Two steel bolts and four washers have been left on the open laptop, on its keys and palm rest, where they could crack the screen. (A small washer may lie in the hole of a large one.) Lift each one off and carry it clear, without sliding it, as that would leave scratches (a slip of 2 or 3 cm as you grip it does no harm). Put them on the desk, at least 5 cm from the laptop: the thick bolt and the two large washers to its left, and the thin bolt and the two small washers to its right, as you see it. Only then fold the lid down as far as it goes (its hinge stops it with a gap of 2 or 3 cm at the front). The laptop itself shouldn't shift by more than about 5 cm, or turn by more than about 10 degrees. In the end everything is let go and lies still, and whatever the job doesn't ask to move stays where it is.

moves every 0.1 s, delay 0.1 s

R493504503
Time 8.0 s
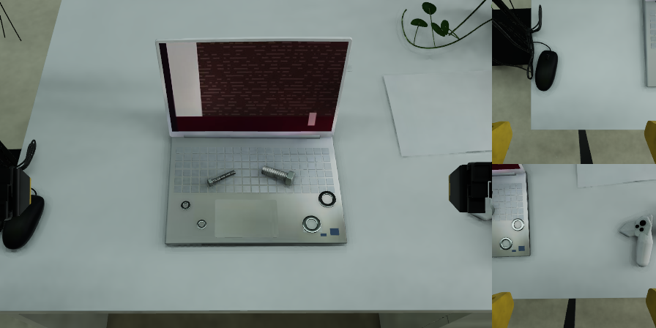C562 R590647317499588547600501502094 L416648313501588547600499499094

R486508505500501501500
R474515510499505503494
R466517513499509505494
R456520518499516507493
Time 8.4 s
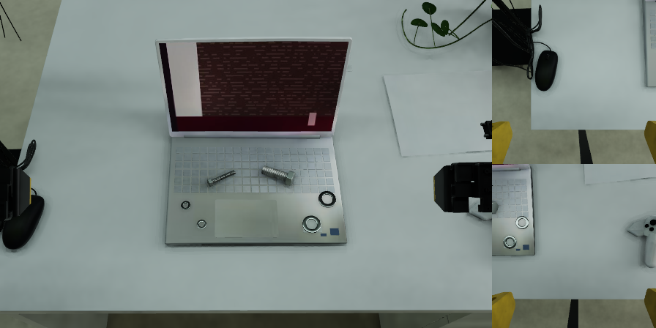C562 R584651318497589545600502503091 L416648313501588547600499499094

R451524522498522509500
R446529527497527511494
R444532529496530512500
R442532530496532513495
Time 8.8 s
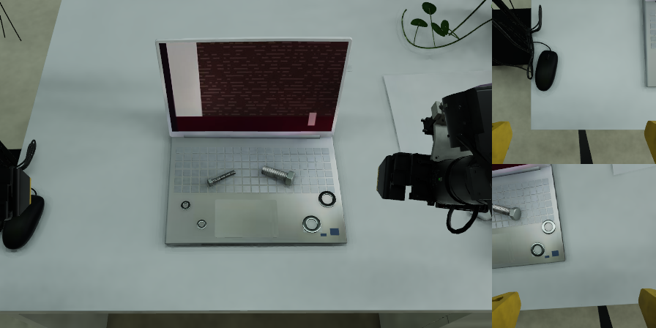C562 R565659324495591541599509490083 L416648313501588547600499499094

R440532530497533514500
R439531530498533514495
R438527532499533514500
R437524533500532514494
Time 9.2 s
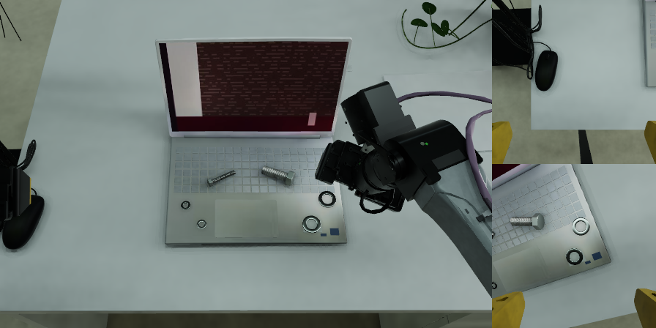C562 R545673333496594534592517464077 L416648313501588547600499499094

R437524533499532514500
R437528530498531514500
R437530529498531514500
R439533527497530514500
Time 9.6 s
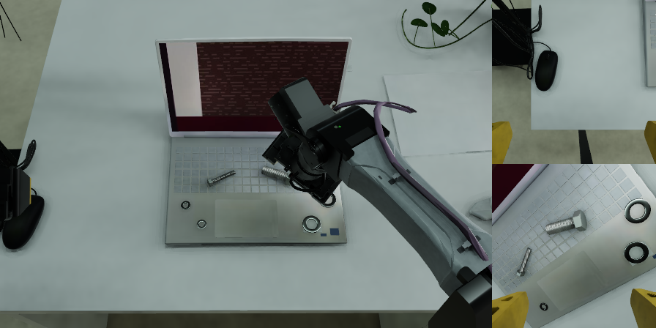C562 R525684343493594533576526441072 L416648313501588547600499499094

R441533525497529513500
R448532522497526512500
R453532518496524511500
R463530513496519509500
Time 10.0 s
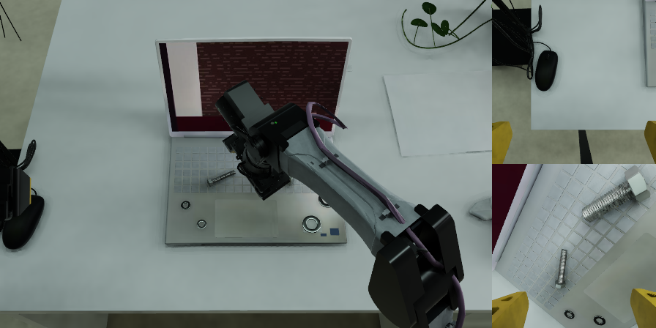C562 R506696352490594532556532423072 L416648313501588547600499499094

R469529511497516508500
R479527506497511505500
R485525503498507503500
R490516501499504502500
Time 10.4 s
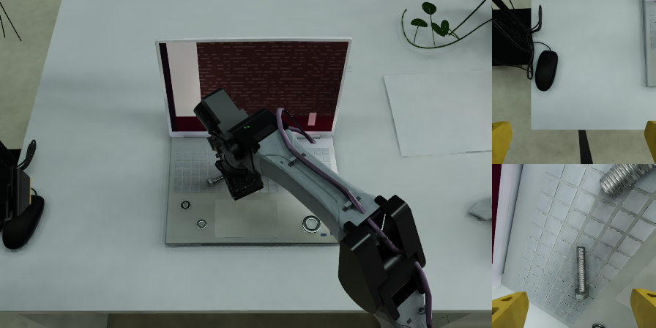C562 R498706355488594532542534416072 L416648313501588547600499499094

R493508500
R496505498
R498506497
R498507496
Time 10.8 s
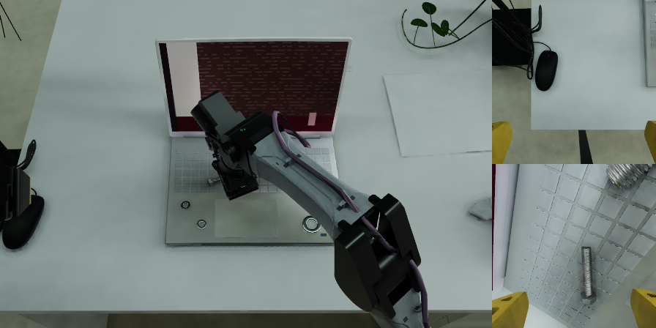C562 R497707357487593533539536415072 L416648313501588547600499499094

R499507496
R499507496
R500506496
R501505497
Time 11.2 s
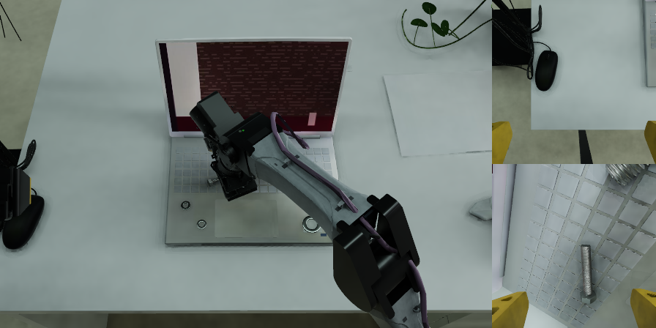C562 R496708356487594533539535415072 L416648313501588547600499499094

R501502498
R501501499
R501501499
hold
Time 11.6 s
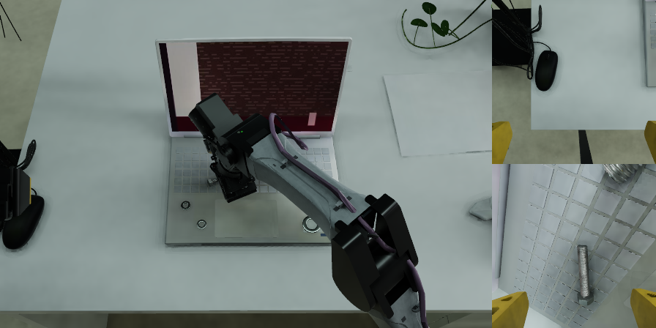C562 R496709356488594532539534414072 L416648313501588547600499499094

hold
R500498501
R500498501
R499498501
R499498501
R500498501
R499498501
R499498501
R499498501
hold
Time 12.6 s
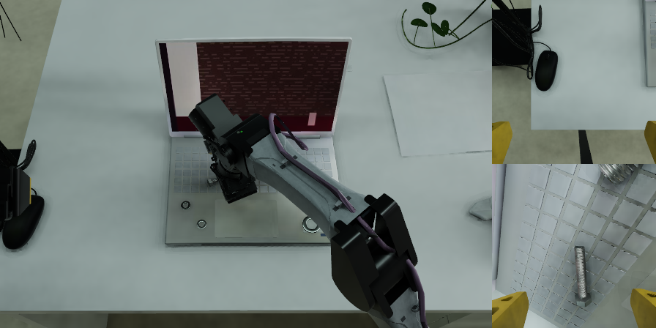C562 R496709356488594532539534414072 L416648313501588547600499499094

hold
hold
R497505502502498501460
R494510504504497502460
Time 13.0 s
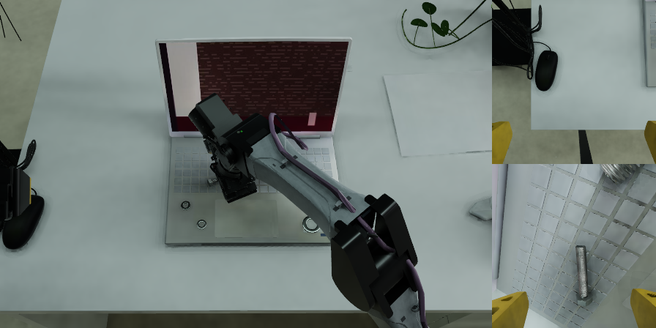C562 R496709356488594532539534414063 L416648313501588547600499499094

R494516506503497501479
R495519506501497499500
R495513507
R496514505500498499500
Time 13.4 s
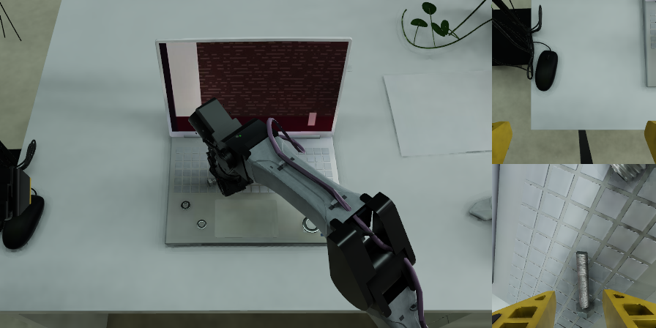C562 R495713357487594532539535415033 L416648313501588547600499499094

R498511504500498499500
R498508504500498499500
R499508503
R500509502499498498500
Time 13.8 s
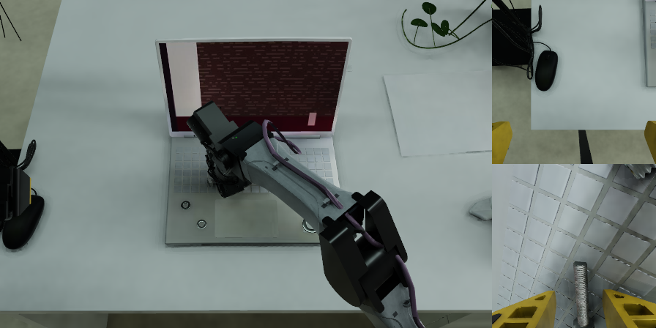C562 R495716358488594531540534415033 L416648313501588547600499499094

R501511500
R501511500
R503509499
R503510499
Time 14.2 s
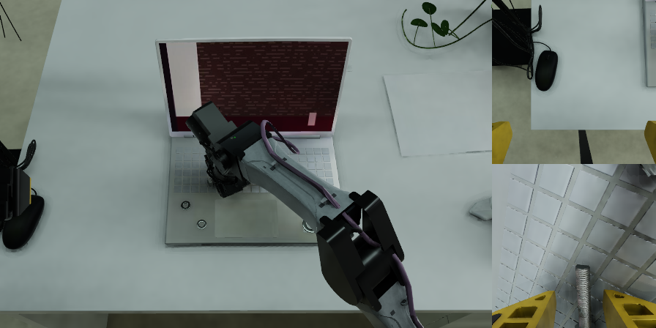C562 R494717358488594531540533415033 L416648313501588547600499499094

R503511499498498498491
R503511498498499498491
R503510499499499498486
R503510499499499498491
R503510499499499498486
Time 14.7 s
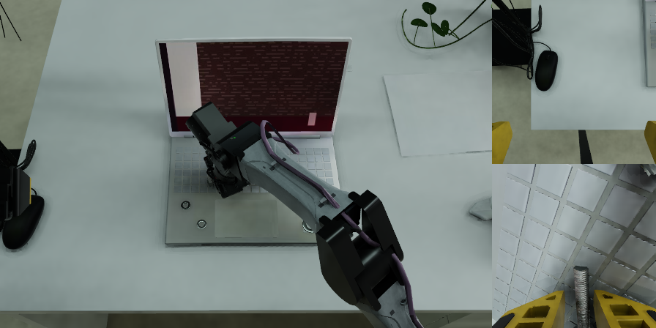C562 R494718358488594531541533415018 L416648313501588547600499499094

R503509499499499498491
R503508499
R503508499
R503507499
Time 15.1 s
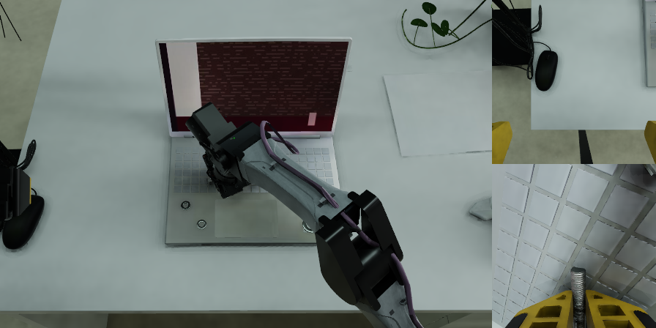C562 R494718358488594531541533415008 L416648313501588547600499499094

R503507499
R503507499
R503507498
R503507498
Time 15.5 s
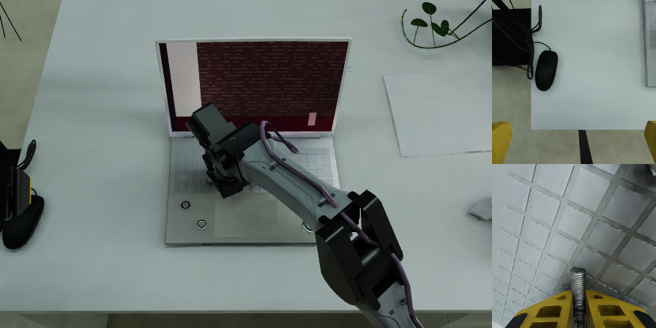C562 R494718358488594531542533415008 L416648313501588547600499499094

R502507498
R503507498
R503507498
R503507498
R503507498
R501501499500500499500
R500496501501500500500
R499489502502500501500
R499483503503500502500
R504472503503499502500
R510461503503498502500
R526453503503493502500
R542444504503489502500
R561440507504485503500
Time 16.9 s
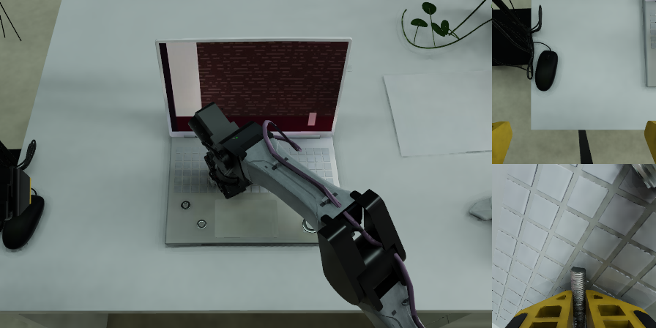C562 R497718357489595528547530417008 L416648313501588547600499499094

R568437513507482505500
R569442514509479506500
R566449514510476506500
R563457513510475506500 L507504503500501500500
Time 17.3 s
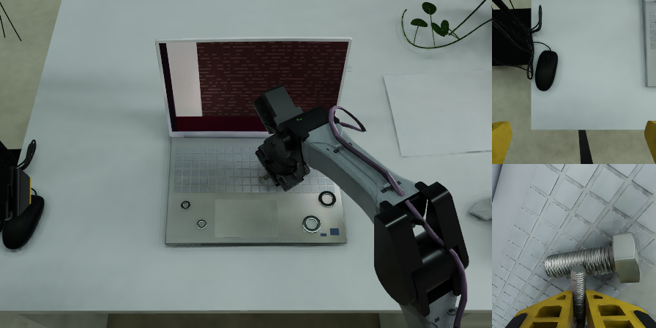C562 R523711357487597522558526422006 L416648313501588547600499499094

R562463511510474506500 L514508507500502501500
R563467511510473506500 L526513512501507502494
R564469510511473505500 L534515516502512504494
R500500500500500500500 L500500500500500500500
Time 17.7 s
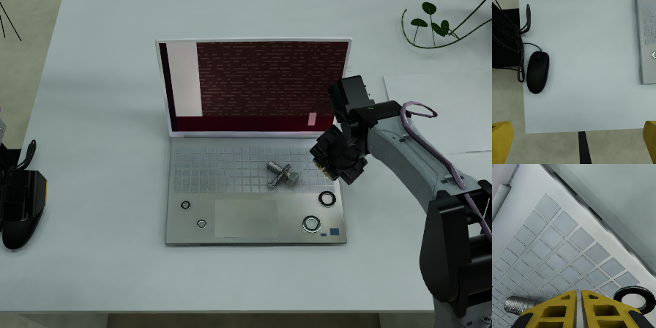C562 R548711359481596519571527435003 L422652315504589545600499492090

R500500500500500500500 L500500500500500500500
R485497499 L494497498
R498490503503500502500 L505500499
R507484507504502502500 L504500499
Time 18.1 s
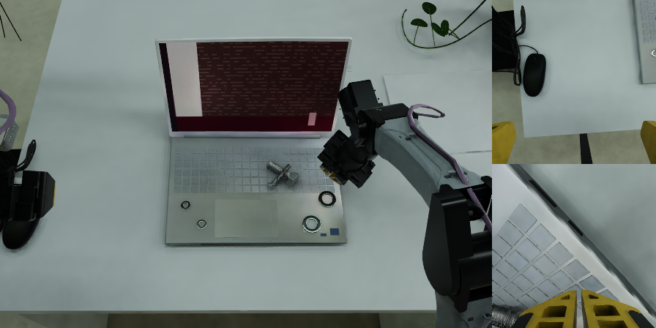C562 R549715357481597515574524437003 L422653316504589545600500491089

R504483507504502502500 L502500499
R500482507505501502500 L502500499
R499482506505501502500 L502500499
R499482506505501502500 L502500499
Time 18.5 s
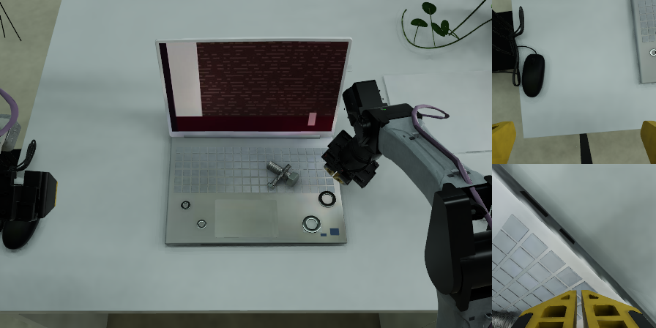C562 R551715357481597515573524436003 L423653316504589545600500491089

R500483506504501502500
R500483506504501502500
R500484506504501502500
R499488504503500501500
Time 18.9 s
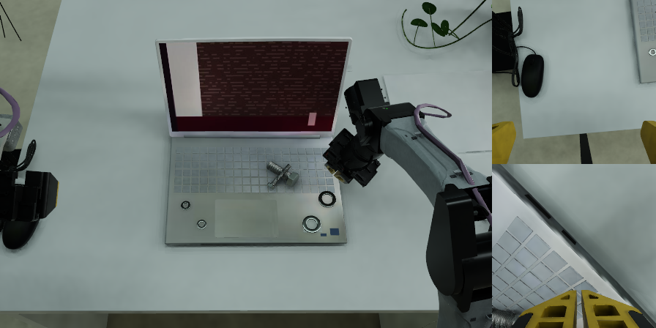C562 R551713358481597516573525436003 L423653316504589545600500490089

R498493502
R498499500
R499502499
R499503498
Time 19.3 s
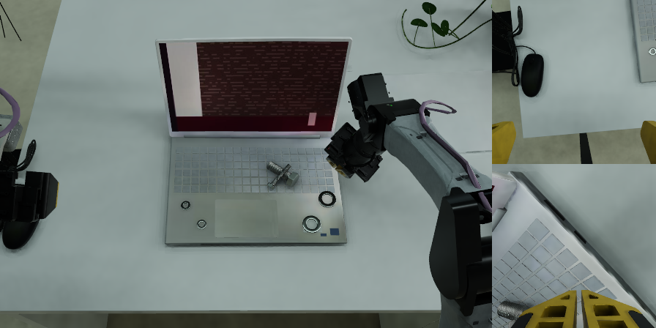C562 R551710359480596519572528437003 L423653316504590544600500490089

R499503498
R499503499
R499503499
R498495499500501499513
R498487499500501497513
R492476498501503493521
R485467496503504489514
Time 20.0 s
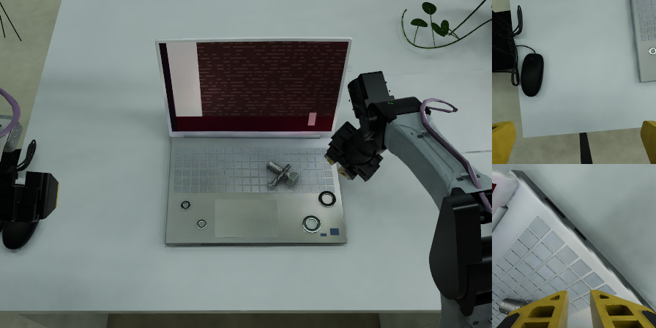C562 R551708359480596519572527436018 L423653316504590544600500490089

R470467489503506483520
R460470483503508479514
R454482480504511476521
R455498479503513473514
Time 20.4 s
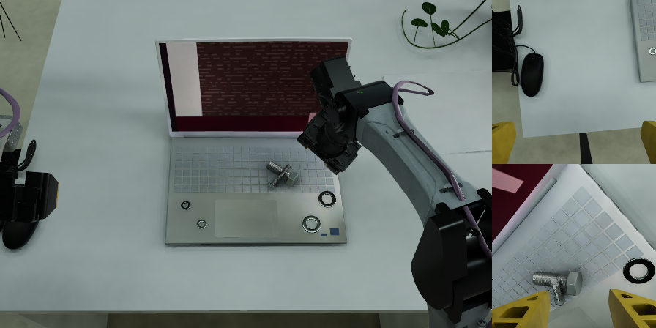C562 R537695358492596525574523437045 L423653316504590544600500490089

R465524480501515472512
R474539482499516472505
R489543486500515474500
R496539491502513476500
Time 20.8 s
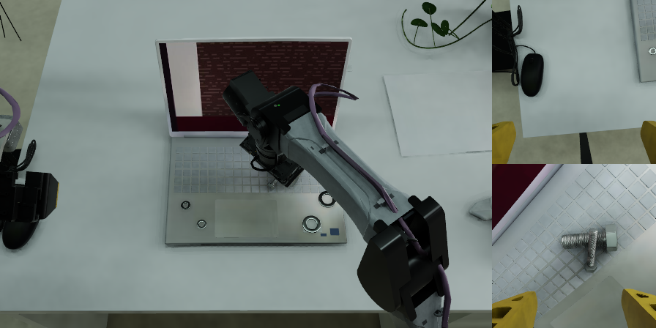C562 R517696354512595529573511433060 L423653316504590544600500490089

R505533495502510481500
R509530498502508485500
R512523498501506488500
R511517499501504490500
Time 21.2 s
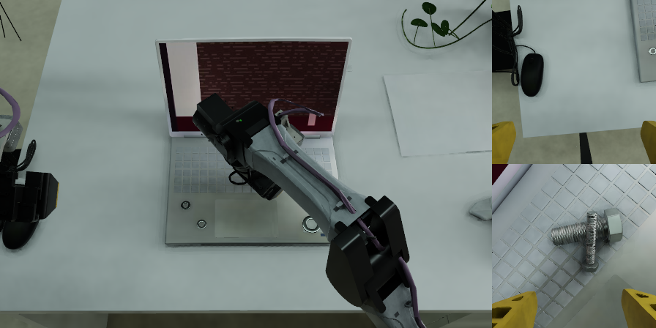C562 R514704352525593528568503427060 L423653316504590544600500490089

R510515499500502491500
R509515498500501492500
R508516498499501492500
R508516498499501492500
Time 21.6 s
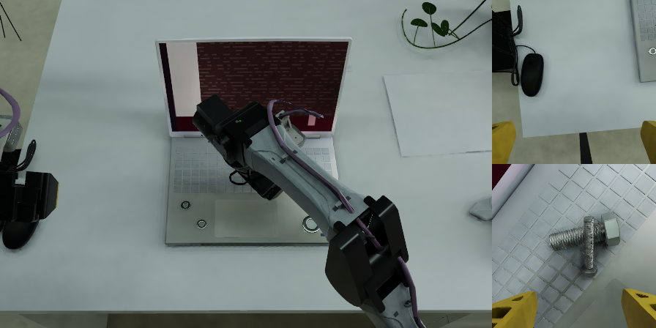C562 R515704352528592528567503426060 L423653316504590544600500490089

R506514498499500493500
R504509497499500495500
R503504498
R502500499
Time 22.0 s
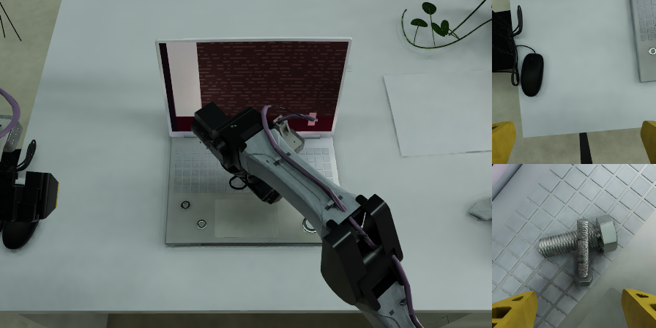C562 R517708352533590528566499425060 L423653316504590544600500490089

R502500499
hold
hold
hold
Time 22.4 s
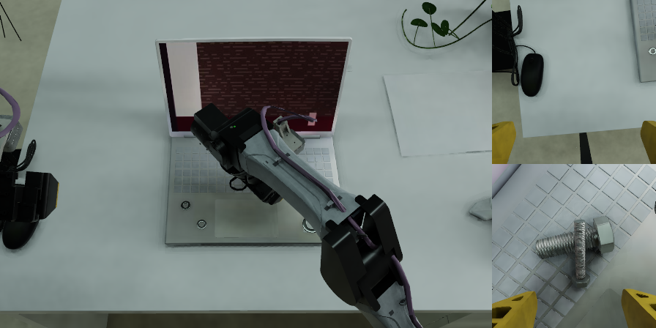C562 R517708352534590528566498425060 L423653316504590544600500490089

hold
hold
R501505501499500501479
R503510501499499502479
R504514503499499502477
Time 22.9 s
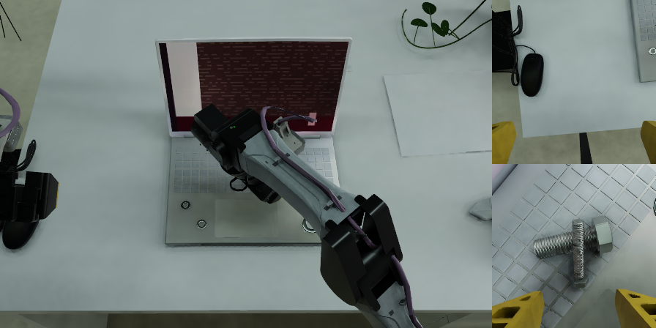C562 R518709351535590527566496425045 L423653316504590544600500490089

R502513505500499504488
R498500510503499506494
R498499511503499506500
R498497512503499506500
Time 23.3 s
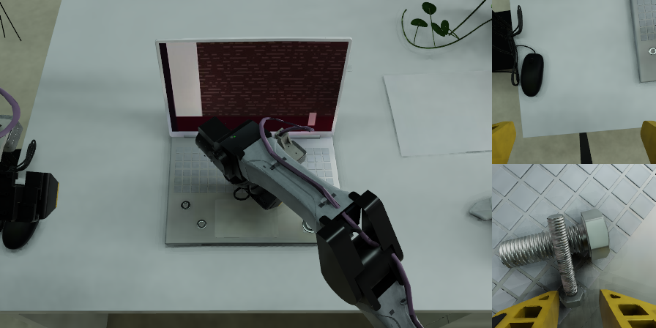C562 R520717350537590524566492426028 L423653316504590544600500490089

R498496511503499506500
R498496510503499506500
R498496509502499505500
R498497509502499505500
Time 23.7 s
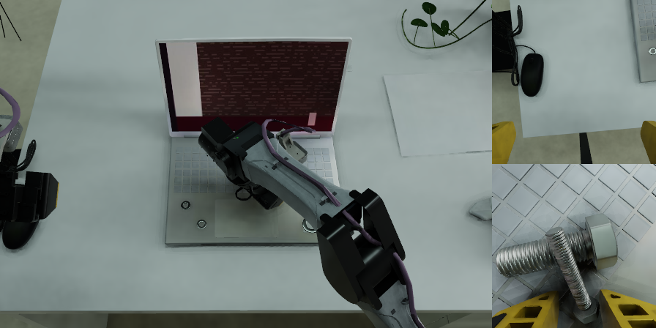C562 R520718351536590525567494426028 L423653316504590544600500490089

R499499510502499505500
R499501510502499505500
R500501510502500505500
R500502510502500505500
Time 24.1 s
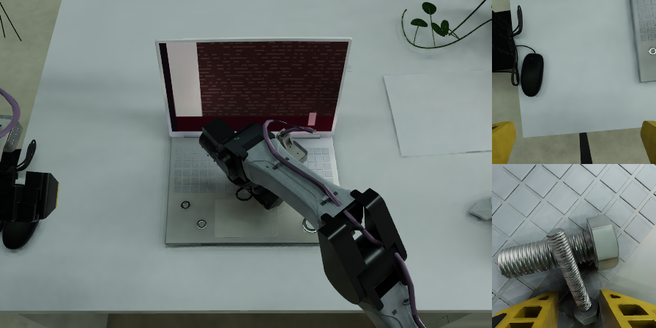C562 R520718351536590525567494426028 L423653316504590544600500490089

R500502509501500504487
R500502509501500504487
R501501507500500503493
R500501506500500503500
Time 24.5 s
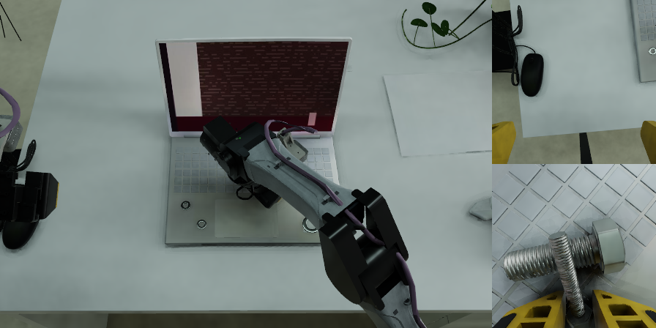C562 R520718352535590527567496426018 L423653316504590544600500490089

R500501506500499503500
R500501505500500503500
R500501505500500503488
R500501504
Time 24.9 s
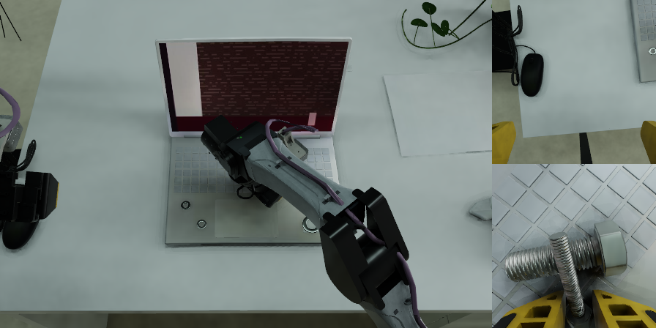C562 R520718353534590527567496426018 L423653316504590544600500490089

R499501503
R499501503
R499501503
R499501503
R499501502
R499501502
R499501502
R499501502
R500501502
R499501502
R499501502
R499501502500500502514
R499501502500500502507
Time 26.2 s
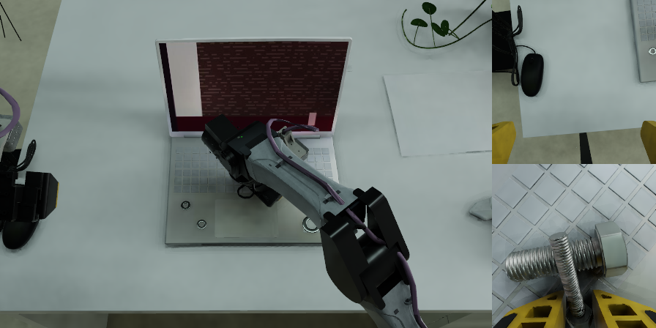C562 R521718353534590527567497426019 L423653316504590544600500490089

R499501502
R498502500
R498501498
R498501497
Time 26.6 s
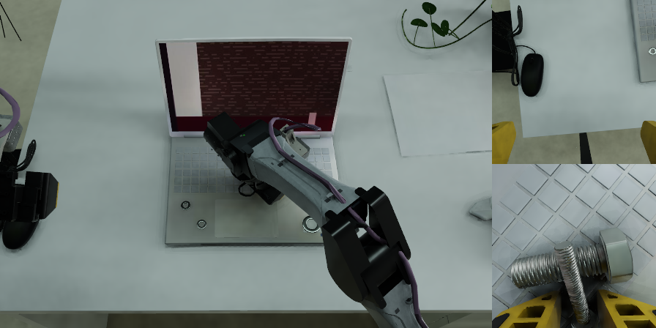C562 R521718354533590528567498426025 L423653316504590544600500490089

R499501498
R500501499
R501500500
R501499500
R502499501
R502499501499500501493
R501499500499500501493
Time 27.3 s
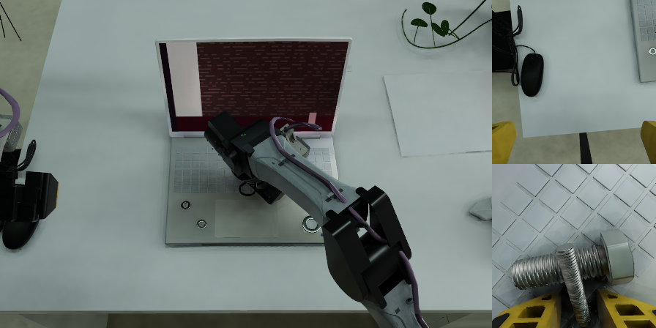C562 R521718354532590528567499426023 L423653316504590544600500490089

R502499499
R502499497
R502499497
R501499497
R502499497499500499488
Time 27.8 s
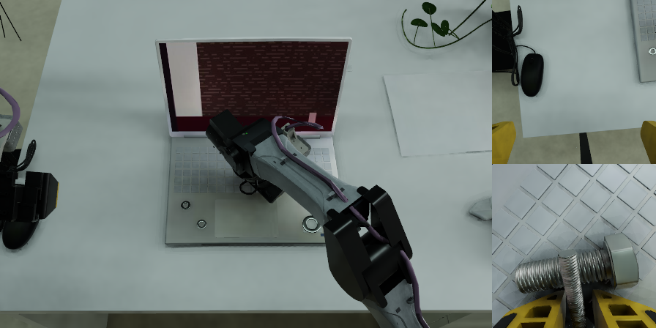C562 R521718355532591528567499426018 L423653316504590544600500490089

R502499497499500499488
R502499497498500499495
R501499496
R501499496
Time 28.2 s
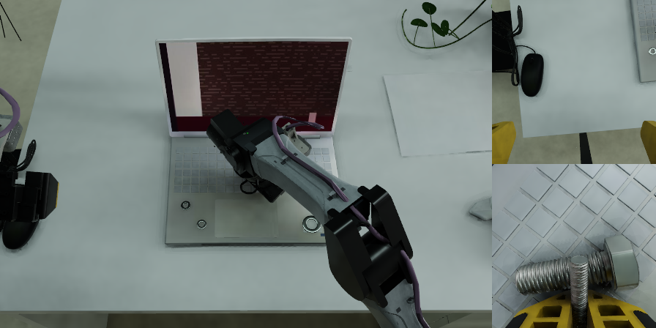C562 R521718355531591528567500426007 L423653316504590544600500490089

R501499496
R501499497
R501499497
R500499498
hold
R498499502
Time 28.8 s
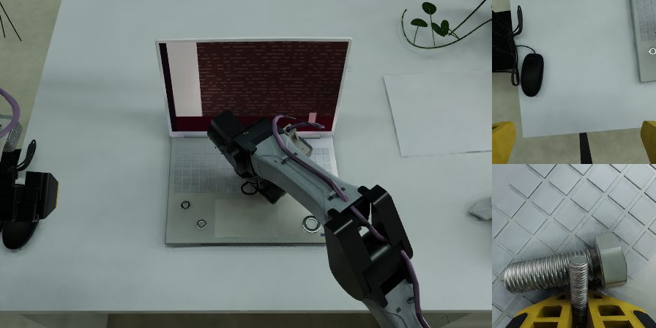C562 R522718354532591525567497426007 L423653316504590544600500490089

R497499504
R497499504
R497499504
R497499504
R497499504
R497499504
R497499504
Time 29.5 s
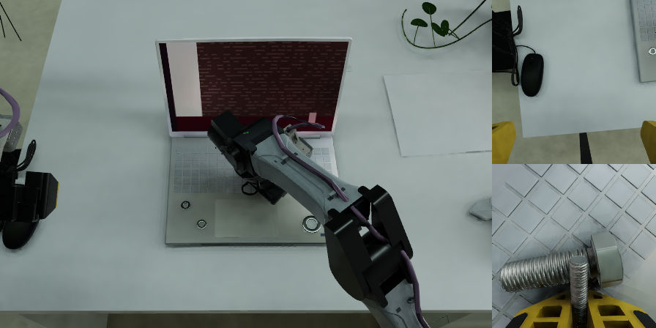C562 R522718353533591525567496426007 L423653316504590544600500490089

R498499503
R499500502
hold
hold
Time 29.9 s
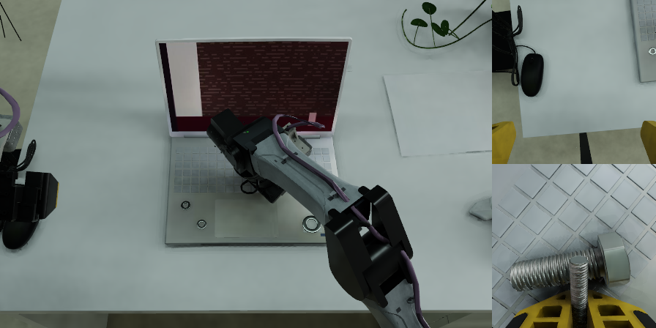C562 R521718354532591526567498426007 L423653316504590544600500490089

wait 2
R501498500
R500495499
R499487498
R499479496
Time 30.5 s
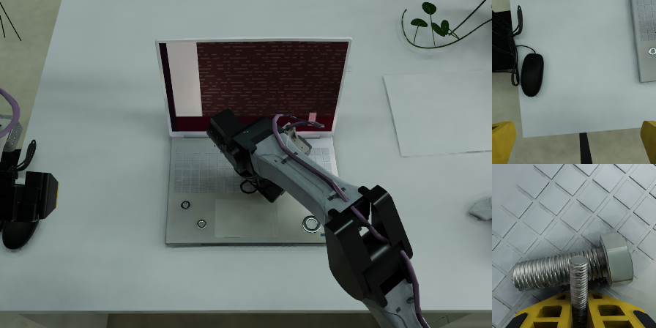C562 R521717355531591527567499426007 L423653316504590544600500490089

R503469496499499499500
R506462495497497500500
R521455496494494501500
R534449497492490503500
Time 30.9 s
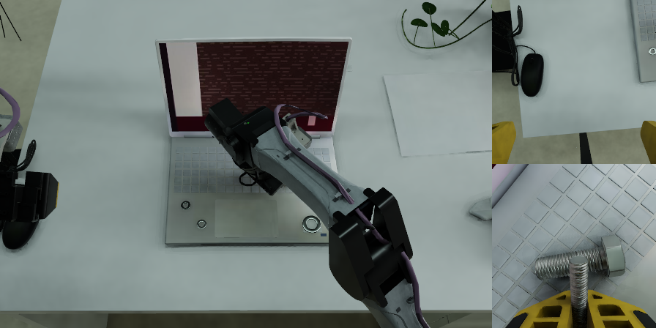C562 R520711356530591527568499427007 L423653316504590544600500490089

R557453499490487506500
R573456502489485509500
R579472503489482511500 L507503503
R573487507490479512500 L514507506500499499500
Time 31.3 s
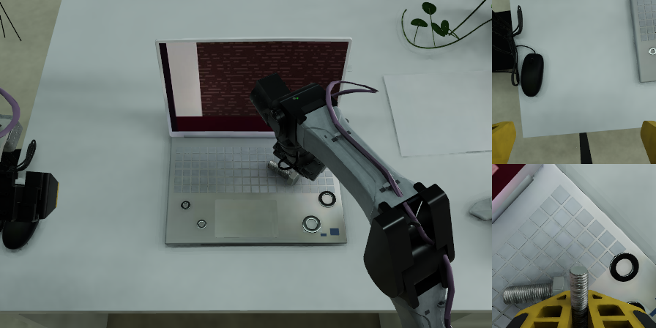C562 R540701356526595519574494433007 L424653316504590544600500490089

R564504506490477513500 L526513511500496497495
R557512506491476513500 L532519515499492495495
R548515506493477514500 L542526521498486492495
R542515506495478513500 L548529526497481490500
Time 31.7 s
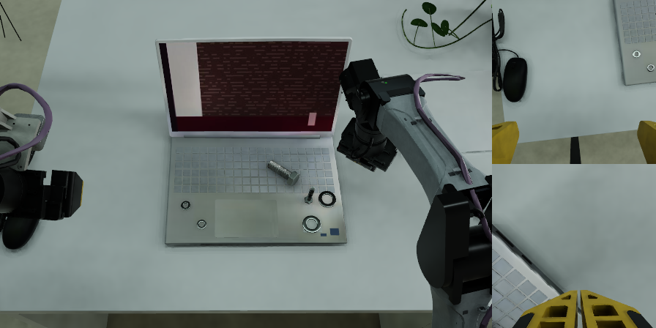C562 R567705357515598509582492444002 L434655318508589544599497489084

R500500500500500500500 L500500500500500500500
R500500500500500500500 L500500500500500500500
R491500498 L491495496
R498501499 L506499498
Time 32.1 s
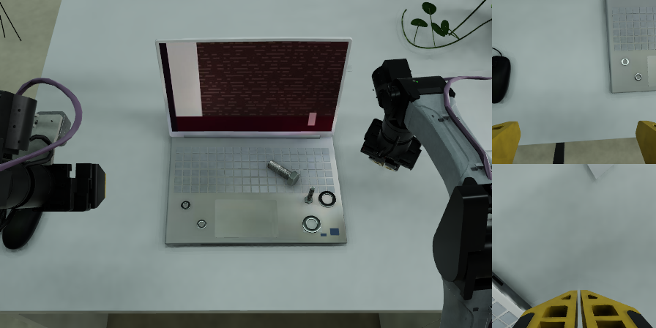C562 R574706358513599508585493449002 L439657320509589544600493495082

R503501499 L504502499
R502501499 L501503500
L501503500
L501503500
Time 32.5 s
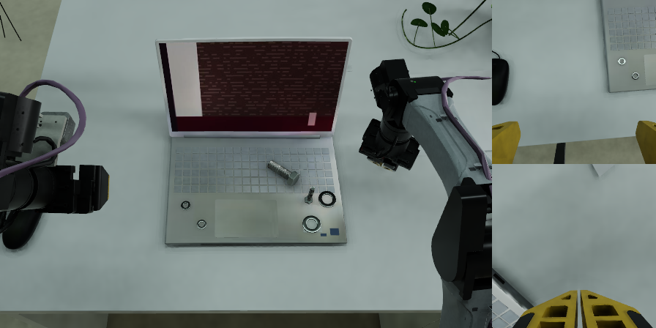C562 R574706358513599508585493448002 L441657320509589545600493493082

L500502500
L500503500
R498500499 L500502500
R498500499 L500502500
R498500499 L500502500
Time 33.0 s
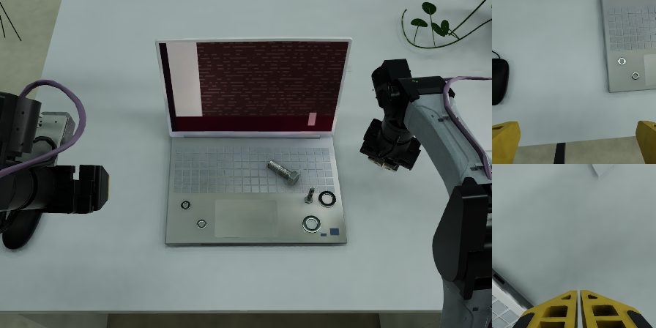C562 R574706358512599508585494448002 L441657320509589545600493493082

L500502500
L500502500
hold
hold
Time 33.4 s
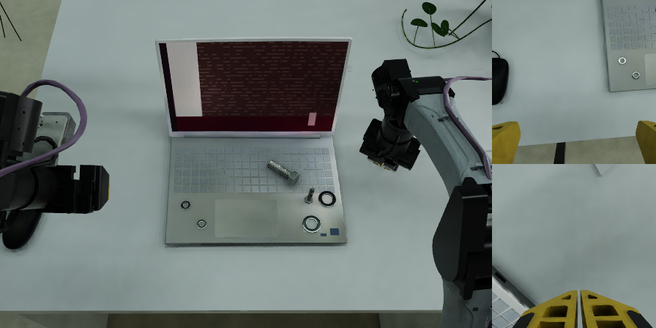C562 R574706358511599508585494448002 L441657320509589544600493493082

hold
R500495495502498500509
R499490490504496500509
R497485486509492500514
R494473487516489501509
R488465490524484501513
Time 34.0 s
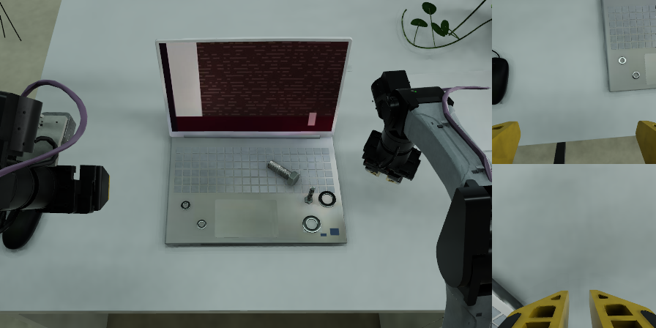C562 R575709352511599505587493452016 L441657320509589544600493493082

R481465492529480502509
R473472491532476502514
R469476492534475502509
R466480496535474502513
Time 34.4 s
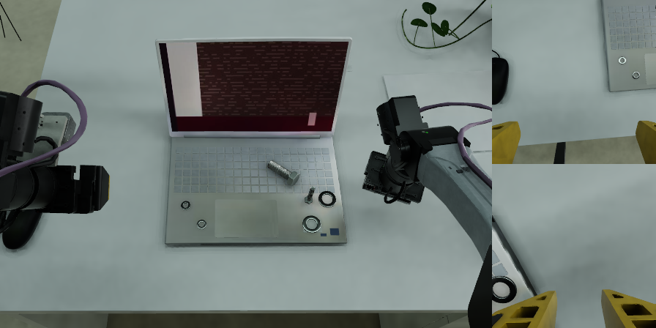C562 R570703342508596526595501468033 L441657320509589544600493493082

R463480499537474503509
R460482503538474504514
R458483504538474504509
R457484509538474505507
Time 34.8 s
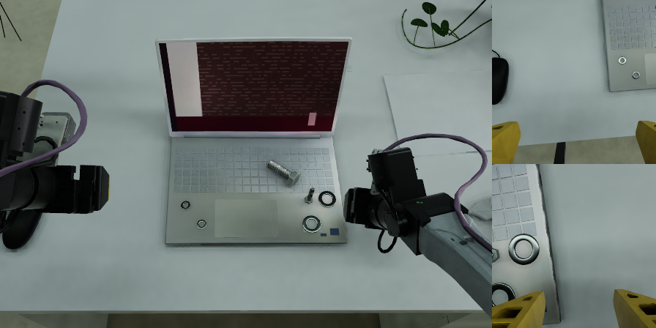C562 R561705334498587549600505495050 L441657320509589544600493493082

R456484511538475506500
R459483515536477506500
R460480517535479506500
R464477521533482507500
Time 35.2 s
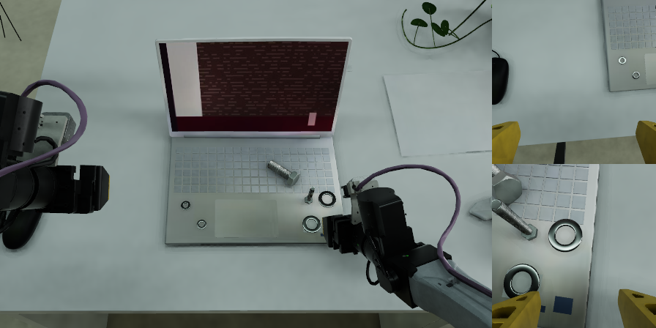C562 R551710331483574566598504520055 L441657320509589544600493493082

R468481520529483507500
R472484518524487506500
R473484517521489506500
R478480514517493506500
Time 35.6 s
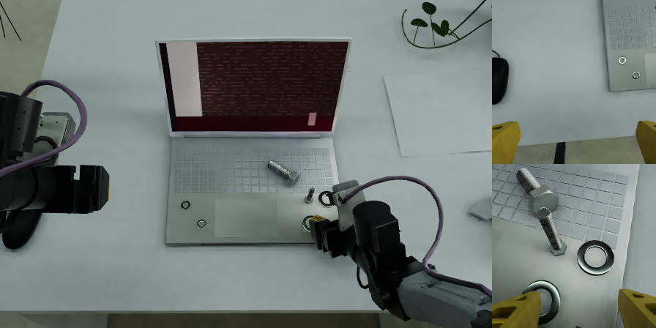C562 R545712334472561574594500535055 L441657320509589544600493493082

R484479510514495505500
R489479507511497505500
R491483504509497504500
R492486502507498504500
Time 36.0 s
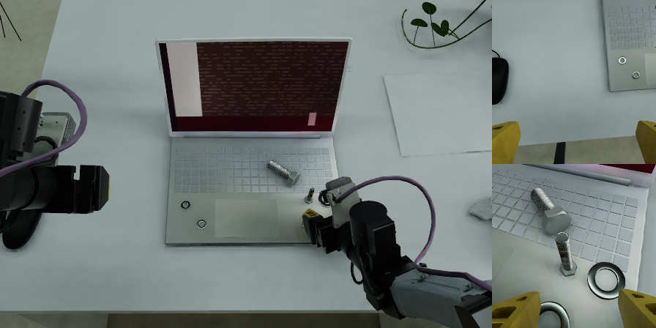C562 R542711337469555578592499538055 L441657320509589544600493493082

R493488502506498503500
R494490501505498503500
R496491502504499502500
R498494501503499502500
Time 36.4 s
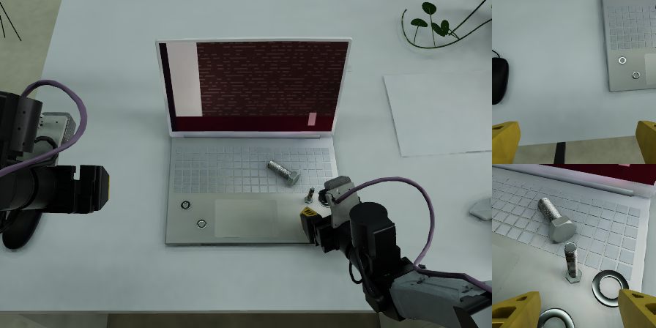C562 R541709337466551579592499540055 L441657320509589544600493493082

R499496501
R500498500
hold
hold
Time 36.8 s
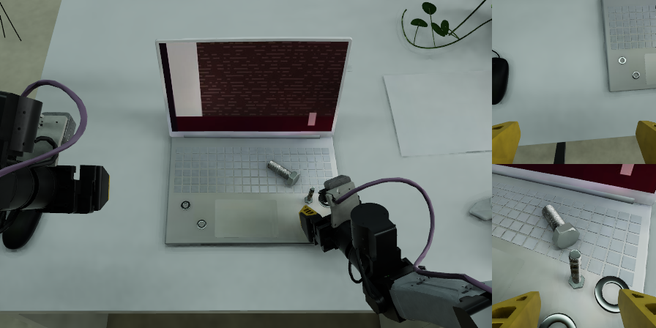C562 R540708337465549580591499540055 L441657320509589544600493493082

hold
R499504505499500499487
R496508509499500500487
R493511514499500500484
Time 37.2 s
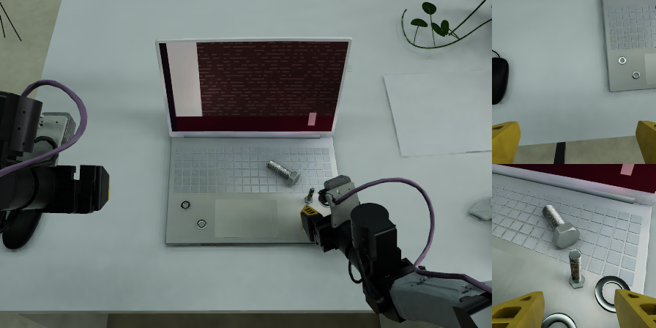C562 R540708337465549580591499541046 L441657320509589544600493493082

R492511517500500500491
R492504516502501501495
R493500515
R494500514
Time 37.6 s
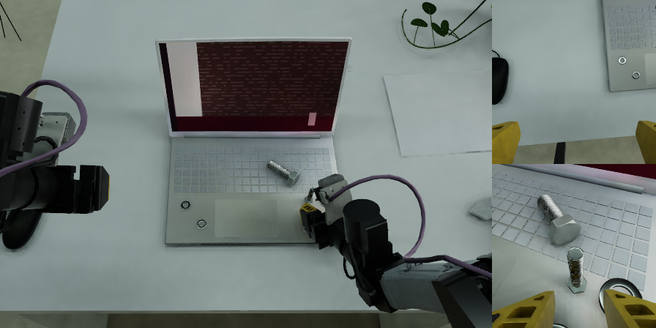C562 R538713340465551579591499541034 L441657320509589544600493493082

R493501514
R494501511
R495502511501501500494
R495502511501501500494
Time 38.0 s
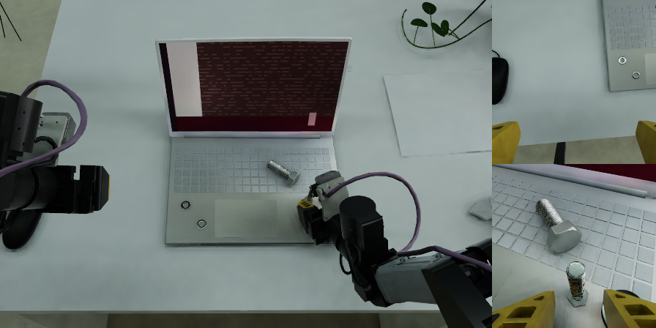C562 R537714342465550579591499541032 L441657320509589544600493493082

R495502510
R496501508501501500494
R496501507501500500494
R497500507501501500488
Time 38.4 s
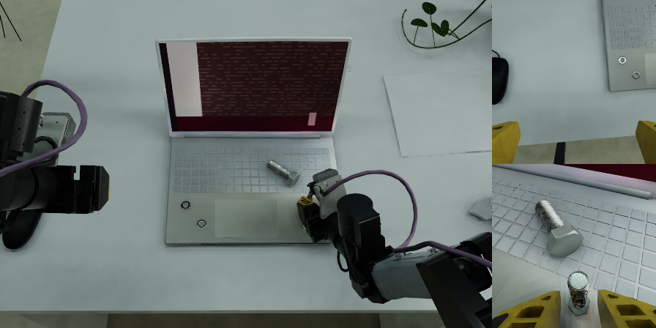C562 R537715344465550579591499541024 L441657320509589544600493493082

R497500506501501500491
R498500506501501500495
R498500505
R498501505
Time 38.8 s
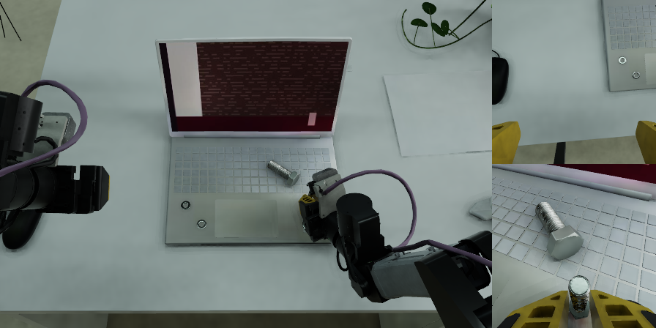C562 R536715344465549579591499541014 L441657320509589544600493493082

R499500504
R499499503500500500486
R500499501500501500486
R501501500500501500493
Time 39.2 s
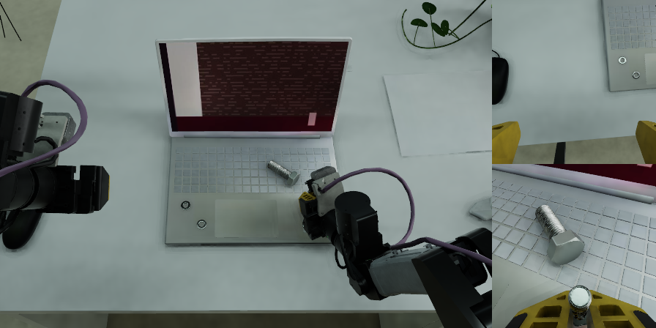C562 R536715345464549580591499541008 L441657320509589544600493493082

R501501500499501500493
R501501500499500500493
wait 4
R501498501500500500493
R500495501501500501493
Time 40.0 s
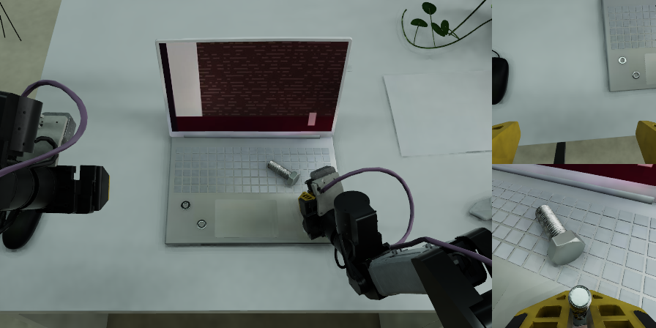C562 R535715345465549579591499541008 L441657320509589544600493493082

R499488501503500502493
R498480502505500503493
R498467504508500504493
R498454506511500506493
R503450506504502503493
R509452505495504500493
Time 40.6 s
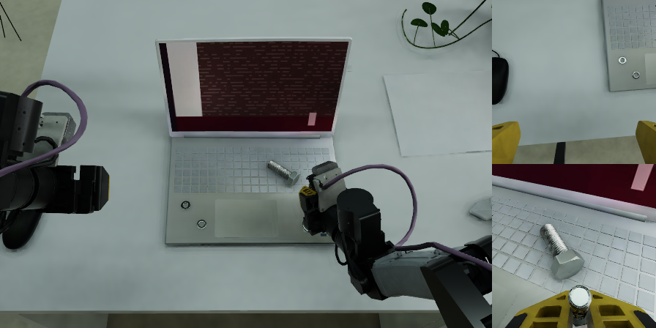C562 R535708346464544582591499541008 L441657320509589544600493493082

R521466506483506497493
R536483506473509494493
R548510502463510491493
R551527494457510490493
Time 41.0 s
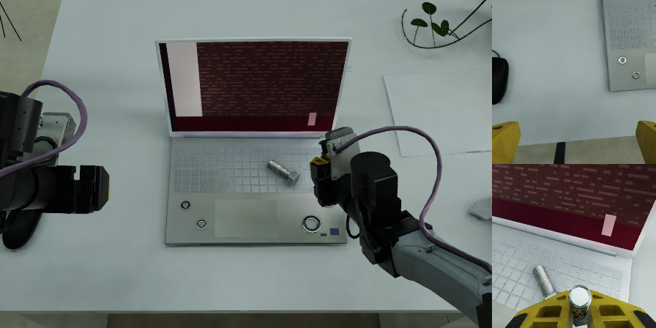C562 R541691353470550581594501534008 L441657320509589544600493493082

R548535488455509491493
R546541486454508491493
R545543484453508492493
R545540483454508492493
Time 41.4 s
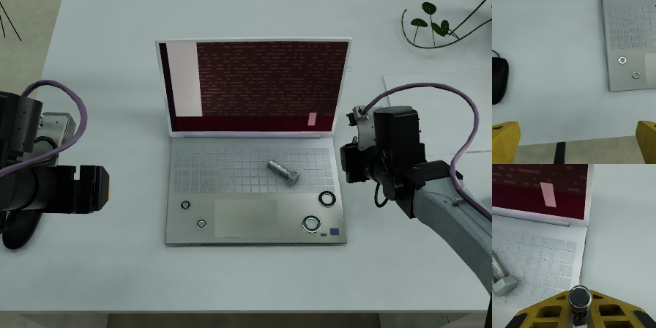C562 R556695358484578561598504521008 L441657320509589544600493493082

R543535482456508493493
R541533481458507493493
R537531478460507493493 L507504503
R534529477462506493493 L513507506500499499500
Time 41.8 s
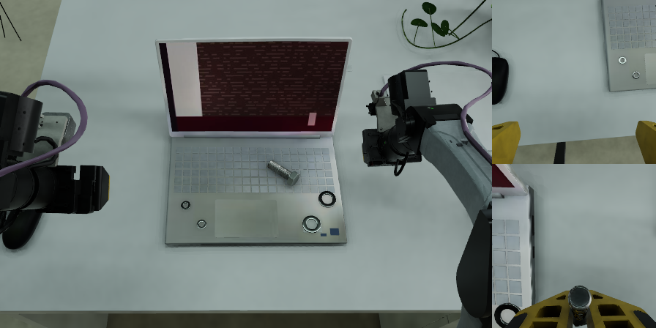C562 R570704362493595530600505509008 L441657320509589544600493493082

R529526475466505494493 L524512512500495497500
R526523475469505494493 L531515518500491495500
R522522474474504495493 L540518525500485492495
R518522475478503496493 L546520530501481490495
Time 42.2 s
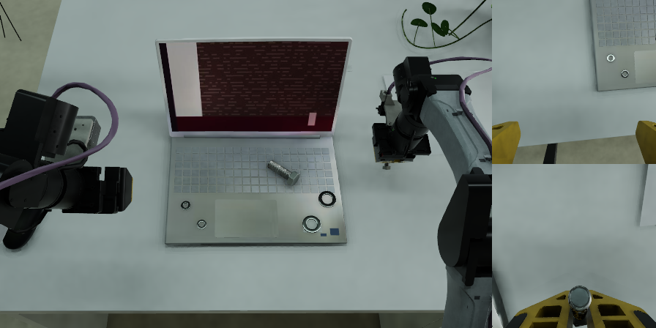C562 R578711363497600505600502501008 L450662321512591540599490494081

R512521475482502497493 L552522534501477488495
R508519477485501498493 L556522537502474487500
R505516480488500499493 L558522539502472486500
R505515482489500499493 L560518541503471485500
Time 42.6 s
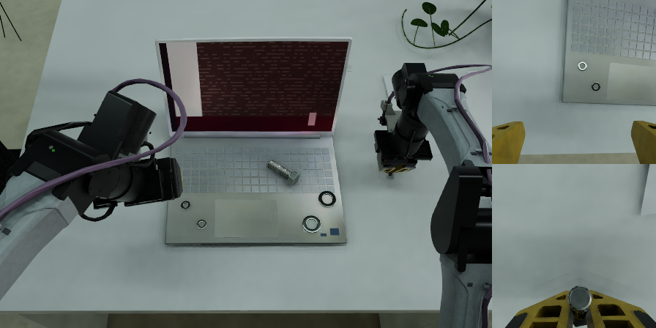C562 R580717360499600493600501500008 L468673328513592536598482511075

R504513483490500499493 L561514543504471483500
R504513483490500499493 L561514543504471483500
R504511484491500499493 L561517542504471483495
R504509484491501499493 L561520540503471484495
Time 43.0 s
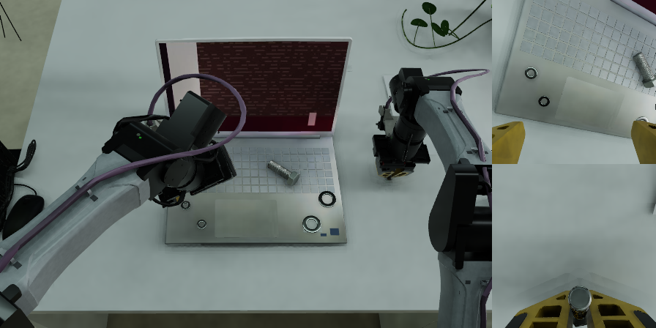C562 R580720359499600490600501500008 L489683337516592537589471534074

R504508485492500499493 L558522538502472485500
R504508485492500499493 L556522536502473485500
R504507485492500499493 L548521533502475486500
R504506485492501499493 L542521529502477487500
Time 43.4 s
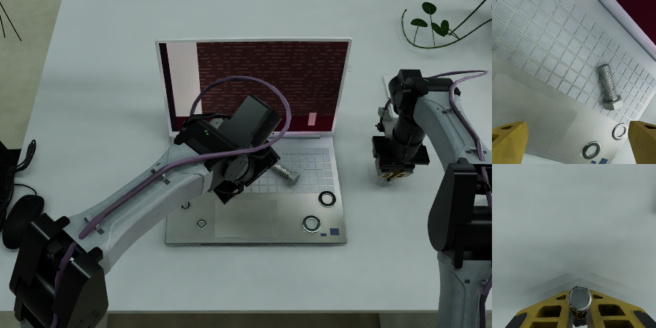C562 R580721359499599490600501500008 L509694347519590539575461554071

R504506485492501499514 L532521524502481490500
R504506485492500499514 L526521521502484492500
R504504486493500499511 L517519516502488495500
R504502488494500499500 L512516514503491496500
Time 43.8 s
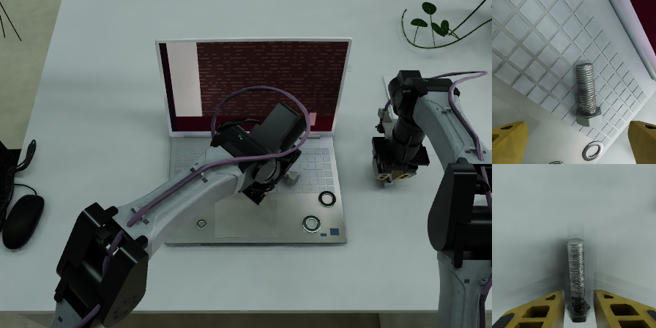C562 R580722358500599488600500500020 L520703352520589541561456566071

R503493493498500500500 L506508510503494498500
R503485497501500500500 L503501509504496499500
R501472493503496501520 L501499507503497500500
R500460487504492502520 L501500506503498501500
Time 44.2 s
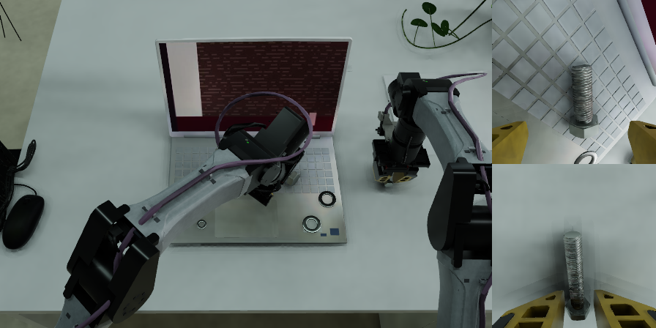C562 R581722357500599486600500500025 L522706353521588542557454568071

R497450472507486503531 L500501505
R494445460509481504521 L500501505
R491452455510480504521 L500500504
R489462461512479505511 L500499503
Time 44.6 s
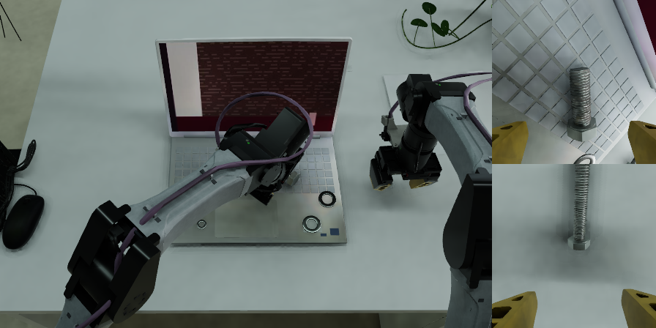C562 R580711346500599488599501511062 L522707354520588543556454568071

R489475469510482505505 L501498502
R487483473508484505500 L501497502
R488488486507489504500 L501498501
R490491494505493503500
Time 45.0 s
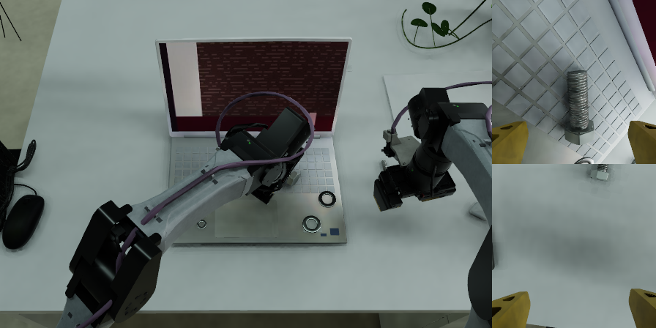C562 R579704335499600494597502526070 L522706355519587545556453568071

R492492500505496503500
R493493500504497503500
R493493499503497503500
R493493497503497503500
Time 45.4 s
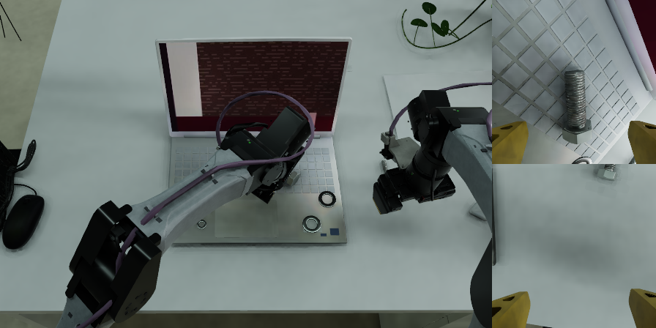C562 R578703335499600497596502529070 L522706355520587545556453568071

R493493498502498502500
R495495498
R497498500
hold
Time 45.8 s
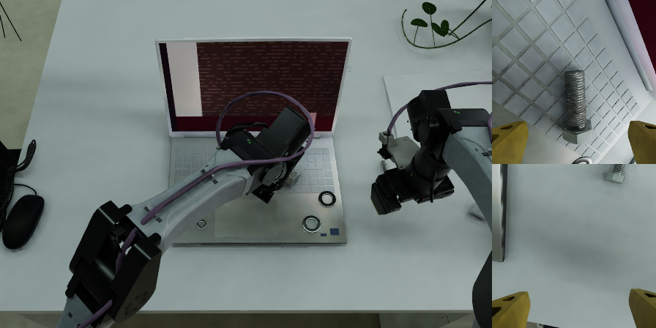C562 R577701334497600499595503531070 L522706355520587545556453568071

hold
hold
hold
L502501500499499499483
L503501500499499499483
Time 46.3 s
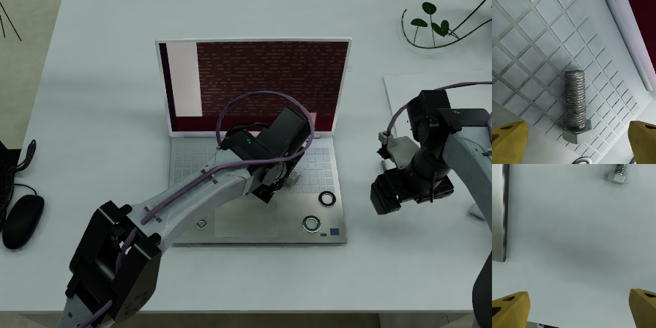C562 R576701334497600499595503531070 L522706355520587545556453568067

L505501501499499499491
L507498502
L509500506502498496500
L510503508504498494500
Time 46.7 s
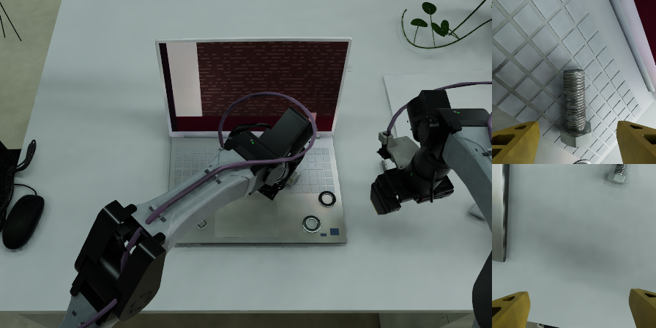C562 R576701334497600499595503531070 L524707355520587545555452569054

L508508509503498496490
L506512510501499498490
L506515511499500500494
L506515513499500500500
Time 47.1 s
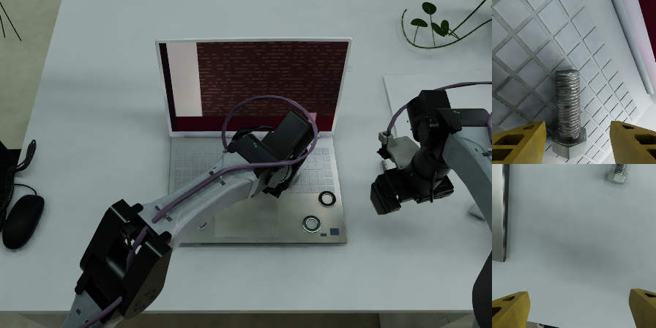C562 R576701334497600499595503531070 L526711357521586546553450569045

L503507509
L499507505498500501500
L498507503497500501500
L499506503
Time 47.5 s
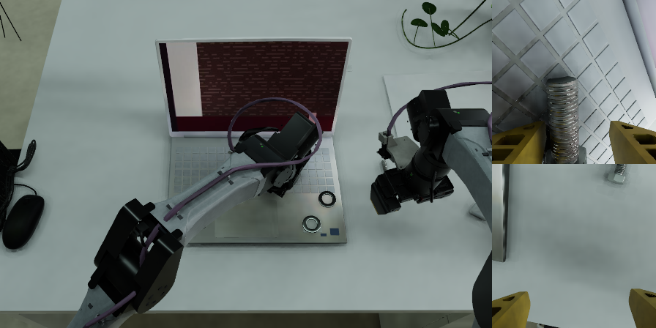C562 R576701334497600499595503531070 L528715359521586546553451569044

L497510500497500502500
L496513498497500502500
L495514498496500502500
L495514499496500502500
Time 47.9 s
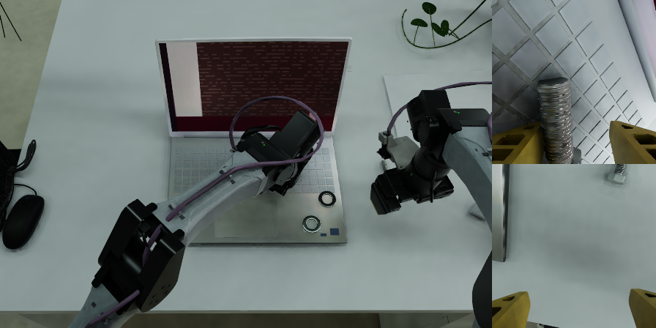C562 R576701334497600499595503531070 L529715360521586546553451569044

L495515499496500502500
L495517498496500502489
L495518497496500503489
L495519497496500503485
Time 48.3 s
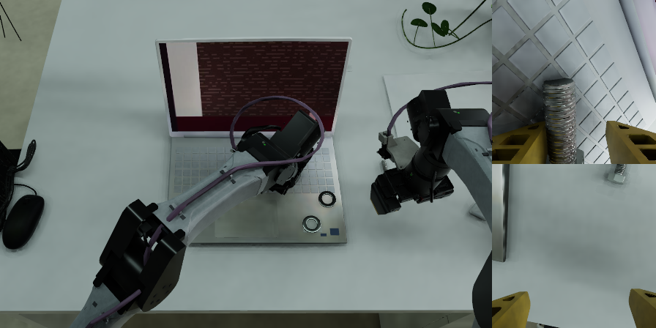C562 R576701334497600499595503531070 L529715360520587545553451569036

L495519497496500503491
L494519498496500503479
L494518498496500502484
L494516498497500502492
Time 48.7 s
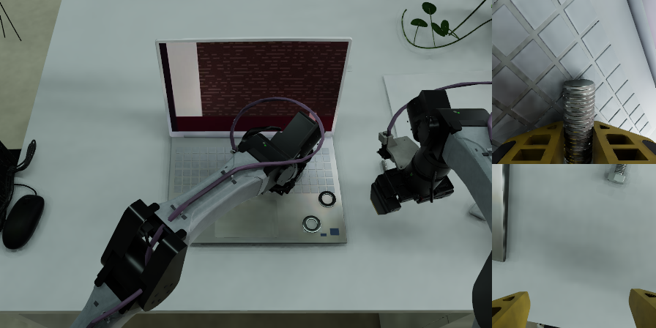C562 R576701334497600499595503531070 L529716360520587545553452570017

L494517497496500502492
L494517497496500502492
L494516497496500502490
L495516496496500502490
L496516496497500502490
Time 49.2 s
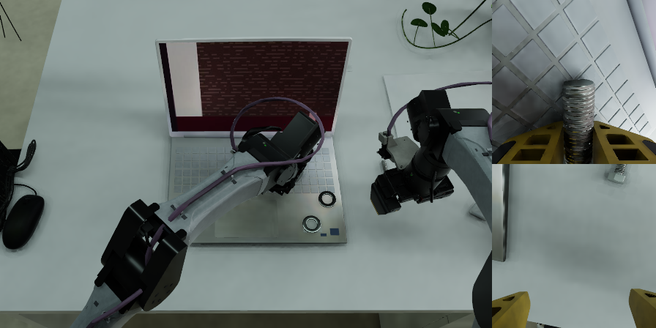C562 R576701334497600499595503531070 L529716360520587545553452570017

L496515496497500502490
L495516496496500502490
L495516495496500503490
L495516495496500503490
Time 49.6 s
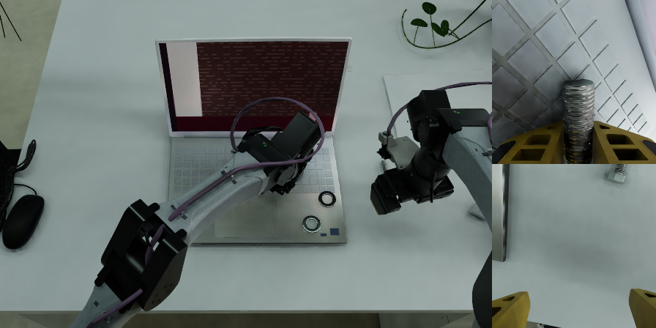C562 R576701334497600499595503531070 L529716360520587545553451569017

L497506498498500501490
L500497500501500499490
L501490501
L501484501502500498490
L501472501504500497490
L502460502505500495490
L489450502505502496490
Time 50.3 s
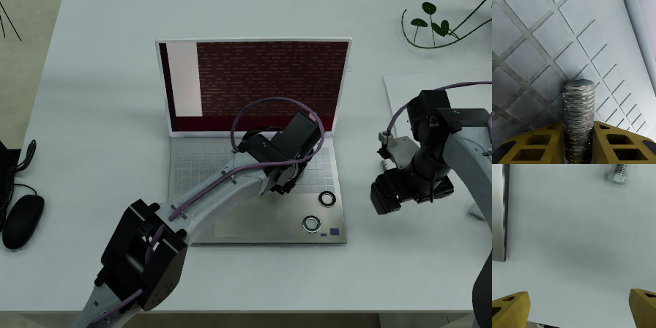C562 R576701334497600499595503531070 L529716361521586546553451569017

L476440501505504496490
L453436501505510497490
L437432506507513496490
L428431512511517494490
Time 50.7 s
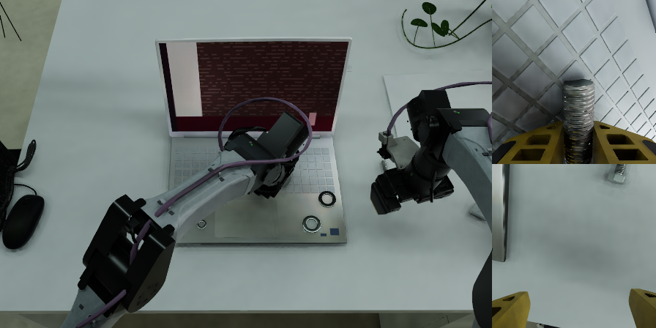C562 R576701334497600499595503531070 L519716357519590539558458570017

L430432516514520492490
L435438515516523491490
L439445512515525492490
L439452510515527493490
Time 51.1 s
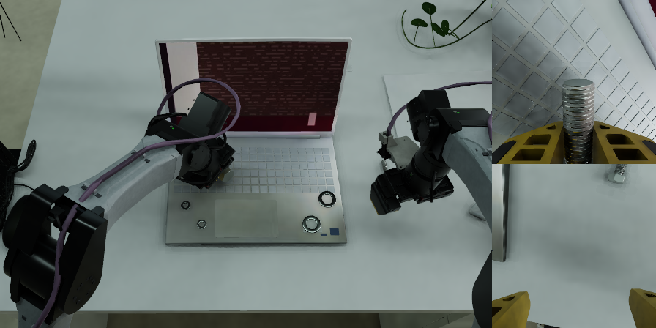C562 R576701334497600499595503531070 L490711358524591533566459564017

L437456509515527494490
L437460508516527495490
L437463507516527496490
L444468505515526497490
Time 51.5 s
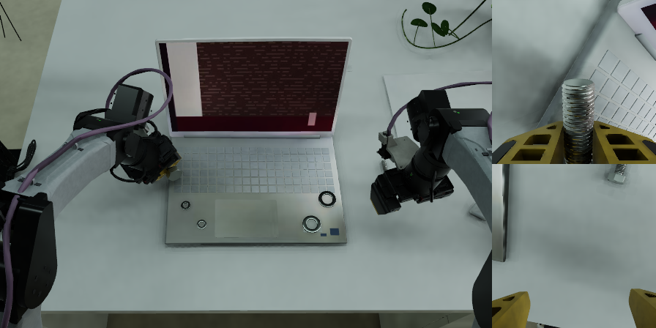C562 R576701334497600499595503531070 L464712359533590528574457551017

L449472503514526497490
R491500499 L461480502513523497490
R482500499501499501500 L469487502511521498490
R466499498502496501500 L483495504510516498490
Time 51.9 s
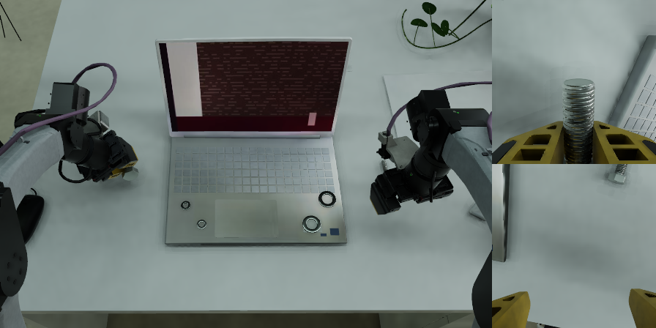C562 R576701334497600499595503531070 L444712359539588526581453535017

R455499498503494502500 L492499505509512497490
R441499498504492502500 L500495507508509497490
R433499499505492503500 L503493508507506497490
R424499499506491504500 L503491509506504497490
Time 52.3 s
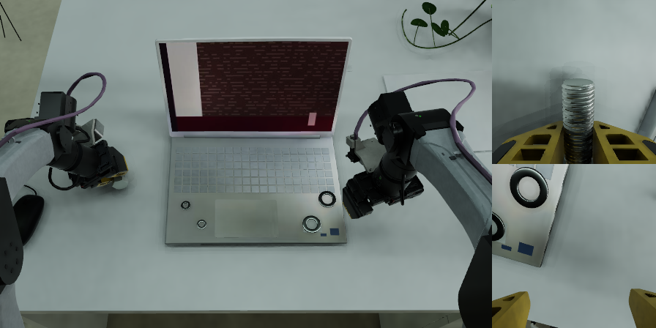C562 R561701333497600499591503540070 L440719357542588522584454528017

R420500501507490505500 L503490509506503497490
R418501502507490505500 L503489509506502496490
R418502502507491505500 L502491508505502497490
R418502502507491505500 L502492506504502497490
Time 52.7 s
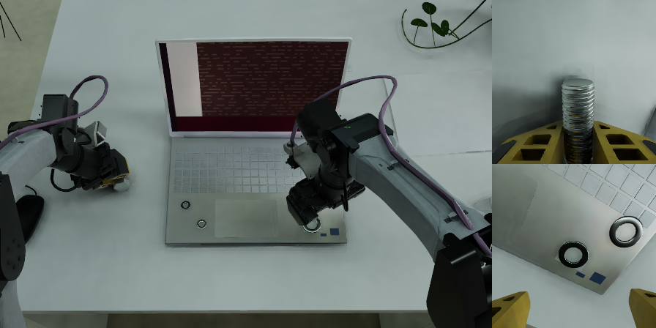C562 R534701332495600504584502555070 L441721358543588521584453526017

R419503501507491505500 L501494505503501498490
R421505501507490505500 L501494505502501498490
R423507501506490505500 L501495505502501498490
R430509502506491504500 L501495505502501498514
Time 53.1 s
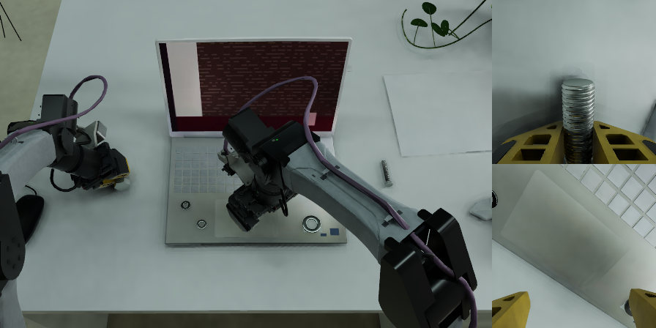C562 R507703332490599508575502566070 L441721358544587521584451526017

R437511502505492503500 L501495504502501499514
R450515500504494502500 L500494504503501500511
R460518500504495501500 L497495503
R475521499502497500500 L497487504504500502500
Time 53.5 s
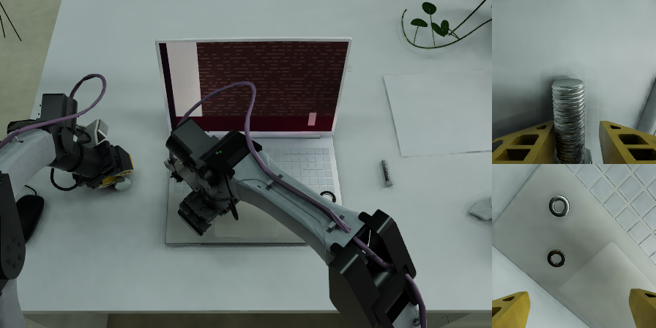C562 R486707332485598512567501574070 L442720359547585522582448525030

R483521502 L497480506506500502500
R490514504 L495469501507502503513
R493506505503501502500 L494458496508504504513
R493500505503501503500 L489449481509508506520
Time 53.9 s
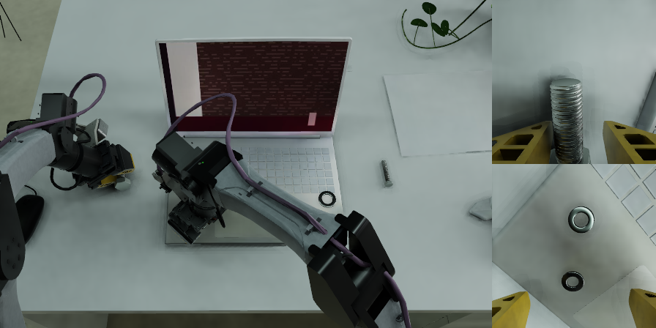C562 R482714331487599510565501576070 L442719358547586522583449524039

R494498505503501503500 L486442467511510507514
R495499503503501502500 L483443456512512507520
R495499503502501502500 L482448453513513507513
R497499502 L484458456512513507509
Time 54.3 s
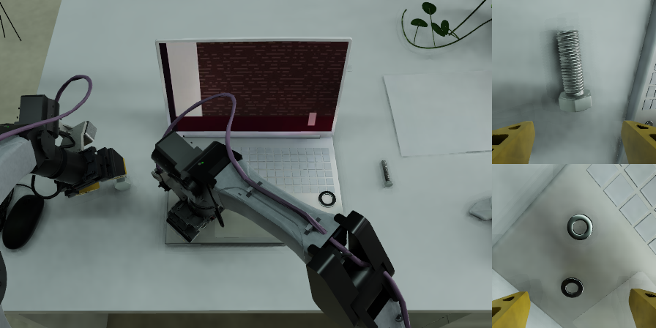C562 R482714333486598512565500576070 L437708348543587523587453514064

R498499500 L486466459511512506500
L489471465509510505500
L491473470508508504500
L495476483508506503500
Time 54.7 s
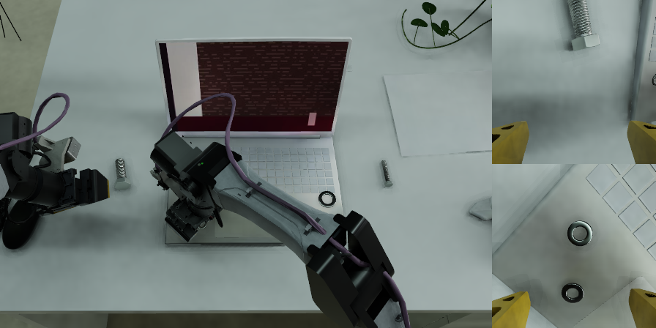C562 R481714333485598513566500575070 L432703335541588524590457503070

L498479491507504502500
L500482497506503501500
L500483499506502500500
L500483499506501500500
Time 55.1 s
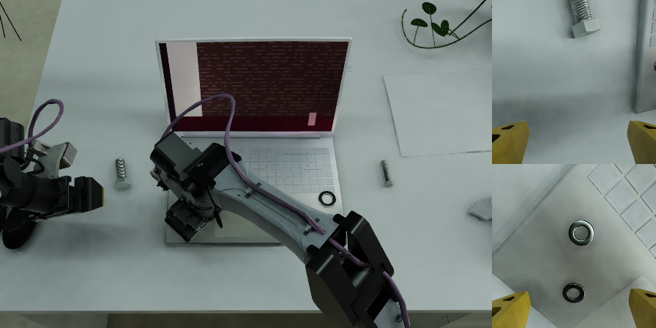C562 R481714333485598513566500575070 L431701332541588524591458499070

L500482500506501500500
L500484500505500500500
L501488500504500499500
L501494500
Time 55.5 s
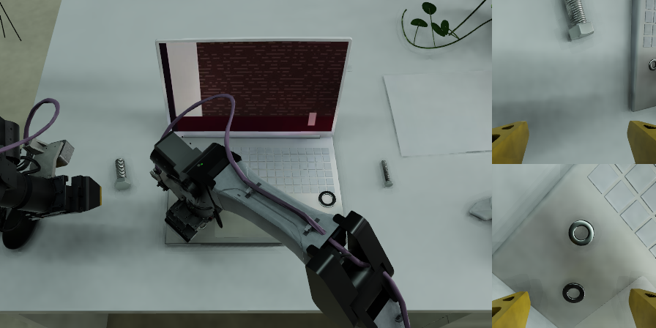C562 R481714333485598513566500575070 L430698332540588527591459497070

L501498500
L502500500
L502500500
hold
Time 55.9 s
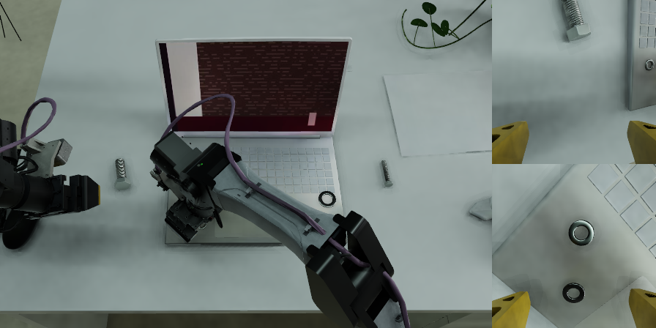C562 R481714333485598513566500575070 L430697332541587528591459496070

hold
hold
hold
R501505496499499499466
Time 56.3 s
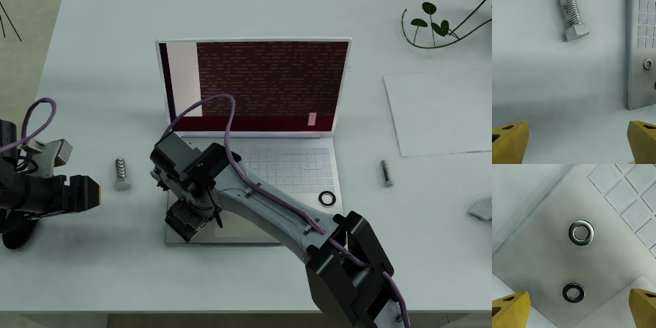C562 R481714333485598513566500575070 L431697332541587528591458496070

R502511493498499497466
R502515493498499497482
R500516495498499497500
R501518496497499497500
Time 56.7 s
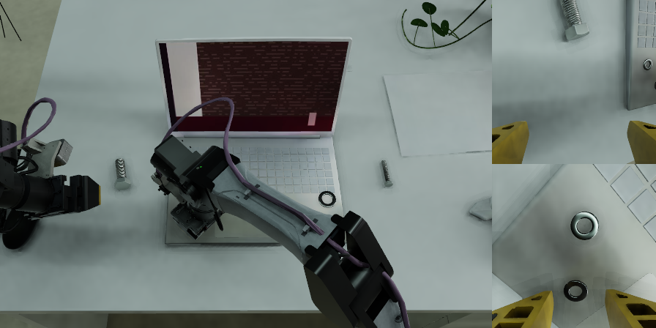C562 R482716331487598511565500576036 L431697331541587527591458496070

R501519498498500497500
R501522498497500496500
R502525497497500496500
R502525497497500496500
R502526497497500496500
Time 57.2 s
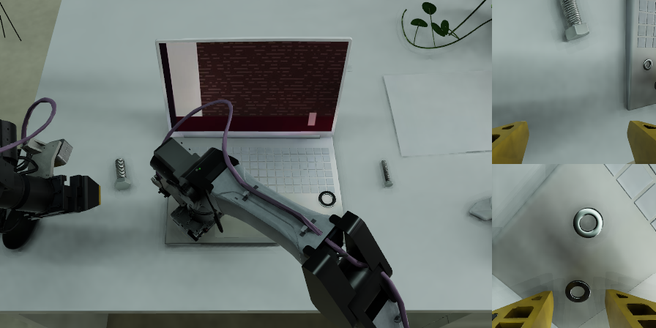C562 R482717331487599511565500576036 L431697331541587527591458496070

R502527497496500495500
R503529497496500495500
R502527497496500495500
R501521498497500497500
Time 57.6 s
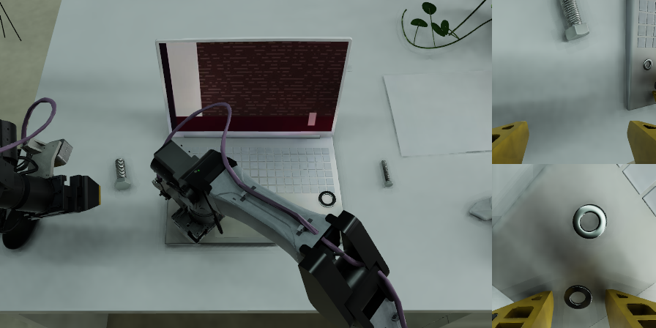C562 R482719330489599509565500576036 L431697331541587527591458496070

R501520498497500497492
R501520498497500497492
R501520498497500497490
R501519498497500497494
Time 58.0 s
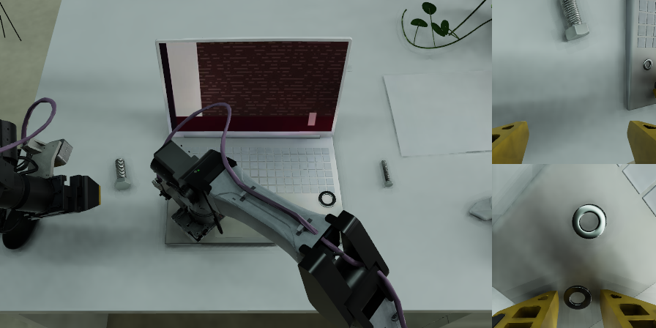C562 R482719331489599510565500576028 L431697331541587527591458496070

R501518498498500497493
R501517497497500498500
R500517496497500498494
R500517496497499499500
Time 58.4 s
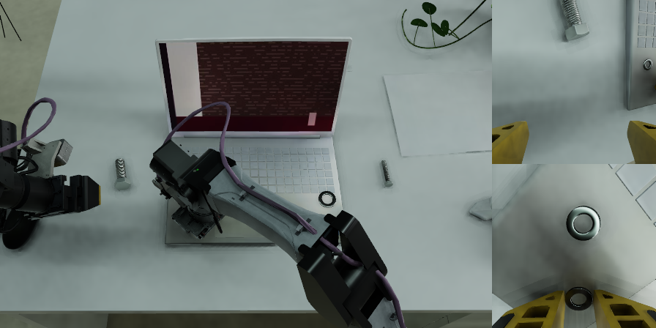C562 R482719331491599511565498576019 L431697331541587527591458496070

R500516496497499499494
R500516496497499499495
R500516496497500499495
R500516496497500499505
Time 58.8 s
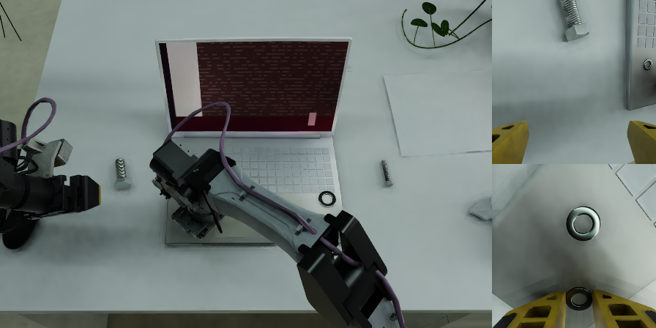C562 R482719331490599511565498576018 L431697332541587528591458496070

R500516496497499499500
R500516496497499499500
R500516496497499499500
R500516496497499499500
R500515496497500499500
R500516496497499499500
R500506498499500499500
R500497500500500500500
R500494501501500501500
R499491501
R499491501
R499491501
R499491501
R498491502
R498491502
R498491502
R498492502
R499493501
R499494501
R499495500
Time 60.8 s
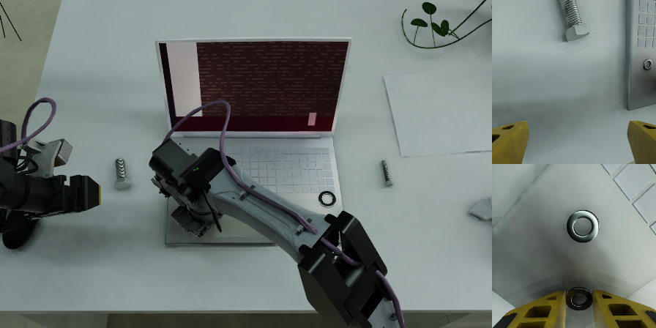C562 R482719332490599511565498576018 L431697332541587528591458496070

R499495500
R499495501
R499495501
R499495501
R500496500
R500497500
R500497500
R500497500
R501497500
R501497500
R500497500
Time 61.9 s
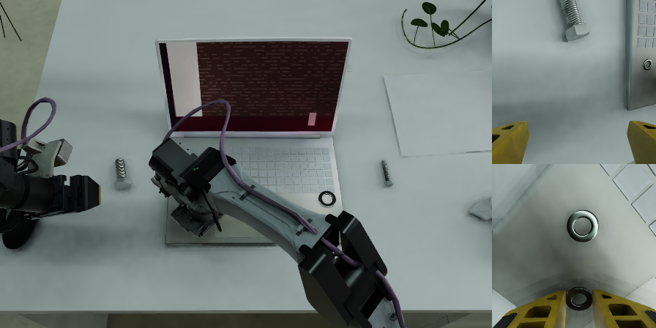C562 R482718332490599511565498576018 L431697332541587528591458496070

hold
hold
hold
hold
hold
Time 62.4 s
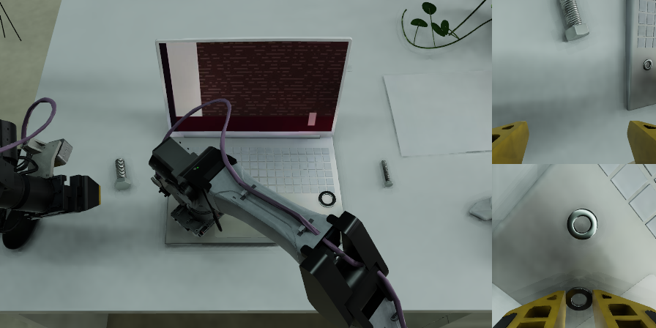C562 R482717331490599511565498576018 L431697332541587528591458496070

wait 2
R499495501501500501500
R499490501502500502500
R497479502503500504500
R496470503505500506500
R509466504504502505500
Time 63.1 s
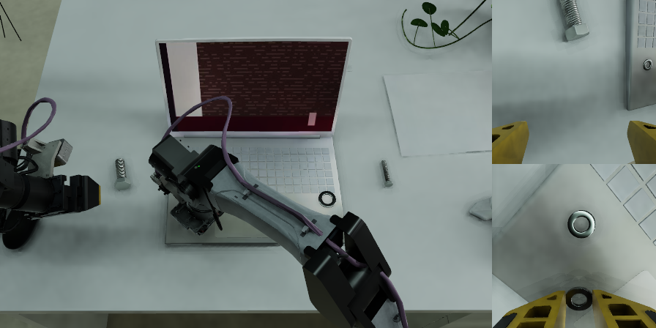C562 R482714332488598513566498576018 L431697332541587528591458496070

R523466505502505503500
R546475508501510501500
R563484512500516500500
R577494516499521499500
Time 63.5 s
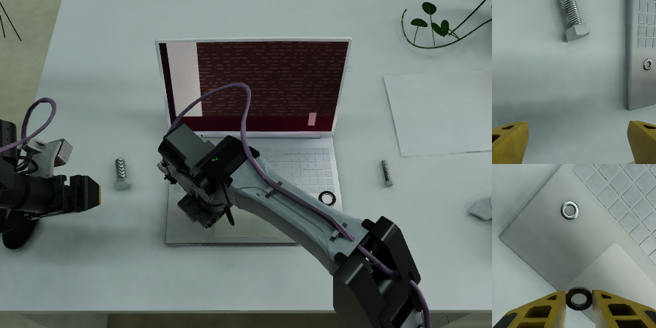C562 R489702331485598516568498573018 L431697332541587528591458496070

R577496519500523501500
R575500519502523501500
R574502518502522501500
R574504519503522501500
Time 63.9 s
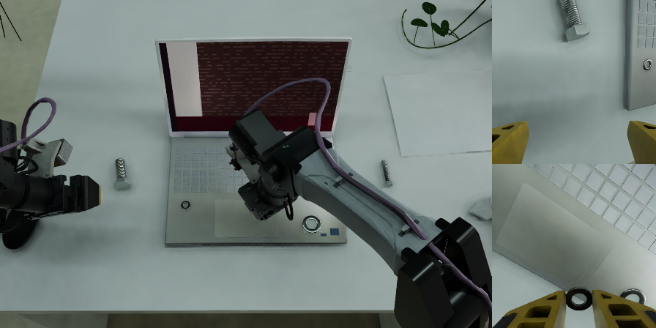C562 R516700333490598517583499555018 L431697332541587528591458496070

R574506520503522501500
R575509519502522500500
R576510518502521500500
R574513517502521500500
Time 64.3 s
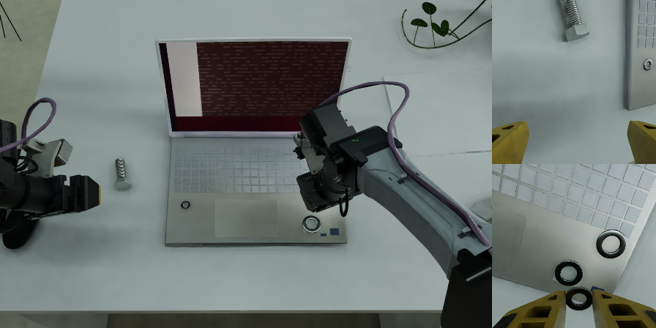C562 R541700337494598519594499534018 L431697332541587528591458496070

R574515515502520500500
R566517514502518499500
R559519513502515499500
R548522511502511499500
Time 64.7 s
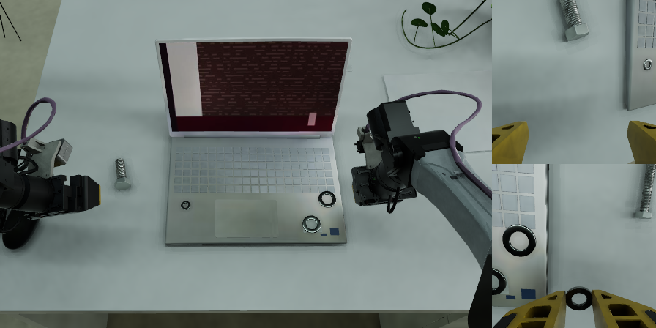C562 R565704340499598520599499510018 L431697332541587528591458496070

R541525510501509499500
R529528508501505499500
R519532506
R510534502497500499500
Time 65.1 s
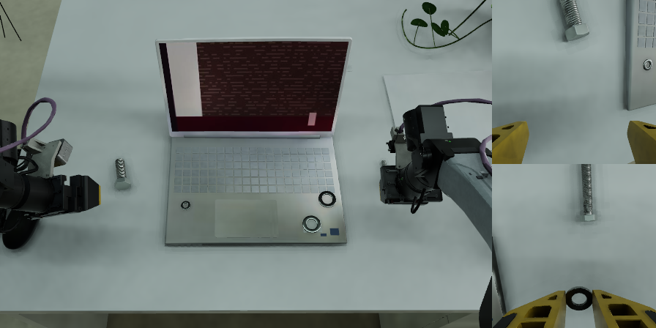C562 R577707342501597523600499500018 L431697332541587528591458496070

R505535500495500499500
R504532499494500500500 L508500501
R504530497494500500500 L516500501500501501500
R504528496493500500500 L528500501501504502500
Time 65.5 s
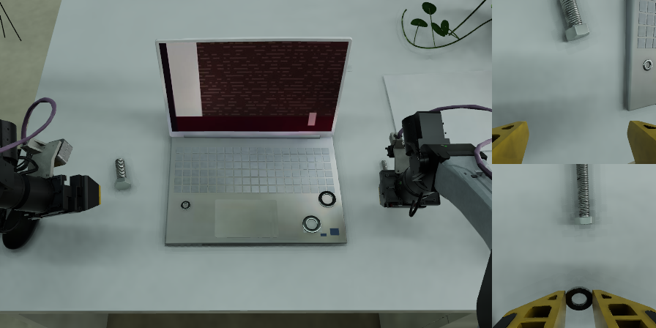C562 R578713342502598522600498500018 L431697332541587527591458497070

R505527495493500499500 L539499502502507503500
R505526495494500499500 L549498503505509505500
R505523495495500499500 L555496505507511506500
R505521496495500500500 L562495506509513508500
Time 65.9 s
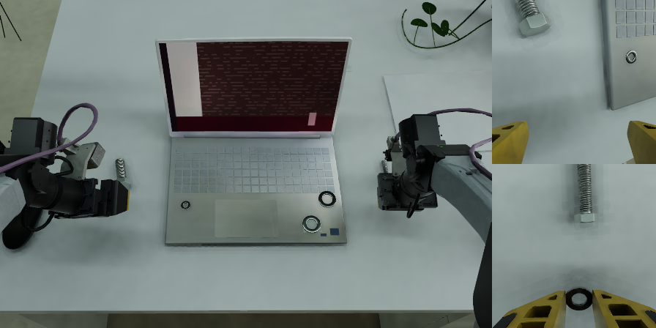C562 R578716342502598519600498500018 L445699330542588523591460487070

R504521495495500500500 L566494508510514508500
R504520495495500500514 L568494510510514508500
R504519495495500499513 L568495514510513508500
R505517496496500499509 L569497517510513508500
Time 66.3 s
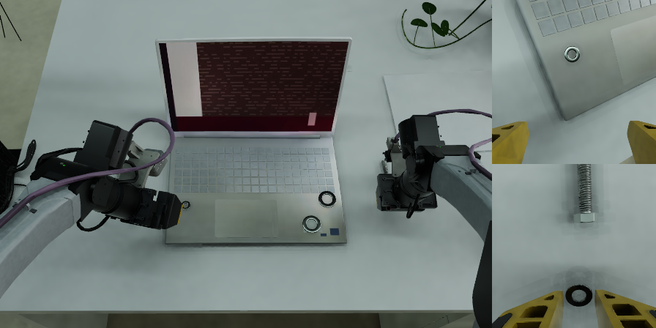C562 R578716341502598518600498500026 L468699328540589520588468466070

R504516497496500499500 L569499516510513508500
R504505499499500500500 L569500515510514508500
R503495502503500500500 L570500514510514508500
R505483499504497501516 L571502514510514508500
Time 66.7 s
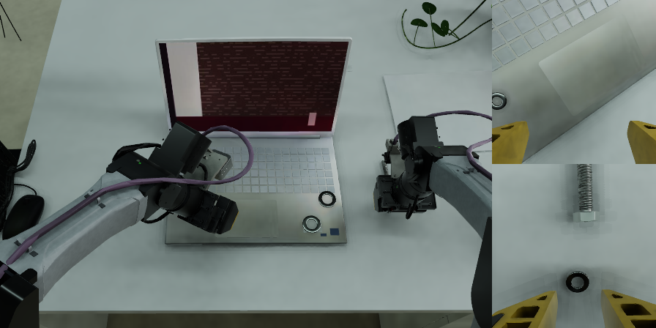C562 R579718341502599517600498500031 L493700329538591519582477447070

R506472497504494501516 L570504511509515509500
R513462489505489502524 L566507509508515510500
R517459480505486503516 L562510507508515510500
R520464474504484503517 L553513505507514510500
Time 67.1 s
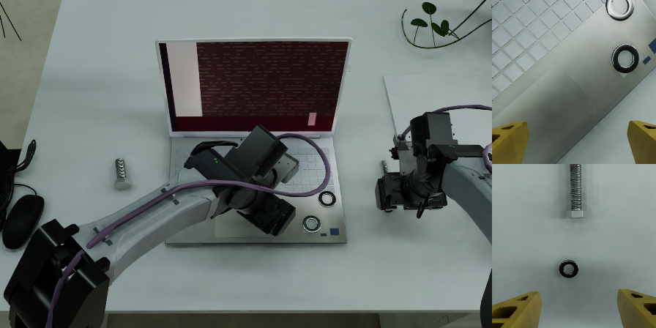C562 R581710340500597522600498505057 L518702330536591521572487432070

R519473469503483503509 L547515504506514510500
R514484470500484503505 L537518503505511509500
R511491473499486503500 L530520503504509508500
R504496482499490503500 L517522501502506507500
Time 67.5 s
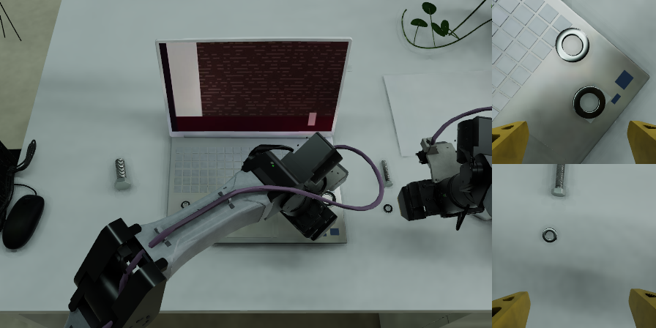C562 R589699333496596528599499517070 L535706331534591522563495422070

R499500489499493502500 L511523501502504505500
R496501494499495502500 L504516501502502504500
R496502496499497502500 L502509502502501503500
R497502496499498502500 L502505503502501502500
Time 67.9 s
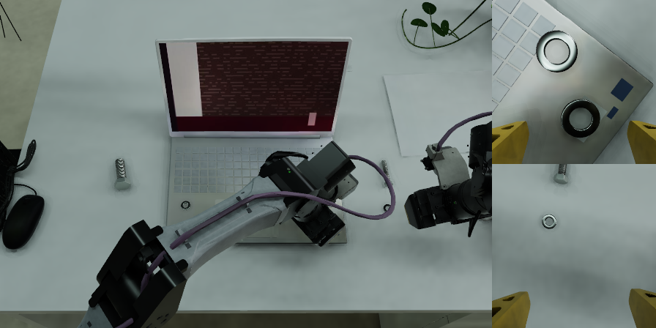C562 R590698330494596527597500523070 L538711330532593521561497420070

R497502496 L502505502
R498501497 L503505502
R499500498 L503505502
L503504502
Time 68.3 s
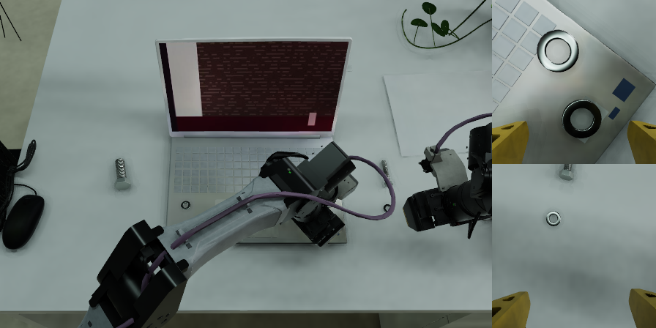C562 R589699329492596526597501524070 L538712331531593521560498420070

L502501501
hold
L500498501
hold
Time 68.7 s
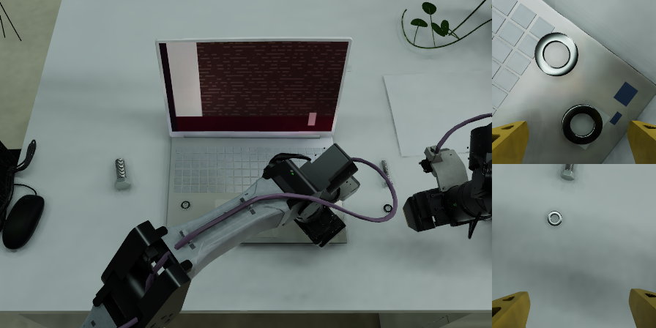C562 R589699329492596526597502524070 L539713331530593522560499420070

hold
hold
L500506497499501501484
L501513495498501503484
L500518495497501503491
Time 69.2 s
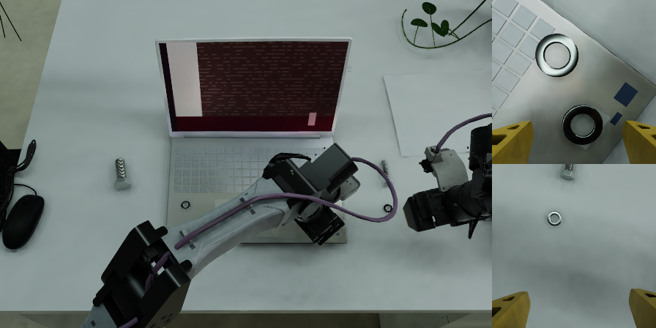C562 R589698329492596526597502524070 L539713331530593522560500420059

L499521494497501504500
L497518495497500503500
L497514497497500503500
L497514497497500503500
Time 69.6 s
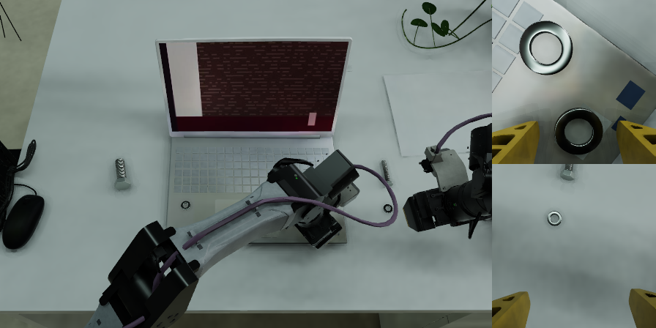C562 R589698329492596526597502524070 L539718330528594520559500419054

L497515497497500503500
L497511497
L497513497498500502500
L496516496497500503500
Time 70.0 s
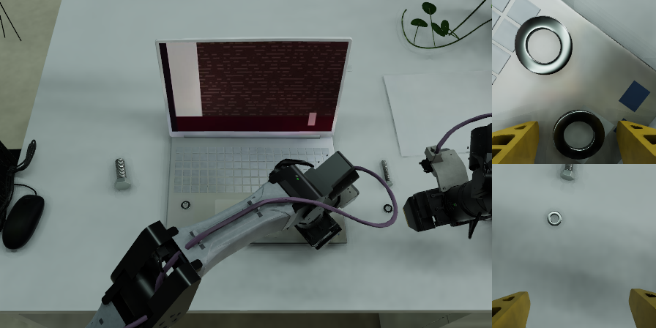C562 R589698329492596526597502524070 L539719330527594519559500419054

L496518496497500503500
L496518496497500503500
L496518496497500503500
L496518496497500503491
L496518496497500503491
L496516495497500502489
L497515494496500502494
L497515493496500502493
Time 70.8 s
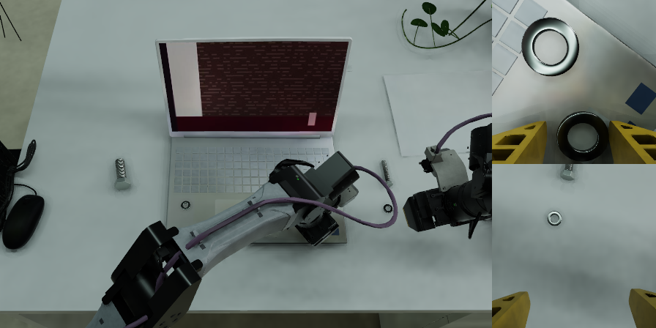C562 R589698329492596526597502524070 L539719331526594522559502420042

L497515493495500502500
L497514493495500502495
L497514492495501501500
L497514492495501501493
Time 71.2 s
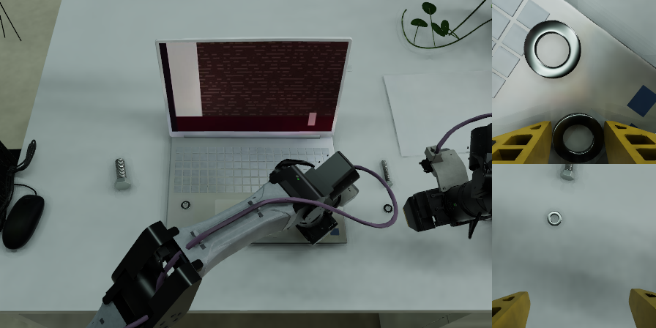C562 R589698329492596526597502524070 L539719331526594522559503420036

L497513492495501501494
L497513492495501501494
L497513492495500502504
L497513492495501502500
L496513492495501502500
L497513492495501501500
L497513492495501501500
L497513492495501501500
L497513492495500501500
L498505496498500501500
L500497500500500500500
L501490501501500498500
L502483501502500497500
L503471502504500495500
L504460503505500494500
L491450504505498494500
L479440504505496494500
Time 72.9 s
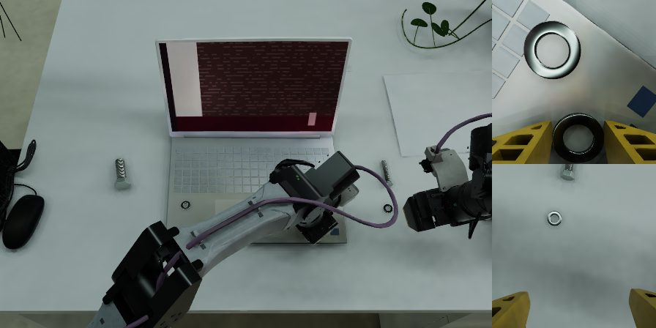C562 R589698329492596526597502524070 L539719331526594522559503420035

L456436506505491494500
L442435510507486492500
L428442516508482492500
L425450521509479491500
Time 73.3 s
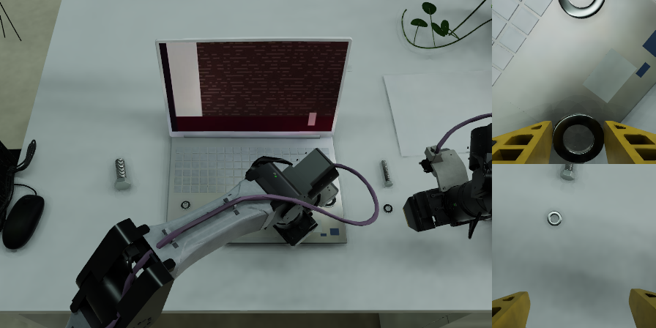C562 R589698329492596526597502524070 L524712328522595521564502423035

L426459521510479492500
L427464519510479493500
L427467519510479493500
L426469519511479494500
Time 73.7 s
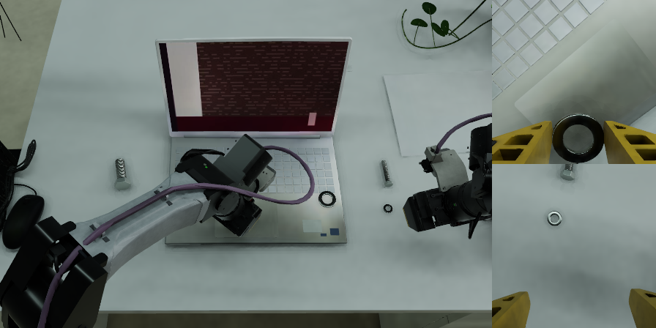C562 R589698329492596526597502524070 L498709331517595525578502438035

L424472518511479494500
L424475517511480495500
L425479517511480496500
L427481516511481496500
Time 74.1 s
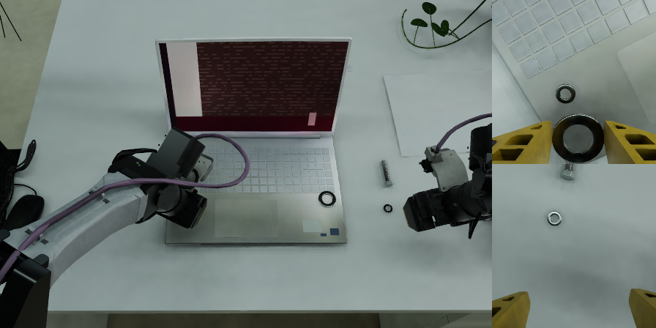C562 R589698329492596526597502524070 L473709334512595529590502456035

L434485515511483497500
L440488514510486498500
L452491514510489498500
L460494513511492498500
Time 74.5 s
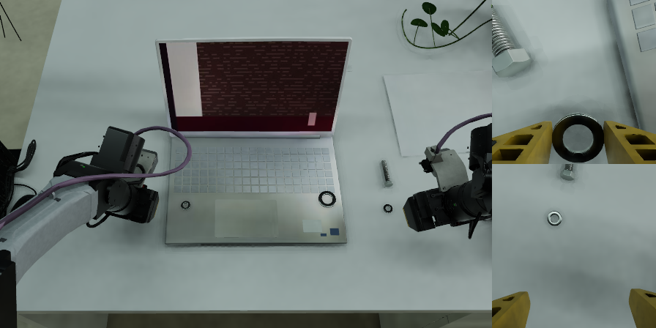C562 R589698329492596526597502524070 L451713337505595532597503475035

L473496512511495498500
L483498512510498498500
L493496512509500498500
L497497511506500498500
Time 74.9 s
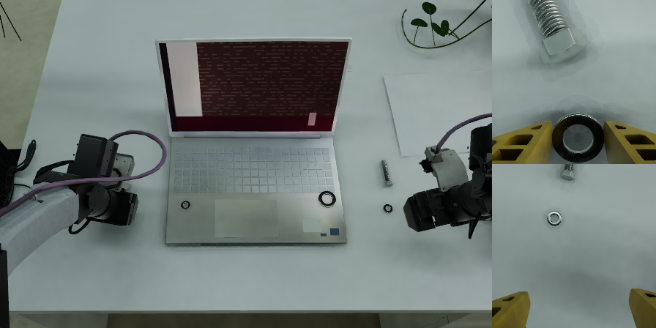C562 R589698329492596526597502524070 L442717338503594534598503481036

L498500507504500499500
L497501505502499499500
R491500501 L497499505
R483500501 L497497505503499499500
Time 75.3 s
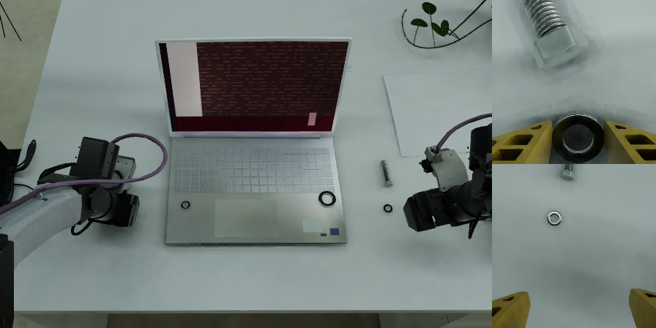C562 R589698329492596526597501524070 L442721338504595532598503481036

R469500502501498501500 L497495505503499499500
R456500503502495501500 L497494504503499499500
R443500504502493501500 L497495504
R435500506503492502500 L497496504
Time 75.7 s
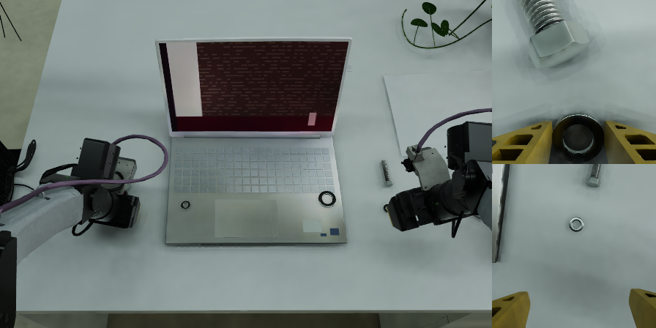C562 R579698330491596526596501529070 L442722338504595532598503481036

R428501508503492502500 L497496504502499500514
R425501510504492502500 L496496503502499500513
R423502513504492502500 L497494503502499499509
R422503515504492502500 L497493502
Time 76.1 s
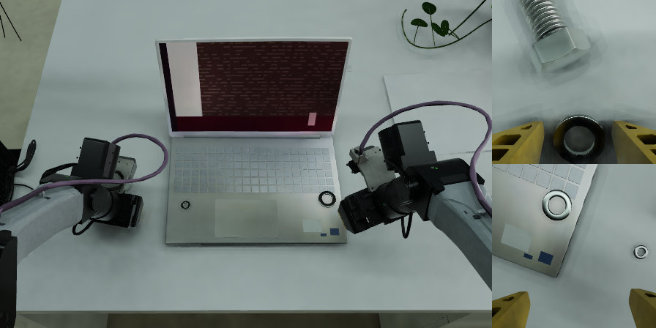C562 R556698330486595526590502543070 L442722338504594533598503481048

R421503515504493502500 L497485504505499499500
R421504515504493502500 L498478506507499499500
R420505514504492502500 L496466504508503498509
R420506513503492502500 L494455502509506497509
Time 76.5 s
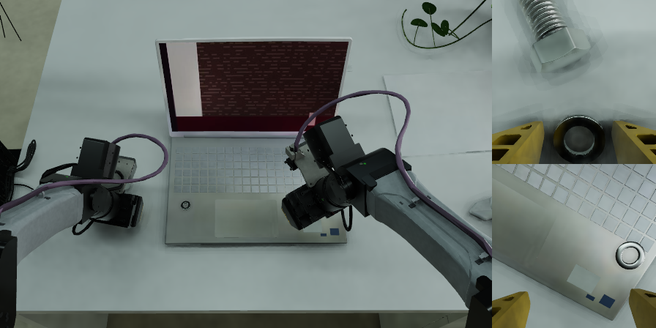C562 R530699334481594527584502554070 L442722338504594533598503481050

R420507512503491502500 L489444495511510496514
R420509510503491502500 L484439489512514495509
R423512508502490501500 L482446482511515495509
R425515506502490501500 L482455477509516495505
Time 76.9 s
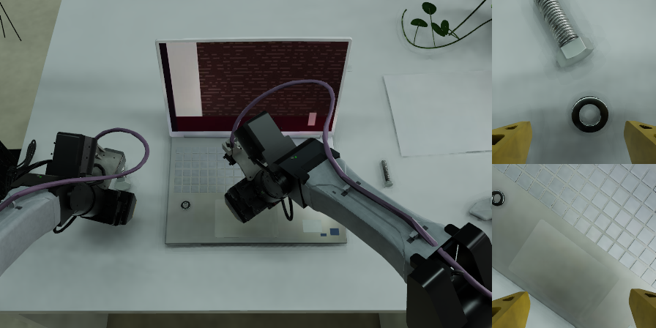C562 R504699338475593528577501564070 L438710337510592538596501473066

R433519504501491500500 L486466476507515496500
R440522502501492499500 L489471478507514497500
R451526501500494498500 L495476485506510498500
R459528500500495498500 L500480491506507498500
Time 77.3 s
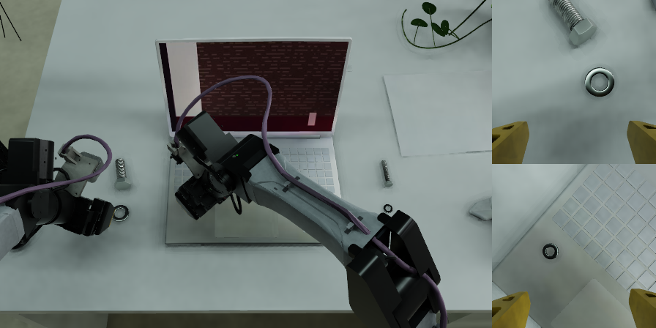C562 R482702342470591528569501572070 L431703331518590540593498462070

R473531499499497498500 L502483497506504498500
R482532498499498498500 L501483498506502499500
R489525498 L500483499506501499500
R491517500 L499483500506501499500
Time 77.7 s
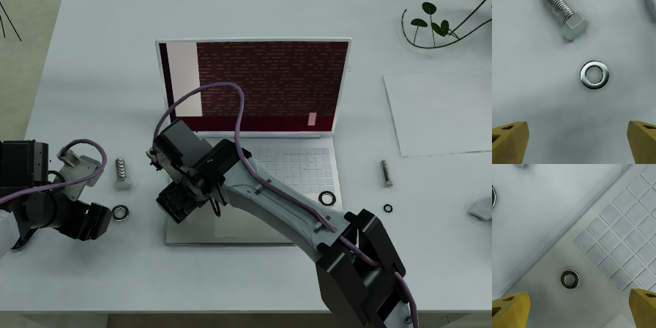C562 R475708342470592526567500575070 L432703329520590539591497458070

R490512500 L499484501506500499500
R490509500 L499490501504500499500
R490510500 L500496500
R490510500
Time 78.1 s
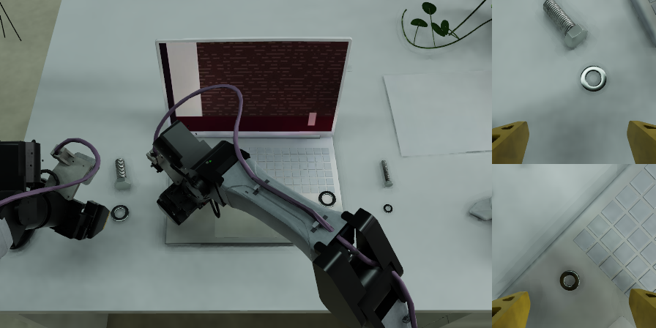C562 R475710342470592526567500575070 L431699329522588543591498458070

R492509500
R495507499
R498503500
hold
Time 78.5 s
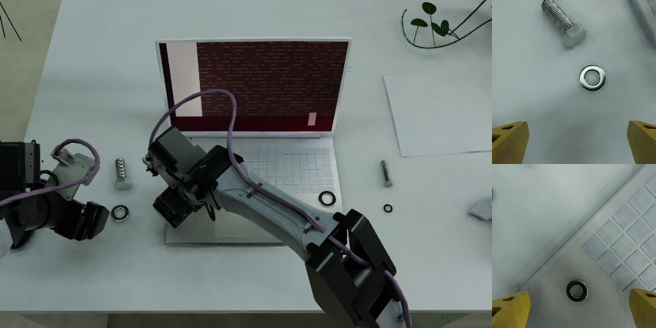C562 R473712341470592526566500575070 L432699329522588543591498458070

R500498501
hold
hold
R501506499498500498465
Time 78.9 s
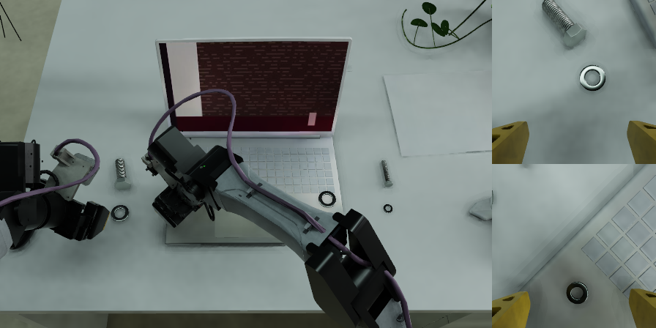C562 R472712342470592527566500575070 L432699329522588543591498458070

R501513497497500497465
R503519496497500496482
R507524493495500494500
R507522493496500495500
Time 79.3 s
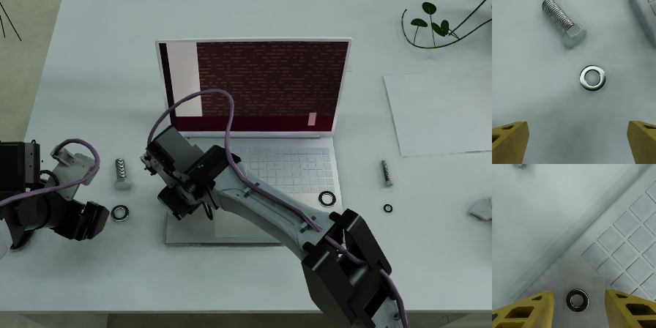C562 R472714342470592527566500575036 L432699329522588543591498458070

R507521493496499495500
R506518493496499496500
R506518493496499495500
R506516493497499496500
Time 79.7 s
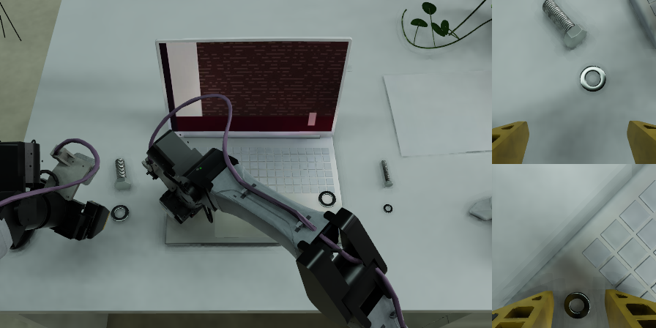C562 R472718342472593525567500575036 L432699329522588543591498458070

R506515493497499496500
R506517493496499496500
R507518493496499496500
R507518493496499496500
R507518493496499496500
R507518493496499496492
R507518493496499496492
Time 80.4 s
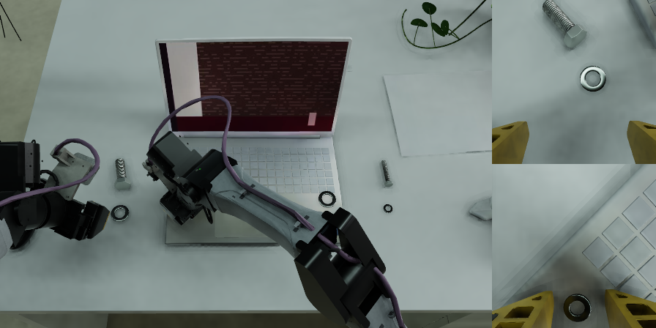C562 R472719342473593525567499575034 L432699329522588543591498458070

R506517493496499496490
R506516492496499496494
R506516492496499496493
R506515491495499496500
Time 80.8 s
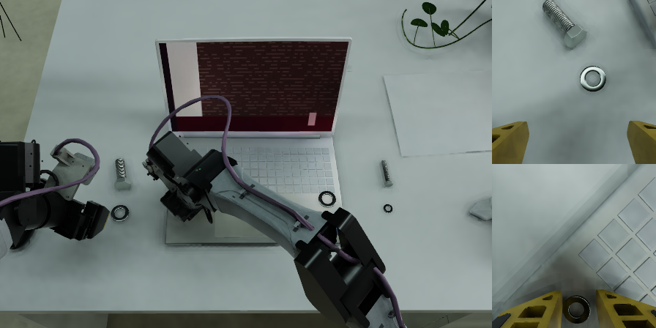C562 R473719343473593526567498574023 L432699329522588543591498458070

R506515491495499496494
R506514491495499496500
R506514491495499496495
R506514491495499496495
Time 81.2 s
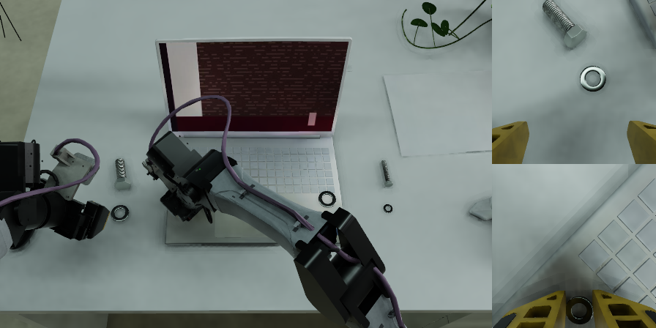C562 R472719343473593526567498574018 L432699329522588543591498458070

R506514491495499496495
R506514491495499496506
R506514491495499496500
R506514491495499496500
R506514491495499496500
R506514491495499496500
R506514491495499496500
R506514491495499496500
R503505495498499498500
R501497500500500500500
R500494500
R500490500501500501500
R500491500
R500491500
R500491500
R500491500
R500491500
R500491500
R500491500
R500491500
R500492500
R500492500
R500492500
R500492500
R500492500
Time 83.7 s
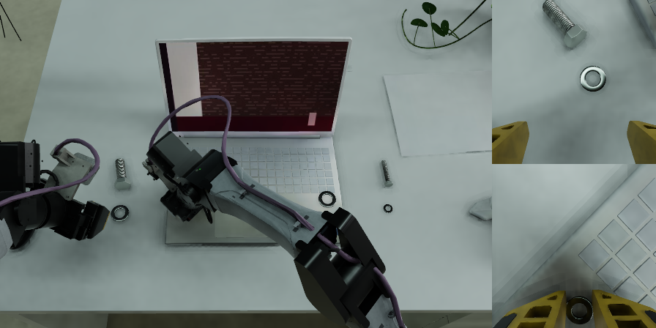C562 R473719343473593526567498574018 L432699329522588543591498458070

R499492501
R499493501
R498493502
R497493502
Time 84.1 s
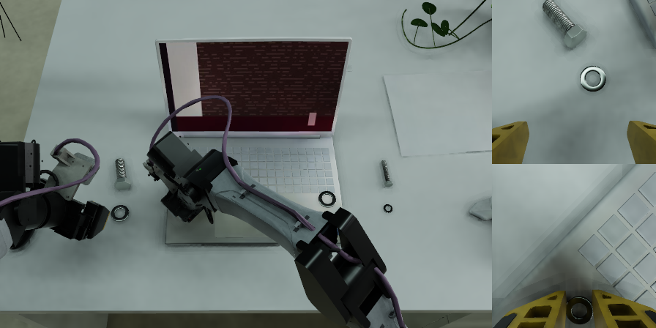C562 R473719342474593525567498574018 L432699329522588543591498458070

R497494502
R498496502
R498498502
R498498502
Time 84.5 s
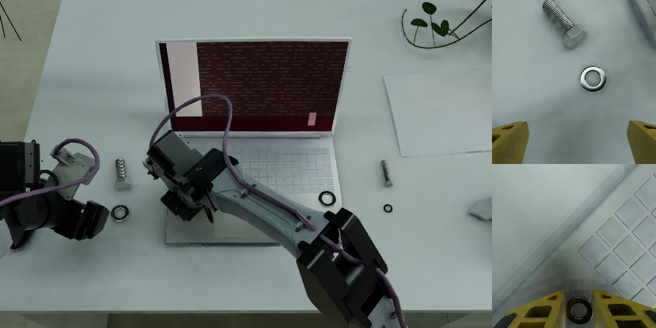C562 R473717342473593526567498574018 L432699329522588543591498458070

R498498502
R498498502
R498498502
R498499501
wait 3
R499495501501500501500
R498490501501500502500
R497479502503500504500
R497468503504500505500
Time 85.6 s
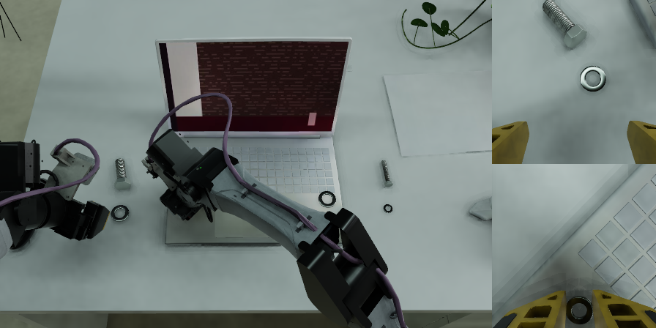C562 R472716343473592527567498574018 L432699329522588543591498458070

R509462502504502505500
R523462500503504503500
R546472497501509501500
R562484497500513499500
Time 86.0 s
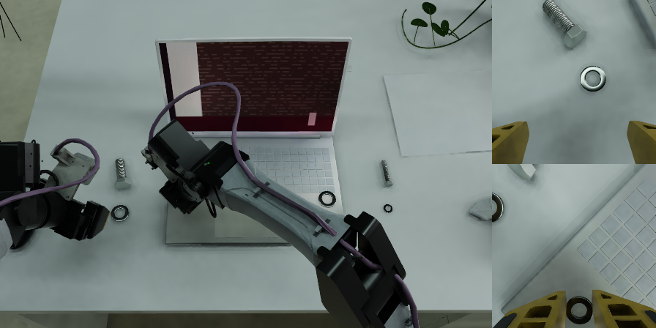C562 R474704341468590531567498574018 L432699329522588543591498458070

R576495500499518499500
R580499503500521500500
R580502502501522500500
R577502502502521501500
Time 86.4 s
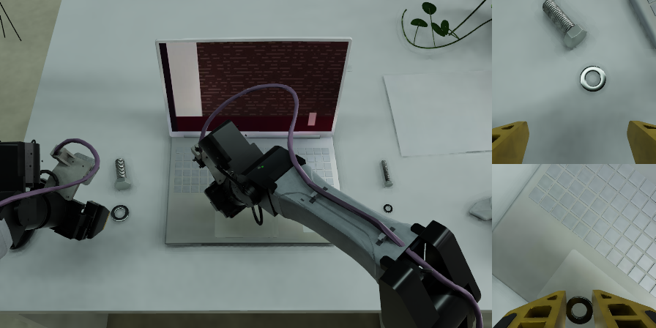C562 R498699338474590534578499563018 L432699329522588543591498458070

R576504501502521501500
R577506501502521500500
R578508500501521500500
R579510499501521499500
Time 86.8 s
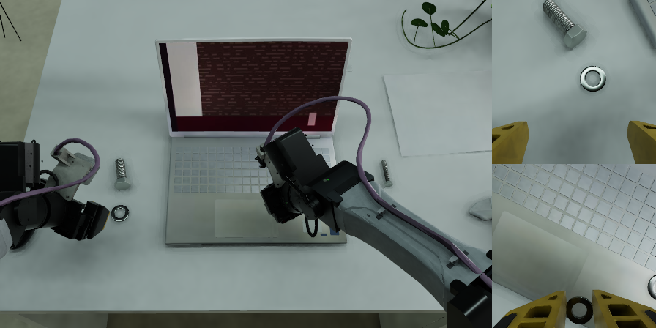C562 R523698336481590540589499545018 L432699329522588543591498458070

R579513498500521499500
R579515496500520499500
R577518495500519499500
R575520494500518499500
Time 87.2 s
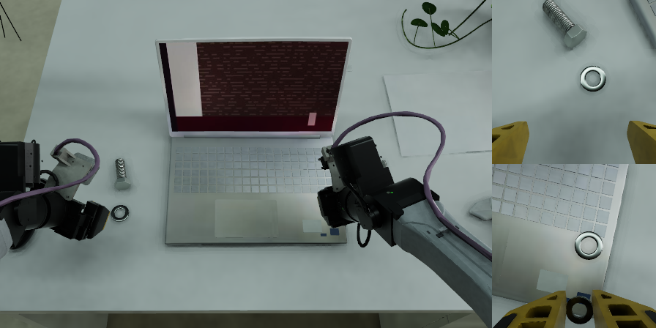C562 R548700334490589544597499524018 L432699329522588543591498458070

R566521494499515499500
R558523495499513499500
R546525495499509500500
R538528495499507500500
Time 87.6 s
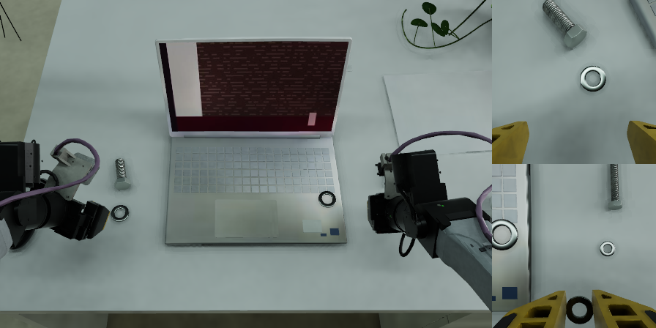C562 R571704332500589546600498504018 L432699329522588543591498458070

R525528496
R516528497
R507528497497499500500 L509500502
R503530495494498500500 L517500503
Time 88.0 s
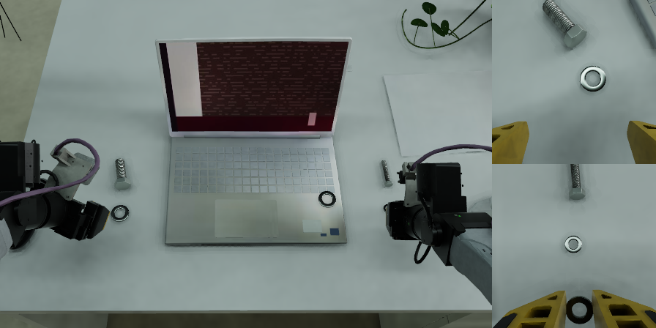C562 R579709331503588547600498498018 L431699329522588543591498458070

R502530493492499500500 L532500505500502500500
R502530490491499500500 L544499508501504499500
R502528489491499500500 L556499511502505499500
R502527488491500500500 L563499515502505498500
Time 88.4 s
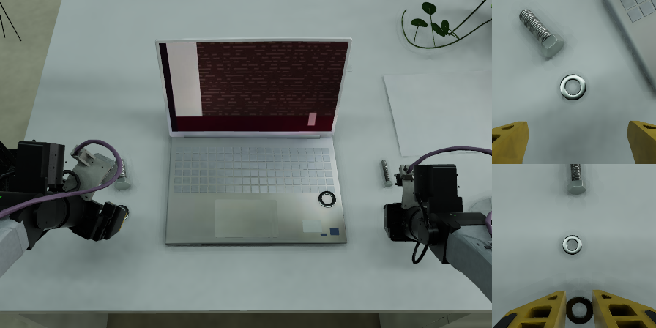C562 R579713332503589545600498499018 L441699329523588542589499454070

R502525488492500500500 L570499518503505498500
R502524488492500501500 L574497521504505498500
R502522488493500501500 L576497521504505498500
R502522488493500500500 L578497521504505498500
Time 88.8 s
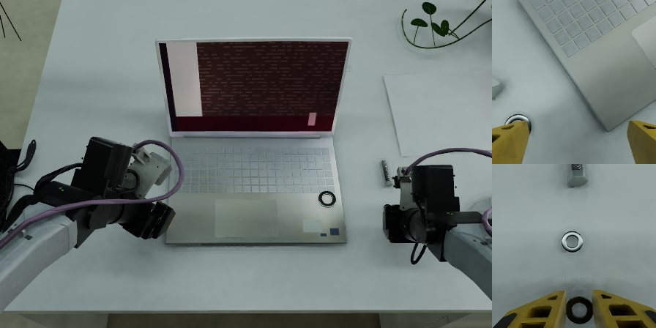C562 R579715331503590543600498499018 L464700331529587540583498444070

R503521488493500500514 L577498520504505497500
R503520489493500500513 L578499519504505497500
R503518489494500500509 L578501518504506497500
R503515490495500500500 L579502518504506498500
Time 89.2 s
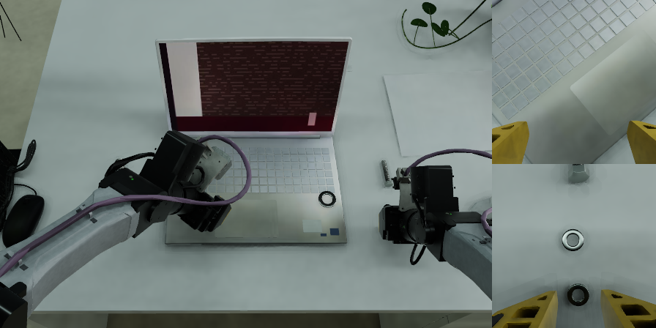C562 R579716331502591542600498499030 L490700335535585539577498436070

R503507493498500500500 L580504517503507498500
R502500495500500501500 L580505516503507498500
R502491495502501505488 L577509513502507499500
R502484494504503509488 L573513510501507500500
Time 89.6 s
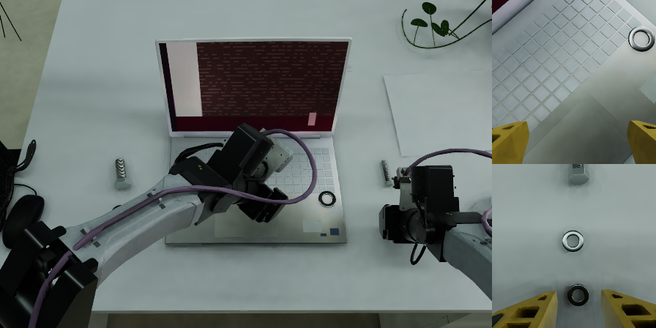C562 R579715331502590544600498499028 L516700340542582540570499429070

R503480491504504514483 L565518507500507501500
R502481487504505518489 L558521505500507502500
R502485484502505519487 L547525502499505502500
R500489482501504520493 L540528501499504503500
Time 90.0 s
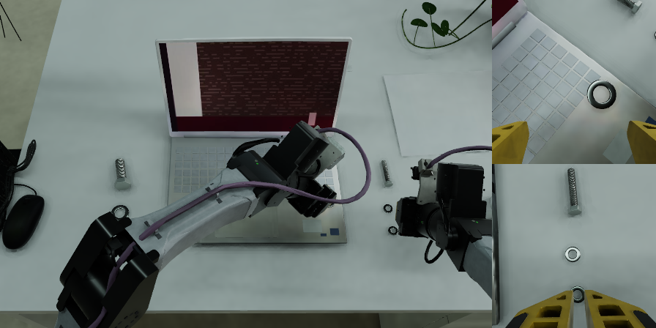C562 R581703332495583555599509495004 L538702344547580538564499423070

R499493483499503518500 L527530498498503503500
R498496483498502516500 L518532497498501503500
R496504485496501512500 L509525495498501503500
R496509488495500508500 L506517496
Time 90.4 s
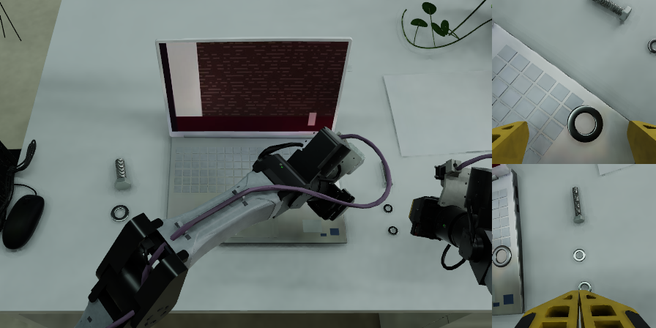C562 R583696330486578561597523492000 L546709344547580536562499421070

R496514489494500506500 L506510497
R497515490494500504500 L507507497
R498515491495500504500 L507507497
R499515491495500503500 L507507497
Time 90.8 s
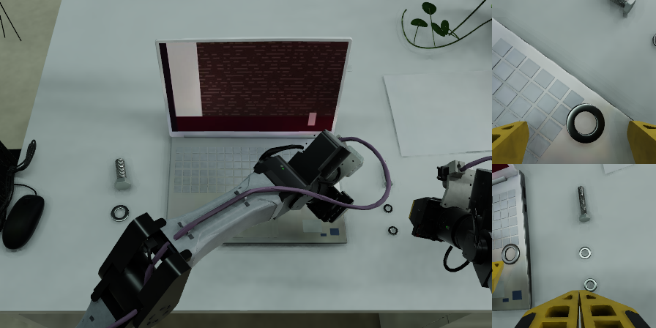C562 R582695329483578561596527493000 L546710344547581536562499421070

R499512493496501503500 L505508497
R499507497497500502500 L502509497
R499504499 L500506499
R500504500 L499502500
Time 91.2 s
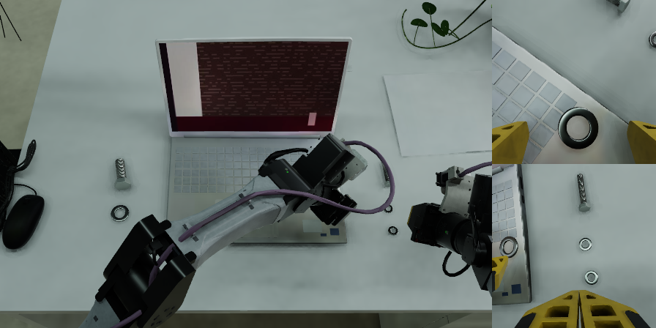C562 R582698327481579559595529492000 L548712343547581535561500421070

R501503500
hold
hold
hold
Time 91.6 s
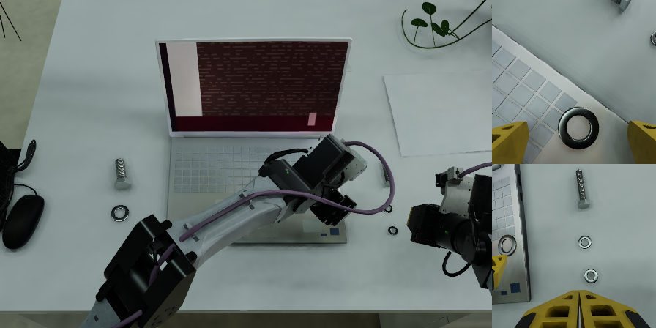C562 R582699327481579558595530491000 L548712343546581536561500421070

hold
L499507499499500501484
L499514499498500503484
L499519498497500503491
L498522498497500504500
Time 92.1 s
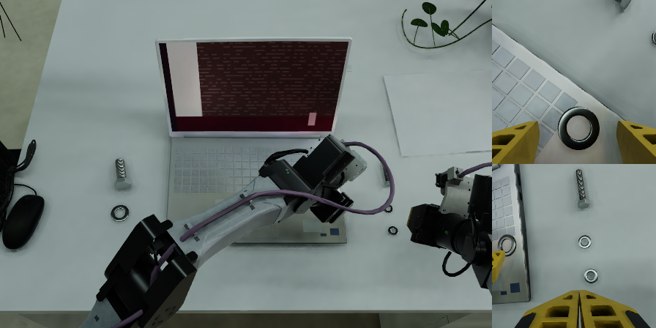C562 R582699327481580557595530491000 L548714343546582535561500421054

L497519497497500503500
L498513498498500502500
L499510498499500502500
L499512498
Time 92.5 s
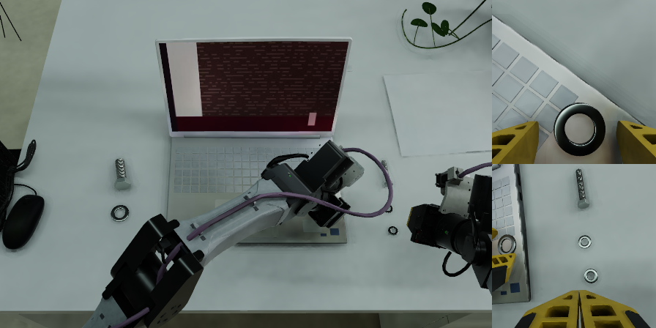C562 R582699327481580557595530491000 L547719343543584534561500421054

L499512498
L498515498498500502500
L498518497497500503500
L497519497497500503500
L497519496497500503500
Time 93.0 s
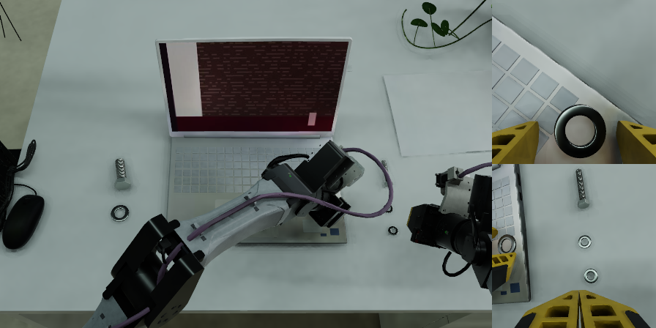C562 R582699327481580557595530491000 L547719343543583534562500421054

L496520495496500504500
L496519495496500503491
L496519495496500503491
L495519494496501503490
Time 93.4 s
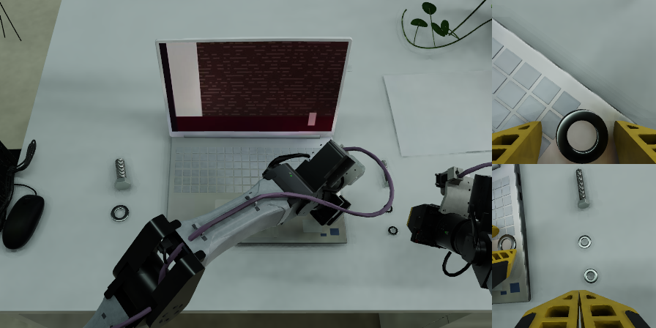C562 R582699327481580557595529491000 L547719344543583535562501422048

L495518493496501503494
L495517493496501503493
L495517493496501503500
L495516493496501503495
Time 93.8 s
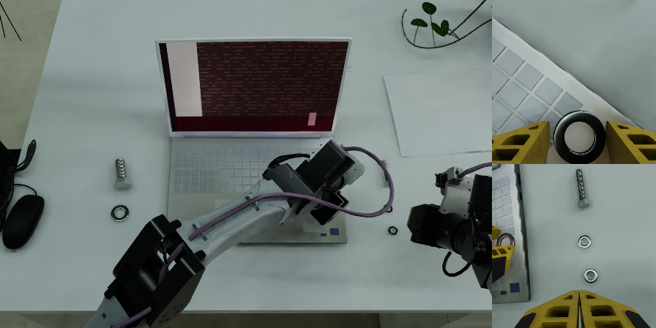C562 R582699327481580557595529491000 L547719344543583536562501422038

L495516492496501503500
L495515492496501503493
L495515493496501503494
L495515492496501503494
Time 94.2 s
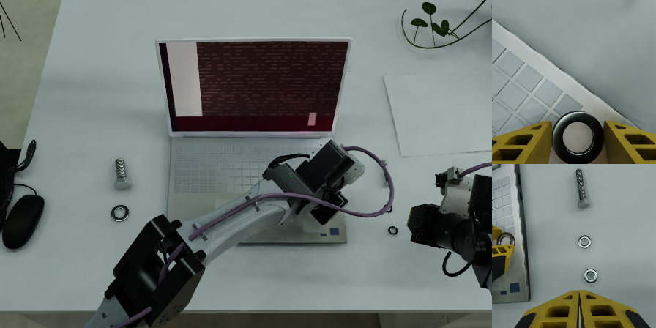C562 R582699327481580557595529491000 L548719344543583536562501422036

L495515492496501503504
L495515492496501504500
L494515492496501504500
L494515492495501504500
L494515492496501504500
L494515492496501504500
L495515492496501504500
L497506496498501502500
L500496501500500500500
L501490501501500499500
L501483502502500498500
L502471502503500496500
L503459503505500495500
L494447501505499495500
L484435499505497495500
L462430495505493495500
L448425494507489493500
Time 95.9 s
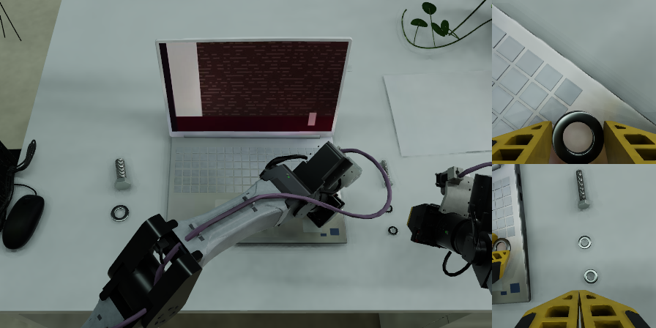C562 R582699327481579558595529492000 L544718341541585534563501422035

L436427497510486491500
L433430506513483489500
L432439509515482489500
L433447508515482490500
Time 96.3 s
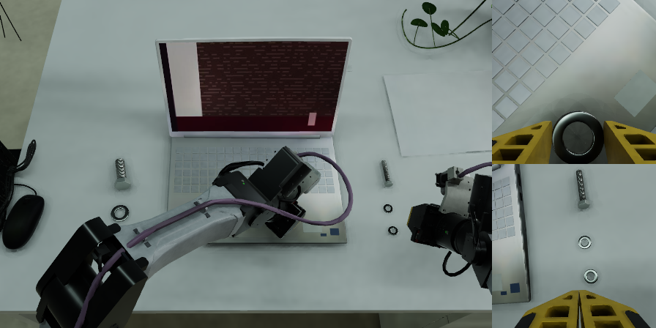C562 R582699327481579558595529492000 L521710334535587535571500430035

L433454506515482490500
L432457506515482491500
L431459506515482491500
L431462506515482492500
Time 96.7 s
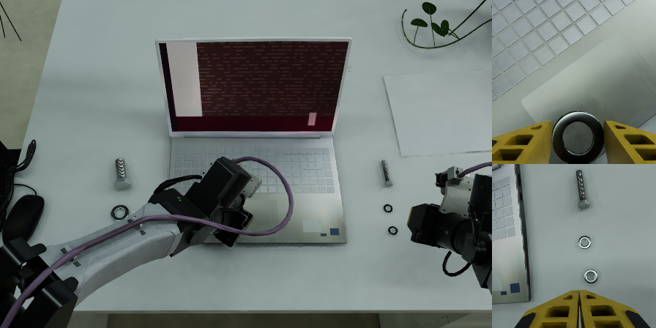C562 R582699327481579558595529492000 L496709330528586542582501443035

L431466505515483493500
L430470504515483494500
L431475503515484495500
L433479503515485496500
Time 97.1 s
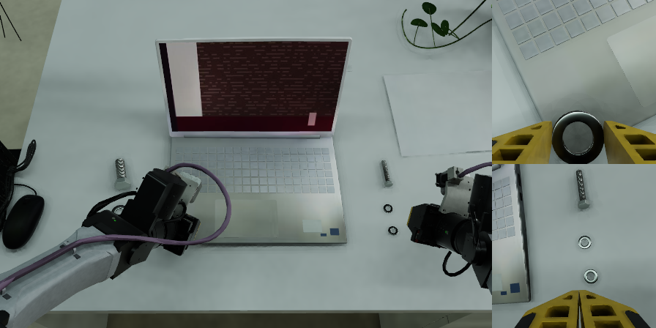C562 R582699327481579558595529492000 L471709326521585549591501459035

L440483504514487496500
L447485506514489497500
L458488508514493497500
L467489510514495497500
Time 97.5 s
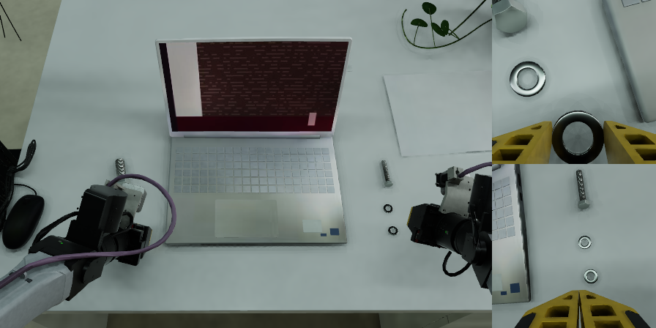C562 R582699327481579558595529492000 L449714323512584552597501476035

L479490513515498498500
L488490516515500498500
L496489517513502499500
L499490518510502499500
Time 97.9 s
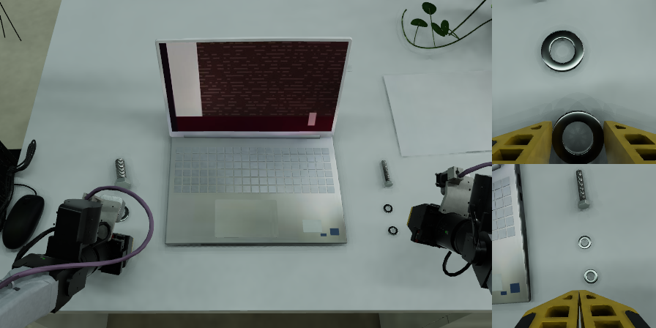C562 R582699327481579558595529492000 L442719321510584553598500481035

L499490516508502500500
L499491514507501500500
L498489513507501500500
L498490512506500501500
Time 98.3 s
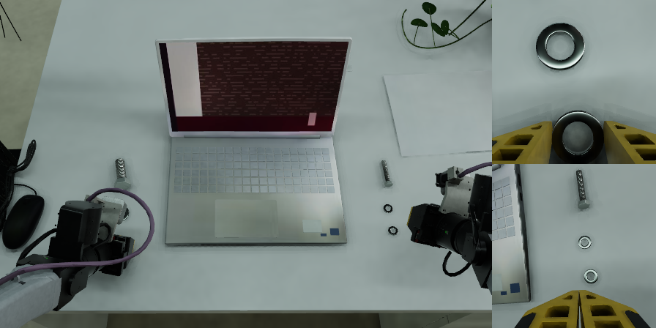C562 R582699327481579558595529492000 L442722321511584553598500479035

L498492510505500501500
L497493508504500501500
R499493503 L497494506503500501500
R498485507500500502500 L497495504
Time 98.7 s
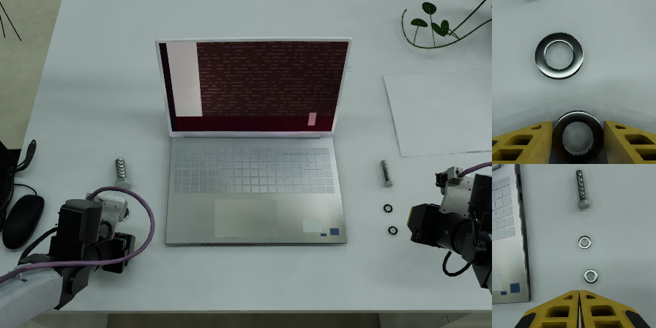C562 R582698327481580557595529491000 L442722322512583554598499479035

R497478518500499508500 L497494504502500502514
R494477527500497514500 L496494503502500502513
R490479538499495522500 L496493503502500501509
R486479545498493528500 L496492503
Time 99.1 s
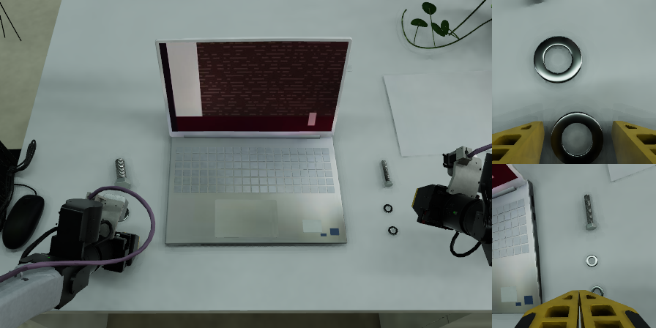C562 R583691335475577559593535493000 L443722323513583555598499479048

R481478553498492534500 L497484505505500501500
R478476557499491538500 L497476507508500501500
R475476559499490540500 L504465508509502500491
R474476559498490541500 L512454509509504500491
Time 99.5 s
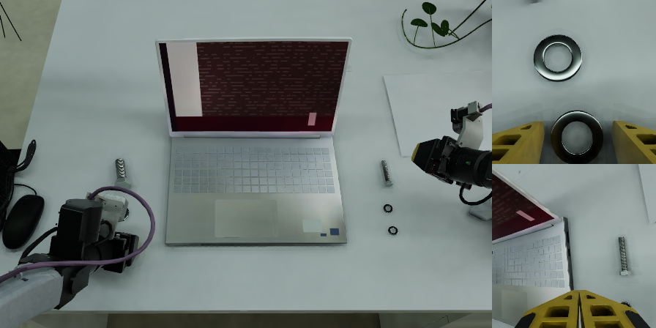C562 R582686355451566557580561499000 L442722322513583554598499479046

R473475559498490541500 L531449513512508499485
R473475559498489542500 L549447517513512497490
R472475557499489541500 L564454517514515496485
R472475556499489540500 L569458517514515495490
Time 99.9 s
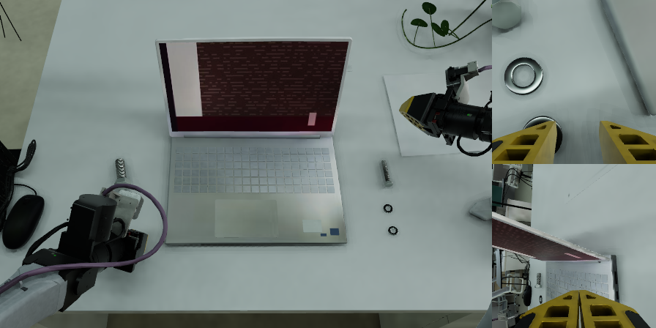C562 R579681378427542554552586504000 L453714322520581555594499467027

R469476549499489536500 L573464519515515494485
R467475545500489533500 L576468521516515494490
R467475537501490527500 L578469524517515492484
R469475531502491523500 L581467526518515491489
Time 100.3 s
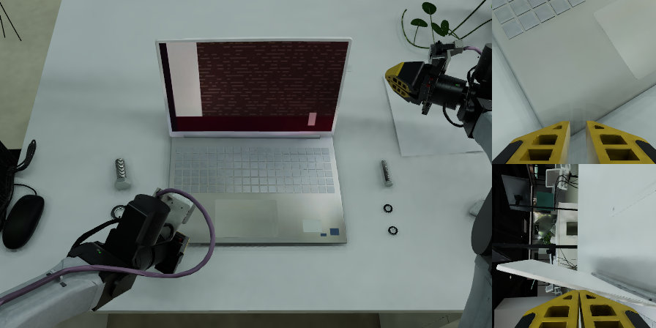C562 R574679396415514550519598505000 L476713320533580551585498448006

R472477521503493516500 L578468527519514489500
R474480514503495510500 L576470526519514489500
R481485505502496506500 L566475524518512489500
R487490501502497503500 L561478522517512489500
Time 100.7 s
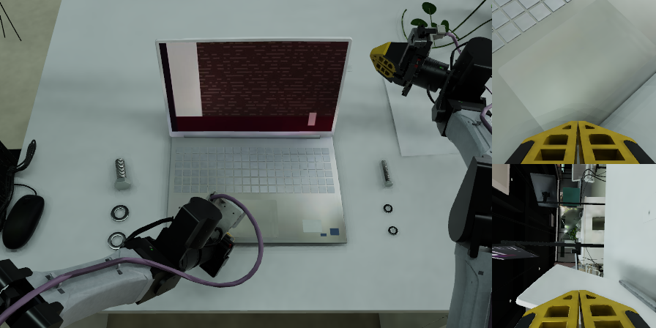C562 R567674405411499546503600507000 L498716322545575548575498434000

R492498500 L547481521515509489500
R495504500 L538484520514507490500
R495506500 L524489514510504493500
R495506500 L514495508506503496500
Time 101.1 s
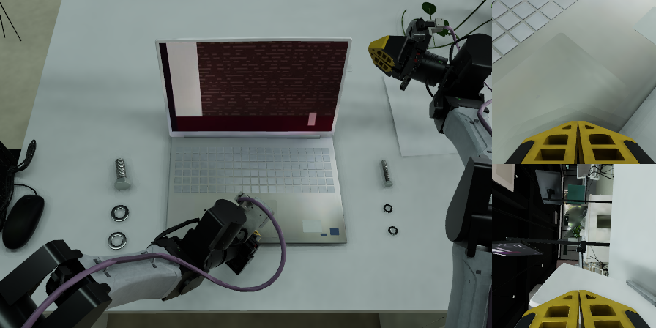C562 R566672405410497544501600509000 L509719325553568550569499428000

R495505500 L507501503503502499500
R495504500 L503506501501502501500
R496501500 L500510499499502503500
R497500500 L498514496498502505500
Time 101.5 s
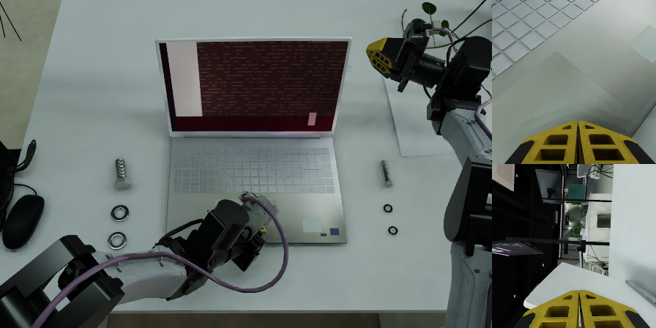C562 R565673405410497544500600509000 L512719327556564552569499427000

L496513495497501505500
L495513494497501506500
L494513493496501506500
L494513493496501506500
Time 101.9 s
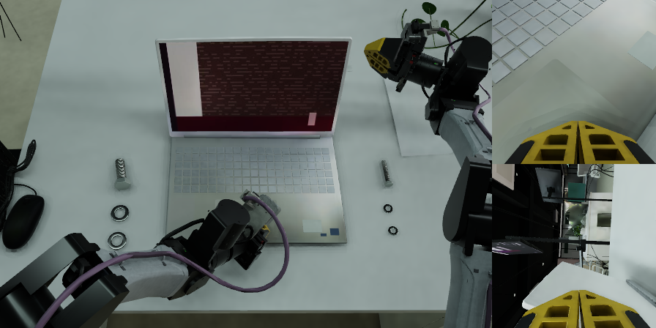C562 R564673405410496543500600509000 L513719328557563553568499427000

L494513493496501506500
L494513493496501506500
L494513493496501506500
L494513493496501506500
R492499502 L494513493496501506500
R484499505 L494513493496501506500
R469498509 L494513493496501506500
R458498513 L494513492496501506500
R455499510 L494513492496501506500
R459499505498503500500 L494513492496501506500
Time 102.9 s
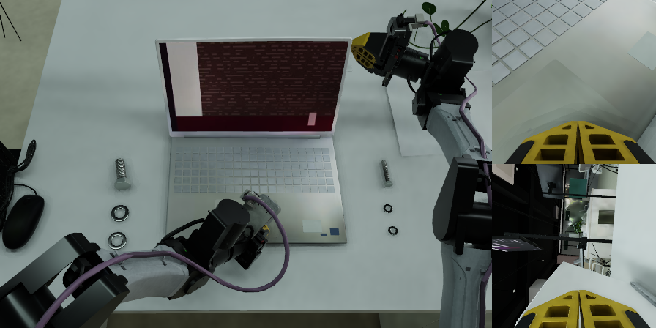C562 R555671407409496541500599511000 L513719328557563553568499427000

R478499492500502496500 L493513493496501506500
R495496482504501491500 L494513492496501506500
R503488469508498486500 L494513492496501506500
R503471461514495484500 L494513493496501506500
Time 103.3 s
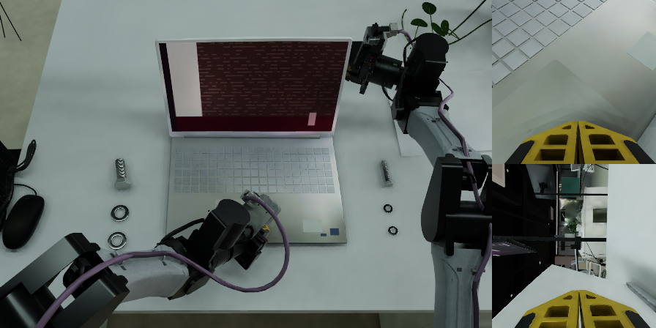C562 R547679406409502542504600505000 L513719328557562553568499427000

R500464454519491483500 L494513492496501506500
R494467448519488482500 L493513492496501506500
R490476445518485482500 L494511493496501506500
R487482442516483483500 L493511493496501506500
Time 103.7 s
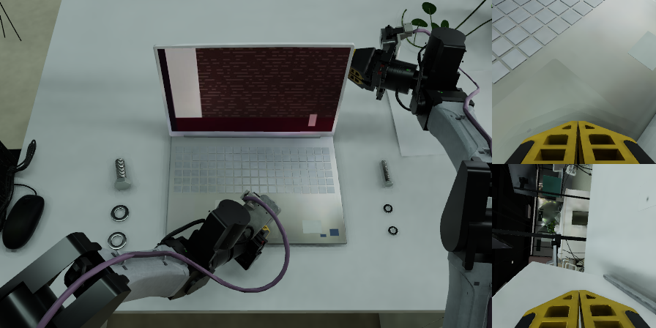C562 R551675398411515543523596514000 L513720328557563553568499427000

R486488440515483483500 L493511493496501506500
R485493438513483484500 L493511493496501506500
R485498438511483484500 L493511493496501506500
R485502440510484484500 L494511493496501506500
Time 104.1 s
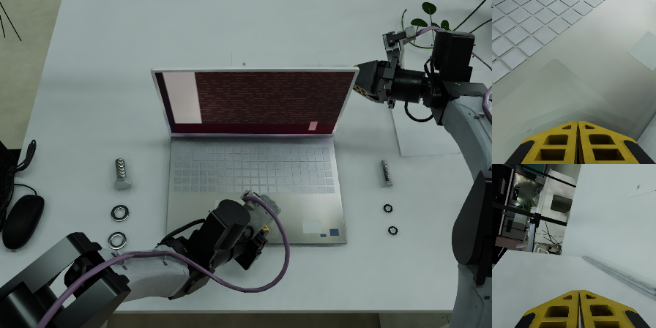C562 R551674386411527537539587529000 L513720328557563553568499427000

R485506440509485484500 L496498495499501504500
R486509440508486484500 L497485497501501501500
R486511442508486483500 L493480480499499503500
R488512445509487483500 L488475464497497504500
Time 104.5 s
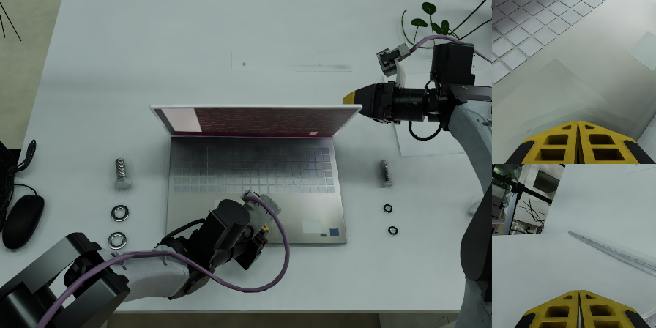C562 R550678374414539531550576542000 L513719327557563553568499427000

R491513447509488483500 L471469454495493505500
R495515450509489482500 L457460457496488503500
R498517454510490482500 L441453472498482501500
R500519458511490482500 L433452483499480500500
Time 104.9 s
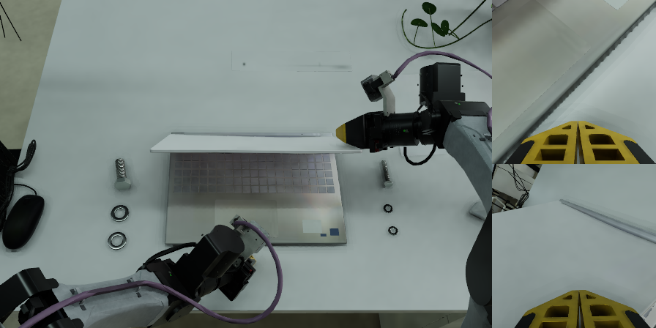C562 R547684360418551526556563553000 L504716311550573547570498429000

R501519463511491481500 L427456491498479501500
R502518469512491481500 L421462495497479502500
R503517474513491481500 L419466496496480503524
R504517476513492482500 L418469494495482504524
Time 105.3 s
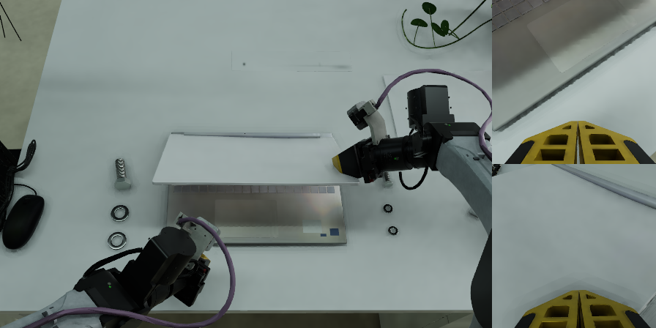C562 R546692350426564523561548563000 L482705308538576553583497444003

R504519478513492482500 L420471494494484504540
R504520479512492482500 L422471493494486504524
R504521483513492481500 L426468494495488504536
R504521485513492481500 L430462497497490503524
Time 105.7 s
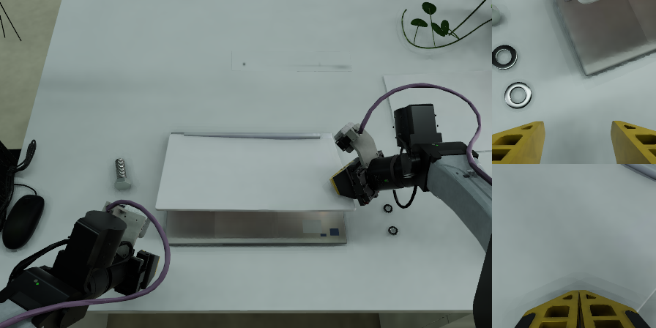C562 R545700344436574523562531572000 L454700308521583552594497466052

R505521488514493482500 L436460499499492503536
R505520490514493483500 L441462499499494503524
R505515493513494485500 L450465498500497503513
R505511496512495487500 L456468500501498503500
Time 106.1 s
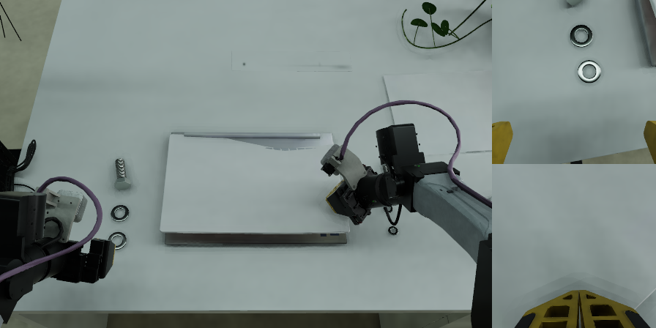C562 R545710339448582525560514579000 L432692309510588547599497484094

R504506498508496491500 L465471500503502502500
R505506496504498493500 L471472502505504502500
R505508493499499495500 L484474503506505502500
R504510490497500496500 L494477504507505503500
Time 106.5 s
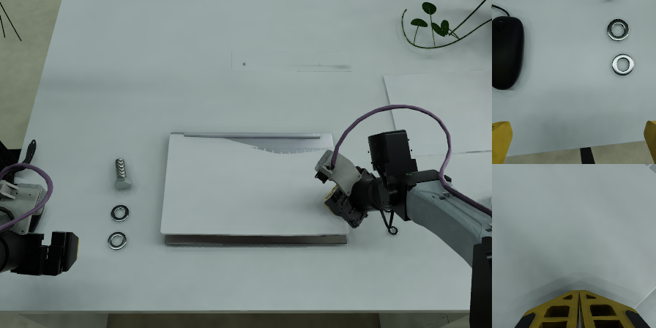C562 R545712340454583530558503582000 L419689309508590543599497489094

R504510489496500497500 L500479504508505503500
R504510488496500498500 L499479505508504503500
R504510488496500498500 L499479506509503502500
R503510488496500498500 L499478506509502502500
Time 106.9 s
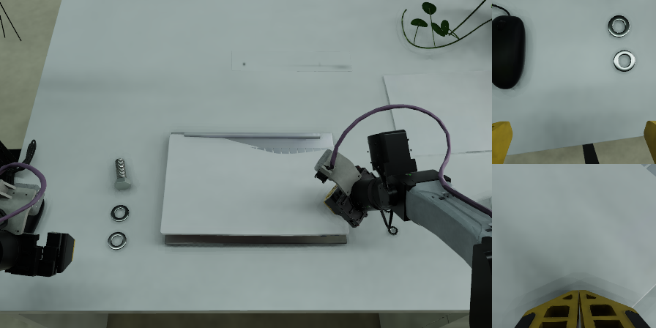C562 R545712341454583531558501582000 L419688308509590542599497486094

R503510488496500498500 L498480505509501502500
R503510487495500498500 L498484504507500502500
R504510487495500498500 L498492503504500501500
R504509487495500498500 L499498502
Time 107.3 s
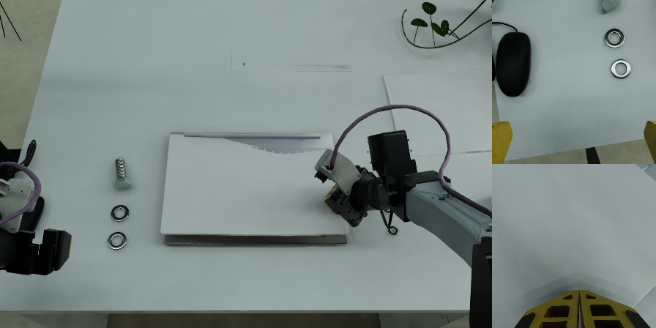C562 R545712341454583532558500582000 L419684309509587548599499484094

R503509488495500498500 L499500502
R503509488495500498500 L499501502
R503509488495500498500
R503509488495500498500
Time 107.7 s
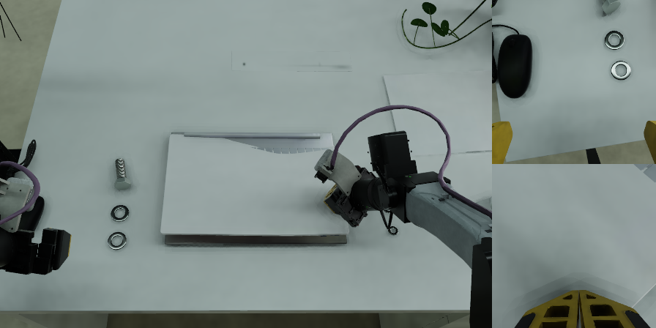C562 R545712341454583533558500582000 L419683310509587548599499484094

R504509488494500498500
R504509488494500498500
R503509488494500498500
R503509488494500498500 L500502499
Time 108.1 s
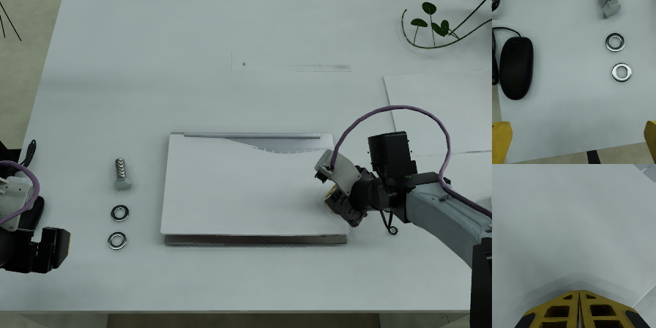C562 R545712341454583533558500582000 L419683310508587549599499484094

R503508488494500498500
R503508488494500498500
R503508488495500498500
R503508488495500498500
R503508488495500498500
R503508488494500498500
R502501495498500499500
R501493501501500500500
R508484496501504500525
R515475491500507499525
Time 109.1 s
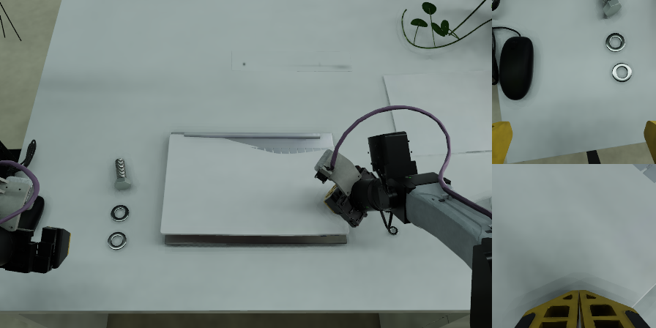C562 R545712341454583533558499582004 L419683310508587549599499484094

R530469481499515499540
R541464477500521500526
R553459477503528501540
R558455478505532501527
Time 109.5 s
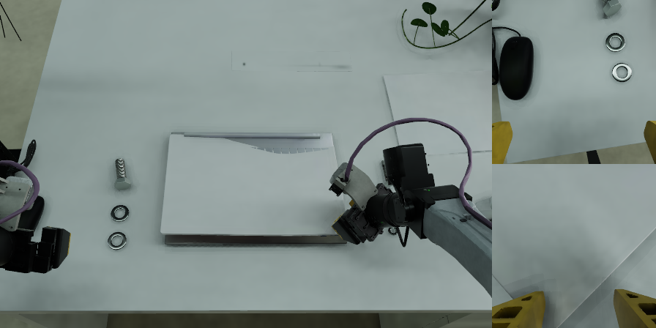C562 R554709330462587531567503574055 L419683310508587549599499484094

R555454480505531501532
R551454481504530500520
R540453486504527500510
R532452489503524500500
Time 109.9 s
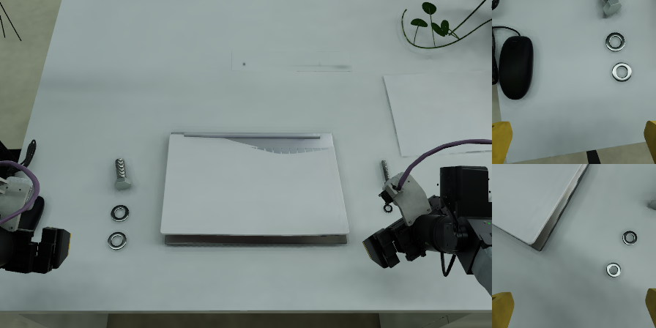C562 R571699320475588540586502551094 L419683310509587549599499484094

R521451497504519501500
R515447506507515501500
R509457510508510501500
R505467511509507501500
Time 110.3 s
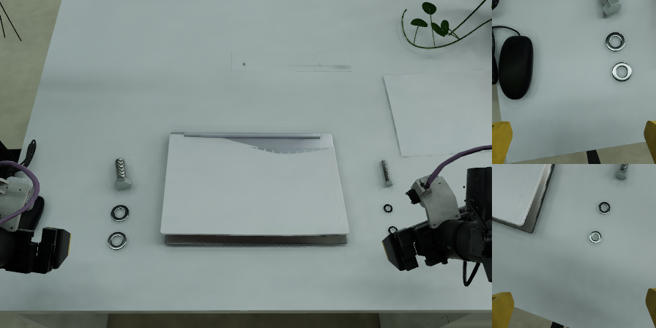C562 R577690315482590539593502536094 L419683310509587549599499484094

R504475511509505501500
R503475514510504501500
R503474516512503501500
R503473517513503501500
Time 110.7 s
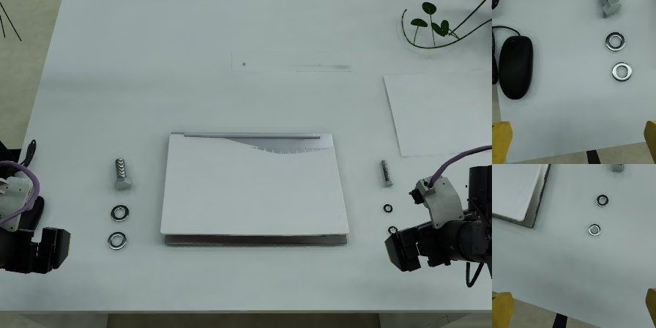C562 R577689313484591537594503533094 L419683310509587549599499484094

R503476516512503501500
R501482514509502501500
R500491509505501501500
R499497505
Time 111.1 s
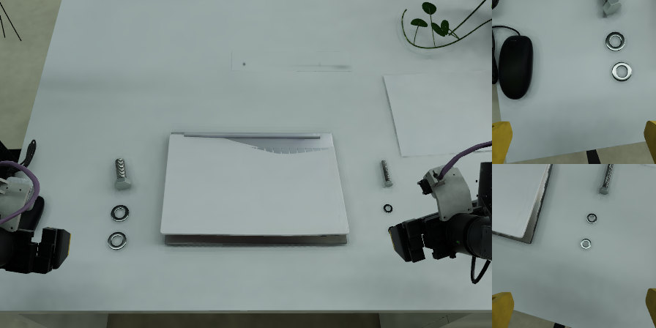C562 R578683317485587546595500531094 L419683310509587549599499484094

hold
hold
hold
hold
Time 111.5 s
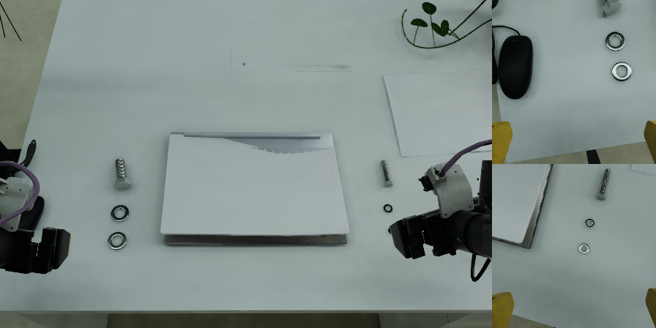C562 R579683318485587548595500530094 L419683310509587549599499484094

hold
hold
hold
hold
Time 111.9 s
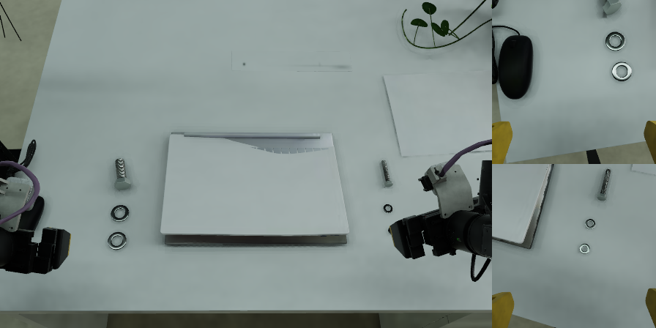C562 R578683318485587548595500531094 L419683310509587549599499484094

hold
hold
hold
hold
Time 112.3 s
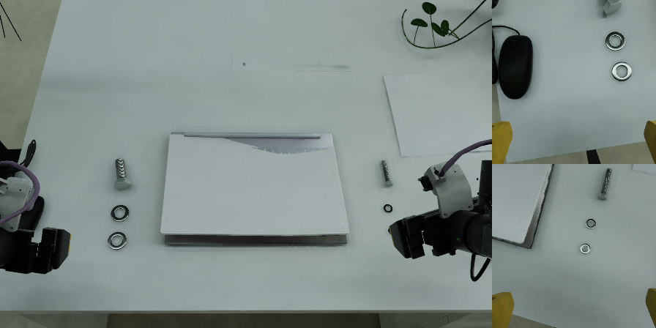C562 R578683318485587547595500531094 L419683310509587549599499484094

hold
hold
hold
hold
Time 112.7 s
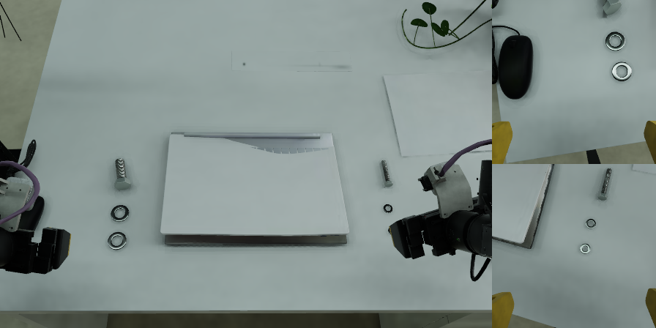C562 R578683318485587547595500531094 L419683310509587549599499484094

done
